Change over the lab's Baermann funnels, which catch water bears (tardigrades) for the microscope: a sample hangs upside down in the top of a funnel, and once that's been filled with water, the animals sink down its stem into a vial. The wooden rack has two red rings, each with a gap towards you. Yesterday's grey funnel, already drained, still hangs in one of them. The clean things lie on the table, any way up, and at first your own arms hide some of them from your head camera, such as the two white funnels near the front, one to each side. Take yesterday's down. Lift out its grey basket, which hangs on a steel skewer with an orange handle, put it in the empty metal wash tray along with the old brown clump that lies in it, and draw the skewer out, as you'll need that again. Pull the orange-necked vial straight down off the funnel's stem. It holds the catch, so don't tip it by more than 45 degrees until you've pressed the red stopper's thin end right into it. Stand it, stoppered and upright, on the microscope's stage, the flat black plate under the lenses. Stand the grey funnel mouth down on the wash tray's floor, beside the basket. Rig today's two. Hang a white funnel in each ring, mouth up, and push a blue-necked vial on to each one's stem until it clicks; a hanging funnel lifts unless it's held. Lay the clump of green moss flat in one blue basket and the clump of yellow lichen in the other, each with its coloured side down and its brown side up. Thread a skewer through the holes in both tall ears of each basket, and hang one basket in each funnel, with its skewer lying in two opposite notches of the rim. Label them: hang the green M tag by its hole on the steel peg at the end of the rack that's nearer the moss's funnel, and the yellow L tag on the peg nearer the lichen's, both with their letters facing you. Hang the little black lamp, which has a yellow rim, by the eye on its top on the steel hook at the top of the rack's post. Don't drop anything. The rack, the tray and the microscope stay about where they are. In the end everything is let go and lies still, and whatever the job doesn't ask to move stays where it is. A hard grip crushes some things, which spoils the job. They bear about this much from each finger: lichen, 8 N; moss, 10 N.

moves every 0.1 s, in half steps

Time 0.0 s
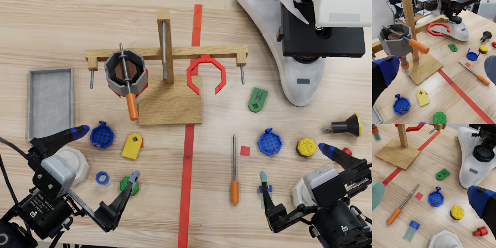C573 R541685291461540583588490546100e562645196 L472672292566519573574496433100e428645204

R500506500492502498500 L500502506494492498500
R498516498482504497500 L499504514490484499500
R494524500468508492500 L503506524480472495460
R492530502455512488500 L506506532474462493460
R488534503447514489460 L510504538467452490460
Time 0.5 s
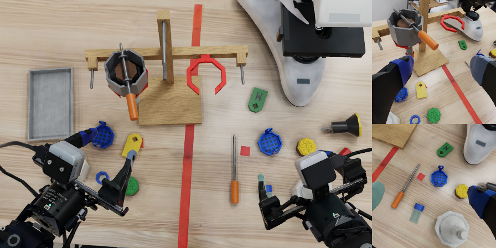C573 R542692289470561573591496541100e562647199 L472674296552529580585486449066e433648202

R488540505441516487460 L510504540463446488471
R486540505439516487460 L514502537463444488483
R484538507439516487473 L514502533463444490494
R488542507437518485485 L516500527467450488500
R490544507437518485495 L515498525473458489500e558540565
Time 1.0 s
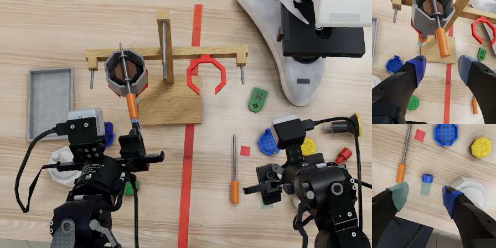C573 R539705288490596525597505523041e559660223 L474677304512557581595470506038e454662211

R490544507437518485500 L511500517482470493500e535526552
R492544502435518486500 L509502512488482495500
R494538502443514487500e529464625 L502504504492490496500
R512534501451512483500
R516530499465508486500
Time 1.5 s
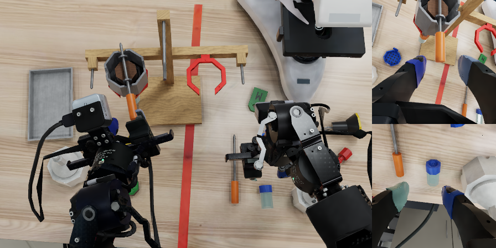C573 R536715288499597478600503507040e559658250 L475677306505563578593468520038e459665218

R508530498475506491500
R502532492488502495500e495490524
R503532488e507492512
R512518493
R512506497
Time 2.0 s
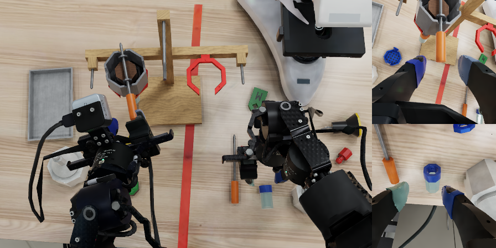C573 R536721286501595470600501506040e557656255 L475677306505563577593468520038e459665218

R506500502
R506500502
R504500500
R502498502
hold
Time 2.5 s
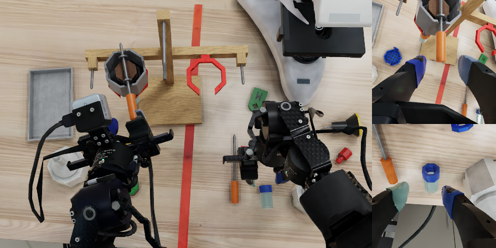C573 R536721286501595470600501506040e557656255 L475677306505563577593468520038e459665218

hold
hold
hold
R504516494 L501512514
R507530488 L502522528
R505540480 L502528534
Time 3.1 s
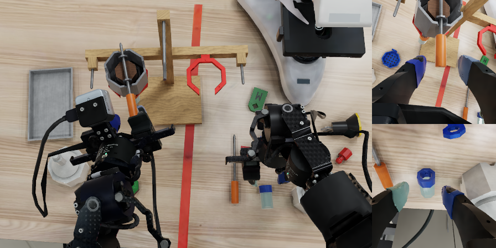C573 R538724286502596471600500505040e557657254 L476680309505564577593468521038e460666220

R501542478 L500528534500498500500
R497532484 L499520524
R497520488e500498504 L501512514
R496510494498500502472e504496506 L500504506502502500468
R502502500500500500472 L502502502502502500468
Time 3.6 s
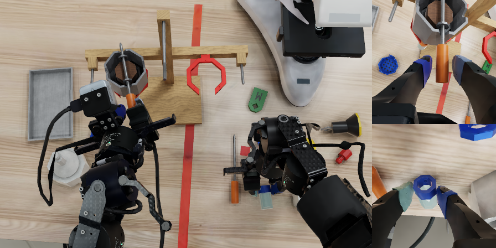C573 R537730283501595469600501506027e556657254 L476684314504563577593468521019e461667224

R504500504500500498484 L500500500500500500482
R500500500500500500488 L500500500500500500492
R498500500500500500488 L502500500500500500492
R498500500500500500488 L502502500500502500492
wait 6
R498484500 L500484500
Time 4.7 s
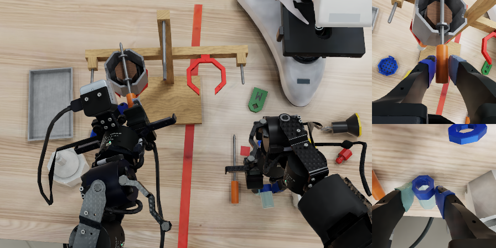C573 R538730283501595469600501506024e557657254 L476684314504563577593469521014e461667224

R498468500504500500490 L500468500
R500464506514500501490 L500446502
R500468506520502501490 L496428506
R495476512534504502490 L490434507506500500490
R491480519546504501490 L484450507506500502490
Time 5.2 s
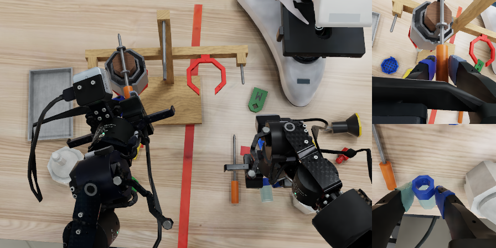C573 R537722286500599489600500503024e563656247 L476673313506565576593469520014e460668229

R491480519558506503490 L460466506504504506490
R487476521566506504490 L440468507506508508490
R487480515568506502490 L416470509507510510490
R487484513568506502490 L408468509505514510490
R488494507566508504490e466512394 L408482505505512512490
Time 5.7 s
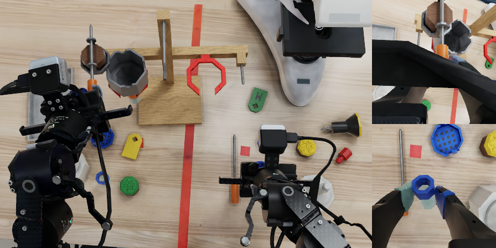C573 R534717293500587549600502497024e566657227 L460668315511564576596474508014e449667232

R494500506566508504490e448514395 L418494502505512512490
R492510498562510507490 L432522496503512512490
R502516496562510503490 L435538492503512512490
R500516496554508501490 L443566483499514512490e467478444
R502518496546508499490 L443582481499514512490e471474444
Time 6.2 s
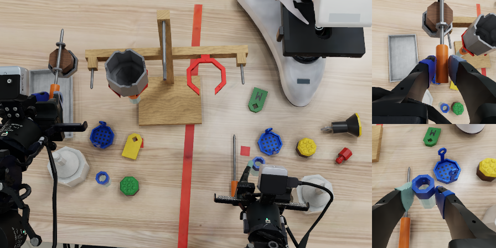C573 R533717295503546588599508492024e553660211 L445676314516563576598483493014e439664224

R502518498532506500490e452516501 L442606473497518512490
R502520500520502501490 L440616471499520514490
R504520504512502499490 L436622467497522514490
R504528502 L436620467497522514490
R502522502 L442606473497518512490
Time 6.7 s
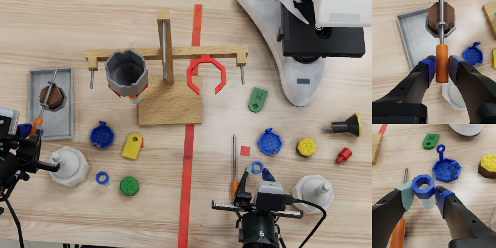C573 R533723295505534594599509491024e546663213 L430703307522565573597495475014e433659218

R502516502 L455596476497516510490
R502506504 L471564486498512506490e465486522
L479540491498508504490e467484518
L490516499
L498506502
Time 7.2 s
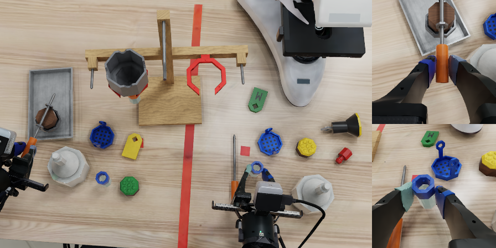C573 R533724295505534594599508491024e545664215 L424716303525567570595498467014e427657221

L502498504
L502496506
L502496504
L500498504
hold
hold
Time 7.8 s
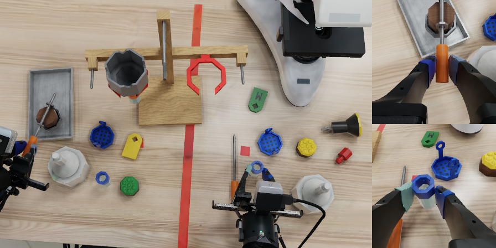C573 R533724295505534594599509491024e545664215 L425716304526567570594499467014e427657222

hold
hold
hold
R500500500500500500518 L498512500
R500500500500500500518 L494526500
R497488486500500500513 L494534498
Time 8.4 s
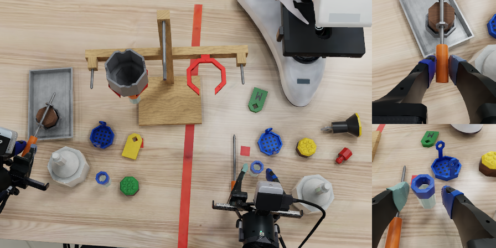C573 R533723295505534594599509491040e545663214 L424718305525566571594500467014e427657223

R499476474 L496532496
R498470472 L500522498e487494515
R501470480 L502516498e485492511
R499466510496500500500 L498508498
R502468530492502500500
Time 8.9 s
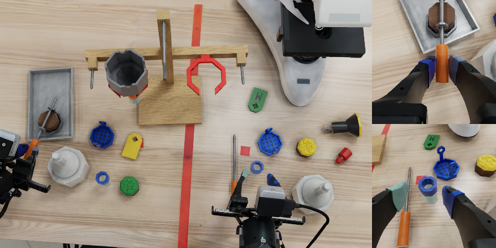C573 R533717292505537593599509490041e548661210 L423723304525567570594500466014e426657226

R506464568488506501500
R509464594482508501500
R510468604482510503500
R509480594480510503500
R504508578468512502500e470520578 Le488490503
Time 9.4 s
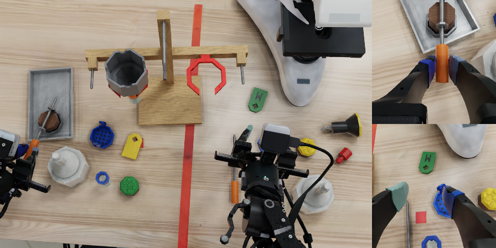C573 R535713311511553584598508483041e550664221 L423723304525567570594499467014e426657226

R500522572462514502500e457518590 Le486490503
R496540566456520506500
R500548564454520505500
R499538548464516502500
R500526532476510499500
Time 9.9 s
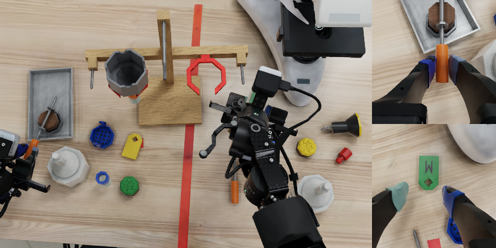C573 R534723327519580557594502467041e539665247 L423723304525567570594499466014e424656226

R501516512486506501500
R500508500494502500500
hold
hold
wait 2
R504512508502500500500 L495500488
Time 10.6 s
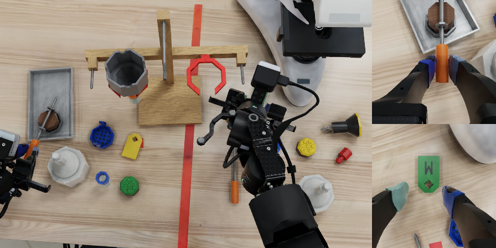C573 R534725328520582553594500465041e538663251 L423723304525567570594499467014e424655226

R511522517506500498500 L493498476
R511528521 L484498455
R509528520 L479496441
R505520514 L474496431
R505512510 L476494431
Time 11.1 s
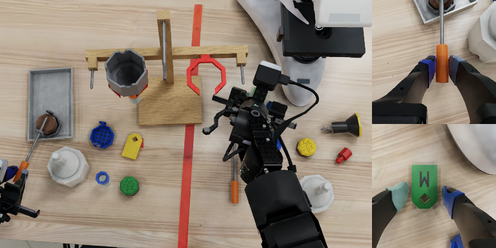C573 R536731332521581555594500465041e535661257 L419722292525567570594500467014e422651219

R500506506502500500477 L478494433e480464471
R498500502502500500477 L478494435e481466477
R498500500500500502486 L485498453498498500490
R498500500500500502489 L492504468498492500490
R500500500500500500490 L501504484498476500490
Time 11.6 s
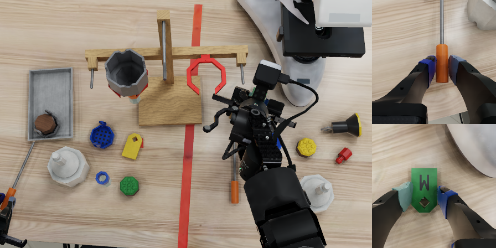C573 R536731332521580556594500465029e534660258 L415722280524567570595499469014e419645214

R500500500500500500490 L508504492498462500490
L513508489496452498490
L511506489498444498490
L512506491498454498490
L512506493498468498490
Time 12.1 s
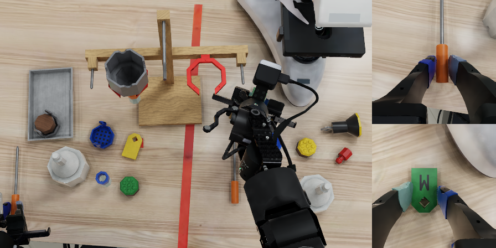C573 R536731332521580556594500465029e534660258 L417724277493570571599499511014e430649205

L502514500500482500490
L502526502500490500490
Re510498503 L500528502
Re510498503 L504524500
L504512498
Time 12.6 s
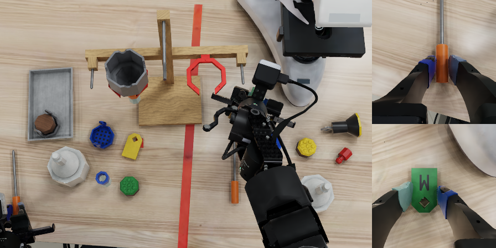C573 R536731333520581556594500465029e535660258 L416729277487570570598500519014e433652206

L504504500
L504502500
L504502500
L504502500
L506500502
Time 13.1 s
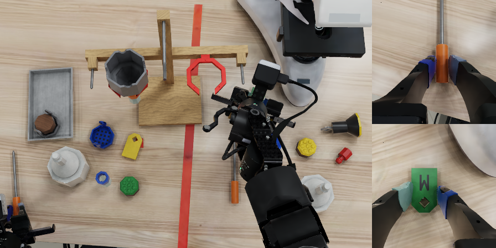C573 R536731332520581556594500465029e535660258 L416729276487570570598500519014e433652206

L504500502
hold
hold
hold
hold
R497488490 L500500500500500500518
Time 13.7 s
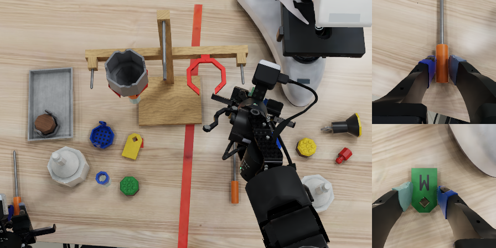C573 R536730332520581555594501465029e537660257 L416729277487570570598500519016e433652206

R493474480 L500500500500500500518
R488462469502488500490 L502484494500500500514
R482456461502476500490 L503468486
R481458451502462500490 L505458482
R477460445502452500490 L505456484502498502500
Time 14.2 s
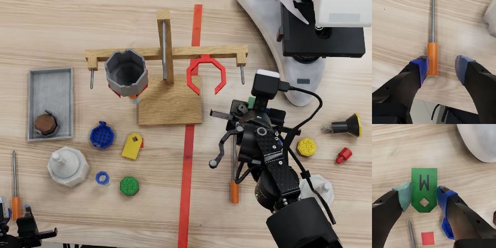C573 R533722323509581558598501483029e548663245 L419724275489570570599499517031e434649202

R476458433502440498490 L524460499508500502500
R472454423504430500490e572482428 L538470506510500501500
R474460419502428500490e570472434 L569468518516502501500
R479468417502430500490 L594462525520504501500
R488480421502428500490 L614460538524506501514
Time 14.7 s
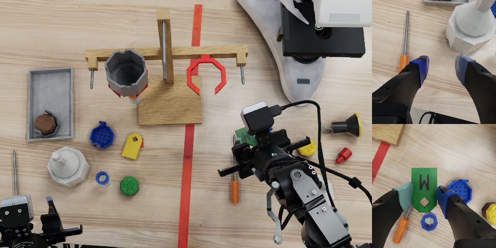C573 R527713304474580554591501542029e566657230 L434715279489560579599499515034e440648198

R490492418502428500490 L619458548526506503514
R495512416500430498490 L616466564526506501508
R501524416500430498490 L604472578528506500500
R507538415500428498490 L591484595528504502500
R515546415498430498490 L584496604526504503500
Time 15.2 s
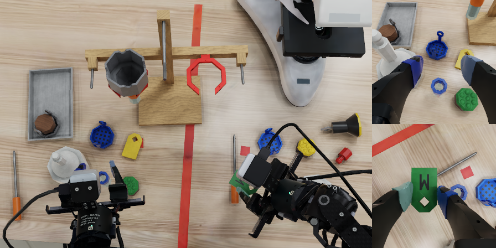C573 R526717283446579529546499589029e577647228 L460708297492540591600499509045e451658206

R516546425498438498490 L572502604524506503500e529556591
R515540439498446498490 L561506597520504503500e521544593
R510532455498462500490 L542510578514502501500
R508526471500474500490 L529508562508502502500
R503528486500486500490e499500526 L511512545
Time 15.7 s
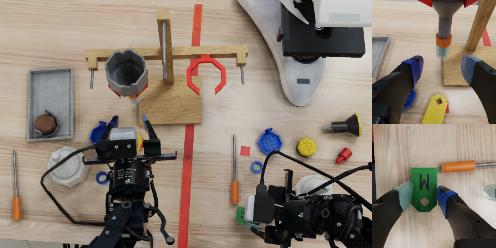C573 R529725271440580508512499599029e578646231 L472708317495525597600500506045e457667224

R498532496500494500490e494506528 L502514536
R498526502 L497508520
R498518502 L496506506e485502515
R498508502 L496504498e484500507
R498502504 L496502498
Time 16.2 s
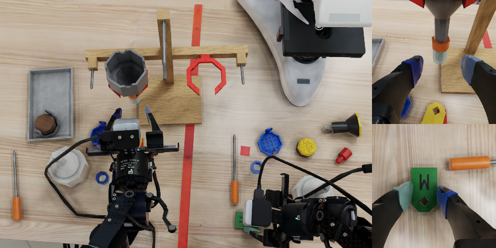C573 R529730269441580505509500600029e576648235 L473710321495526596600499505045e457668229

R496500504 L496502500
R496500504 L496502498
R496500502 L496502498
hold
hold
hold
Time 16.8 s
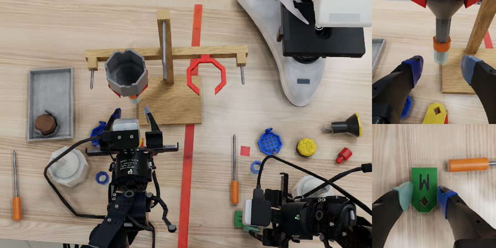C573 R528730270440580505509500600029e576648235 L473710321495526596600500505045e457668230

hold
hold
hold
R500500502500500500516 L499504520500504500500
R500500500500500500516 L498510538500506500500
R506484500500500500511 L497510552
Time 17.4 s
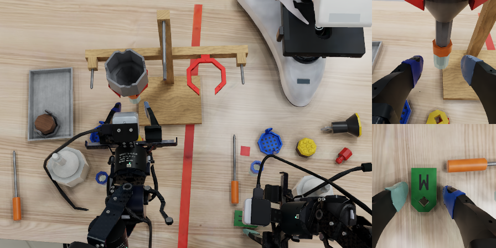C573 R528730270440580506509499600043e577647235 L472711325497526597600500503045e456668233

R514468497 L497512552
R518458503498504496500e528462502 L498508536
R518456507494506494500e526460507 L501504522
R513458523489512489500 L505502510502500498467e491498517
R512462537485520481500 L502504504500500498467e487498511
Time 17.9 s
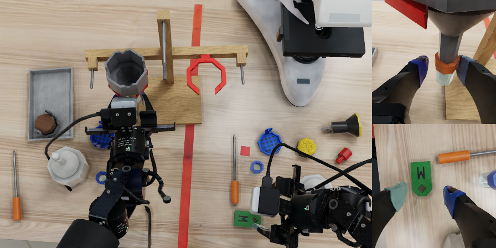C573 R532721273446584505518506598044e581641236 L472713332497526597600499504028e457668241

R507454560480532473500 L506498502500504500479
R508444576476540465500 L500498502500502500488
R509438584476546467500e485506559 L500496502500500500488
R515442583476550467500e478506569 L502498502500500500488
R530458570476554469492
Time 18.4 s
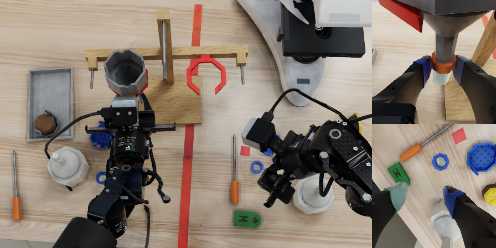C573 R536709290474597498558517580042e578642246 L472713332498526596600500503024e456668242

R533468560479558475492
R551484547485564479500
R556492539489568483500
R563506523491572486500 Le488498507
R565514516497574490500 Le488498507
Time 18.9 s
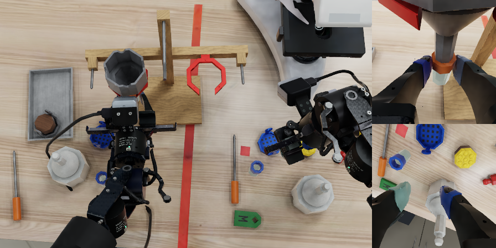C573 R549707300488599498594512531036e575643252 L472713332497526596600499503024e455668242

R569518510500574492500
R574522504498574492500
R574520506500574492500
R572520506500574492500
R572520504498572492500
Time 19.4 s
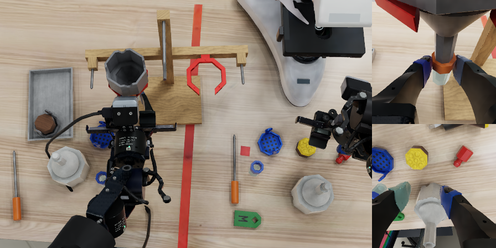C573 R566712302496600503594504467036e575644250 L472713332498526596600500502024e455668242

R570520506498572492500
R556518505500562494500e482520503
R546516503500552496500e480520503
R528520500500534500500
R518526499500522500500
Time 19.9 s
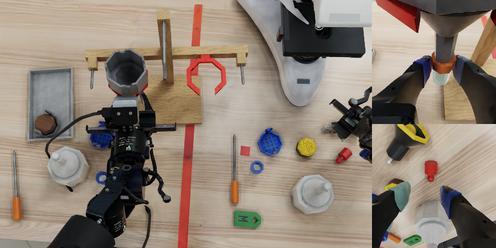C573 R579716303503600503572500431036e572647251 L472713332498526596600500502024e454668243

R508530500500512500500
R502534500
R500520502
R500506502
hold
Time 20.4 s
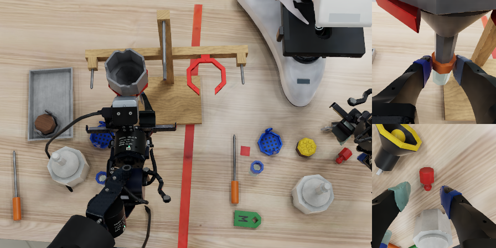C573 R579722303503600502569499427036e569649253 L472713332498526596600500502024e454668243

hold
hold
R502514504500498500500 L500508500
R502532504 L500514500
R498542500500498500500 L502522498
R500544498 L502530496
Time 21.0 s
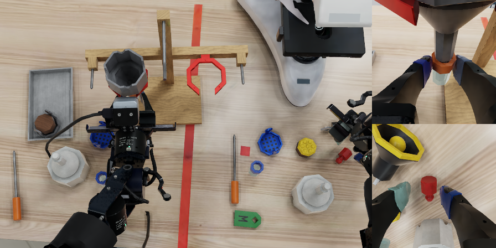C573 R580727304503600504570501428036e566650256 L472714332498524597600501502024e456668244

R502532496 L500532494
R500520496 L502524498
R502508498498500500473 L502514498
R500502500498498500473 L504508498
R500500500498498500485 L504504498
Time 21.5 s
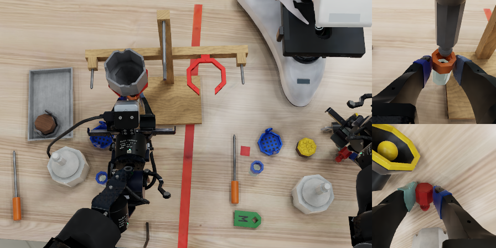C573 R580731304503600503570500428019e563650259 L472718332498525597600501502024e458668247

R498502500500500500491 L504502498
R498502498500500500491 L502502498
R498500498500500500491 L502504498
hold
L502502498
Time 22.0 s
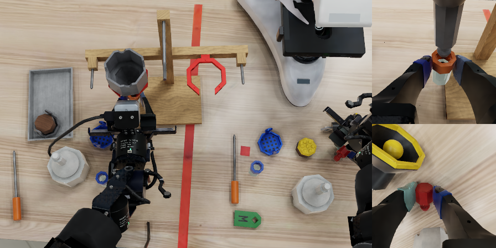C573 R579731305502600504571501429019e563650260 L472718332498525597600500502024e458668247

hold
hold
hold
hold
hold
L501500482
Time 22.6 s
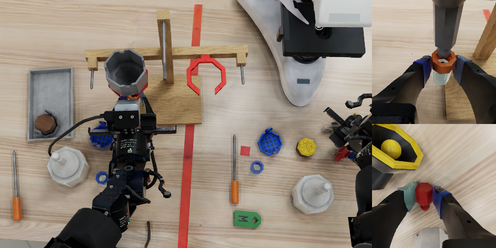C573 R579731305503600503570500429019e563650259 L472718332498525597600500502024e457668246

L502500466
L513504449500512500490
L525502445500522500490
L551498441500538500490
L569494438500550500490
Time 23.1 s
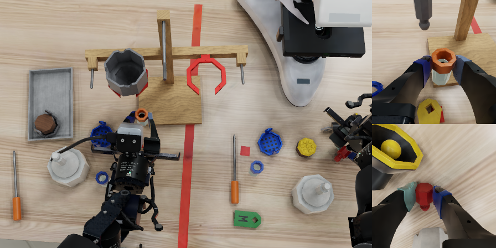C573 R580731305503600503570500429019e563650259 L479718320515525596599498485024e452668237

L586492427500564500490
L596494417498572500490
L605500410498576498490
L605504412498576498490
L592508425500568500490
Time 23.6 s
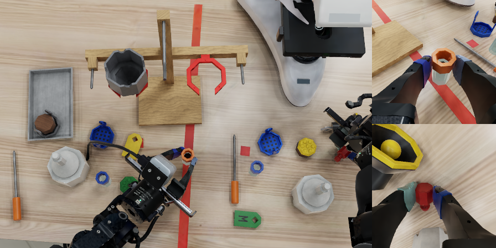C573 R580731305503600503570500429019e563650259 L504718299568526568571496430024e443666235

L575506444502558500490
L550512461500540500490
L535514474500526500490
L519520485500512500490
L508528492
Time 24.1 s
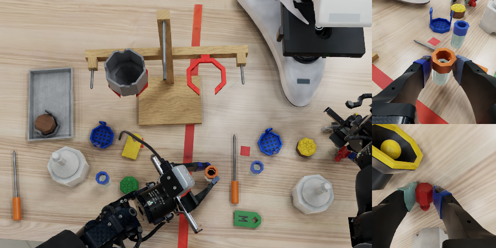C573 R580731304503600503570500429019e563650259 L513721292583525549552495414024e446667241

L502528496
L502522496
L502510498
L504504496
L504500496
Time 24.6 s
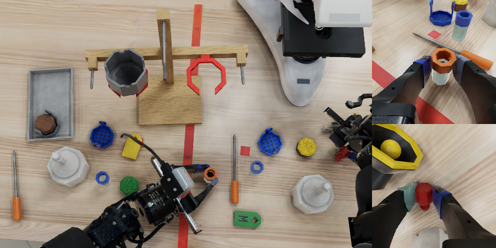C573 R580731304503600503570500429019e563650259 L513724292583526549552495415024e449667243

L504500496
L502502496
L502502496
L504500498
hold
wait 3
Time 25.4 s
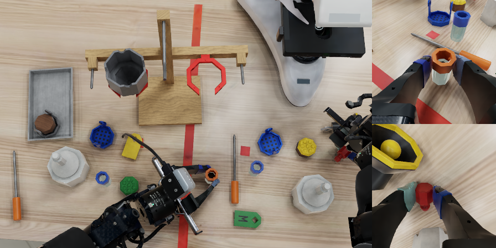C573 R580731304503600503570500429019e563650259 L514724292584526548551496414024e449667243

R490486501506496500490 L500500500500502500520
R480472501512492497490 L500500500500502500520
R458446502526484495490 L486490493500500502515
R438424507536478494490 L473478485
R422402508548470491490 L457468486498496502500
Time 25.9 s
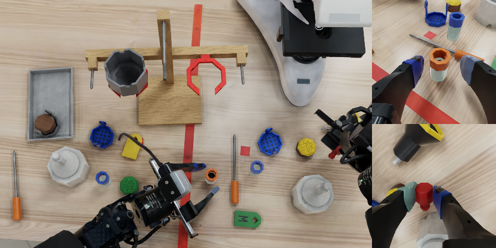C573 R574722305506598517575507434019e570652245 L512722290585526546549497413043e445667241

R410388507554466491490 L446462493494492502500
R406398501554466491490e503506406 L433454512488484509500
R408414497554468491490e485514415 L423454524483478513500
R411444489552470493490 L406440535481472517500
R413462485552470493490 L390434540477468521500
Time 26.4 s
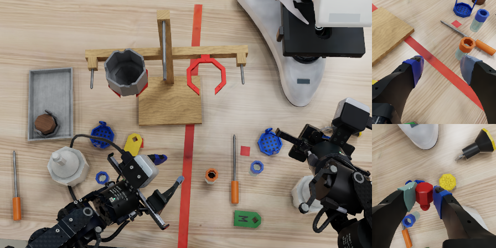C573 R553700305504577564592523467019e571652222 L491712294570545555565490424043e426658233

R407482477554468491490 L382428543475468523500
R402498469558466491490e448512423 L388428542475470523500
R396524460556464491490e442514435 L398440532479472521500
R403542455554466491490 L407448523481474519500e464450496
R405550455553464489490 L412466499479476519500e467448490
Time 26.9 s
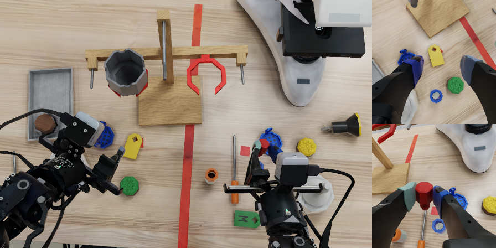C573 R530699299486531594598518509019e560656210 L464699301544569557584491446043e412642231

R407554455555466489490 L413470489481476519500
R418550462549470489490 L414484463479476519500
R428544470541474490490 L413490449479474519500
R451532481530480492490 L427498446479480517500
R465524488518486495490 L441498455483484515500
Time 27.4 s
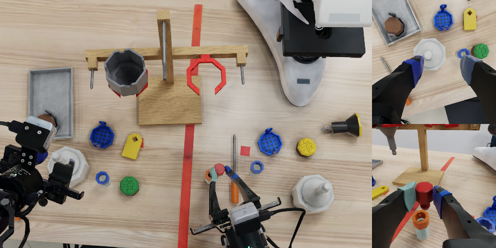C573 R513708291466497594594501534019e548663217 L443696292520584550594497467043e405625229

R484512497508494498490 L463506476491490511500
R492504500 L481514489494496504500
R496498502 L494522502
L499526514
L503518512
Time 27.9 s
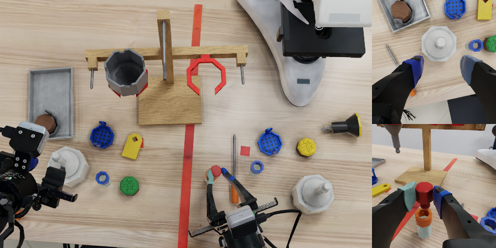C573 R512709291464496593593500536019e546664219 L440700291516587547596499471043e405625230

L500506506
hold
hold
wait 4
R498506500
R496512500
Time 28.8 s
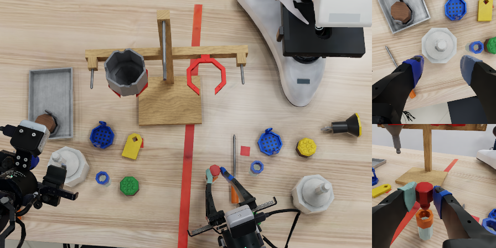C573 R511709291464495593593500536019e546665219 L440701291516587548596499471043e405626230

R496512502
R498514502
R500514500
R500514498
R500514498
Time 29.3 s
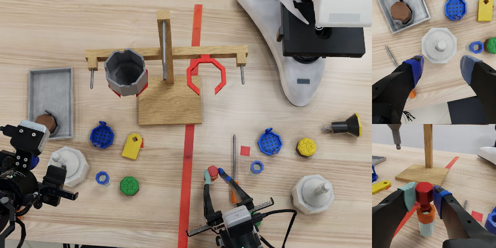C573 R511712291464495593593500536019e543666223 L440701291516587548596499471043e405626230

R500516500
R502514500
R502514500
R502516500
R500514500
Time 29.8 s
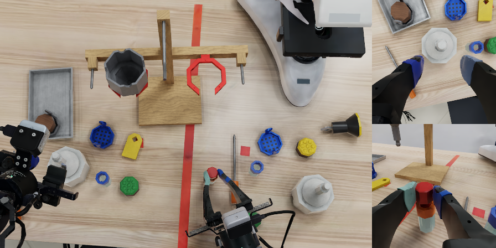C573 R511715291464494593593500536019e539667227 L440701291516587548596499471043e405626230

R502518500
R502520498
R502514500
R502510500
R500500500500500500490
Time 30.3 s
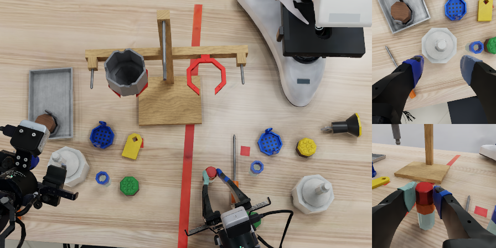C573 R510717292464492593593500536019e535667233 L440701291516587548596499471043e405626230

hold
hold
hold
R502502498500500500525 L503516512
R502502500500500500525 L505532522500498502500
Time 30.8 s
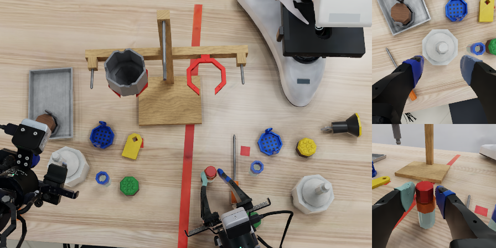C573 R510717291464493593593500537033e536667232 L440702293515587548595500470043e406629230

R500506500492496494518 L507544526
R498506504488490493500 L509544526
R498510498479480487500 L505532518
R494520500469472482500 L503520510
R494516500467470480500 L502508504500500500464
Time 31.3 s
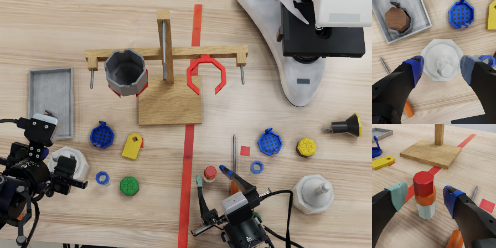C573 R509721292453513587588499548043e546665225 L441710297515586548596500471043e410639231

R494514502469470482500 L502504500500500498464
R494508500477478487500 L502502500500500498477
R496506502485486491500 L502502500500500500492
R498500504494492496468 L502502500498500500491
R502500504500498498468 L502502500498500500491
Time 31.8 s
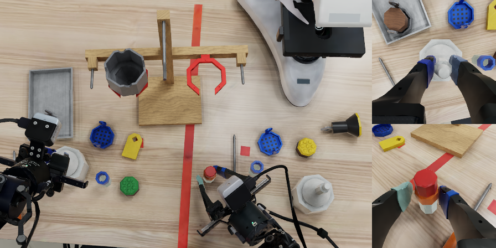C573 R508724292441534574578501562031e555663225 L441710297515586548596500471016e410640231

R504502502500500498481
R502502502500500500489
R502502502500500500489
R502502502500500500489
hold
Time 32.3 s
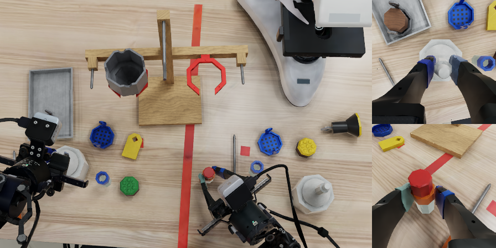C573 R508723292441534574578501562024e556663225 L441710298515586548596500471016e410640231

hold
hold
hold
R502484502
R502468502
R507448510502506502490
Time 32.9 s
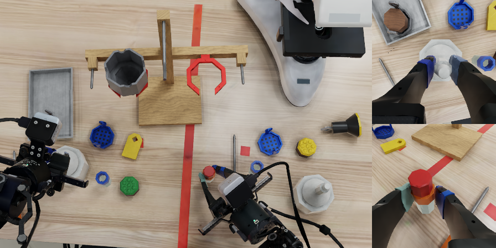C573 R508720293441535573578501562024e558661223 L441710298515586548596500471016e410640231

R511440519502510502490
R524436539502518502490
R535436554504526502490
R546424574504534502490
R555416583502540502490
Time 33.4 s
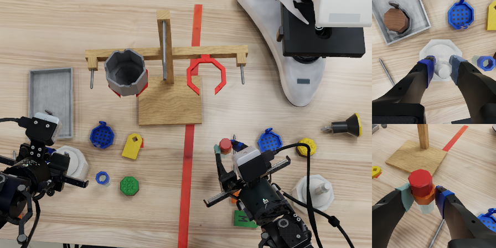C573 R515708303455536582588501547024e561659220 L441710298515586548596500471016e410640231

R559406591504542504490
R559404591506542504490
R559400595506542502490
R555402593506542502490
R555402591508542504490e467520558
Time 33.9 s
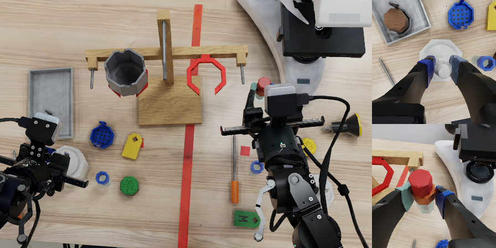C573 R533686326492536593600501508024e559661228 L441710298515586548596500471016e410640231

R553408587506540504490e464516568
R546424572504532504490
R539438558506526502490
R539468546502524500490
R540484542502522502490e466504538
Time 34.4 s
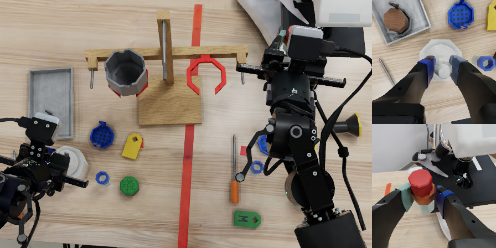C573 R542674340514535593599502485024e553663241 L441710298515586548596500471016e410640231

R538494534502518502490e465504526
R533502526500514502490
R519502513500508500490
R508496506
R500496502
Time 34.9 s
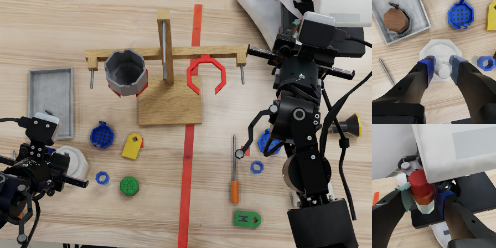C573 R548674345523535591597502475024e549663246 L441710298515586548596500471016e410640231

R500494502
R500494502
R500494502
R500494502
R502496502
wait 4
R500506500
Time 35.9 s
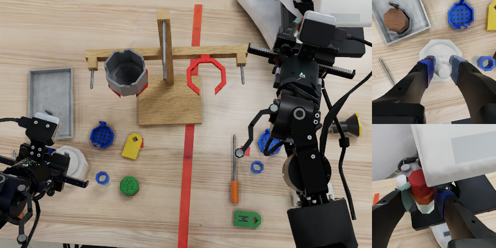C573 R549673346523534591597502475024e549663246 L441710298515586548596500471016e410640231

R500512500
R500514498
R502514498
R500516498e482506493
R500520498e480508493
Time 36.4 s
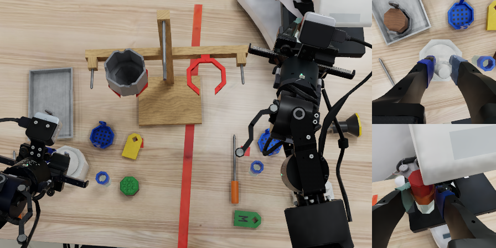C573 R549675346523533591597502474024e547664246 L441710298515586548596500471016e410640231

R498522496
R502520498
R500518498
R500516496
R500514496
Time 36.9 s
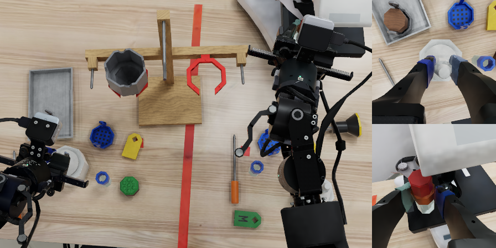C573 R549676346524532592597502474024e545664245 L441710298515586548596500471016e410640231

R498514494
R498514494
R498514494
R498514494
R498514496
R500500500500500500490
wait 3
R500500500500500500519 L500480500
R500500500500500500519 L500462500
R495494484500500500514 L502438504506498494490
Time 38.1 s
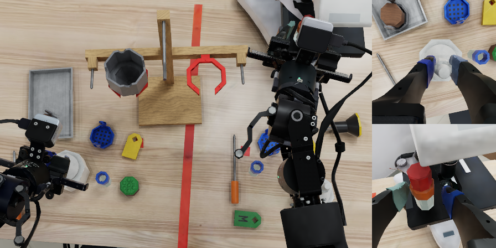C573 R549678346523534591597502474041e545664244 L442707296516588545596497471017e409637231

R492484472 L505424512513496487490
R483478447500496506500 L514430507519496473490
R478474433499494512500 L522438503522494463490
R472468433495490524500e499506442 L536444498523492453490
R473468441492486532500e495504454 L552446497527492444490e520518435
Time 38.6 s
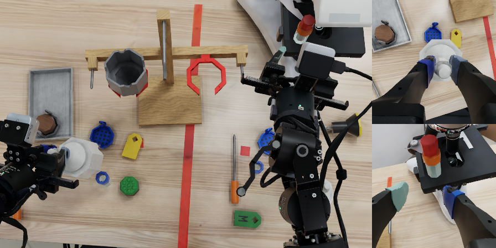C573 R543675331513542590597514479042e546666233 L448692296538571560593471475017e406627225

R467458438488482545500 L566448496531488436490e536548424
R460456428483478553500 L570450500532486434490
R458452424483476557540 L572452500534486434490
R458454424483476557540 L572452498532486432490
R454460426483478557532 L572452498532486430490
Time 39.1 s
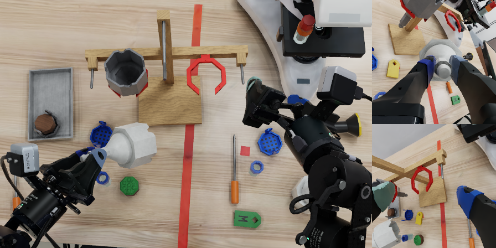C573 R530667312468553578580560492079e546665224 L466681294558522578565430471017e418641211

R452466429481478555513 L570452500532486432490e575572476
R444472431479478557505 L570452498532486432490
R440476435479478557500 L568452498532486430490
R447482447483482549500 L560458499529486438490
R458486458486486539500 L552464499525488445490
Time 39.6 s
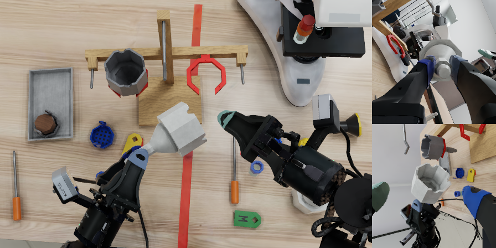C573 R515661296429540558544589492088e541665219 L483670292545469584523413455017e438656209

R469494478489492527500 L534472500518490461490e512530541
R475500491493496516500e496498492 L524484501513496475490
R476506505496498506500e500500498 L508492502507498490490
R477510511 L498496502
R487506511 L494494502e481500515
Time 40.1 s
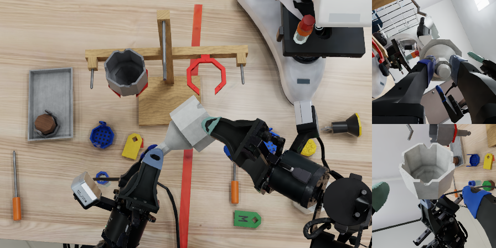C573 R508662294423535553535593489088e539665218 L488668292537457582510414450017e440661215

R496498508 L494494502e481500515
R502496506 L494496504
R502496506 L494496504
R502496506 L494496502
R502496506 L496496502
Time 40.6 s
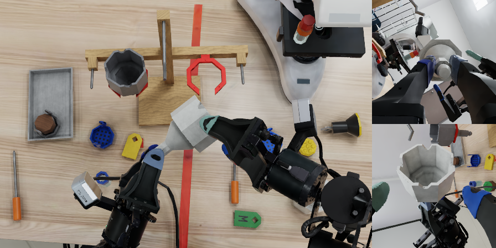C573 R508662294423535554535593489088e539665218 L488668292538456582510414449017e438661216

R500498504
hold
hold
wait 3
R486504509502500500500
R473508518
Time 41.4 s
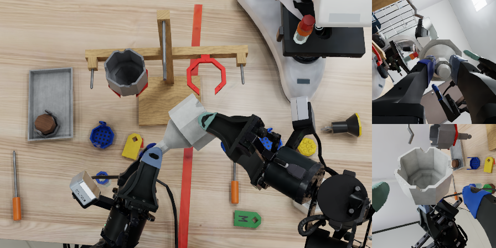C573 R507662296424535555536593489088e538666219 L488667292537456582511415449017e438661217

R465510520
R467512520502498502500
R477510513
R484508509e510500503
R492504504500500500468e514500501
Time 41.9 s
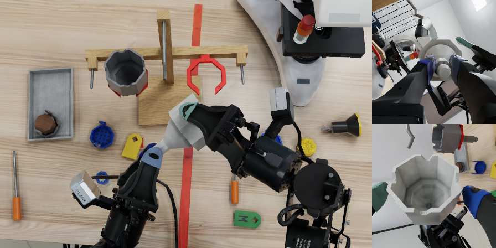C573 R501664300424534555535593491082e536666221 L488667292537456582511415449017e438661217

R498504498500498498468
R500502498498500500480
R500500498500498500489
R500500498500498500489
R500500498500500500489
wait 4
L500502500500500500522
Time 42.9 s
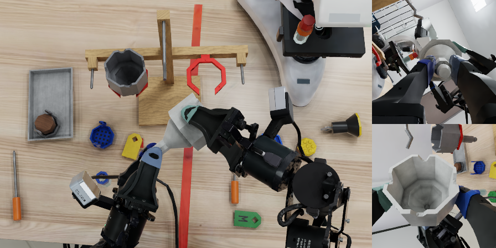C573 R501665300424534555535593491068e537666221 L488667292537455582510415449017e438661217

L500502500500500500522
L500500500500500500516
hold
hold
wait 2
L493508484
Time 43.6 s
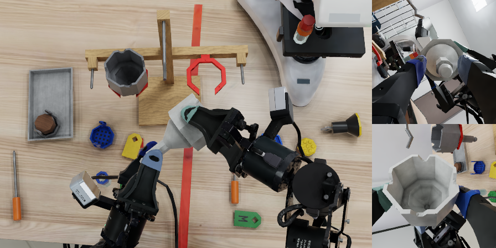C573 R501665300424534555535593491068e537666221 L488667292537455582510415449037e437660216

L486516469
R505494510 L482526463498502506500
R509490520 L482528465497504510500
R517494521506498496490 L481522485497502520500
R521504513511496489490 L482518503500502528500
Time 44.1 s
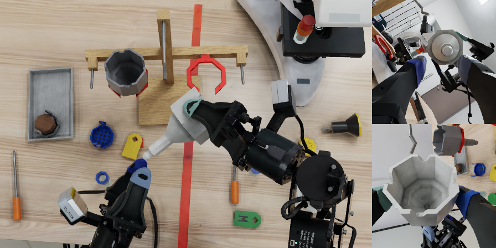C573 R502664302424534555537593493068e539666223 L483672286541460582518416449037e431657217

R528518502521494479490 L475514527501502546500e440474535
R536526498529492472490 L468514546501502560500e428466544
R548538493538492464490 L467510556504506570540
R556546491544490458490 L467510558502504572540
R557550487546488453490 L459508562504502574536
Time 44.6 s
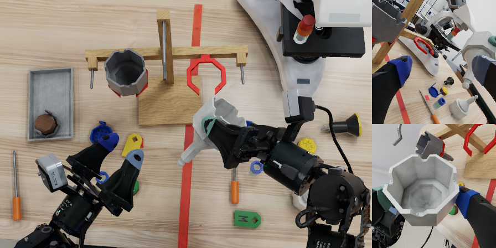C573 R512670301429537560561574527068e546664218 L475677298559490580560439449076e418649225

R559550487546488453490 L461508562504502574517
R557546487546488455490 L461510562502502574506
R557546487546488455490 L461508562502502574500
R555546487544488458490 L467504554504504564500
R553544487542488460490e552466471 L472504546505504554500
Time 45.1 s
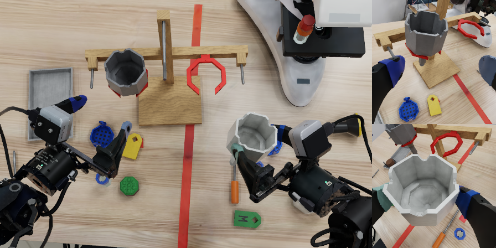C573 R525681298437537569578526557068e550660209 L466681312556527579583485446087e411641233

R543536488534490468490e565462478 L486506539504502536500
R531536484525490473490 L496506534501500524500
R518538491515496485490 L508510530501500512500
R512540495510498491490e526488505 L516512529
R506540498e533488510 L511510517
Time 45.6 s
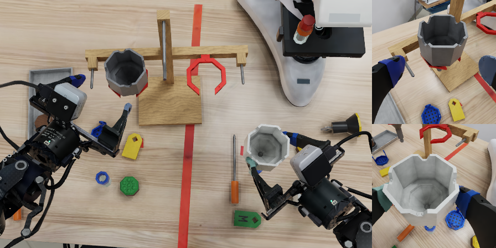C573 R531688296440534572577502564068e558655207 L466683320551534579584499446087e412644237

R506540498 L504504506
R502524500
R502506504
R500496506e508498506
R500496504e508498504
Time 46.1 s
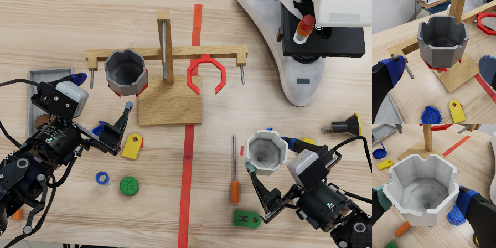C573 R531694296440536571577501564068e561654208 L467683321551534579584499446087e413645238

R502498504
R502498504
hold
hold
hold
R506504496 L509504512
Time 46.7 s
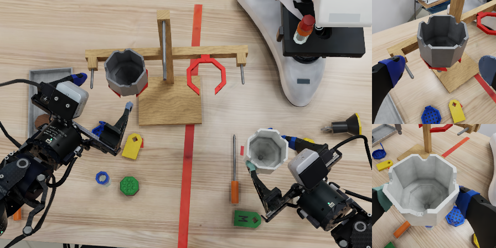C573 R532693296440535572577501564068e562654208 L467683321551534579584499446087e413645239

R510508491 L515508525
R508508492e528482504 L524514539
R504506494e532480506 L526518545500502500500
R500504494 L524516539
R496502496 L518512533
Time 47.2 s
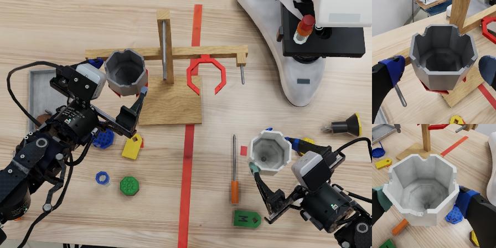C573 R533694296440535572577500564068e566651209 L473687329552534578583499445087e419652244

L511508521
Re527484511 L507506514
Re527484511 L500502506500500500469
R498502496 L500500502500500500469
L500500500500500500481
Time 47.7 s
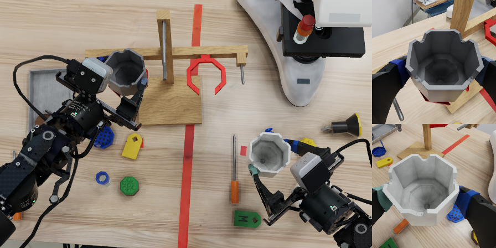C573 R533695295440536571577501564068e569650210 L474688332552534578583499445068e421653247

L498500500500498500489
L498500500500498500489
L500500500500500500489
hold
hold
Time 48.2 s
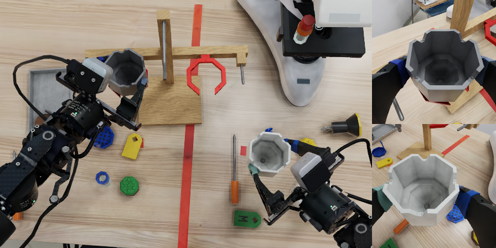C573 R533695295440535572577501564068e569649210 L474688332552534578583499445068e421653247

hold
hold
R500504502
R500508502
R502512502
R502516500e511496511
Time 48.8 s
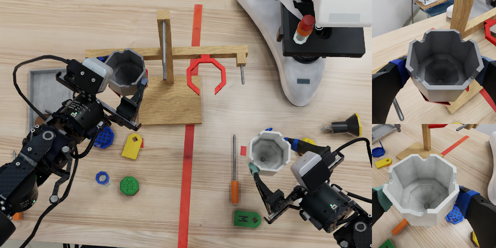C573 R533695296440535572577500564068e569650211 L474688332552534578583499445068e421653247

R500516500e513496513
R502520496
R502520496
R502524494
R502530492494498496490
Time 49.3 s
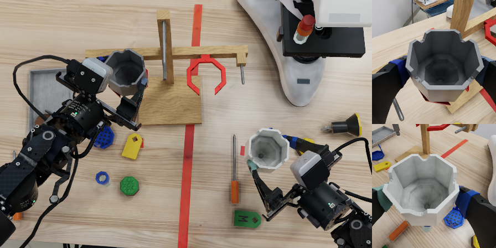C573 R532696297439531573577500564068e570650213 L474688332552534578583499445068e421653247

R504530492494500496490
R503534490492500494490
R500522494e505500510
R500516496e507498510
R502516492
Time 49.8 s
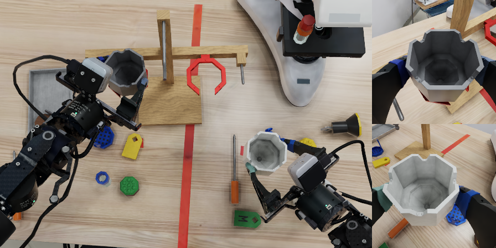C573 R532699297439532572577501564068e571650215 L474688332552534578583499445068e421653247

R500500500500500500490
hold
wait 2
R500486498
R498468500
R488446507
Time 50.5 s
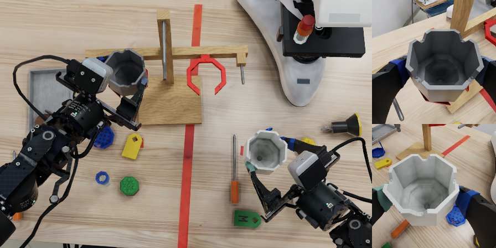C573 R532696297439534572577501564068e572649214 L474688332552534578583499445068e421653247

R477436513502504500490
R455424524502508500490
R438420531500508502490
R422406542502510504490
R413394549504510502490
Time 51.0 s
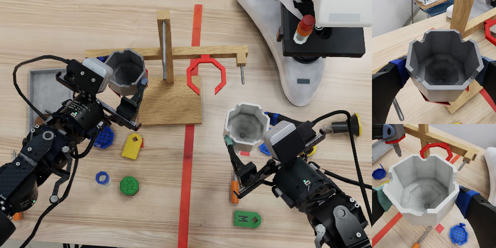C573 R520679304447538576582500557068e569651216 L474688332552534578583499445068e421653247

R410394545504508504490
R418400545504508504490
R440424535504508504490
R456440530504504504490
R478466533502504502490
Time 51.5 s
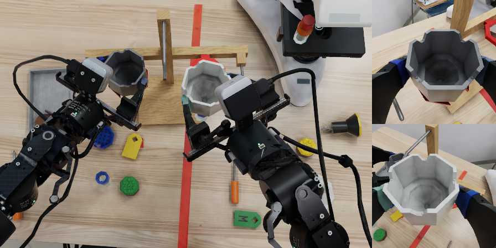C573 R505661313451536579585502552068e559661230 L474688332552534578583499445068e421653247

R490478543502506500490
R505492564500508498490
R510492580500508500490
R512498571500506500490
R509502556500506500490
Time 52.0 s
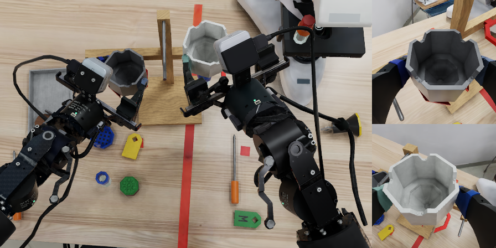C573 R506659328456537582588501547068e555662242 L474688332552534578583499445068e421653247

R506520534
R501532522
R500542508
R498544500
R498528498
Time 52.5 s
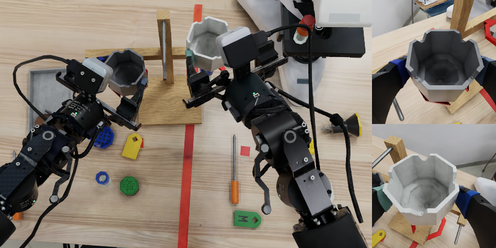C573 R507666332457537583589501545068e554662243 L474688332552534578583499445068e421653247

R498512498
hold
hold
hold
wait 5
R500514500
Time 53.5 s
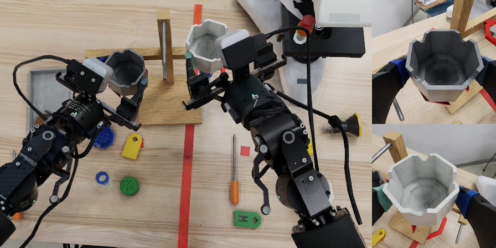C573 R507667332457536583589501546068e553663242 L474688332552534578583499445068e421653247

R500528498
R502554496
R502568496
R502572496
R500568498
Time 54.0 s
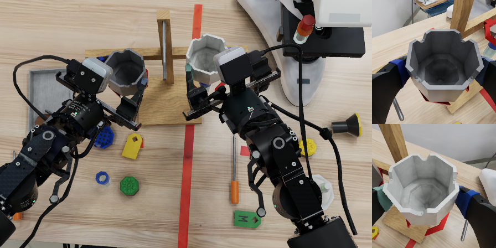C573 R507680332457536583589501546068e553663239 L474688332552534578583499445068e421653247

R500550500
R502536500
R502522500
R500520500
R500512500
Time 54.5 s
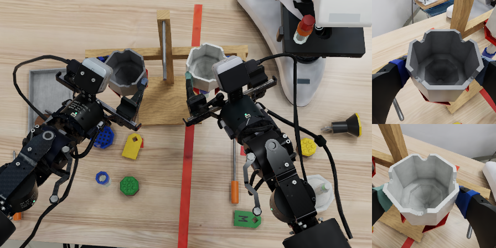C573 R507686332457536583589501546068e552664239 L474688332552534578583499445068e421653247

R500506500
R502504500
R502504498
R502506498
R502504500
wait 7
R502502500500500502521 L500482500
R500502500500500502521 L500464500
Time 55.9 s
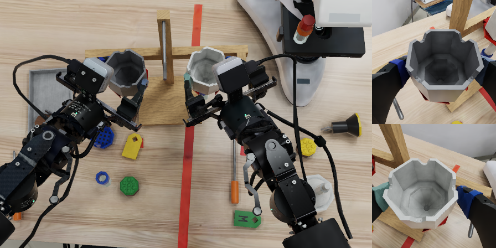C573 R507687332457536583589501546073e551664239 L474688331552535578583499444068e421653247

R507492486500500500515 L500428496
R514480469 L500402494
R523474451502500504500 L502402494
R527470440 L504416492
R518480433501494514500 L497442484496498496490
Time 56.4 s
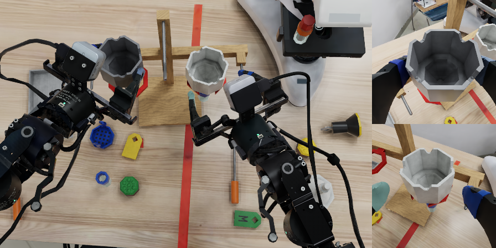C573 R511683321455535582588504547088e557662229 L474670329552537577583498445068e415646245

R506488430501490524500 L491458478490496497490
R495500410502482540460 L490478470484496495490
R486506391501476552460 L492490462478496493490
R480524385497476554466 L504504460472496494490
R472536387497476556485 L518512459470496494490
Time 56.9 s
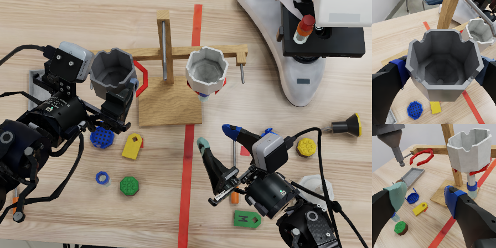C573 R508683298432510572570534562044e563656215 L473668320550550571585484450068e412642243

R465540404497478552494 L545528447457494488490e520530505
R464542420494482544500 L565540436445492483490e537550512
R469526454498488528500 L575536438445492481490
R477516479499494516500e504508528 L567532446451492485490
R478500505501498510500e510506536 L550520461465496488490
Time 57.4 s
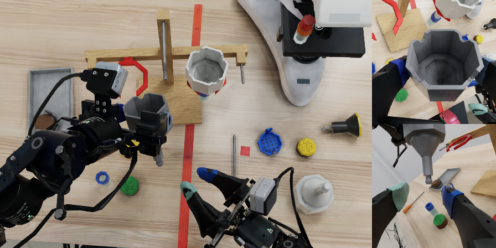C573 R500690284423490563550553569040e560658215 L486678306553571547585456471068e419651246

R475500513 L535514474477498491490
R485496513 L516506491490498497490e522522499
R494496506 L506500498e516516495
L500496504
L500496504
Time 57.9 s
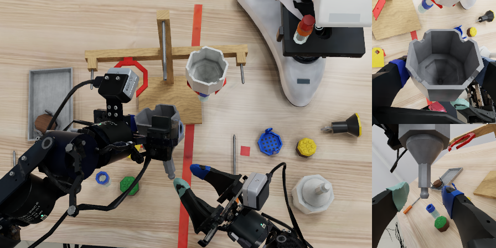C573 R497690285423490562549553569040e560659218 L490679303554573541584452475068e422654247

R500496502 L500498504
L500498504
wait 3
R486496509
R471492516500496500500
R463490522
R467490524e494510530
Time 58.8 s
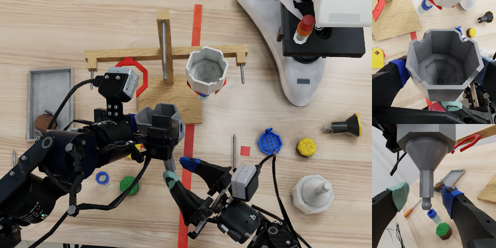C573 R492689289422490562548553570040e558661220 L490679304554573542584452475068e423654247

R477494517e502504528
R484500507
R496504502500500498467
R500504502500500498467
R500504500498500500481
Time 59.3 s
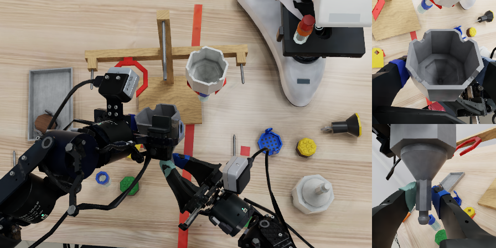C573 R490688291423490563549553569017e558661224 L490679304554573541584452475068e423654247

R498500498500498500492
R498500496500498500491
R498500496500498500491
hold
hold
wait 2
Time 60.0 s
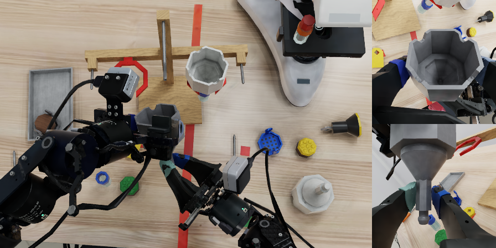C573 R490689291423490563549553569017e558661224 L490679304554573541584452475068e423654247

L500500500500500500523
L500500500500500500523
L500500498500500500516
R504498506
R504498504
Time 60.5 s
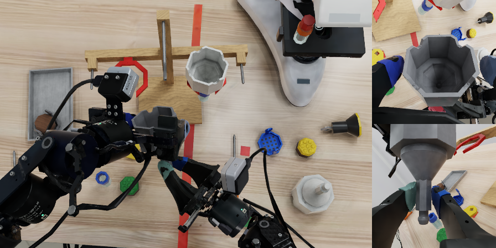C573 R489689290421491561548553570017e558661224 L490679304554573542584452475089e423654247

R502498504
hold
L489488491
L481474483
R508508506 L469462478
R515518511498500500490 L465456474e482488471
R511518509490498499490e515496521 L459464484506502504500e488494461
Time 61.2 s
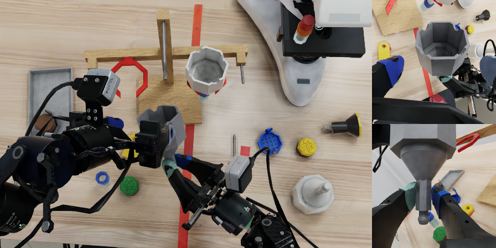C573 R491690292422491562549555568017e558661225 L483671300554572543584452474089e418651242

R502506506484498499490e521490517 L460474496514504503500
R490496499470490494490 L449490511520504507500
R486490497458488492490 L443498521526504507500
R484478493448486493490 L449506515529506510500e493486444
R484476493437486491490 L454512507529504514500e499490444
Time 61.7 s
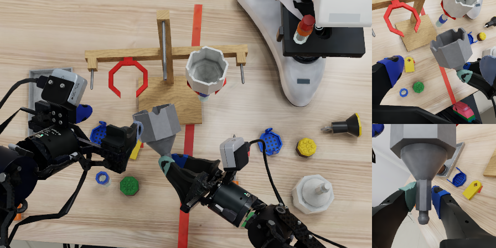C573 R489691291418519554548575545017e564658227 L472669303552565556585466460089e415646230

R482472493435486492490 L470516494533504518500
R482466499439486491490 L479520483535506522500
R482468501439484491490e476516533 L492526464544508528500
R484470501437484491490e446534529 L495530454550508535500
R482468505444492495490 L505538444550508535500
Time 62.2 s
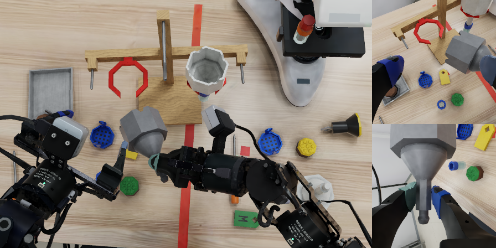C573 R485686289417551521552585502017e561660234 L466672299539546580586511451089e417642213

R484472507452494497490 L505540444550508535500
R490484507468494496490 L503548450550506537500
R494490504478496497490 L510548455552504537500
R498496502490498499490e472510506 L520550465552504537500
R498496502e470512494 L527552475550504539500
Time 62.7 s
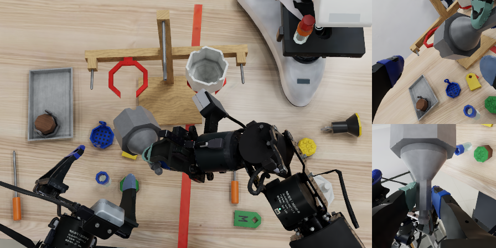C573 R483683289418557507556582486017e555662241 L469679289533517593573558463089e426643203

R498496500 L525544485546502536500e578554490
L523540489540502530500e580548494
L514530499525498521500
Re471510490 L509520510517498515500
Re465512488 L511506519508500506500
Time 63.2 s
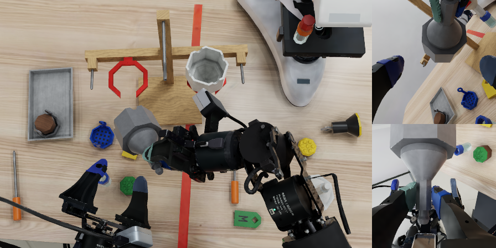C573 R483683289418556507555582486017e551664239 L475687288534495594555582485089e441653203

R496498500 L511504525e542518504
L507500518e538512496
L498500508
L498500502
hold
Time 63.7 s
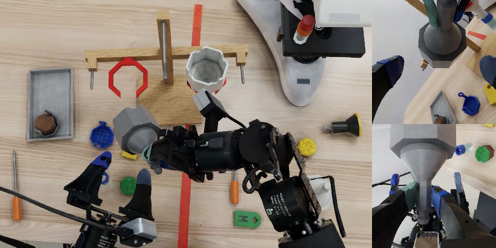C573 R483683290418556507555582485017e549665238 L476687290534494594555582485089e445655203

hold
hold
hold
hold
L505500514
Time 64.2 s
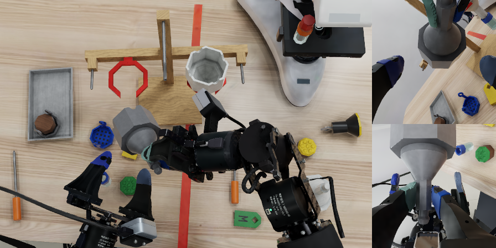C573 R483683290417556507555582485017e548665238 L476687291534494594555582485089e446656204

L508500530
L513498545502502500500
L517498553e526526531
L516498545e527522527
L512498535
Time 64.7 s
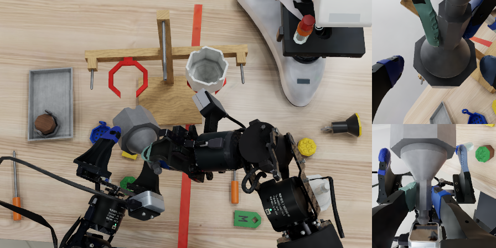C573 R483683290417556507555582485017e548665238 L479686301535493593555582485089e449660209

L507502522
L507500514
L504502506498500500466
L502502502500500500466
L502500500500500500479
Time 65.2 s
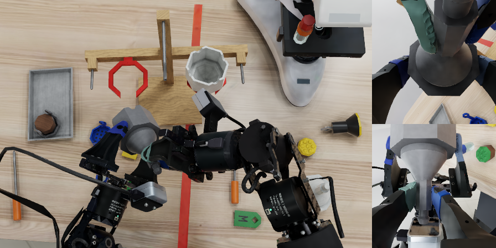C573 R483683290417556507554583485017e548665238 L480687304535495593555582484068e450662211

L502498500500500500489
L502498500500500500489
L502498500500500500489
L500500500
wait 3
R500500500500500500522
R500500500500500500522
R500500500500500500516
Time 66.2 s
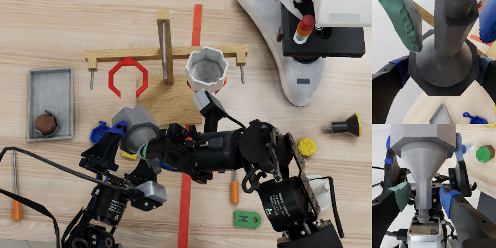C573 R483683290417556507554583485035e548665238 L480687304535495594555582484068e450662211

hold
hold
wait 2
R516490499
R530480498
R548476497502500496500 L488506501
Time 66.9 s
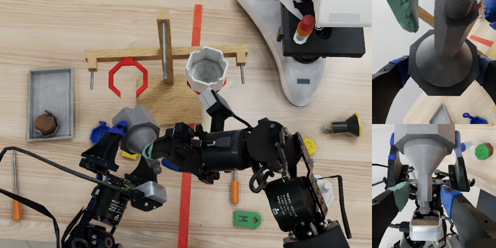C573 R487680289417556506555583486038e551664238 L480687304535494593555582484068e450662211

R556476495504500494500e513498487 L476514501
R566490492509500485500e517496479 L462510504494494494490
R568502492513502481500 L450496509489488489490
R591520483520500467500 L431476512483482477490
R613530478526500455500 L411468515474476471490
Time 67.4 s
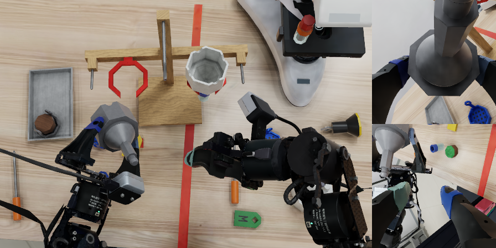C573 R505681286429570513570572494038e559661231 L468686306527501596566572481068e447660210

R629536473529498448500 L407470521472474469490
R631536473531498448500 L415474525474476469490
R635536471531500446500 L426494530474476469490
R632536469529498446500 L430508538474476471490
R628534467527498448500 L437532552472476469490
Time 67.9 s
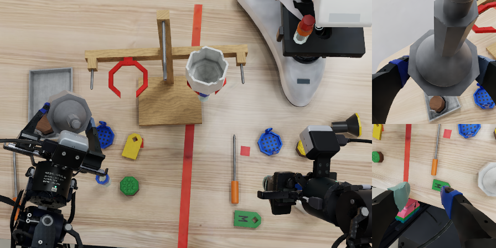C573 R539690281467587536595531509038e571648211 L448686313508522597588545482068e445660212

R624534467525498453500 L437544562474474467490
R599528471520500461500 L434568574468470462490
R577524476514502471500 L428580582462466456490
R545522487509500483500 L434574580466468458490
R530524496503500490500 L440566573470470464490
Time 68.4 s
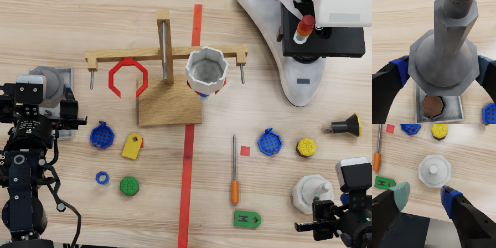C573 R559696276492587549599502513038e570639198 L432703331496549587600510499068e446667233

R511526509 L459554550477480473490
R501530514 L470538534485486483490
R499518512 L485534517491492490490
R500506506 L492536504496496496490
L496520500
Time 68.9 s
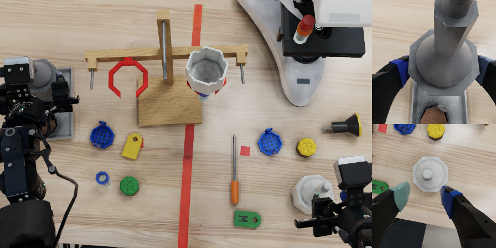C573 R560701278493587549599501513038e570641200 L427712338494557582600499508068e446667245

L496508500
L496500502
hold
hold
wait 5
R498518508 L500520500
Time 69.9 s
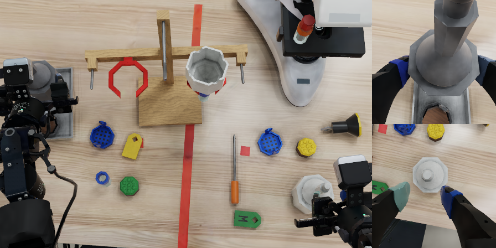C573 R560701278493586550599501513038e570641201 L426713338494557582600499508068e446666246

R497534518 L502540500
R495542520 L504552496
R495542522500498500500 L504550496
R497530516 L500530498
R499518510 L500512500
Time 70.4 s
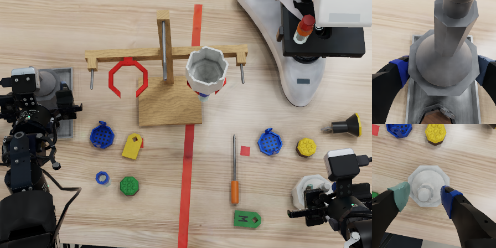C573 R560709283493587550599500514038e569647206 L426722337494558581600499509068e446665250

R498508504500500502470 L502502502
R498504500500500502470 L502498502
R498500500500500500482
R498500500500500500492
R496500500500500502492
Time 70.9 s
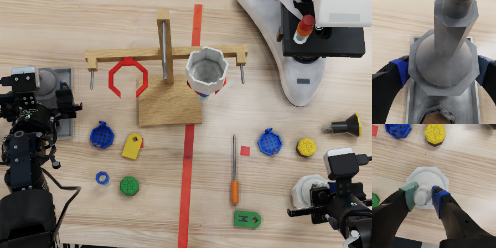C573 R560710283493586550599500514017e569647206 L426722338494558582600499509068e446665251

R498500498500500502492
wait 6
L500504500
L500510500
L500514498
L500512500
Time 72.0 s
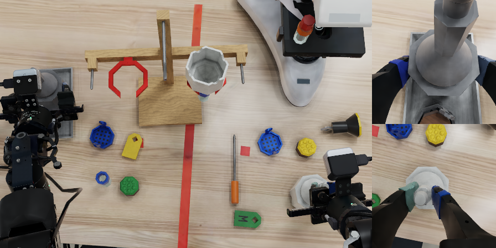C573 R559710283492586550599501514017e569647206 L427724337494558581600499508068e446665252

L498510502
L498510502
L498512498
L498514496
L500500500500500500490
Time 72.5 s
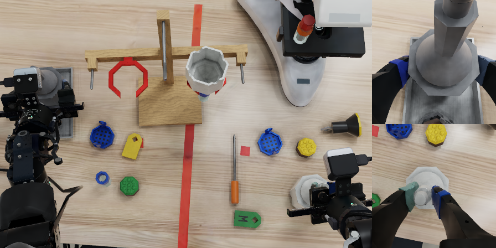C573 R559710283492586550599501514017e569647206 L427724339494556583600499509068e445664254

L500500500
hold
hold
hold
hold
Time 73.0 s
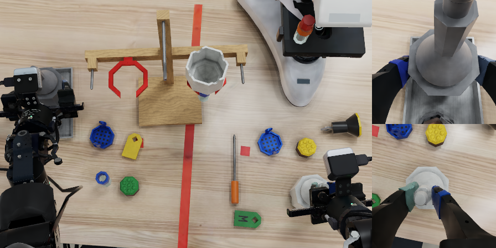C573 R559710283492586550599501514017e569647206 L427724339494556583600499508068e445664254

R498484500 L500502498500500500522
R498466500 L500502498500500500522
R492450508508500504490 L501490488500500500515
R487444511514500507490 L503476478
R470454510523498515490 L506452460498500494500
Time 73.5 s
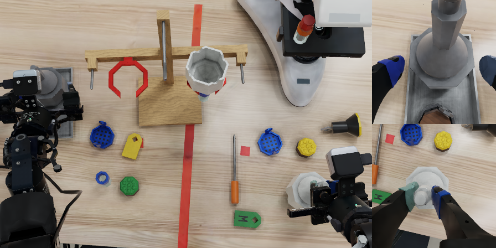C573 R557703283488585552599505514017e570644204 L427722337494556582600500507088e446665250

R457460512531496522490 L507432450495500486500
R435470512540496536490 L509418451491502474500
R423470514546496544490 L514418457486502467500
R417474513549496547490 L524428463486502465500
R412476509551496547490 L536438466484502463500
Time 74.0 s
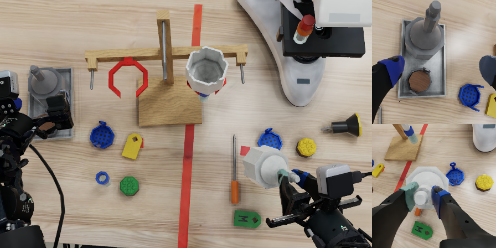C573 R541693287463552577593528525017e562645196 L431706325510566575597476508088e446667236

R410476511551496549490 L556454461480504459500
R409474513553494549490 L570454462480502455500
R411474517553494549490 L590454455473502447500
R411474515551494551490e473556562 L601450450471504442500
R421476514547494546490e482552571 L605446448471504440500e497498484
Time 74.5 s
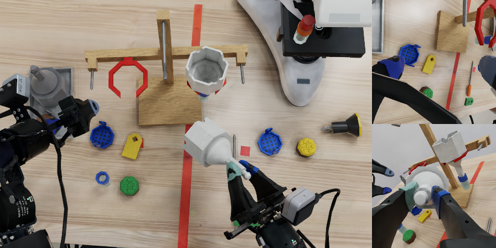C573 R516685289450486585572548550017e550657203 L454694312548568555574435516088e451668234

R427482512542492536490 L605446448469504440500e491498478
R447488511529496526490 L605452442467508442500
R462492510519498519490 L605450446469506442500
R484494507508498508490e508508532 L590458455473504449500e509498477
R492498504e521502521 L574464464478504457500e497496476
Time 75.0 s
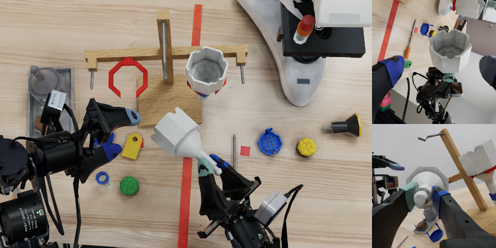C573 R507683291453462580562550561017e546663215 L478683300580548537536413534088e453668230

R498498502 L551484475483504475500
R496494502 L539492486491502484500
R500494504 L534500498496500492500
R500494502 L532506504e486498495
R500494502e513500511 L520506505e480498497
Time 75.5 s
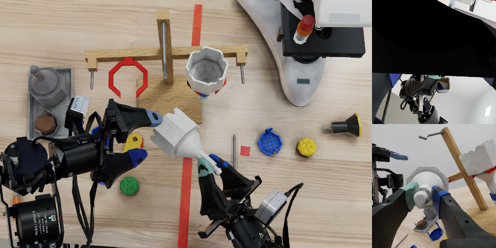C573 R506683291452462579562550561017e548663216 L487682299584542534528412538088e453668228

R498496502e511500509 L506506496
L500502496
hold
hold
hold
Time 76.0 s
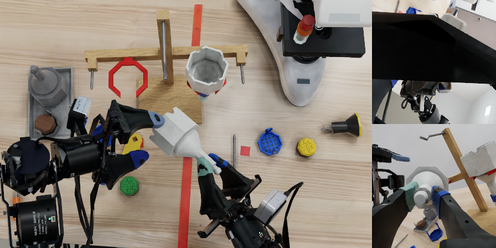C573 R506683291451462579562549562017e549663216 L487682298584542533528412539088e452667228

hold
hold
L514512507
L529524514498500498500
L541528518
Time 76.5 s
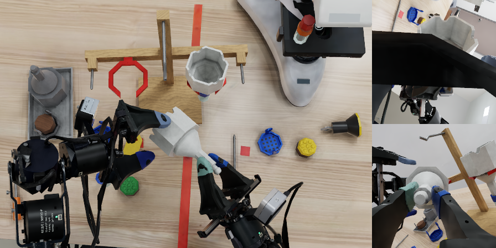C573 R506683291451462579561549562017e549663217 L491686299584542533528413541088e453668229

L543522520
L531514514e503502512
L520508507e494500508
L506504504500502500467
L504500502500502498467
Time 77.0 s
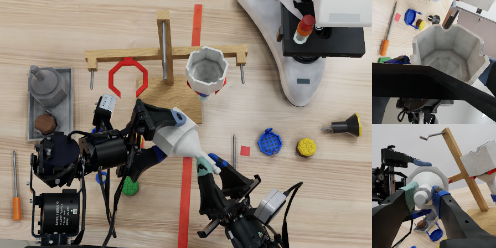C573 R506683291451462579561549562017e549663217 L496688302585542532527413541076e454668231

L500500502500500500480
L498502500500500500488
L500502500500500500488
L498502502500500500488
hold
hold
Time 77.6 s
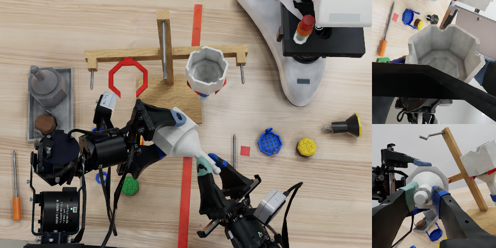C573 R506683291451462579562549562017e549663217 L496688302585541532527412540068e454668231

hold
hold
R502500500500500502522
R502500500500500502522
R498504500500500498516
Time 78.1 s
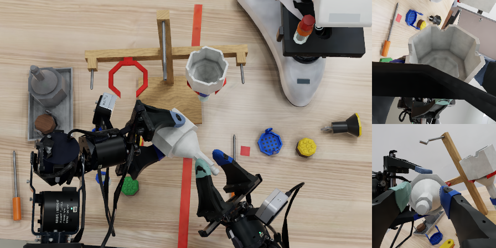C573 R507682291453460579561549562036e549663217 L496689302585542532528413541068e454668231

R496506498 L502494500
R496506498 L504494500
R498504498 L504494500
L502496500
R507508486
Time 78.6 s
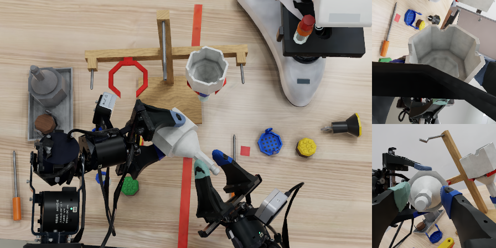C573 R507683291452461579562549562037e549663217 L496688302585542532528413540068e454668231

R515514473
R526524461494500498500 L495494510
R529530452490500495500 L487490521502500502490
R526532461481504487500 L481492515508502506490
R520532471473506481500 L478496507515504509490
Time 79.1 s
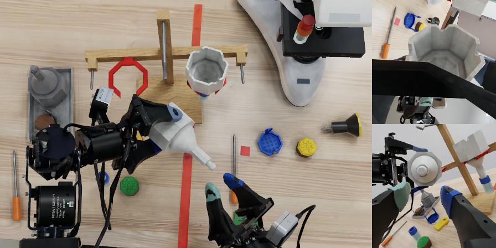C573 R512689282451472582565550556037e553659211 L494687304585542533530412537068e452668232

R523532477463508476500e537460452 L472500496527506519490
R527536475454510468500e541450448 L463502488537510526490
R524538469448510463531 L453506481548512535490
R524538469446512463531 L447506479554512541490
R528538470446512463518 L447504475556514541490
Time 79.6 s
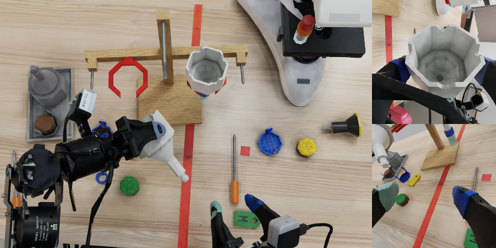C573 R518701276458526587585545527066e560649199 L485687301577548543554416498068e446666224

R529538472446512463500 L445504475556514541490
R527538473446512463500 L445504477556514541490
R527538473446512463500 L445504475556514541490
R527536475446512463500 L447504475556514541490
R525536477448512465500 L446504473554514539490
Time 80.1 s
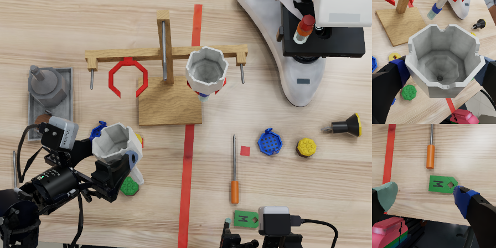C573 R527714267486578562598518500067e561646197 L471687295566547559575453454068e441659211

R517526485458512472500 L449502475552514537490
R511522489467510478500e465536514 L451504477550512535490e482464461
R506522498477506485500e456532506 L459508480540510528490e464462472
R504526502483506491500 L471512478527510523490
R509530510494502494500 L483522485517506513490
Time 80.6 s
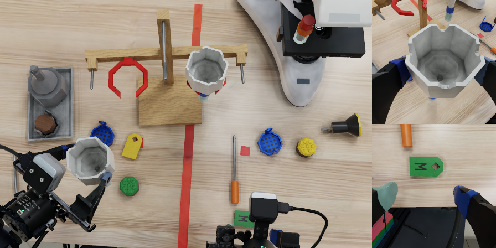C573 R530721265503591541600501492067e555653200 L462687291560538570577494437068e438652203

R503530516e466518504 L490528493510504507490e472488504
R500518508e464512494 L492538496e462488510
R502506502 L498540494
L500528496
L500510500
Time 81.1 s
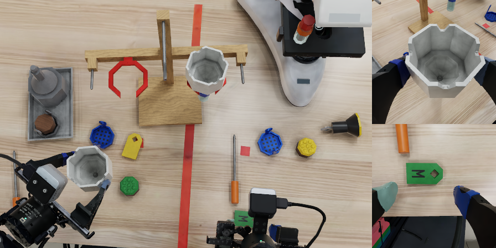C573 R530723267503591542600501492067e551655200 L460695289560539570577497436068e434651204

hold
Le490496503
Le490496503
hold
hold
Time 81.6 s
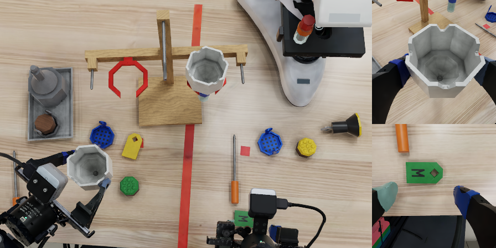C573 R530724266503591542600501492067e550655200 L460694290560538570577498436068e433651205

hold
R494514506 L500502506
R491526513 L499506512
R491530521 L499504510
R493530520e473518516 L498500504e465484512
R497524514e474512509 L500500502e457478510
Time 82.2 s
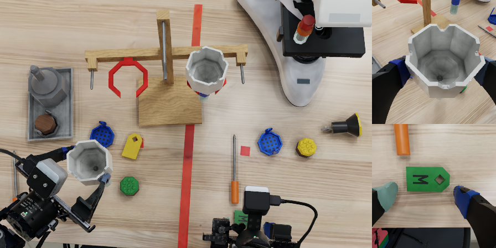C573 R528730268502591540600501492067e547658203 L460695292560537571577498436068e431651207

R503514510
R504504508502500498472 L504502496
R502502506500500498472
R498500504500500500484
R498500504500500500489
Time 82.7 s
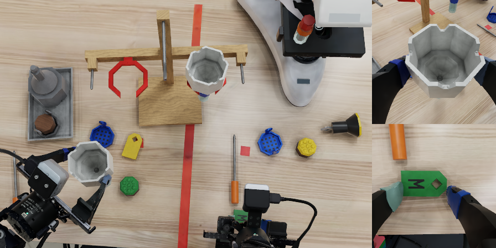C573 R529731269504591541600500492051e545658203 L460695292560538570577498436068e428649207

R500500502500500500489
R500500502500502502489
hold
hold
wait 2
L502502496
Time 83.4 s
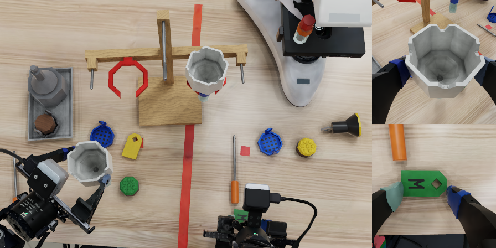C573 R529731269504591541600500491051e545658203 L460695292560538570577498436068e428649207

L502502494
L502506494
L502508496e482490507
L502514498e481492511
L500516496
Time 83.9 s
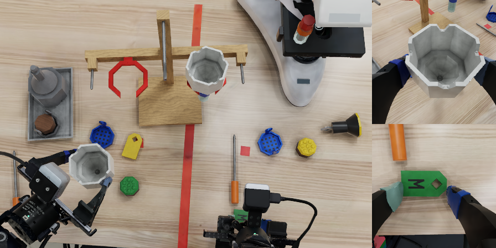C573 R529731269504591541600500491051e545658203 L461696290560538570577498436068e426648208

L500518498
L498516502
L498514502
L500514500
L500518498e493500510
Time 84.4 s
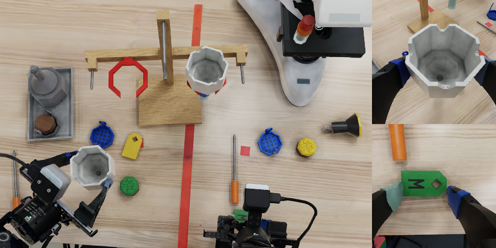C573 R529731269504591541600500491051e545658203 L461699290560537571577498436068e426649209

L500518498e491500511
L498516498
L498516500
L498516498
L498514498
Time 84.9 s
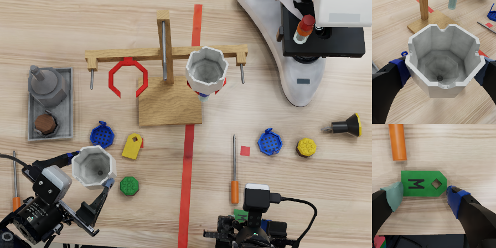C573 R529731269504591541600500491051e545658203 L461700291561535571577497436068e425649211

L500500500500500500490
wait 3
R498484498500498500490 L500486500
R500468494 L500466502
R508458504510494493490 L503440516
R517458509515490485490 L506424528502498500490
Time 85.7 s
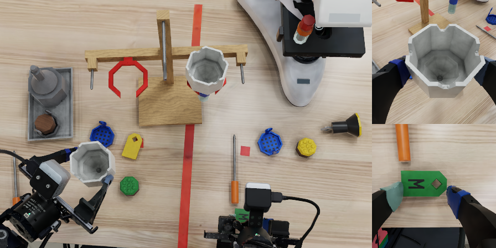C573 R529726270505590544600498494051e547657202 L461693292560537571577497436068e423647210

R525462523525484477490e503486482 L511408549504496500490
R532464534532478470490e505488484 L516400565504494500490
R528464543538470464490 L516388577504494502490
R525460553542462458490 L519380583506494502490
R507464554538454456490 L516394573506496502490
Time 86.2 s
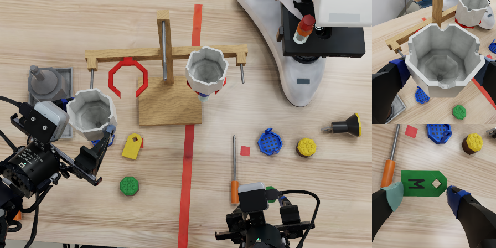C573 R536717279514571569595470511051e550655200 L464673306556539573581496441068e420648216

R493464556536452456490 L515412559506496502490
R481462559536450458490e509510520 L515442549
R479464559536450458490e507510522 L521460547504498500490
R481468557536452458490 L529480556
R483464559536452456490 L534488568500496500490
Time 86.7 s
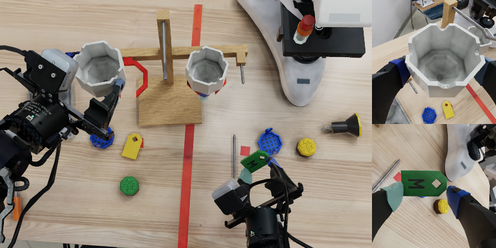C573 R531707295498539592561427532051e555657207 L469659321553539576582498443068e419652233

R481464557536450456490 L531496560
R481462559536450456490 L525502551502496500490
R481464559536450456490 L514520533
R481464559536450456490 L509534520
R485470549530458464490e512506543 L502540508
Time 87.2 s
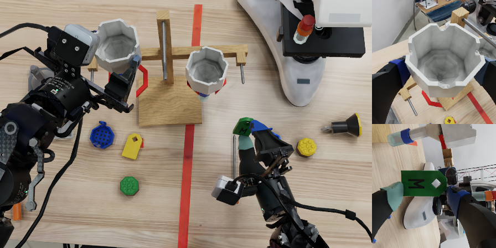C573 R526699308470517594519405524051e561659219 L474663330551538577584498446068e424656243

R488474541526466471490e504506538 L502538502
R494484538517480481490 L500522500
R496488540511486487490 L500512500
R496496540506492494490
R496502538
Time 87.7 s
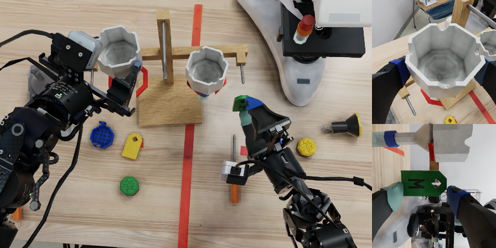C573 R525696319455511589500401512051e561660228 L473668331551539577584498446068e425657242

R495502522
R498500506
R496502498
R496502498
R496500498
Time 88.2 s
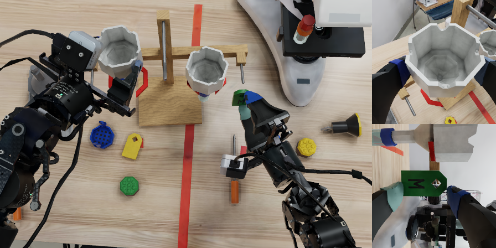C573 R525696321455511589500401512051e560661230 L474668331551538577584498446068e425657242

hold
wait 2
R502502508500496500490 L502518502
R505504518500492500490 L502538502500498498490
R508504528 L500570500
R506504528 L500588498
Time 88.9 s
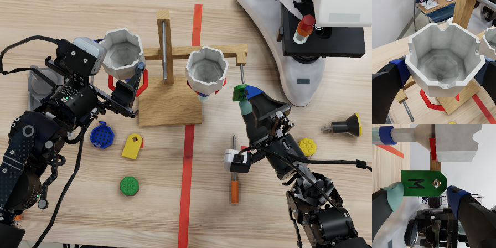C573 R525697324452511587499401512051e560661234 L474675332551535578584498446068e427659241

R499504522 L498582496
R501504520 L498562496
R501502516 L498540498
R501502514 L500528498
R500502508 L500514500
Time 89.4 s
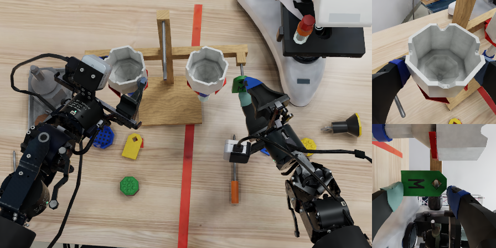C573 R525697328452511587499401512051e558661237 L474687331550538578584497447068e430661240

R500500504 L500506500
hold
hold
hold
R500504508498500500490 L498500500500500500520
R501506514 L498500500500500500520
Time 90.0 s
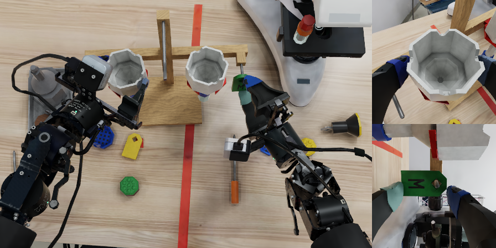C573 R525697329452511587499401512051e558661238 L474687331551537578584497446079e430660240

R501506516498498500490 L491496488498500500515
R503506514 L485492477
R502504508498500500520 L476482461
R500502502498500500520 L467476452
R509500483500500500514 L472480457
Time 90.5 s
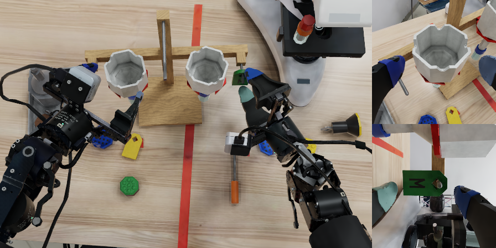C573 R525698331451512586500401513069e558661240 L470683324552537577584497445087e425658234

R518496467 L478486469
R532502454494504500500 L487492485
R535500452490508505500 L494496494
R536504462481516511500e515494447
R532512470471520514500e507494452
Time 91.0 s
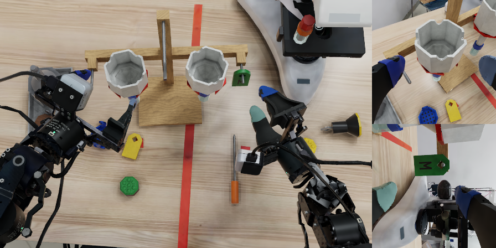C573 R531699321456519588506403524070e562660230 L468682321552538577584497445087e423655231

R541516474461530520500
R547520471451536527500
R550522467448538529484
R548520467447538527484
R550522467447540527491
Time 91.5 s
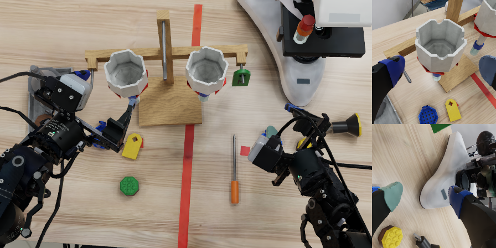C573 R542705314476550583542428556055e563658222 L468682321551538577584497446087e423655231

R550522467445540527500
R550522467445540527500
R548518469447540527500
R549520471447540527500
R551516475449540527500e510500534
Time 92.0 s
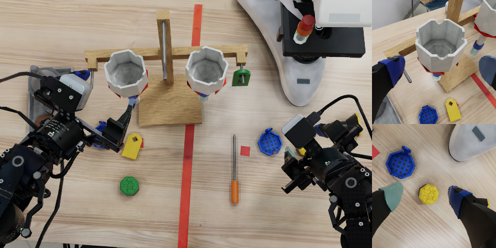C573 R553712305482581556577476559055e561659223 L468682321551538577584497446087e423655231

R547516477457534522500e522492535
R547518479461528514500
R529520488473520512500
R518520499484512509500e517490525
R504528504492506504500e517490521
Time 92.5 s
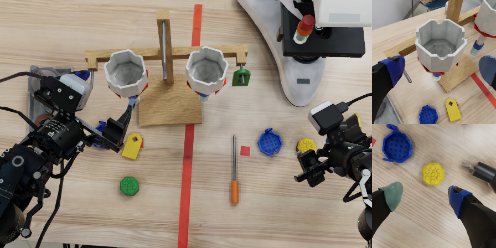C573 R559717302479590538588501547055e564658230 L468682321551538577584497446087e423655231

R506534506496502498500
R502522504
R500508500
hold
hold
R498518506
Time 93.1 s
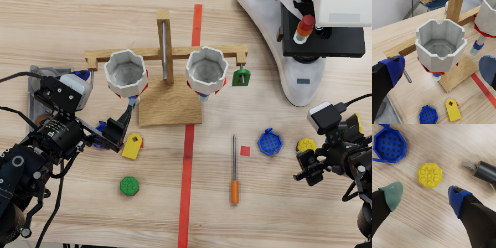C573 R560720303479591537588501547055e565658232 L468682321551538577584497446087e423655231

R497536512
R493546512
R493546514e496498534
R495532510e504494528
R500520504
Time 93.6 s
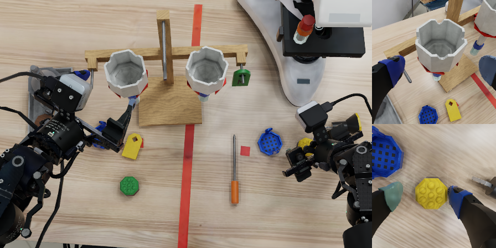C573 R557729306478590537588502547055e563659238 L468682321551538577584497446087e423655231

R506508500498500496480
R506502500498500498480
R504500500500500498488
hold
hold
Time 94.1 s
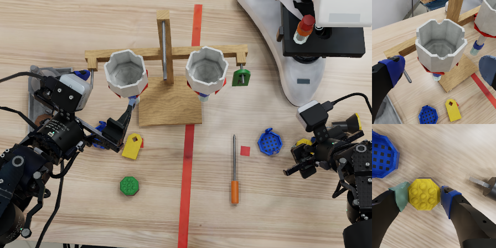C573 R558730307479591537588501547036e563658239 L468682321551538577584497446087e423655231

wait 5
R500484500 L503498484502504492500
R500468500 L506496466501508482500
R494452498498502506500 L512494431500516464500
R488442497496504508500 L517488409503522450500
R473446491491508515500 L516490387501526440464
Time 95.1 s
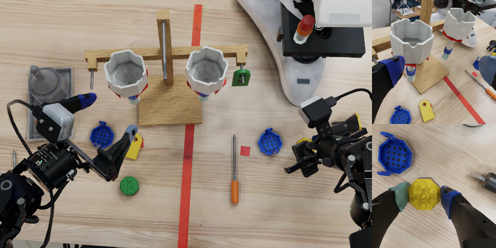C573 R555721305476591533589507546036e565658236 L471678307569516570572475435081e420651223

R459450486487510521500e514492493 L515492377498528434464
R439452475478516531500e508496496 L515492373498530434478
R426450466470518538500 L517494375500530434500e467474526
R408446463466522546500 L516500389497528444500
R402438463467524550500 L513500407498524456500
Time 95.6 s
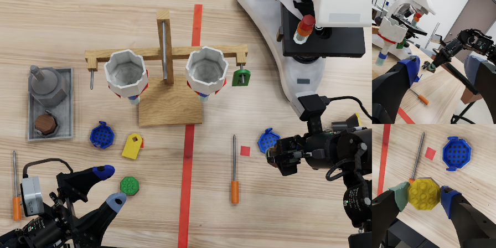C573 R537708297451586516586545524036e564658234 L474674278580471552532448421052e416646222

R400436459465526550500 L515498443498516470500
R400438459465526550500 L516498469497510482500
R400438457465526552500 L522492495500506492500
R400438457463526552500e468516470 L528490504e495502522
R400436457463524552500e458518464 L518490507e493500526
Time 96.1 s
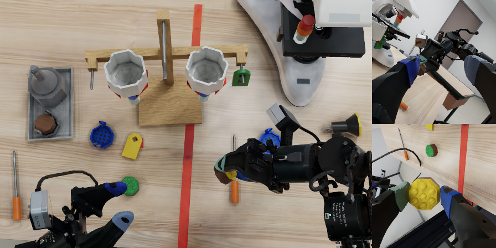C573 R512692286420560507558580484036e556662229 L479673273580463547521444420052e416648226

R400438457463524552500 L508496500
R404436461463524550500
R412438467465524548500
R425436480470522542500e418508458 Le495498518
R437438487472520538500e416502465 Le493496522
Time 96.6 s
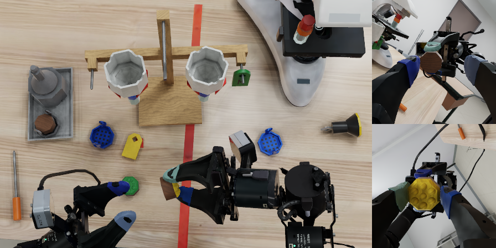C573 R490677278404527511518585450036e541665219 L479672273580462547520444420052e415647229

R458448496482516529500
R474466497489510521500
R488484501494506508500
R496494502
hold
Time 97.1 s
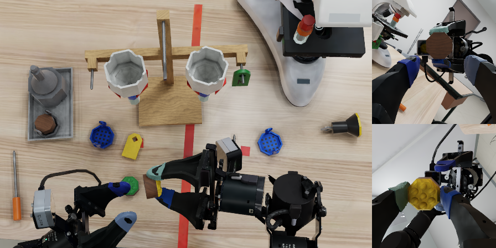C573 R485671278403516515505582443036e533665216 L480672273580462546520444420052e415647230

hold
hold
hold
L513496511500500498500
L525490521
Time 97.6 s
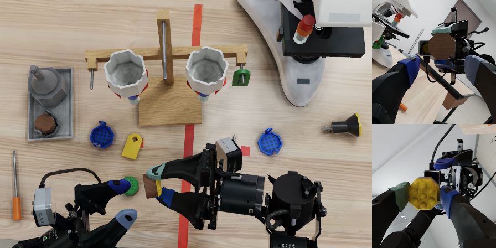C573 R485671278403516515505582443036e533665216 L480672275580463547521444420052e415647231

L535482522
L537478522
L527484515e501504522
L519488509e497500524
L510496499500502498481
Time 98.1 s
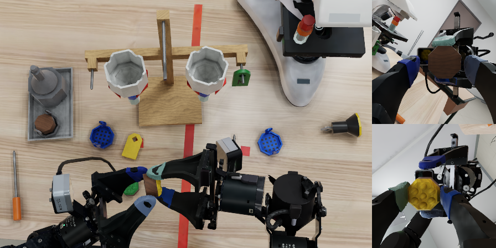C573 R485671278403516515505582443036e533665216 L487669279580462547520444420048e416649234

L504496500500502498481
L502498500498500500490
hold
hold
hold
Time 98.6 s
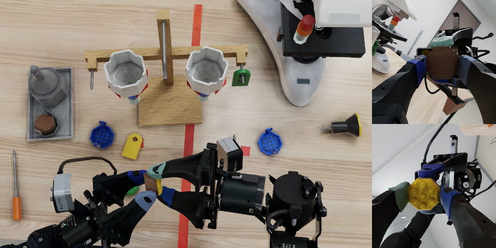C573 R485672278403517516505582443036e533665216 L487669279580462547520443420036e416648234

hold
hold
hold
hold
R500500500500500500512
R500500500500500500512
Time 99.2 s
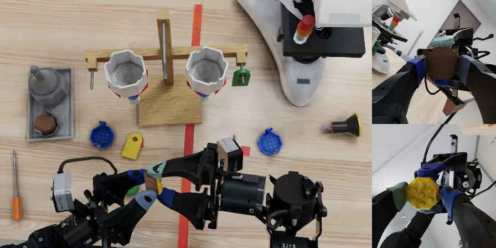C573 R486671278403516516504582443040e533665216 L487669279580462547520443420036e416648234

R500500500500500500508
hold
hold
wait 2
R518498499
R536494496
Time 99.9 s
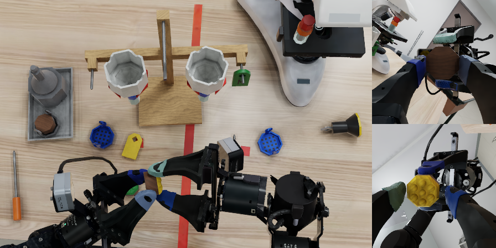C573 R487671278402515515504582443048e535665216 L487669279580462547520443420036e415648235

R554496495502498496500 L486504501
R562498493504496496500 L474506503
R556508497511490489500 L473518512495498510500e485480517
R546516499517484483500 L477524517491496519500e481474519
R544528504525472473500 L473538527484492535500
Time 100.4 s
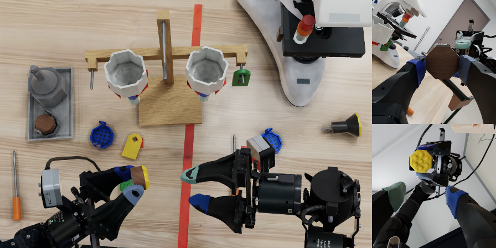C573 R499672276403523507517586451048e545664219 L481673282581472552528441424036e413644237

R548540505530462464500 L472546536478488543500
R553544509536454460500 L464554546473484554500
R559546511538450460500 L461560550469482558500
R563544519538450458500 L457558554471480560500
R565544524538452458500 L459558554471480560500
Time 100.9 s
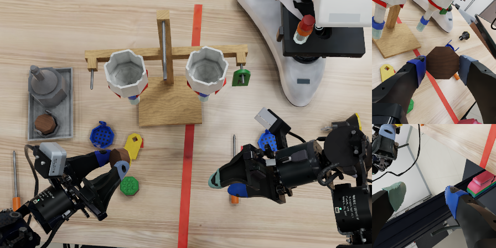C573 R513683278419556483557582495048e563659234 L471690293571529564568449448036e407635239

R568540530538452458486 L461556554471482558500
R572538532538450458486 L461556556471480558500
R572536536540450458492 L459556558471480560500
R572536536538452458500 L463554556471480556500
R570536536538452458500 L469544552477482547500e532552530
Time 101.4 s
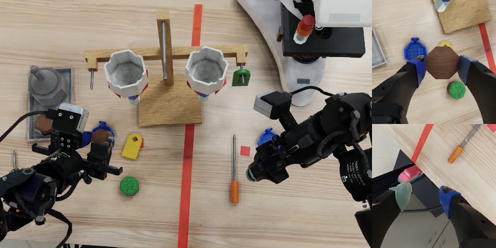C573 R530694286455587480573549548035e571651245 L460706306532575558594482471036e410638245

R570536536538452458500 L470540546480486543500e536550534
R568534536538452460500e527466513 L478536533486488529500
R568532534538452460500e532462506 L485532527491492519500
R574532534538450458500 L492538508495498510500
R566534532536450460500 L498538502
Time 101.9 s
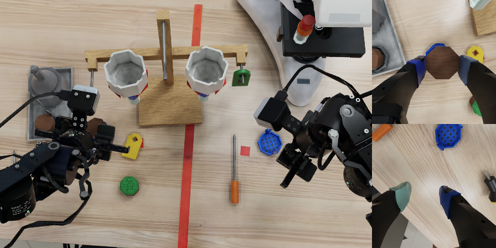C573 R547702295492600500556504583035e575645247 L456714312512584552598499480036e416646251

R564534531536450462500 L498524498
R564536527534450462500e521480481 L502510498
R563536525534452460500e521476485 Le505510490
R566536526534452460500 Le505510490
R559532523530460464500
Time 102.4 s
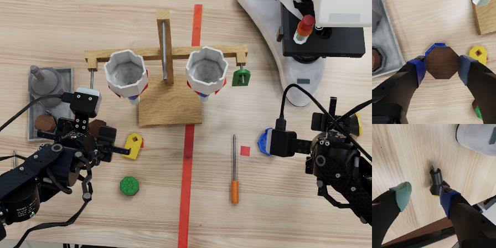C573 R564711306520589541504457590035e579642243 L456717313512584553598500479036e418648250

R555532515524466469500
R539530514517476479500
R535530512509484485500
R523530517506492492500
R513530519
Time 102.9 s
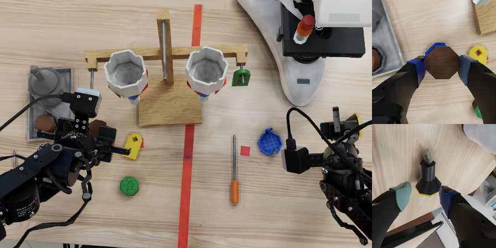C573 R573718309525580555483448584035e579643242 L456717313512584552598499479036e418648250

R505516516
R505502510
R502498504
R500498504
hold
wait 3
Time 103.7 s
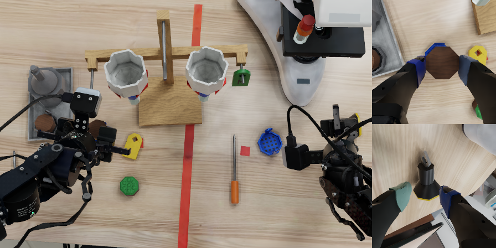C573 R573720311525579555483447583035e577644244 L456717313512584552598499479036e418649250

hold
R507514510 L496510502
R515528519 L494522502
R517536523 L496534502
R519536523 L498542500
R513526517 L498536498
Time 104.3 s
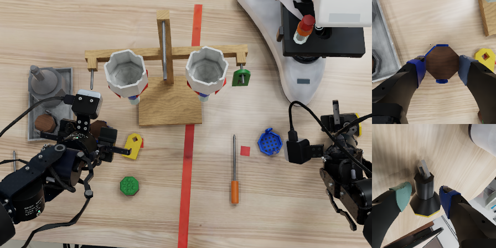C573 R576727315524580556483447583035e573648248 L456723314512584553598499479036e421651250

R511514509 L496528496
R506506504498502500476 L498520498
R502502502498500500476 L502516498
R500500500500500500487 L502510498
R500500500500500500488 L502504498
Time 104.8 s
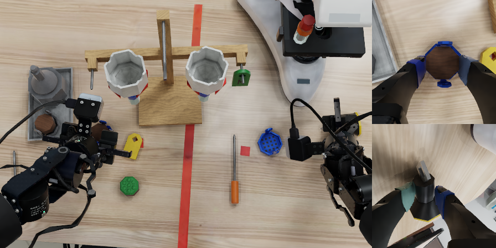C573 R577728317525580555483447583024e572648249 L455727314512584553598499480036e422653250

R500502498500500500488
hold
R500486498 L500500498498500500511
R500468498 L500500498498500500511
R490452499500502506490 L500482498500500500507
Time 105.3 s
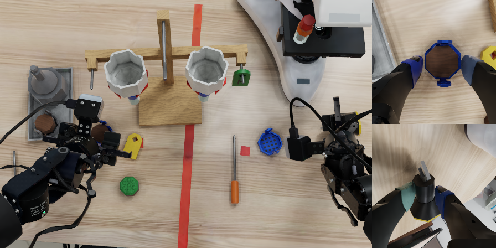C573 R576724316524580555483448584024e574647248 L456727313512584552598499479045e422653250

R482444501503504512490 L498466496
R458446500505504524490 L498446492
R444452497508506532490 L497436484
R419448492509508546490 L503446478498506500500
R401440491509510556490 L508462471498510500500
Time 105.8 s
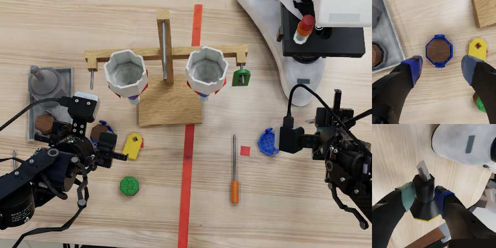C573 R562712315504582557504443582024e579642243 L456715310513585552597500476046e416647248

R390430494511510561490 L517482453494520502500e485486479
R387428492511512563490e504502466 L525494439492530504500e487490477
R385428490511512563490e500510468 L537502416488542505507
R383428490512512565490 L543502402486550505507
R383428490512510565490 L541506406484546505500
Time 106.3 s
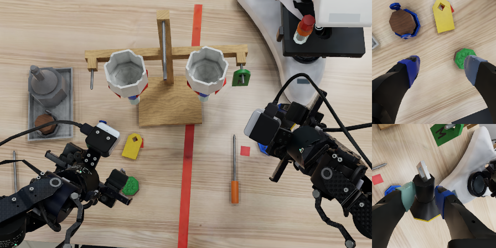C573 R534695313468569565545450574024e580643236 L464714292524589539584501446052e412643244

R381428488512512565490 L532504424488536505500
R381428488512512567490 L522508457494522502500
R381428486512512567490 L515516475496514502500
R387430488510512566490 L510524495498506502500
R387430488510512566490 L510530505
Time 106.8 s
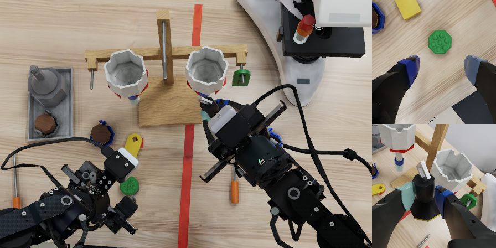C573 R506677311445536576574478564024e572652233 L469718283528591530575499434052e413644244

R405440489507510556490e433556480 L504520506
R419452488505508546490e435546480 L500506504
R450468497504506532490
R470478504503504520490
R489494515500504508490
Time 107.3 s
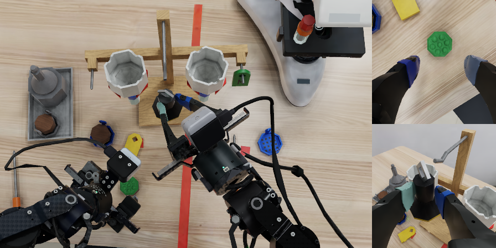C573 R491668310442516580581499559024e561660230 L469720283527591530575499434052e414646244

R495496522
R499498516
R500498508
hold
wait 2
R503496510502498502490 L504518508
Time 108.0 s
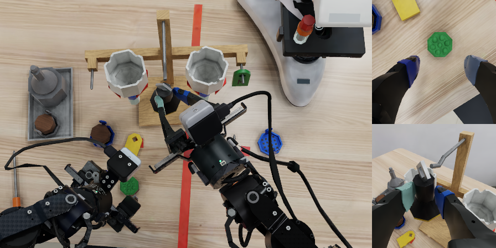C573 R490668312442515580581500559024e559661232 L469720284527591530575499434052e415646245

R505496516 L509536516
R505498522 L515546519
R503500520 L515548517
R501500518 L509534512
R501502516 L504520506
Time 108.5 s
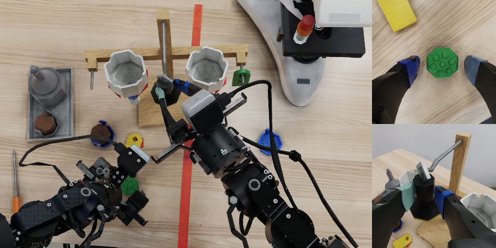C573 R491668316441515580580500559024e559662235 L472730287527591530575499434052e420652247

R501500510 L502508504500498500481
R500500504 L504502502500498498481
L502500500500498498489
hold
hold
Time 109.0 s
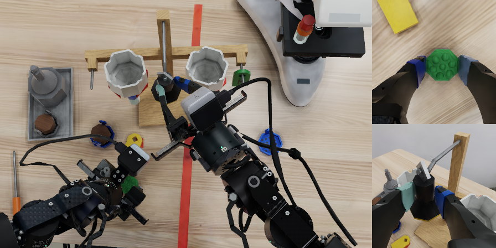C573 R491669317441514580581500559024e558662235 L472730288527591531575500434036e420652247

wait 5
R500504506 L502482500
R499508512502498500490 L502464500
R501510512 L508442504506500492500
R500510508 L510430507513500481500
R500506502500500500517 L519430511520500469500
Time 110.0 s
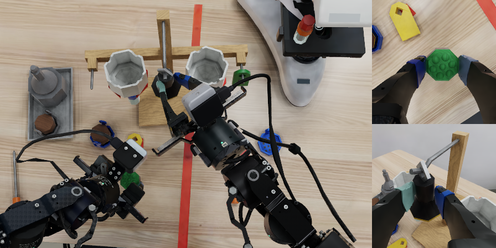C573 R491670319441513580580500560025e558662236 L474719289536586536575496434036e416648245

R500504500500500500517 L524440505522500463500
R511502483500500500512 L532438506527500452500
R520498469 L537430510533500442500
R534498454494500500500 L537430510535498440500
R537496448490500503500 L535434510533498440500
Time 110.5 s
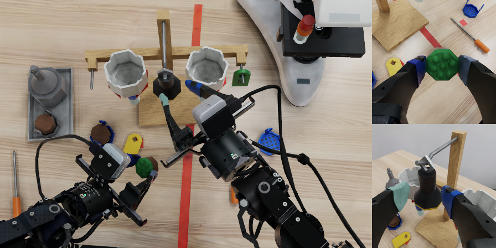C573 R495669313440513579580502560039e562660232 L484700292569546556570479431036e413645239

R532496456478502509500 L534434508535498440500
R522496467469502516500 L537432510535498440500e531540476
R522494471457502524500 L537434510535498440500e541550482
R526496469446502531500 L535432512535498438500
R526492467440502533513 L535434512535498440500
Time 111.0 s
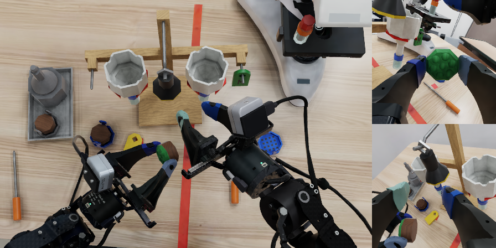C573 R501667305436528572576541551042e568656225 L493682294576484563556467424036e422654236

R526492467438502533513 L537432514537498440500
R528492464438502533507 L535440512533500446500
R530494466438502533500e497498476 L531450508528500454500
R530494466438502531500e471518474 L520466507520500469500
R528490468438504535500 L516478503513502479500
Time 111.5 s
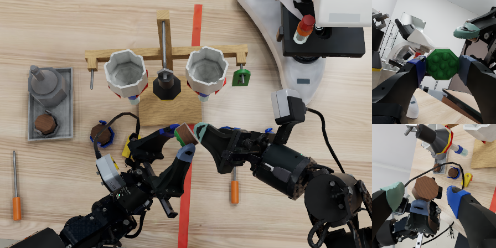C573 R507665296425542551556582514052e567655221 L499668297559441554543466416036e437664241

R527492473446504531500 L508492502506502492500
R523494479451506529500 L506498500e512506491
R511498485465504520500e452524507 Le507504486
R502500496479504513500e464518510
R488508503488502507500
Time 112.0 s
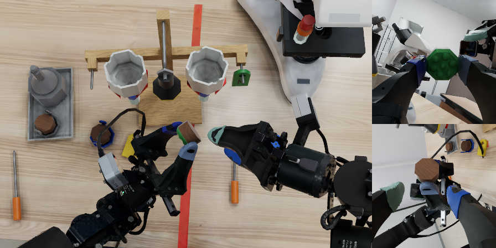C573 R510664292419542540539591485052e553663221 L500667297558438553542467415036e440665241

R478512509
R482508503
R492504498e480506503
R498504498e482506501
hold
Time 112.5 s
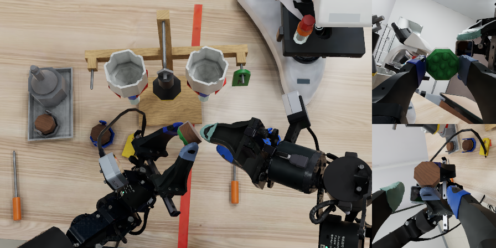C573 R507666293418542540538591484052e549664222 L500667297559438552541467415036e440665241

hold
hold
hold
R486508505502498496500
R471512512504498492500
R459512514502498496500
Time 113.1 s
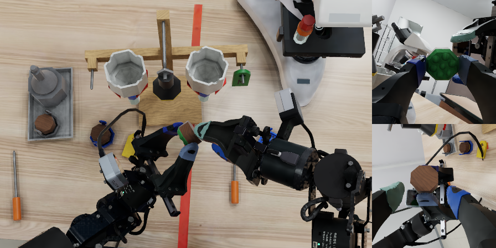C573 R504667295420544540542590485052e548665224 L500667297559438552541467415036e440665241

R461514516502498498500e459512518
R473512512e461510512
R480504505
R492502502500498502483
R496500500500498500483
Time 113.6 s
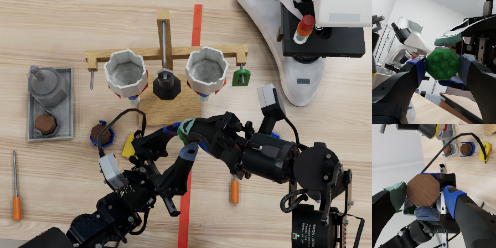C573 R500670297420545540543589485045e543666226 L500667297559438552541467415036e440665241

R496498500500500500490
hold
hold
hold
hold
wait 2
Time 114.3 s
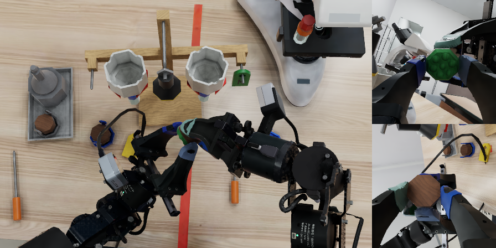C573 R500670297420545540543589485036e543666226 L500667297559438552541467415036e440665241

hold
L502500500500500500512
L502500500500500500512
L500500500500500500508
hold
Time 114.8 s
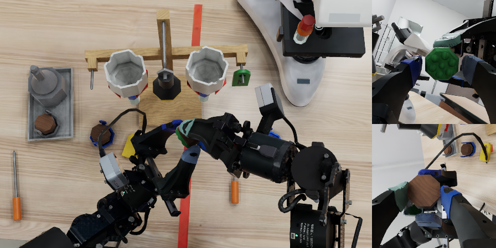C573 R499670297420545540543589486036e543666226 L500667297559438552541467415047e440665241

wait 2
L487510491
L479520483
R510494507 L462538472498496502500
R517486513 L454548464494496504500
R525496519506500492500 L438554467485488513500
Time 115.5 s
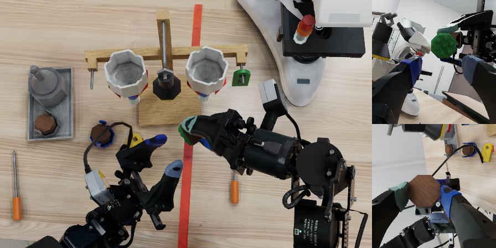C573 R500668298419544539542590486036e543666228 L494672292557438554543467416047e438665239

R527512515509500487500 L428550474479478519500
R539536514519500475500 L406552475471466526500e456470422
R553556517524500463500 L391554476468460530500e455460414
R569578518531498450500 L376560473464454534486
R577590520537496444500 L376560473464456534486
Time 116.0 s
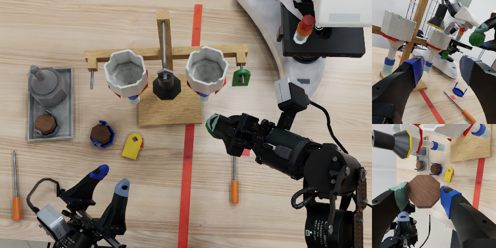C573 R513679303435557551568573506036e549665225 L468688285547473584575462446038e427656221

R581598518537496442500 L380560471462456534492
R579598516537496442500 L378558471462456534500
R577596514537496442500 L380558469464456534500
R575596514537496442500 L378558471464456534500e498470460
R565586510529496452500 L382558470464458534500e504478466
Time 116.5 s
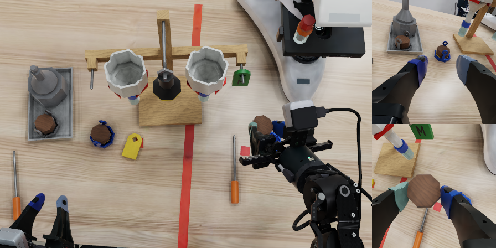C573 R533701309466561572594522525036e554662218 L438704278513514598597478490034e423647211

R554574505524496461500 L380554471466456532500
R538560504516496471500 L405544475471464526500
R524554499509498481500 L423536480477472521500
R512544501504500492500 L451532489487482513500
R504540502 L466530496492488508500
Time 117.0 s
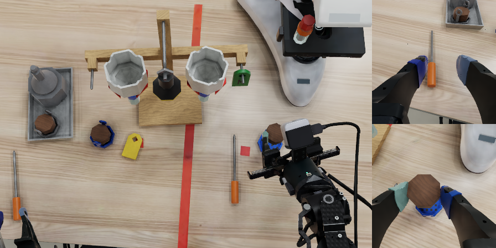C573 R541714310476558578596501528036e555662219 L419714273486533593599498516034e424646209

R500524500 L482530507496494504500
R498510498 L491530513
L496520508
L502510502
hold
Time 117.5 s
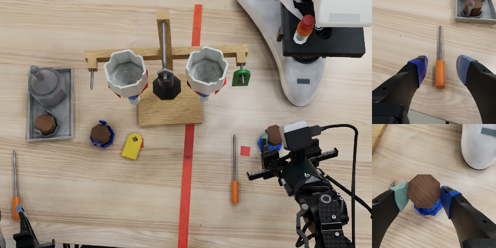C573 R541716310476558578596501528036e554662220 L416719275482534592598500519034e426650211

hold
hold
hold
R502512500504498498500 L498518506
R504522498506496498500 L495534512500502500500
R504538496 L495542518
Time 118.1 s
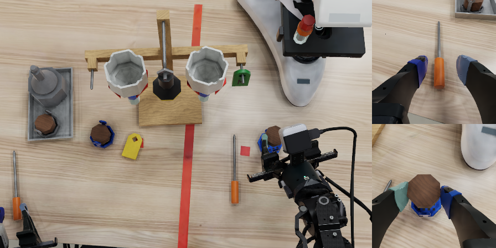C573 R541719310476556580596499529036e554663221 L416723276483534593598499518034e428654214

R502546498 L493542518
R498538500 L495530512
R500528498 L494518506
R500518500 L496508502500500500471
R500516500 L500504500500500500471
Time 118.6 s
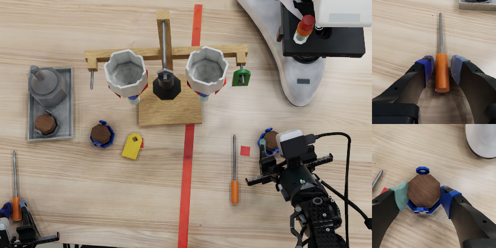C573 R542726310476556579596499529036e553664225 L415729279483534593598499518017e432659220

R498510500 L500500500500500500485
R500504500 L500500500500500500493
L500500500500500500493
L500500500500500500493
R500500500500500500511 L502484500
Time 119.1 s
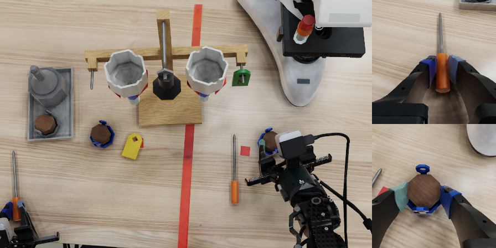C573 R541727310476556579596499529038e553664225 L416728279484534593598499517013e432659220

R500500500500500500511 L502470500
R500484498500500500507 L508464496502504500490
R500466496 L514466495502506502490
R505450486 L534480492502512502490
R513444475 L547490489504518500490
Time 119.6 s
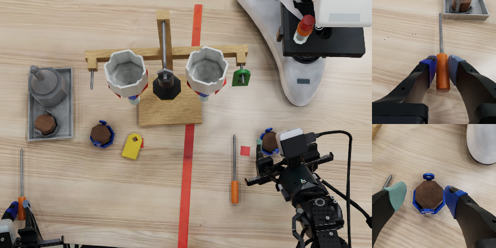C573 R541720308475556579595500530046e553663221 L421722278490533594599499511013e428654215

R504454468504504500500 L575498480506528500490
R494466464506508500500 L599504473506534500490
R473486451510514501500 L599508471504532500490
R457494442514520503500 L585506475504528500490
R437502419516526507487 L559504487504520502490
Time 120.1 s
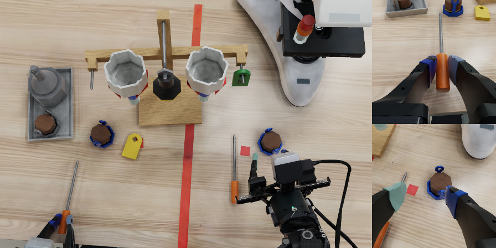C573 R536714298485547587598498518044e549659208 L443723272516529594599499484013e431655214

R425504406522532507487 L540502496502514502490
R431508414518528507493 L521500513502506502490
R446512427510520505500 L514500527
R474514459506514502500 L510498536
R485522479502508502500 L508496534
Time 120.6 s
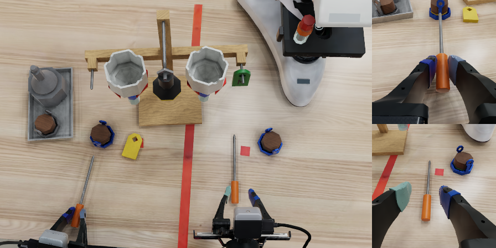C573 R523715283500534594600501500034e535657199 L448723276520528594598499480013e432657216

R492530494e505514520 L505498520
R498532508e514520531 L501498510
R500520508
R504508502
R504502498
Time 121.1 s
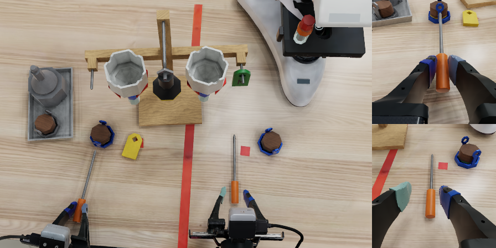C573 R522719283501534594600502499034e536659203 L449723278520528594598499480013e432657216

R504502498
R504502498
R504502498
R504502498
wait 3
R500518506 L500498504
R501534514 L503498510
R499542520 L503496516
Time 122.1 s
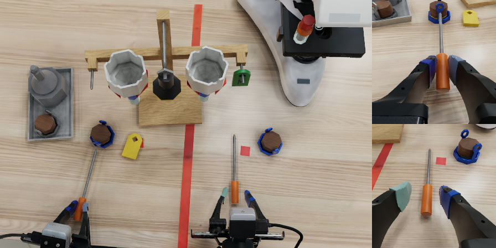C573 R523724284501534594600500499034e536661206 L449723279520528594598499480013e432657217

R497542520 L503494518
R499532514 L503494518
R501520510e508510530 L503496518
R498508504500500500472e513506517 L501496518
R494502502502496498472 L501496516
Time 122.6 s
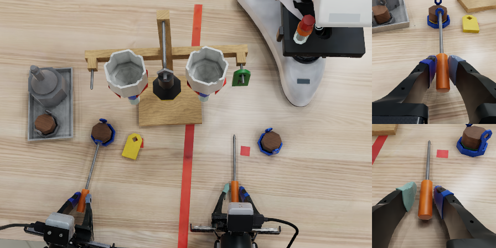C573 R522729287501534594600501498018e535664213 L450723283520528594598499479013e431658218

R496500502500498500484 L499498510
R498500502500500500493 L498498504
R498500502500500500493
R498500502500500502493
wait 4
R500484500 L500502504
R502468498 L503502510
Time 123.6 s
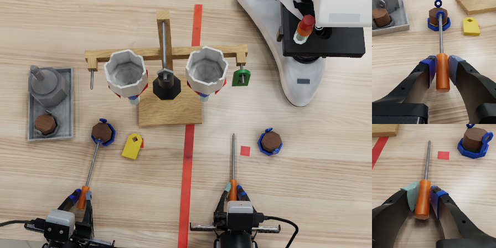C573 R522728287501534594600501498013e537664212 L450722284520528594598500479013e431658218

R510456491502496500490 L503504512
R517456483502492500490 L503504514
R532462470504488500490 L501504518
R544466460504486500490 L501502522
R557474451504482500490 L503500524
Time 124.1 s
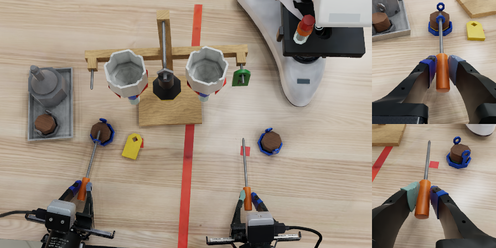C573 R529719281492532594600501508013e547658204 L450723288520528594598500479013e432659221

R567478450504480500490 L505500526
R574496454504478498490 L505502516
R574510458504478500490 L502502506
R576528464502482498490
R577534472502484498490
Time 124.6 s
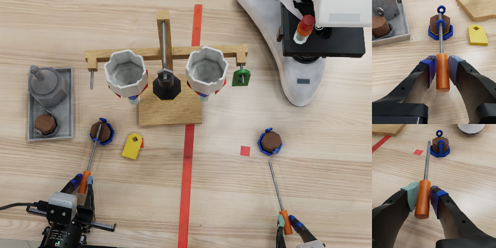C573 R546720271475528593597501525013e558653204 L450723291520528594598501479013e432659222

R557530483502486498490
R540524490500490498490
R513512509
R499506524
R490500531
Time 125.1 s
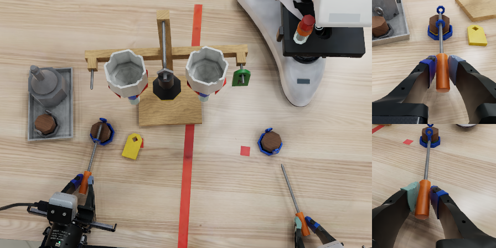C573 R553724272471528591595499531013e560657211 L451723291520528594598500479013e432660222

R488498531
R489498519
R494498508
R496498500
hold
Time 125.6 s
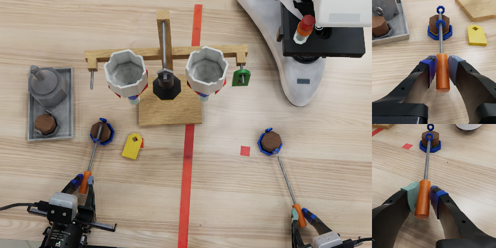C573 R552724275470527591595499531013e560657212 L451723291520528594598500479013e432660222

hold
hold
hold
R496500506 L502500506
R497500510 L507500514
R495498516 L507502520
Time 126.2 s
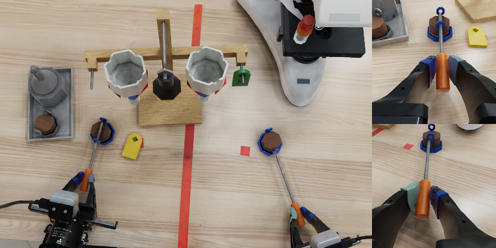C573 R551724276470528591595500532013e560657212 L451723293520527594598500479013e432660223

R493498520 L505502520
R493496522 L503502522
R493496518 L503502526
R497496512 L506502530
R498498506 L506502530
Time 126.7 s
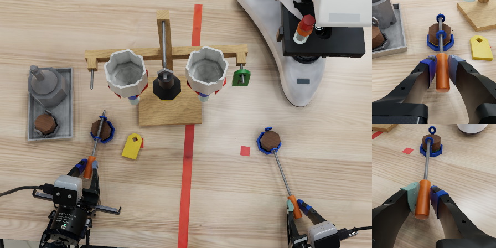C573 R550724279469528591595500532013e560658213 L452723298520527594598500480013e433661226

R500498504 L503502518
L502502504
hold
hold
R498500506 L500488500
R497500512 L502476500
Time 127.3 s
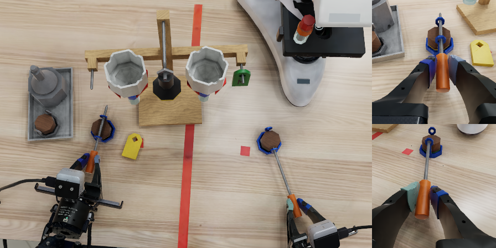C573 R550723280470527591595500532013e560658214 L453722301520528594598499479013e432661227

R497502514 L500456500
R497502512 L498440500
R497502516 L488432507504502500490
R499502522 L480434509504504498490
R495500526 L461434516504506500490
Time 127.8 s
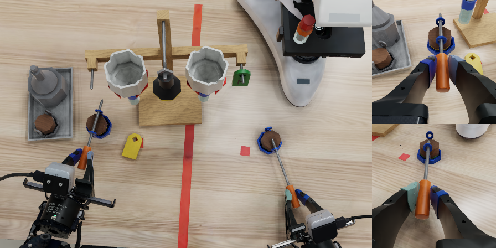C573 R549723285470527591595500531013e559659216 L451710301523530593597499477013e423653223

R493500526 L449436521504510500490
R495500514 L443430525504512502490
R498500506 L445426523502512502490
L465422520502512500490
L481420519504512500490
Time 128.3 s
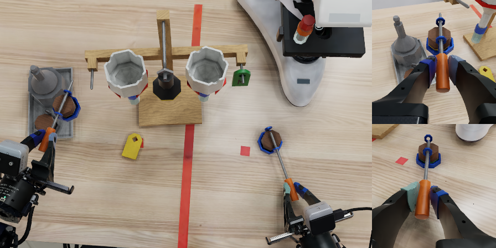C573 R549723287470527592595500531013e559659217 L439694306530530590595499468013e411638225

L507414516504514500490
L521408515502514500490
L537402514502514500490e473422523
L543402514504516500490e478412537
L549420513504514500490
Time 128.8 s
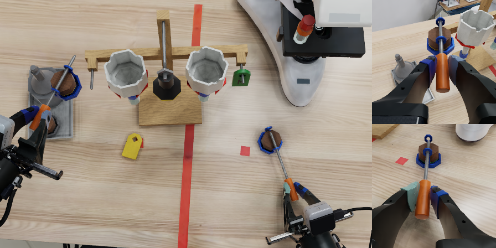C573 R549723287470527591595500531013e559659217 L443675309538530587592499460013e404621230

L553440515502514500490
L559462517500512498490
L565470524502512498490
L575488524502514502490
L581500524502514502490
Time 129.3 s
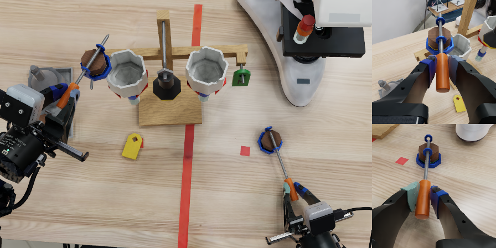C573 R549723287470527591595500531013e559659217 L458667315546531583587499452013e406609252

L565506514500512500490
L543506510502508498490
L518514505
L508520504
L504514502
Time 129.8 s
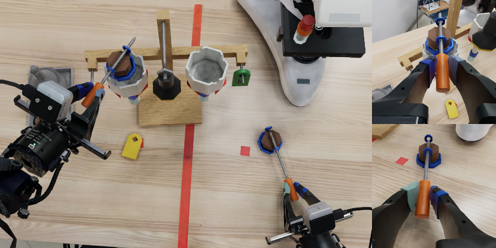C573 R549723287470527591595500531013e559659217 L465671316550531581585499448013e410611263

L504502504
L506494504
L506494504
L506494502
L506494502
L504496502
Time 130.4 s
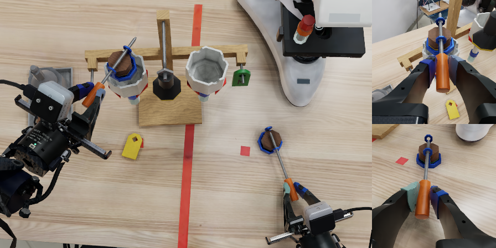C573 R549723287470527591595500531013e559659217 L465671317550531581585499447013e410611263

hold
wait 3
R496500506 L502508502498504502490
R494500506 L502508502
R496500502 L500506502
hold
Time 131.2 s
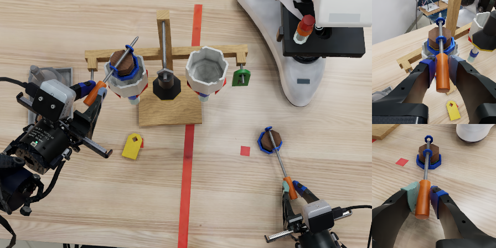C573 R548723288470527591595500531013e559660217 L465671317551531580584500446013e410611263

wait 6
L492486494
L486472493
L471462486
L461462480
L444466473
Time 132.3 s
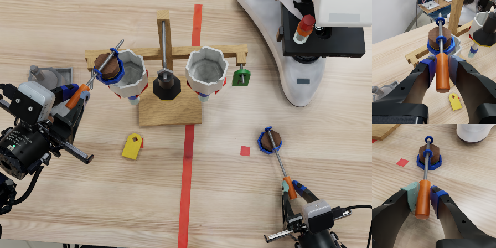C573 R548723288470527591595500531013e559660217 L459666313552534578583499445013e406610249

L438460471
L443460481506494498490e519582341
L447464489508494500490
L477484491
L492494498
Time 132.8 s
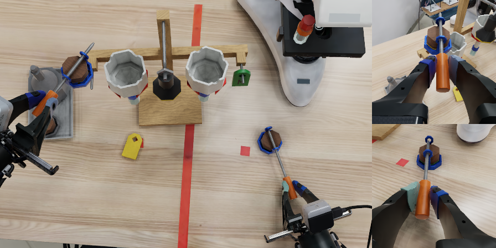C573 R548723288470527591595500531013e559660217 L450660309552531580584499446013e406623220

hold
hold
hold
hold
hold
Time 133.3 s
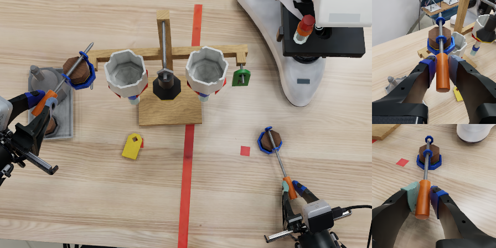C573 R548723288470527591595500531013e559660217 L449660309552531580584499446013e407624220

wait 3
Le511526485
Le523550473
L500496502e531562472
Le535564474
Le541572478
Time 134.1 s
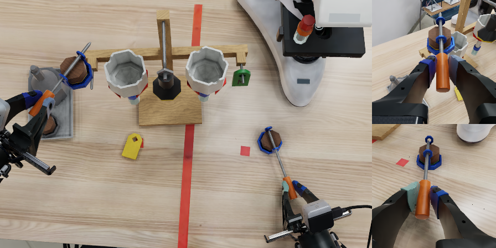C573 R548723288470527591595500531013e559660217 L449660309551531580584500446013e412633215

L504502500e549578481
L506500502e555582487
L506500502e562582493
L504500502e566580498
L504500502e552560501
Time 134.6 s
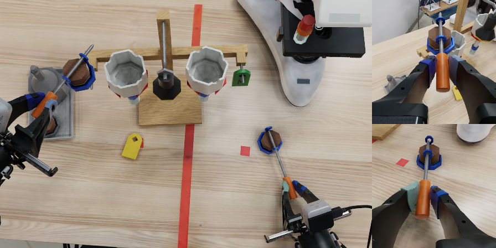C573 R548723288470527591595500531013e559660217 L449660309552531580584499446013e421646213

hold
hold
L502504498
hold
hold
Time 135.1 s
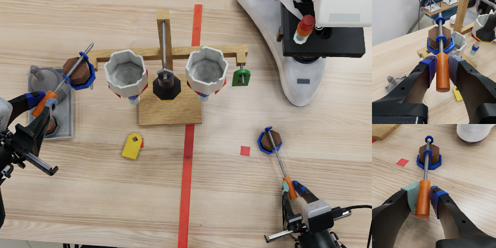C573 R548723288470527591595500531013e559660217 L449660309552531580584499446013e424649213

hold
hold
hold
hold
hold
R498502508 L517506509
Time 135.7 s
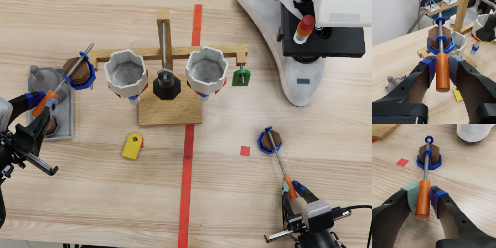C573 R548723288470527591595500531013e559660218 L450660309552531580584500446013e425651214

R497502516 L533512518
R493502524 L564522529500498498490
R492500529 L580528538
R490500531 L574524532e520530537
R490502533 L551520523502500496490
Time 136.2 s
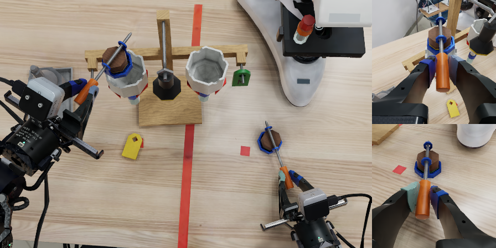C573 R546723294470527592595500531013e558661220 L464665316551530581585500447013e429657221

R493502522 L523528513
R498502508 L512532505
L504524502
L504510498
hold
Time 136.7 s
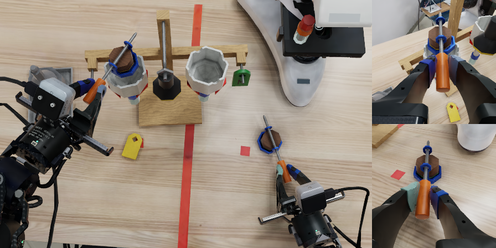C573 R546723296470526592595500531013e557661221 L465670318550530582585500448013e431659222

hold
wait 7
R500490500 L500510494
R500476500 L501518490500498498490
R500452500 L501540490
R500430504 L500552494
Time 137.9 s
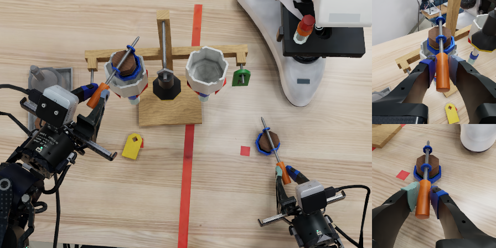C573 R545720295469530590595501532013e560658217 L466673316550528582586500448013e432659220

R491406515506498502490 L496552496
R481396521506496502490 L498544498
R470376532508492502490 L498532500
R460364536506490502490 L500522498
R454354541508490502490 L498512500
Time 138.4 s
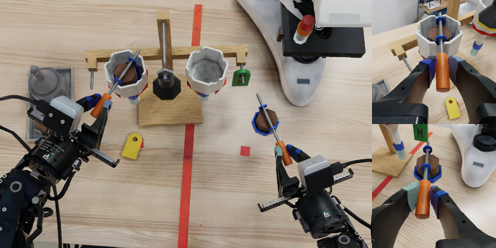C573 R539695300465532588593501537013e568650210 L466681316549529582586499449013e434660220

R452350539508490502490 L498504500
R456362536508490504490
R458370532508490502490
R462398530506492502490
R462416530508492502490e498518530
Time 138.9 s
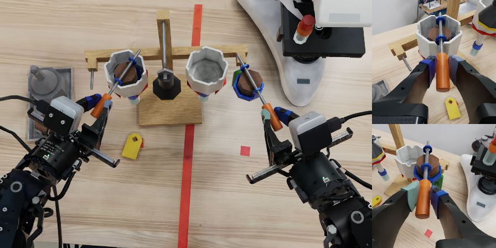C573 R530670307458532585590501544013e573647214 L466681316549529582586499449013e434660220

R460450532506494502490e486530537
R454464535506496504490
R440488537504494504490
R434502542504494504490
R448510533504494504490
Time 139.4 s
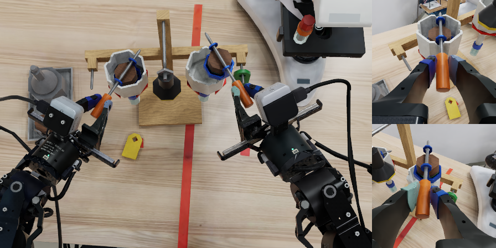C573 R517668315454532583588500548013e568655224 L466682316549529582586499449013e434660220

R463508524
R483514515
R490514509
R498508504
R496496502
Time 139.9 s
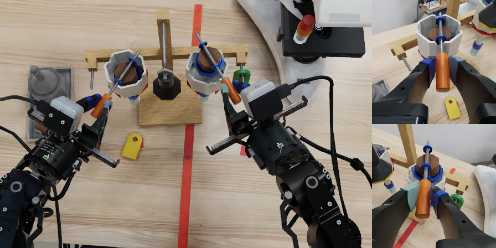C573 R515673318454532583588500548013e565658227 L466682316550529582586499449013e434660220

R496490500
R496488500
R496488502
R496488502
R498490500
R498494500
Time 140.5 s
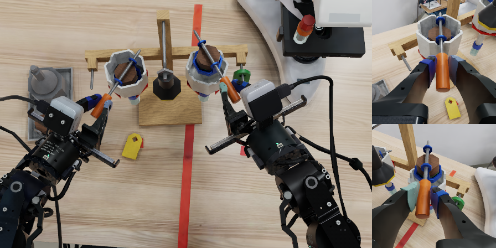C573 R514672318454530583588500548014e565658227 L466682316550529582586499449013e434660220

hold
hold
hold
R500508496500502500490 L500500500500500500519
R499516490500504500490 L500500500500500500519
R499536490 L493490490500500500515
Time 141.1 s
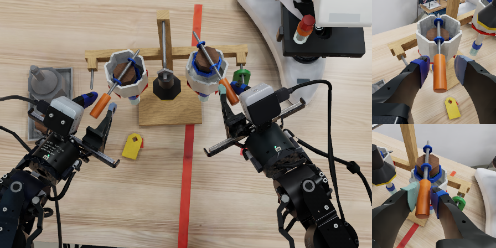C573 R514673317454528584588500548014e564658226 L466681315550529582586499448030e433659219

R500550496 L485480479
R500550500 L478478465498498502500
R500540500 L476482457496496502500
R500528500 L475498453490494505500
R500522500 L475512453486492507500
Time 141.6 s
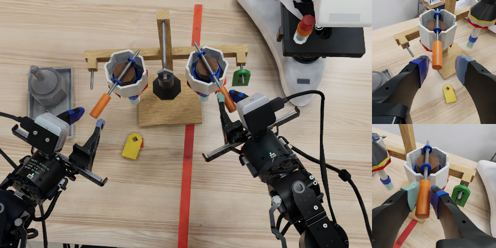C573 R514681317455529585588500547014e562659225 L461679306548533581587498450031e432654211

R500512500 L482526461486492507500
R500506500 L490534470486490507500
L503554480484488507516
L515568485482488507516
L527598482476486509509
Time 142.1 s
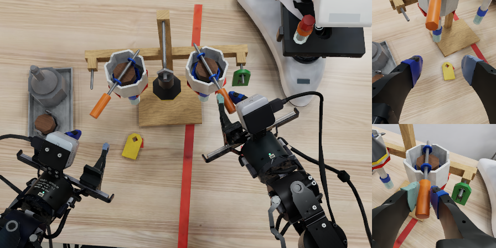C573 R514682317455530584588501547014e562659225 L461691300537548580591499459046e435654207

L533614484473482512500
L535616482472482510500
L531604486474484507500
L524582493482488507500
L518564501488492505500
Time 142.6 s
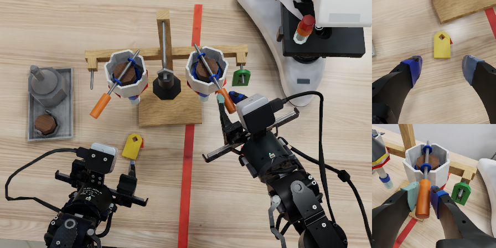C573 R514682317455530584588501547014e562659225 L467715298523564573595499470047e445660211

L510548507494496502500
L507538514
L502520508
L500508502
hold
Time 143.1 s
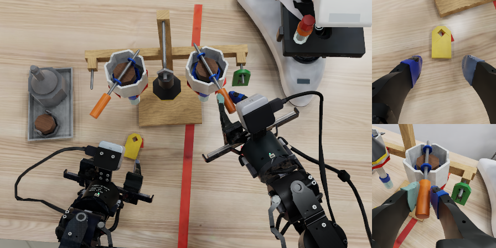C573 R514682317455530584588500547014e562659225 L469722299522567571596499471047e448663215

hold
R500500500500500500519 L502514508
R500500498500500500519 L505528518
R507490486500500500515 L505536520
R514480471 L505538520
R520476467 L505528512
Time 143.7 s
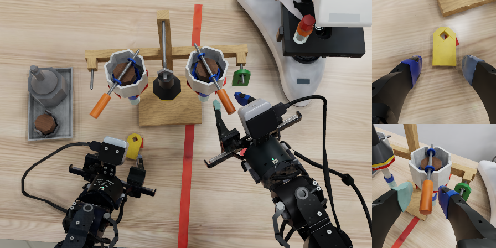C573 R515679314454529584588500548032e564658223 L469729303521566572596499472047e449665221

R520476467 L504518506
R513488481 L504508502500500500470
R506498492 L502504500500500500470e490500507
R504502498 L502500500500500500483e490500505
R504502498 L498500500500500500489
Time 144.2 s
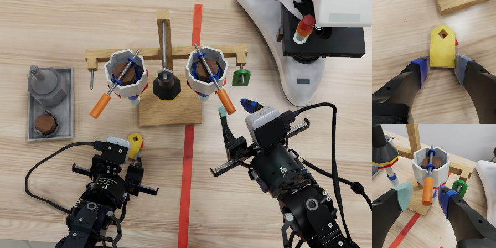C573 R516677311454529584588500548032e566655219 L470730304522567571596499472029e449666223

R504502498 L498500500500500500489
R504502500 L498500502500500500489
hold
hold
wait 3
R493502484500490504500 L500482498
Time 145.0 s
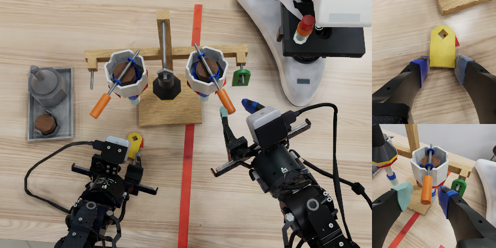C573 R517677310454529584588501548032e567655219 L470730304522567571596499471029e448666222

R488504471502482506500 L502464498
R479508443507464512500 L506446494502510500490
R472512421507450516500 L509442485500520500490
R473526407507440518516 L517444475500536500490
R471534401507434520516 L524446467500546500490
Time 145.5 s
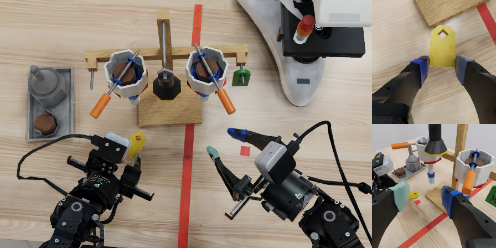C573 R510678293421514560561505579042e573649218 L473718301534567566589499455029e441662218

R479558405505432518509 L530446454498560502490
R487566417507434520500 L537442446498568500490
R495568436505446518500 L537440444498572500490
R495562448503454516500e481524583 L537440442498574500490
R492542468503468510500e486514571 L537440444498574502490
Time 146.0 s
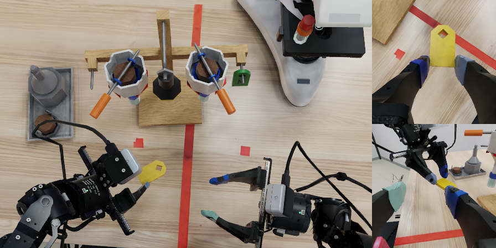C573 R507692274401497514514505599047e571653231 L482705286565569532547497412029e426655222

R489530481502478502500 L537438448500572502490e437466566
R478512493500490502500 L534444454500566500490e446466569
R470504500 L526454455500560502490
R478500501 L520466471500540500490
R490496501e505494520 L513476481500526500490e479474547
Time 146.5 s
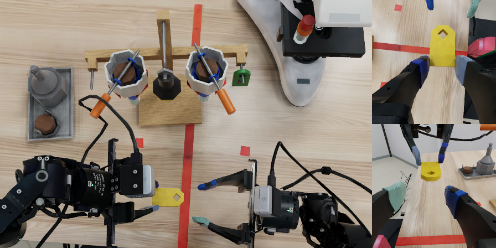C573 R502694273400495508508505600047e568655236 L489694275572570497501495400029e416649235

Re507492520 L503490490500514500490e486482529
R500504494 L502496498
hold
hold
hold
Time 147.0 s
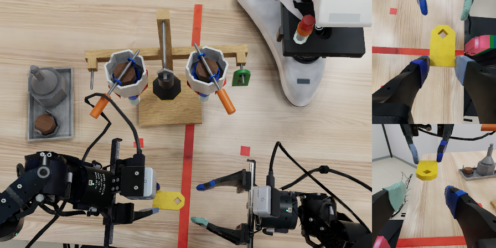C573 R502694273400495507507504600047e569654238 L489693275572570495497495400029e414647238

hold
R484500501
R468500500500498500500
R456496500
R456494500
R470496500e497500516
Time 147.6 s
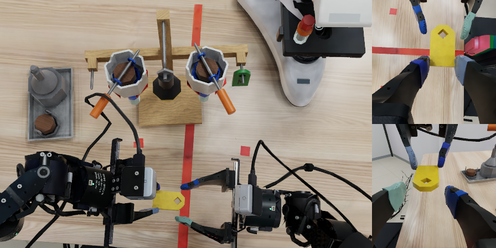C573 R495694273400495507507505600047e567656239 L489693275572570495497495400029e414647238

R482496501e501496518
R492500496502496498471
R498500498502498498471
R500500500500500500483
R500500498500500500489
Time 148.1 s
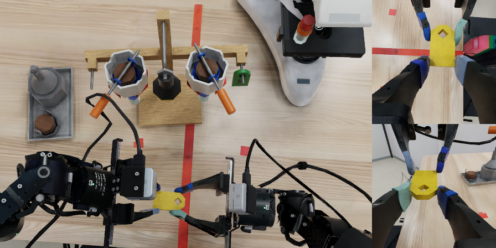C573 R493694273400495506506504600029e567656241 L489693274572569494497495400029e414647238

R500500498500498500489
R500500498500498500489
hold
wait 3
L500500500500500502522
L500500500500500502522
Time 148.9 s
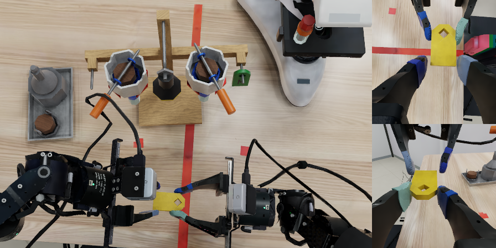C573 R493694273400496505505504600029e567656241 L489693274571570494497495400042e414647238

L500498502500500500515
hold
hold
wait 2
L488488499
L476476501
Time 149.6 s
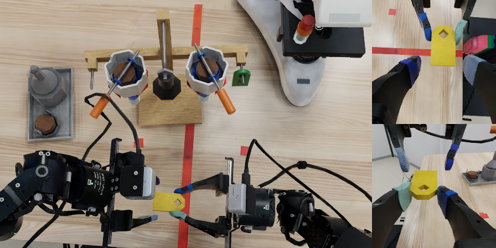C573 R493694273400496505505504600029e567656241 L488691274572569494497494400050e413645239

R508508502 L462468504506498500500
R518516501498502500490 L458462506508498500500e460426504
R514514503490504497490 L470472506516496497500e464426502
R506504508484506495490 L481484511524492495500
R499486516470512494490 L492494508536490490500
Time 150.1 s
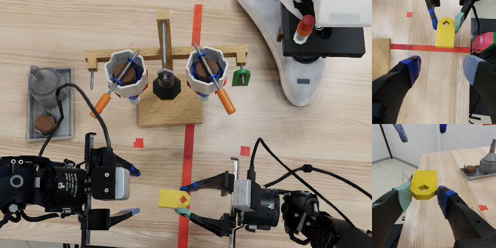C573 R495695275401498510510513599029e568655240 L482684277575565508502510400050e406632237

R497476522458520492490 L495496514549484487500
R491464525446524493490 L499494514557482483500
R487460527437524491490e538466494 L499494514559482481500
R487454527437524491490e538460508 L497496516561480479500
R487456527439522489490 L495500516561478479500
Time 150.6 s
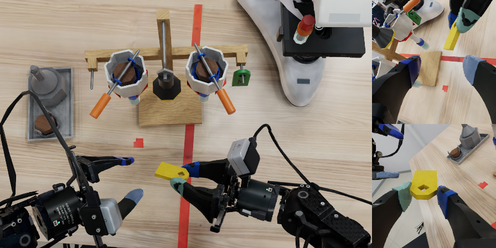C573 R494688284407518531535560572029e575649236 L481680283579534551524558423050e407631230

R485456527437524491490 L495502514561478479500
R486454529437524491490 L495500516561478481500
R486452533439524489490 L495502518561478481500
R488450535439526491490 L495502520561478481500
R492454534440532497490e408580473 L493502520555478485500e587580471
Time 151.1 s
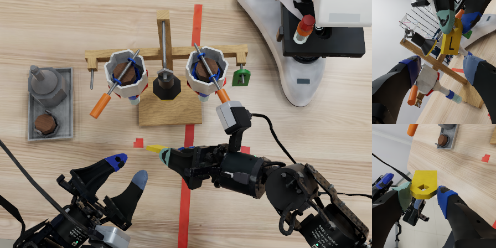C573 R491679292417546532553582520029e570654234 L481678287569484570549582470050e420649221

R496456534446530497490 L495504516547482487500e606576466
R495468524466518496490 L493502518534484490500
R495474518482510499490 L495504518520488495500
R496488506490504501490e468516506 L505494522512494499500
R498494502e468518494 L513492525504496502500e536516498
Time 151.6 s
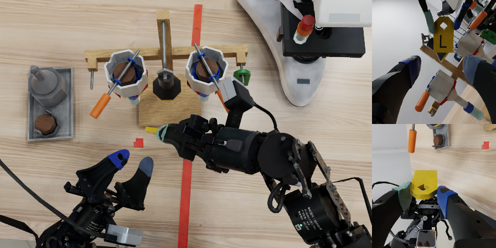C573 R490673296422555530557582494029e560661237 L482678291562464570556582493050e436660218

L509494516e526510495
L498496508
hold
hold
hold
hold
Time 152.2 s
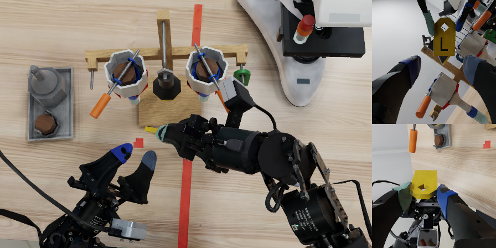C573 R490673296422555530556583493029e558662237 L483677293561463570557582494050e439662218

hold
L509496514
L520492527498496500500
L526484531e536514502
L528482529e542514502
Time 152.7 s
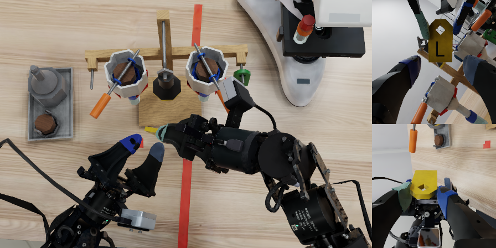C573 R490673296422555530556583493029e558662237 L487676297561465571556583493050e442663218

L513486523
L507490516
L504494506500498500468
L504496502500498498468e514502495
L502496500500500498480e514502497
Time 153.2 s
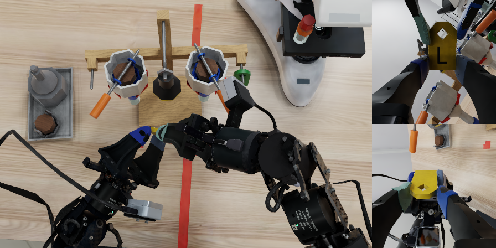C573 R490673296422555530556583494029e558662237 L488675300560465572556583494029e446664219

L500496502502500498489
L500494500502500498489
L502496498502500500489
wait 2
L502496500
hold
R500500500500500500522
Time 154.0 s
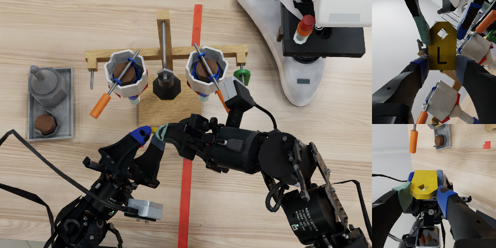C573 R490673296422555530556583494029e558662237 L488675300560465572556583494029e447664219

R500500500500500500522
R500500500500500500515
L498506502
L498504502
L498504500
hold
R514490495
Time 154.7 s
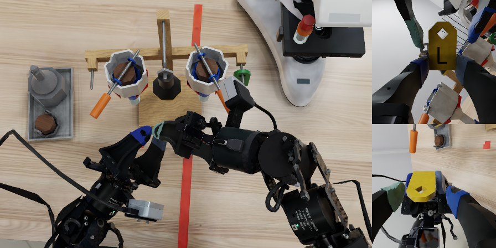C573 R491673296422555530556583493050e558662236 L489674300560464571556582495029e447664219

R528480490
R543474488504500498500 L488508505
R547472485506500496500e505498474 L476516507
R551488489511502485500e498502468 L462522500496496496490e510502499
R548500495517504483500 L454522493494492492490e513498489
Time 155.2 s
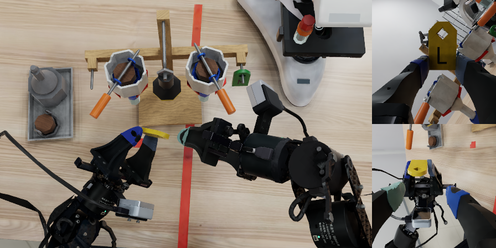C573 R501670293426559533561579496050e561660230 L484677300558464573557582495029e447665219

R560522497526502469500 L433530486487484485490
R574538498536504456500 L419542478481482483490
R586546497541506450500e520474423 L401556479477480479490
R590550493543504446500e513466411 L389560484475478477490
R592552493543506446500 L399556489477478479490
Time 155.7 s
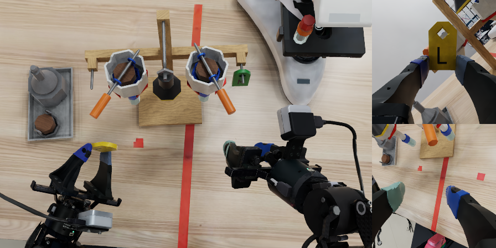C573 R522680294457567560589544514050e566654215 L461688296538469587572569493029e447664217

R592552491543504446500 L417546493481482483490
R582550490535504450500 L444534503485486485490
R573548488530504456500 L461524514487486487490
R550534493522502471500 L483516527489486487490
R534528492511502481500 L494514536489486485490
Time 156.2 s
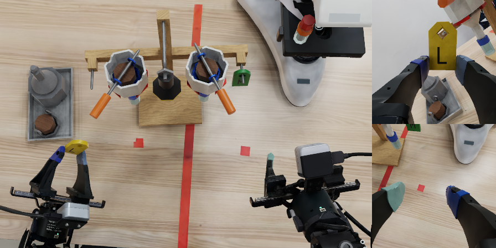C573 R540689293483558579598504518050e567645202 L450695298524476594580560494029e446664219

R514512497506500492500 L513510555487486483490
R504506496 L526506569487484481490
L528498567493490484490
L521498561495494490490
L507502550
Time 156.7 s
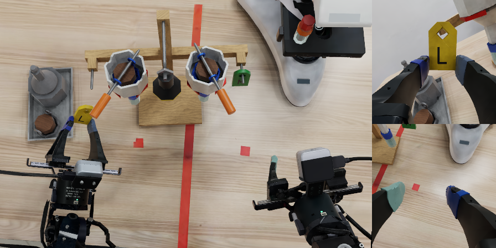C573 R542690293485557581598500518050e567645201 L452698312509484598587549500029e452667225

L506504540e490504537
L503504520e487502523
L502500508
hold
hold
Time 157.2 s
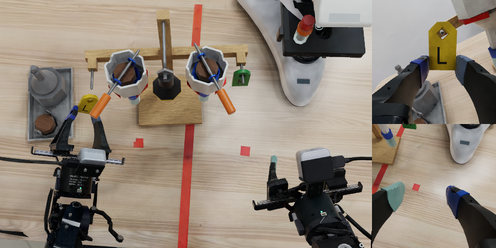C573 R542690293485557581598500518050e567645201 L453698318510484598588548499029e451668230

hold
L501502510500502498490
L501504522498504498490
L499502526
L499502524
L501504520
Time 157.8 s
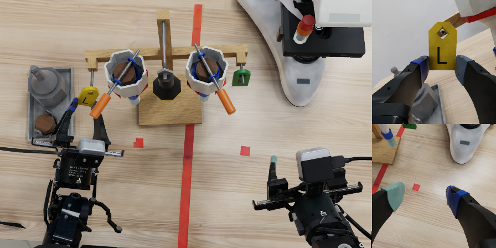C573 R542690293485557581598500518050e567645201 L453699322511485598588548498029e450668234

L501502518
L501500512
L502500504
hold
hold
L502502506
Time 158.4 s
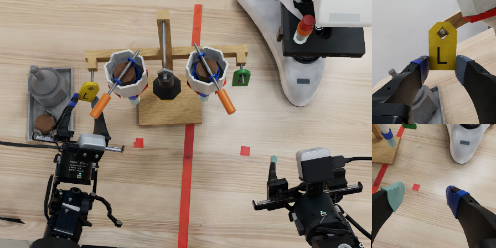C573 R542690293485557581598500518050e567645201 L453699324511485598588548498029e451668236

L503504512
L501504514500502498490
L503504514
L502502508500502498514
L500502502500502500513
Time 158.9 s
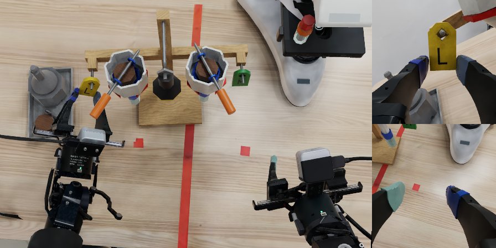C573 R542690293485557581598500518050e567645201 L453700326512485598588547497036e451668240

L500502500500502500509
hold
hold
hold
L499504484
L496508466
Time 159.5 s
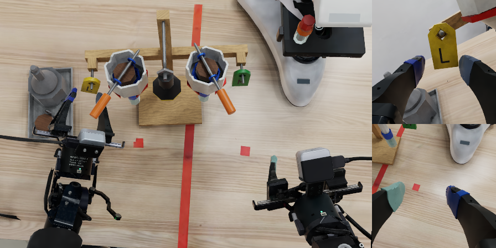C573 R542690293485557581598500518050e567645201 L454700325513484598588547496041e450668239

L491512452496500498500
L487510447492498496500
L485494451482500493500
L482480455473502491500
L477454453463504486508
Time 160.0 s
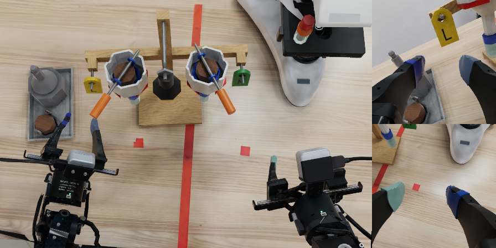C573 R542690293485557581598500518050e567645201 L451701313514501599591540487042e446664222

L473440449451504481508
L473426439443508477500e429422402
L472420435437510475500e424412420
L479424441443510479500
L483432451455510484500
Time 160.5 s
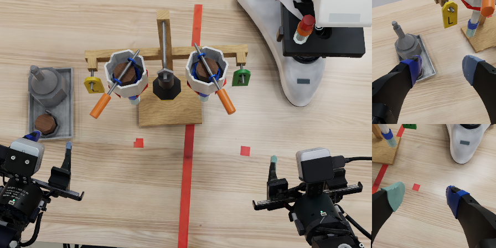C573 R542690293485557581598500518050e567645201 L443687299524547585595507470048e432648203

L484456465468506492500
L487472477478504497500
L495486490490502499500
L496494498
hold
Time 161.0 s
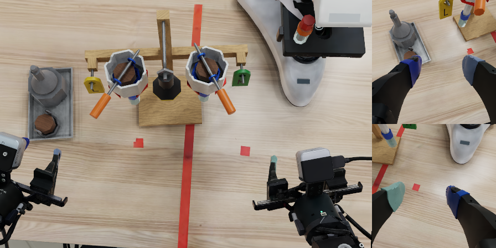C573 R542690293485557581598500518050e567645201 L442682296528557578594499467048e427643202

hold
hold
hold
hold
hold
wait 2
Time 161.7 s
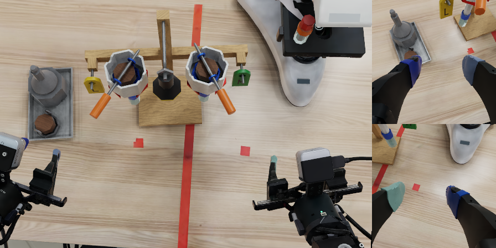C573 R542690293485557581598500518050e567645201 L441682295527557578594500467048e427642202

hold
hold
hold
hold
hold
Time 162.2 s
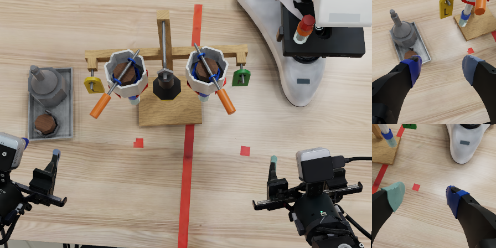C573 R542690293485557581598500518050e567645201 L441682295527557578594500467048e427642202

done
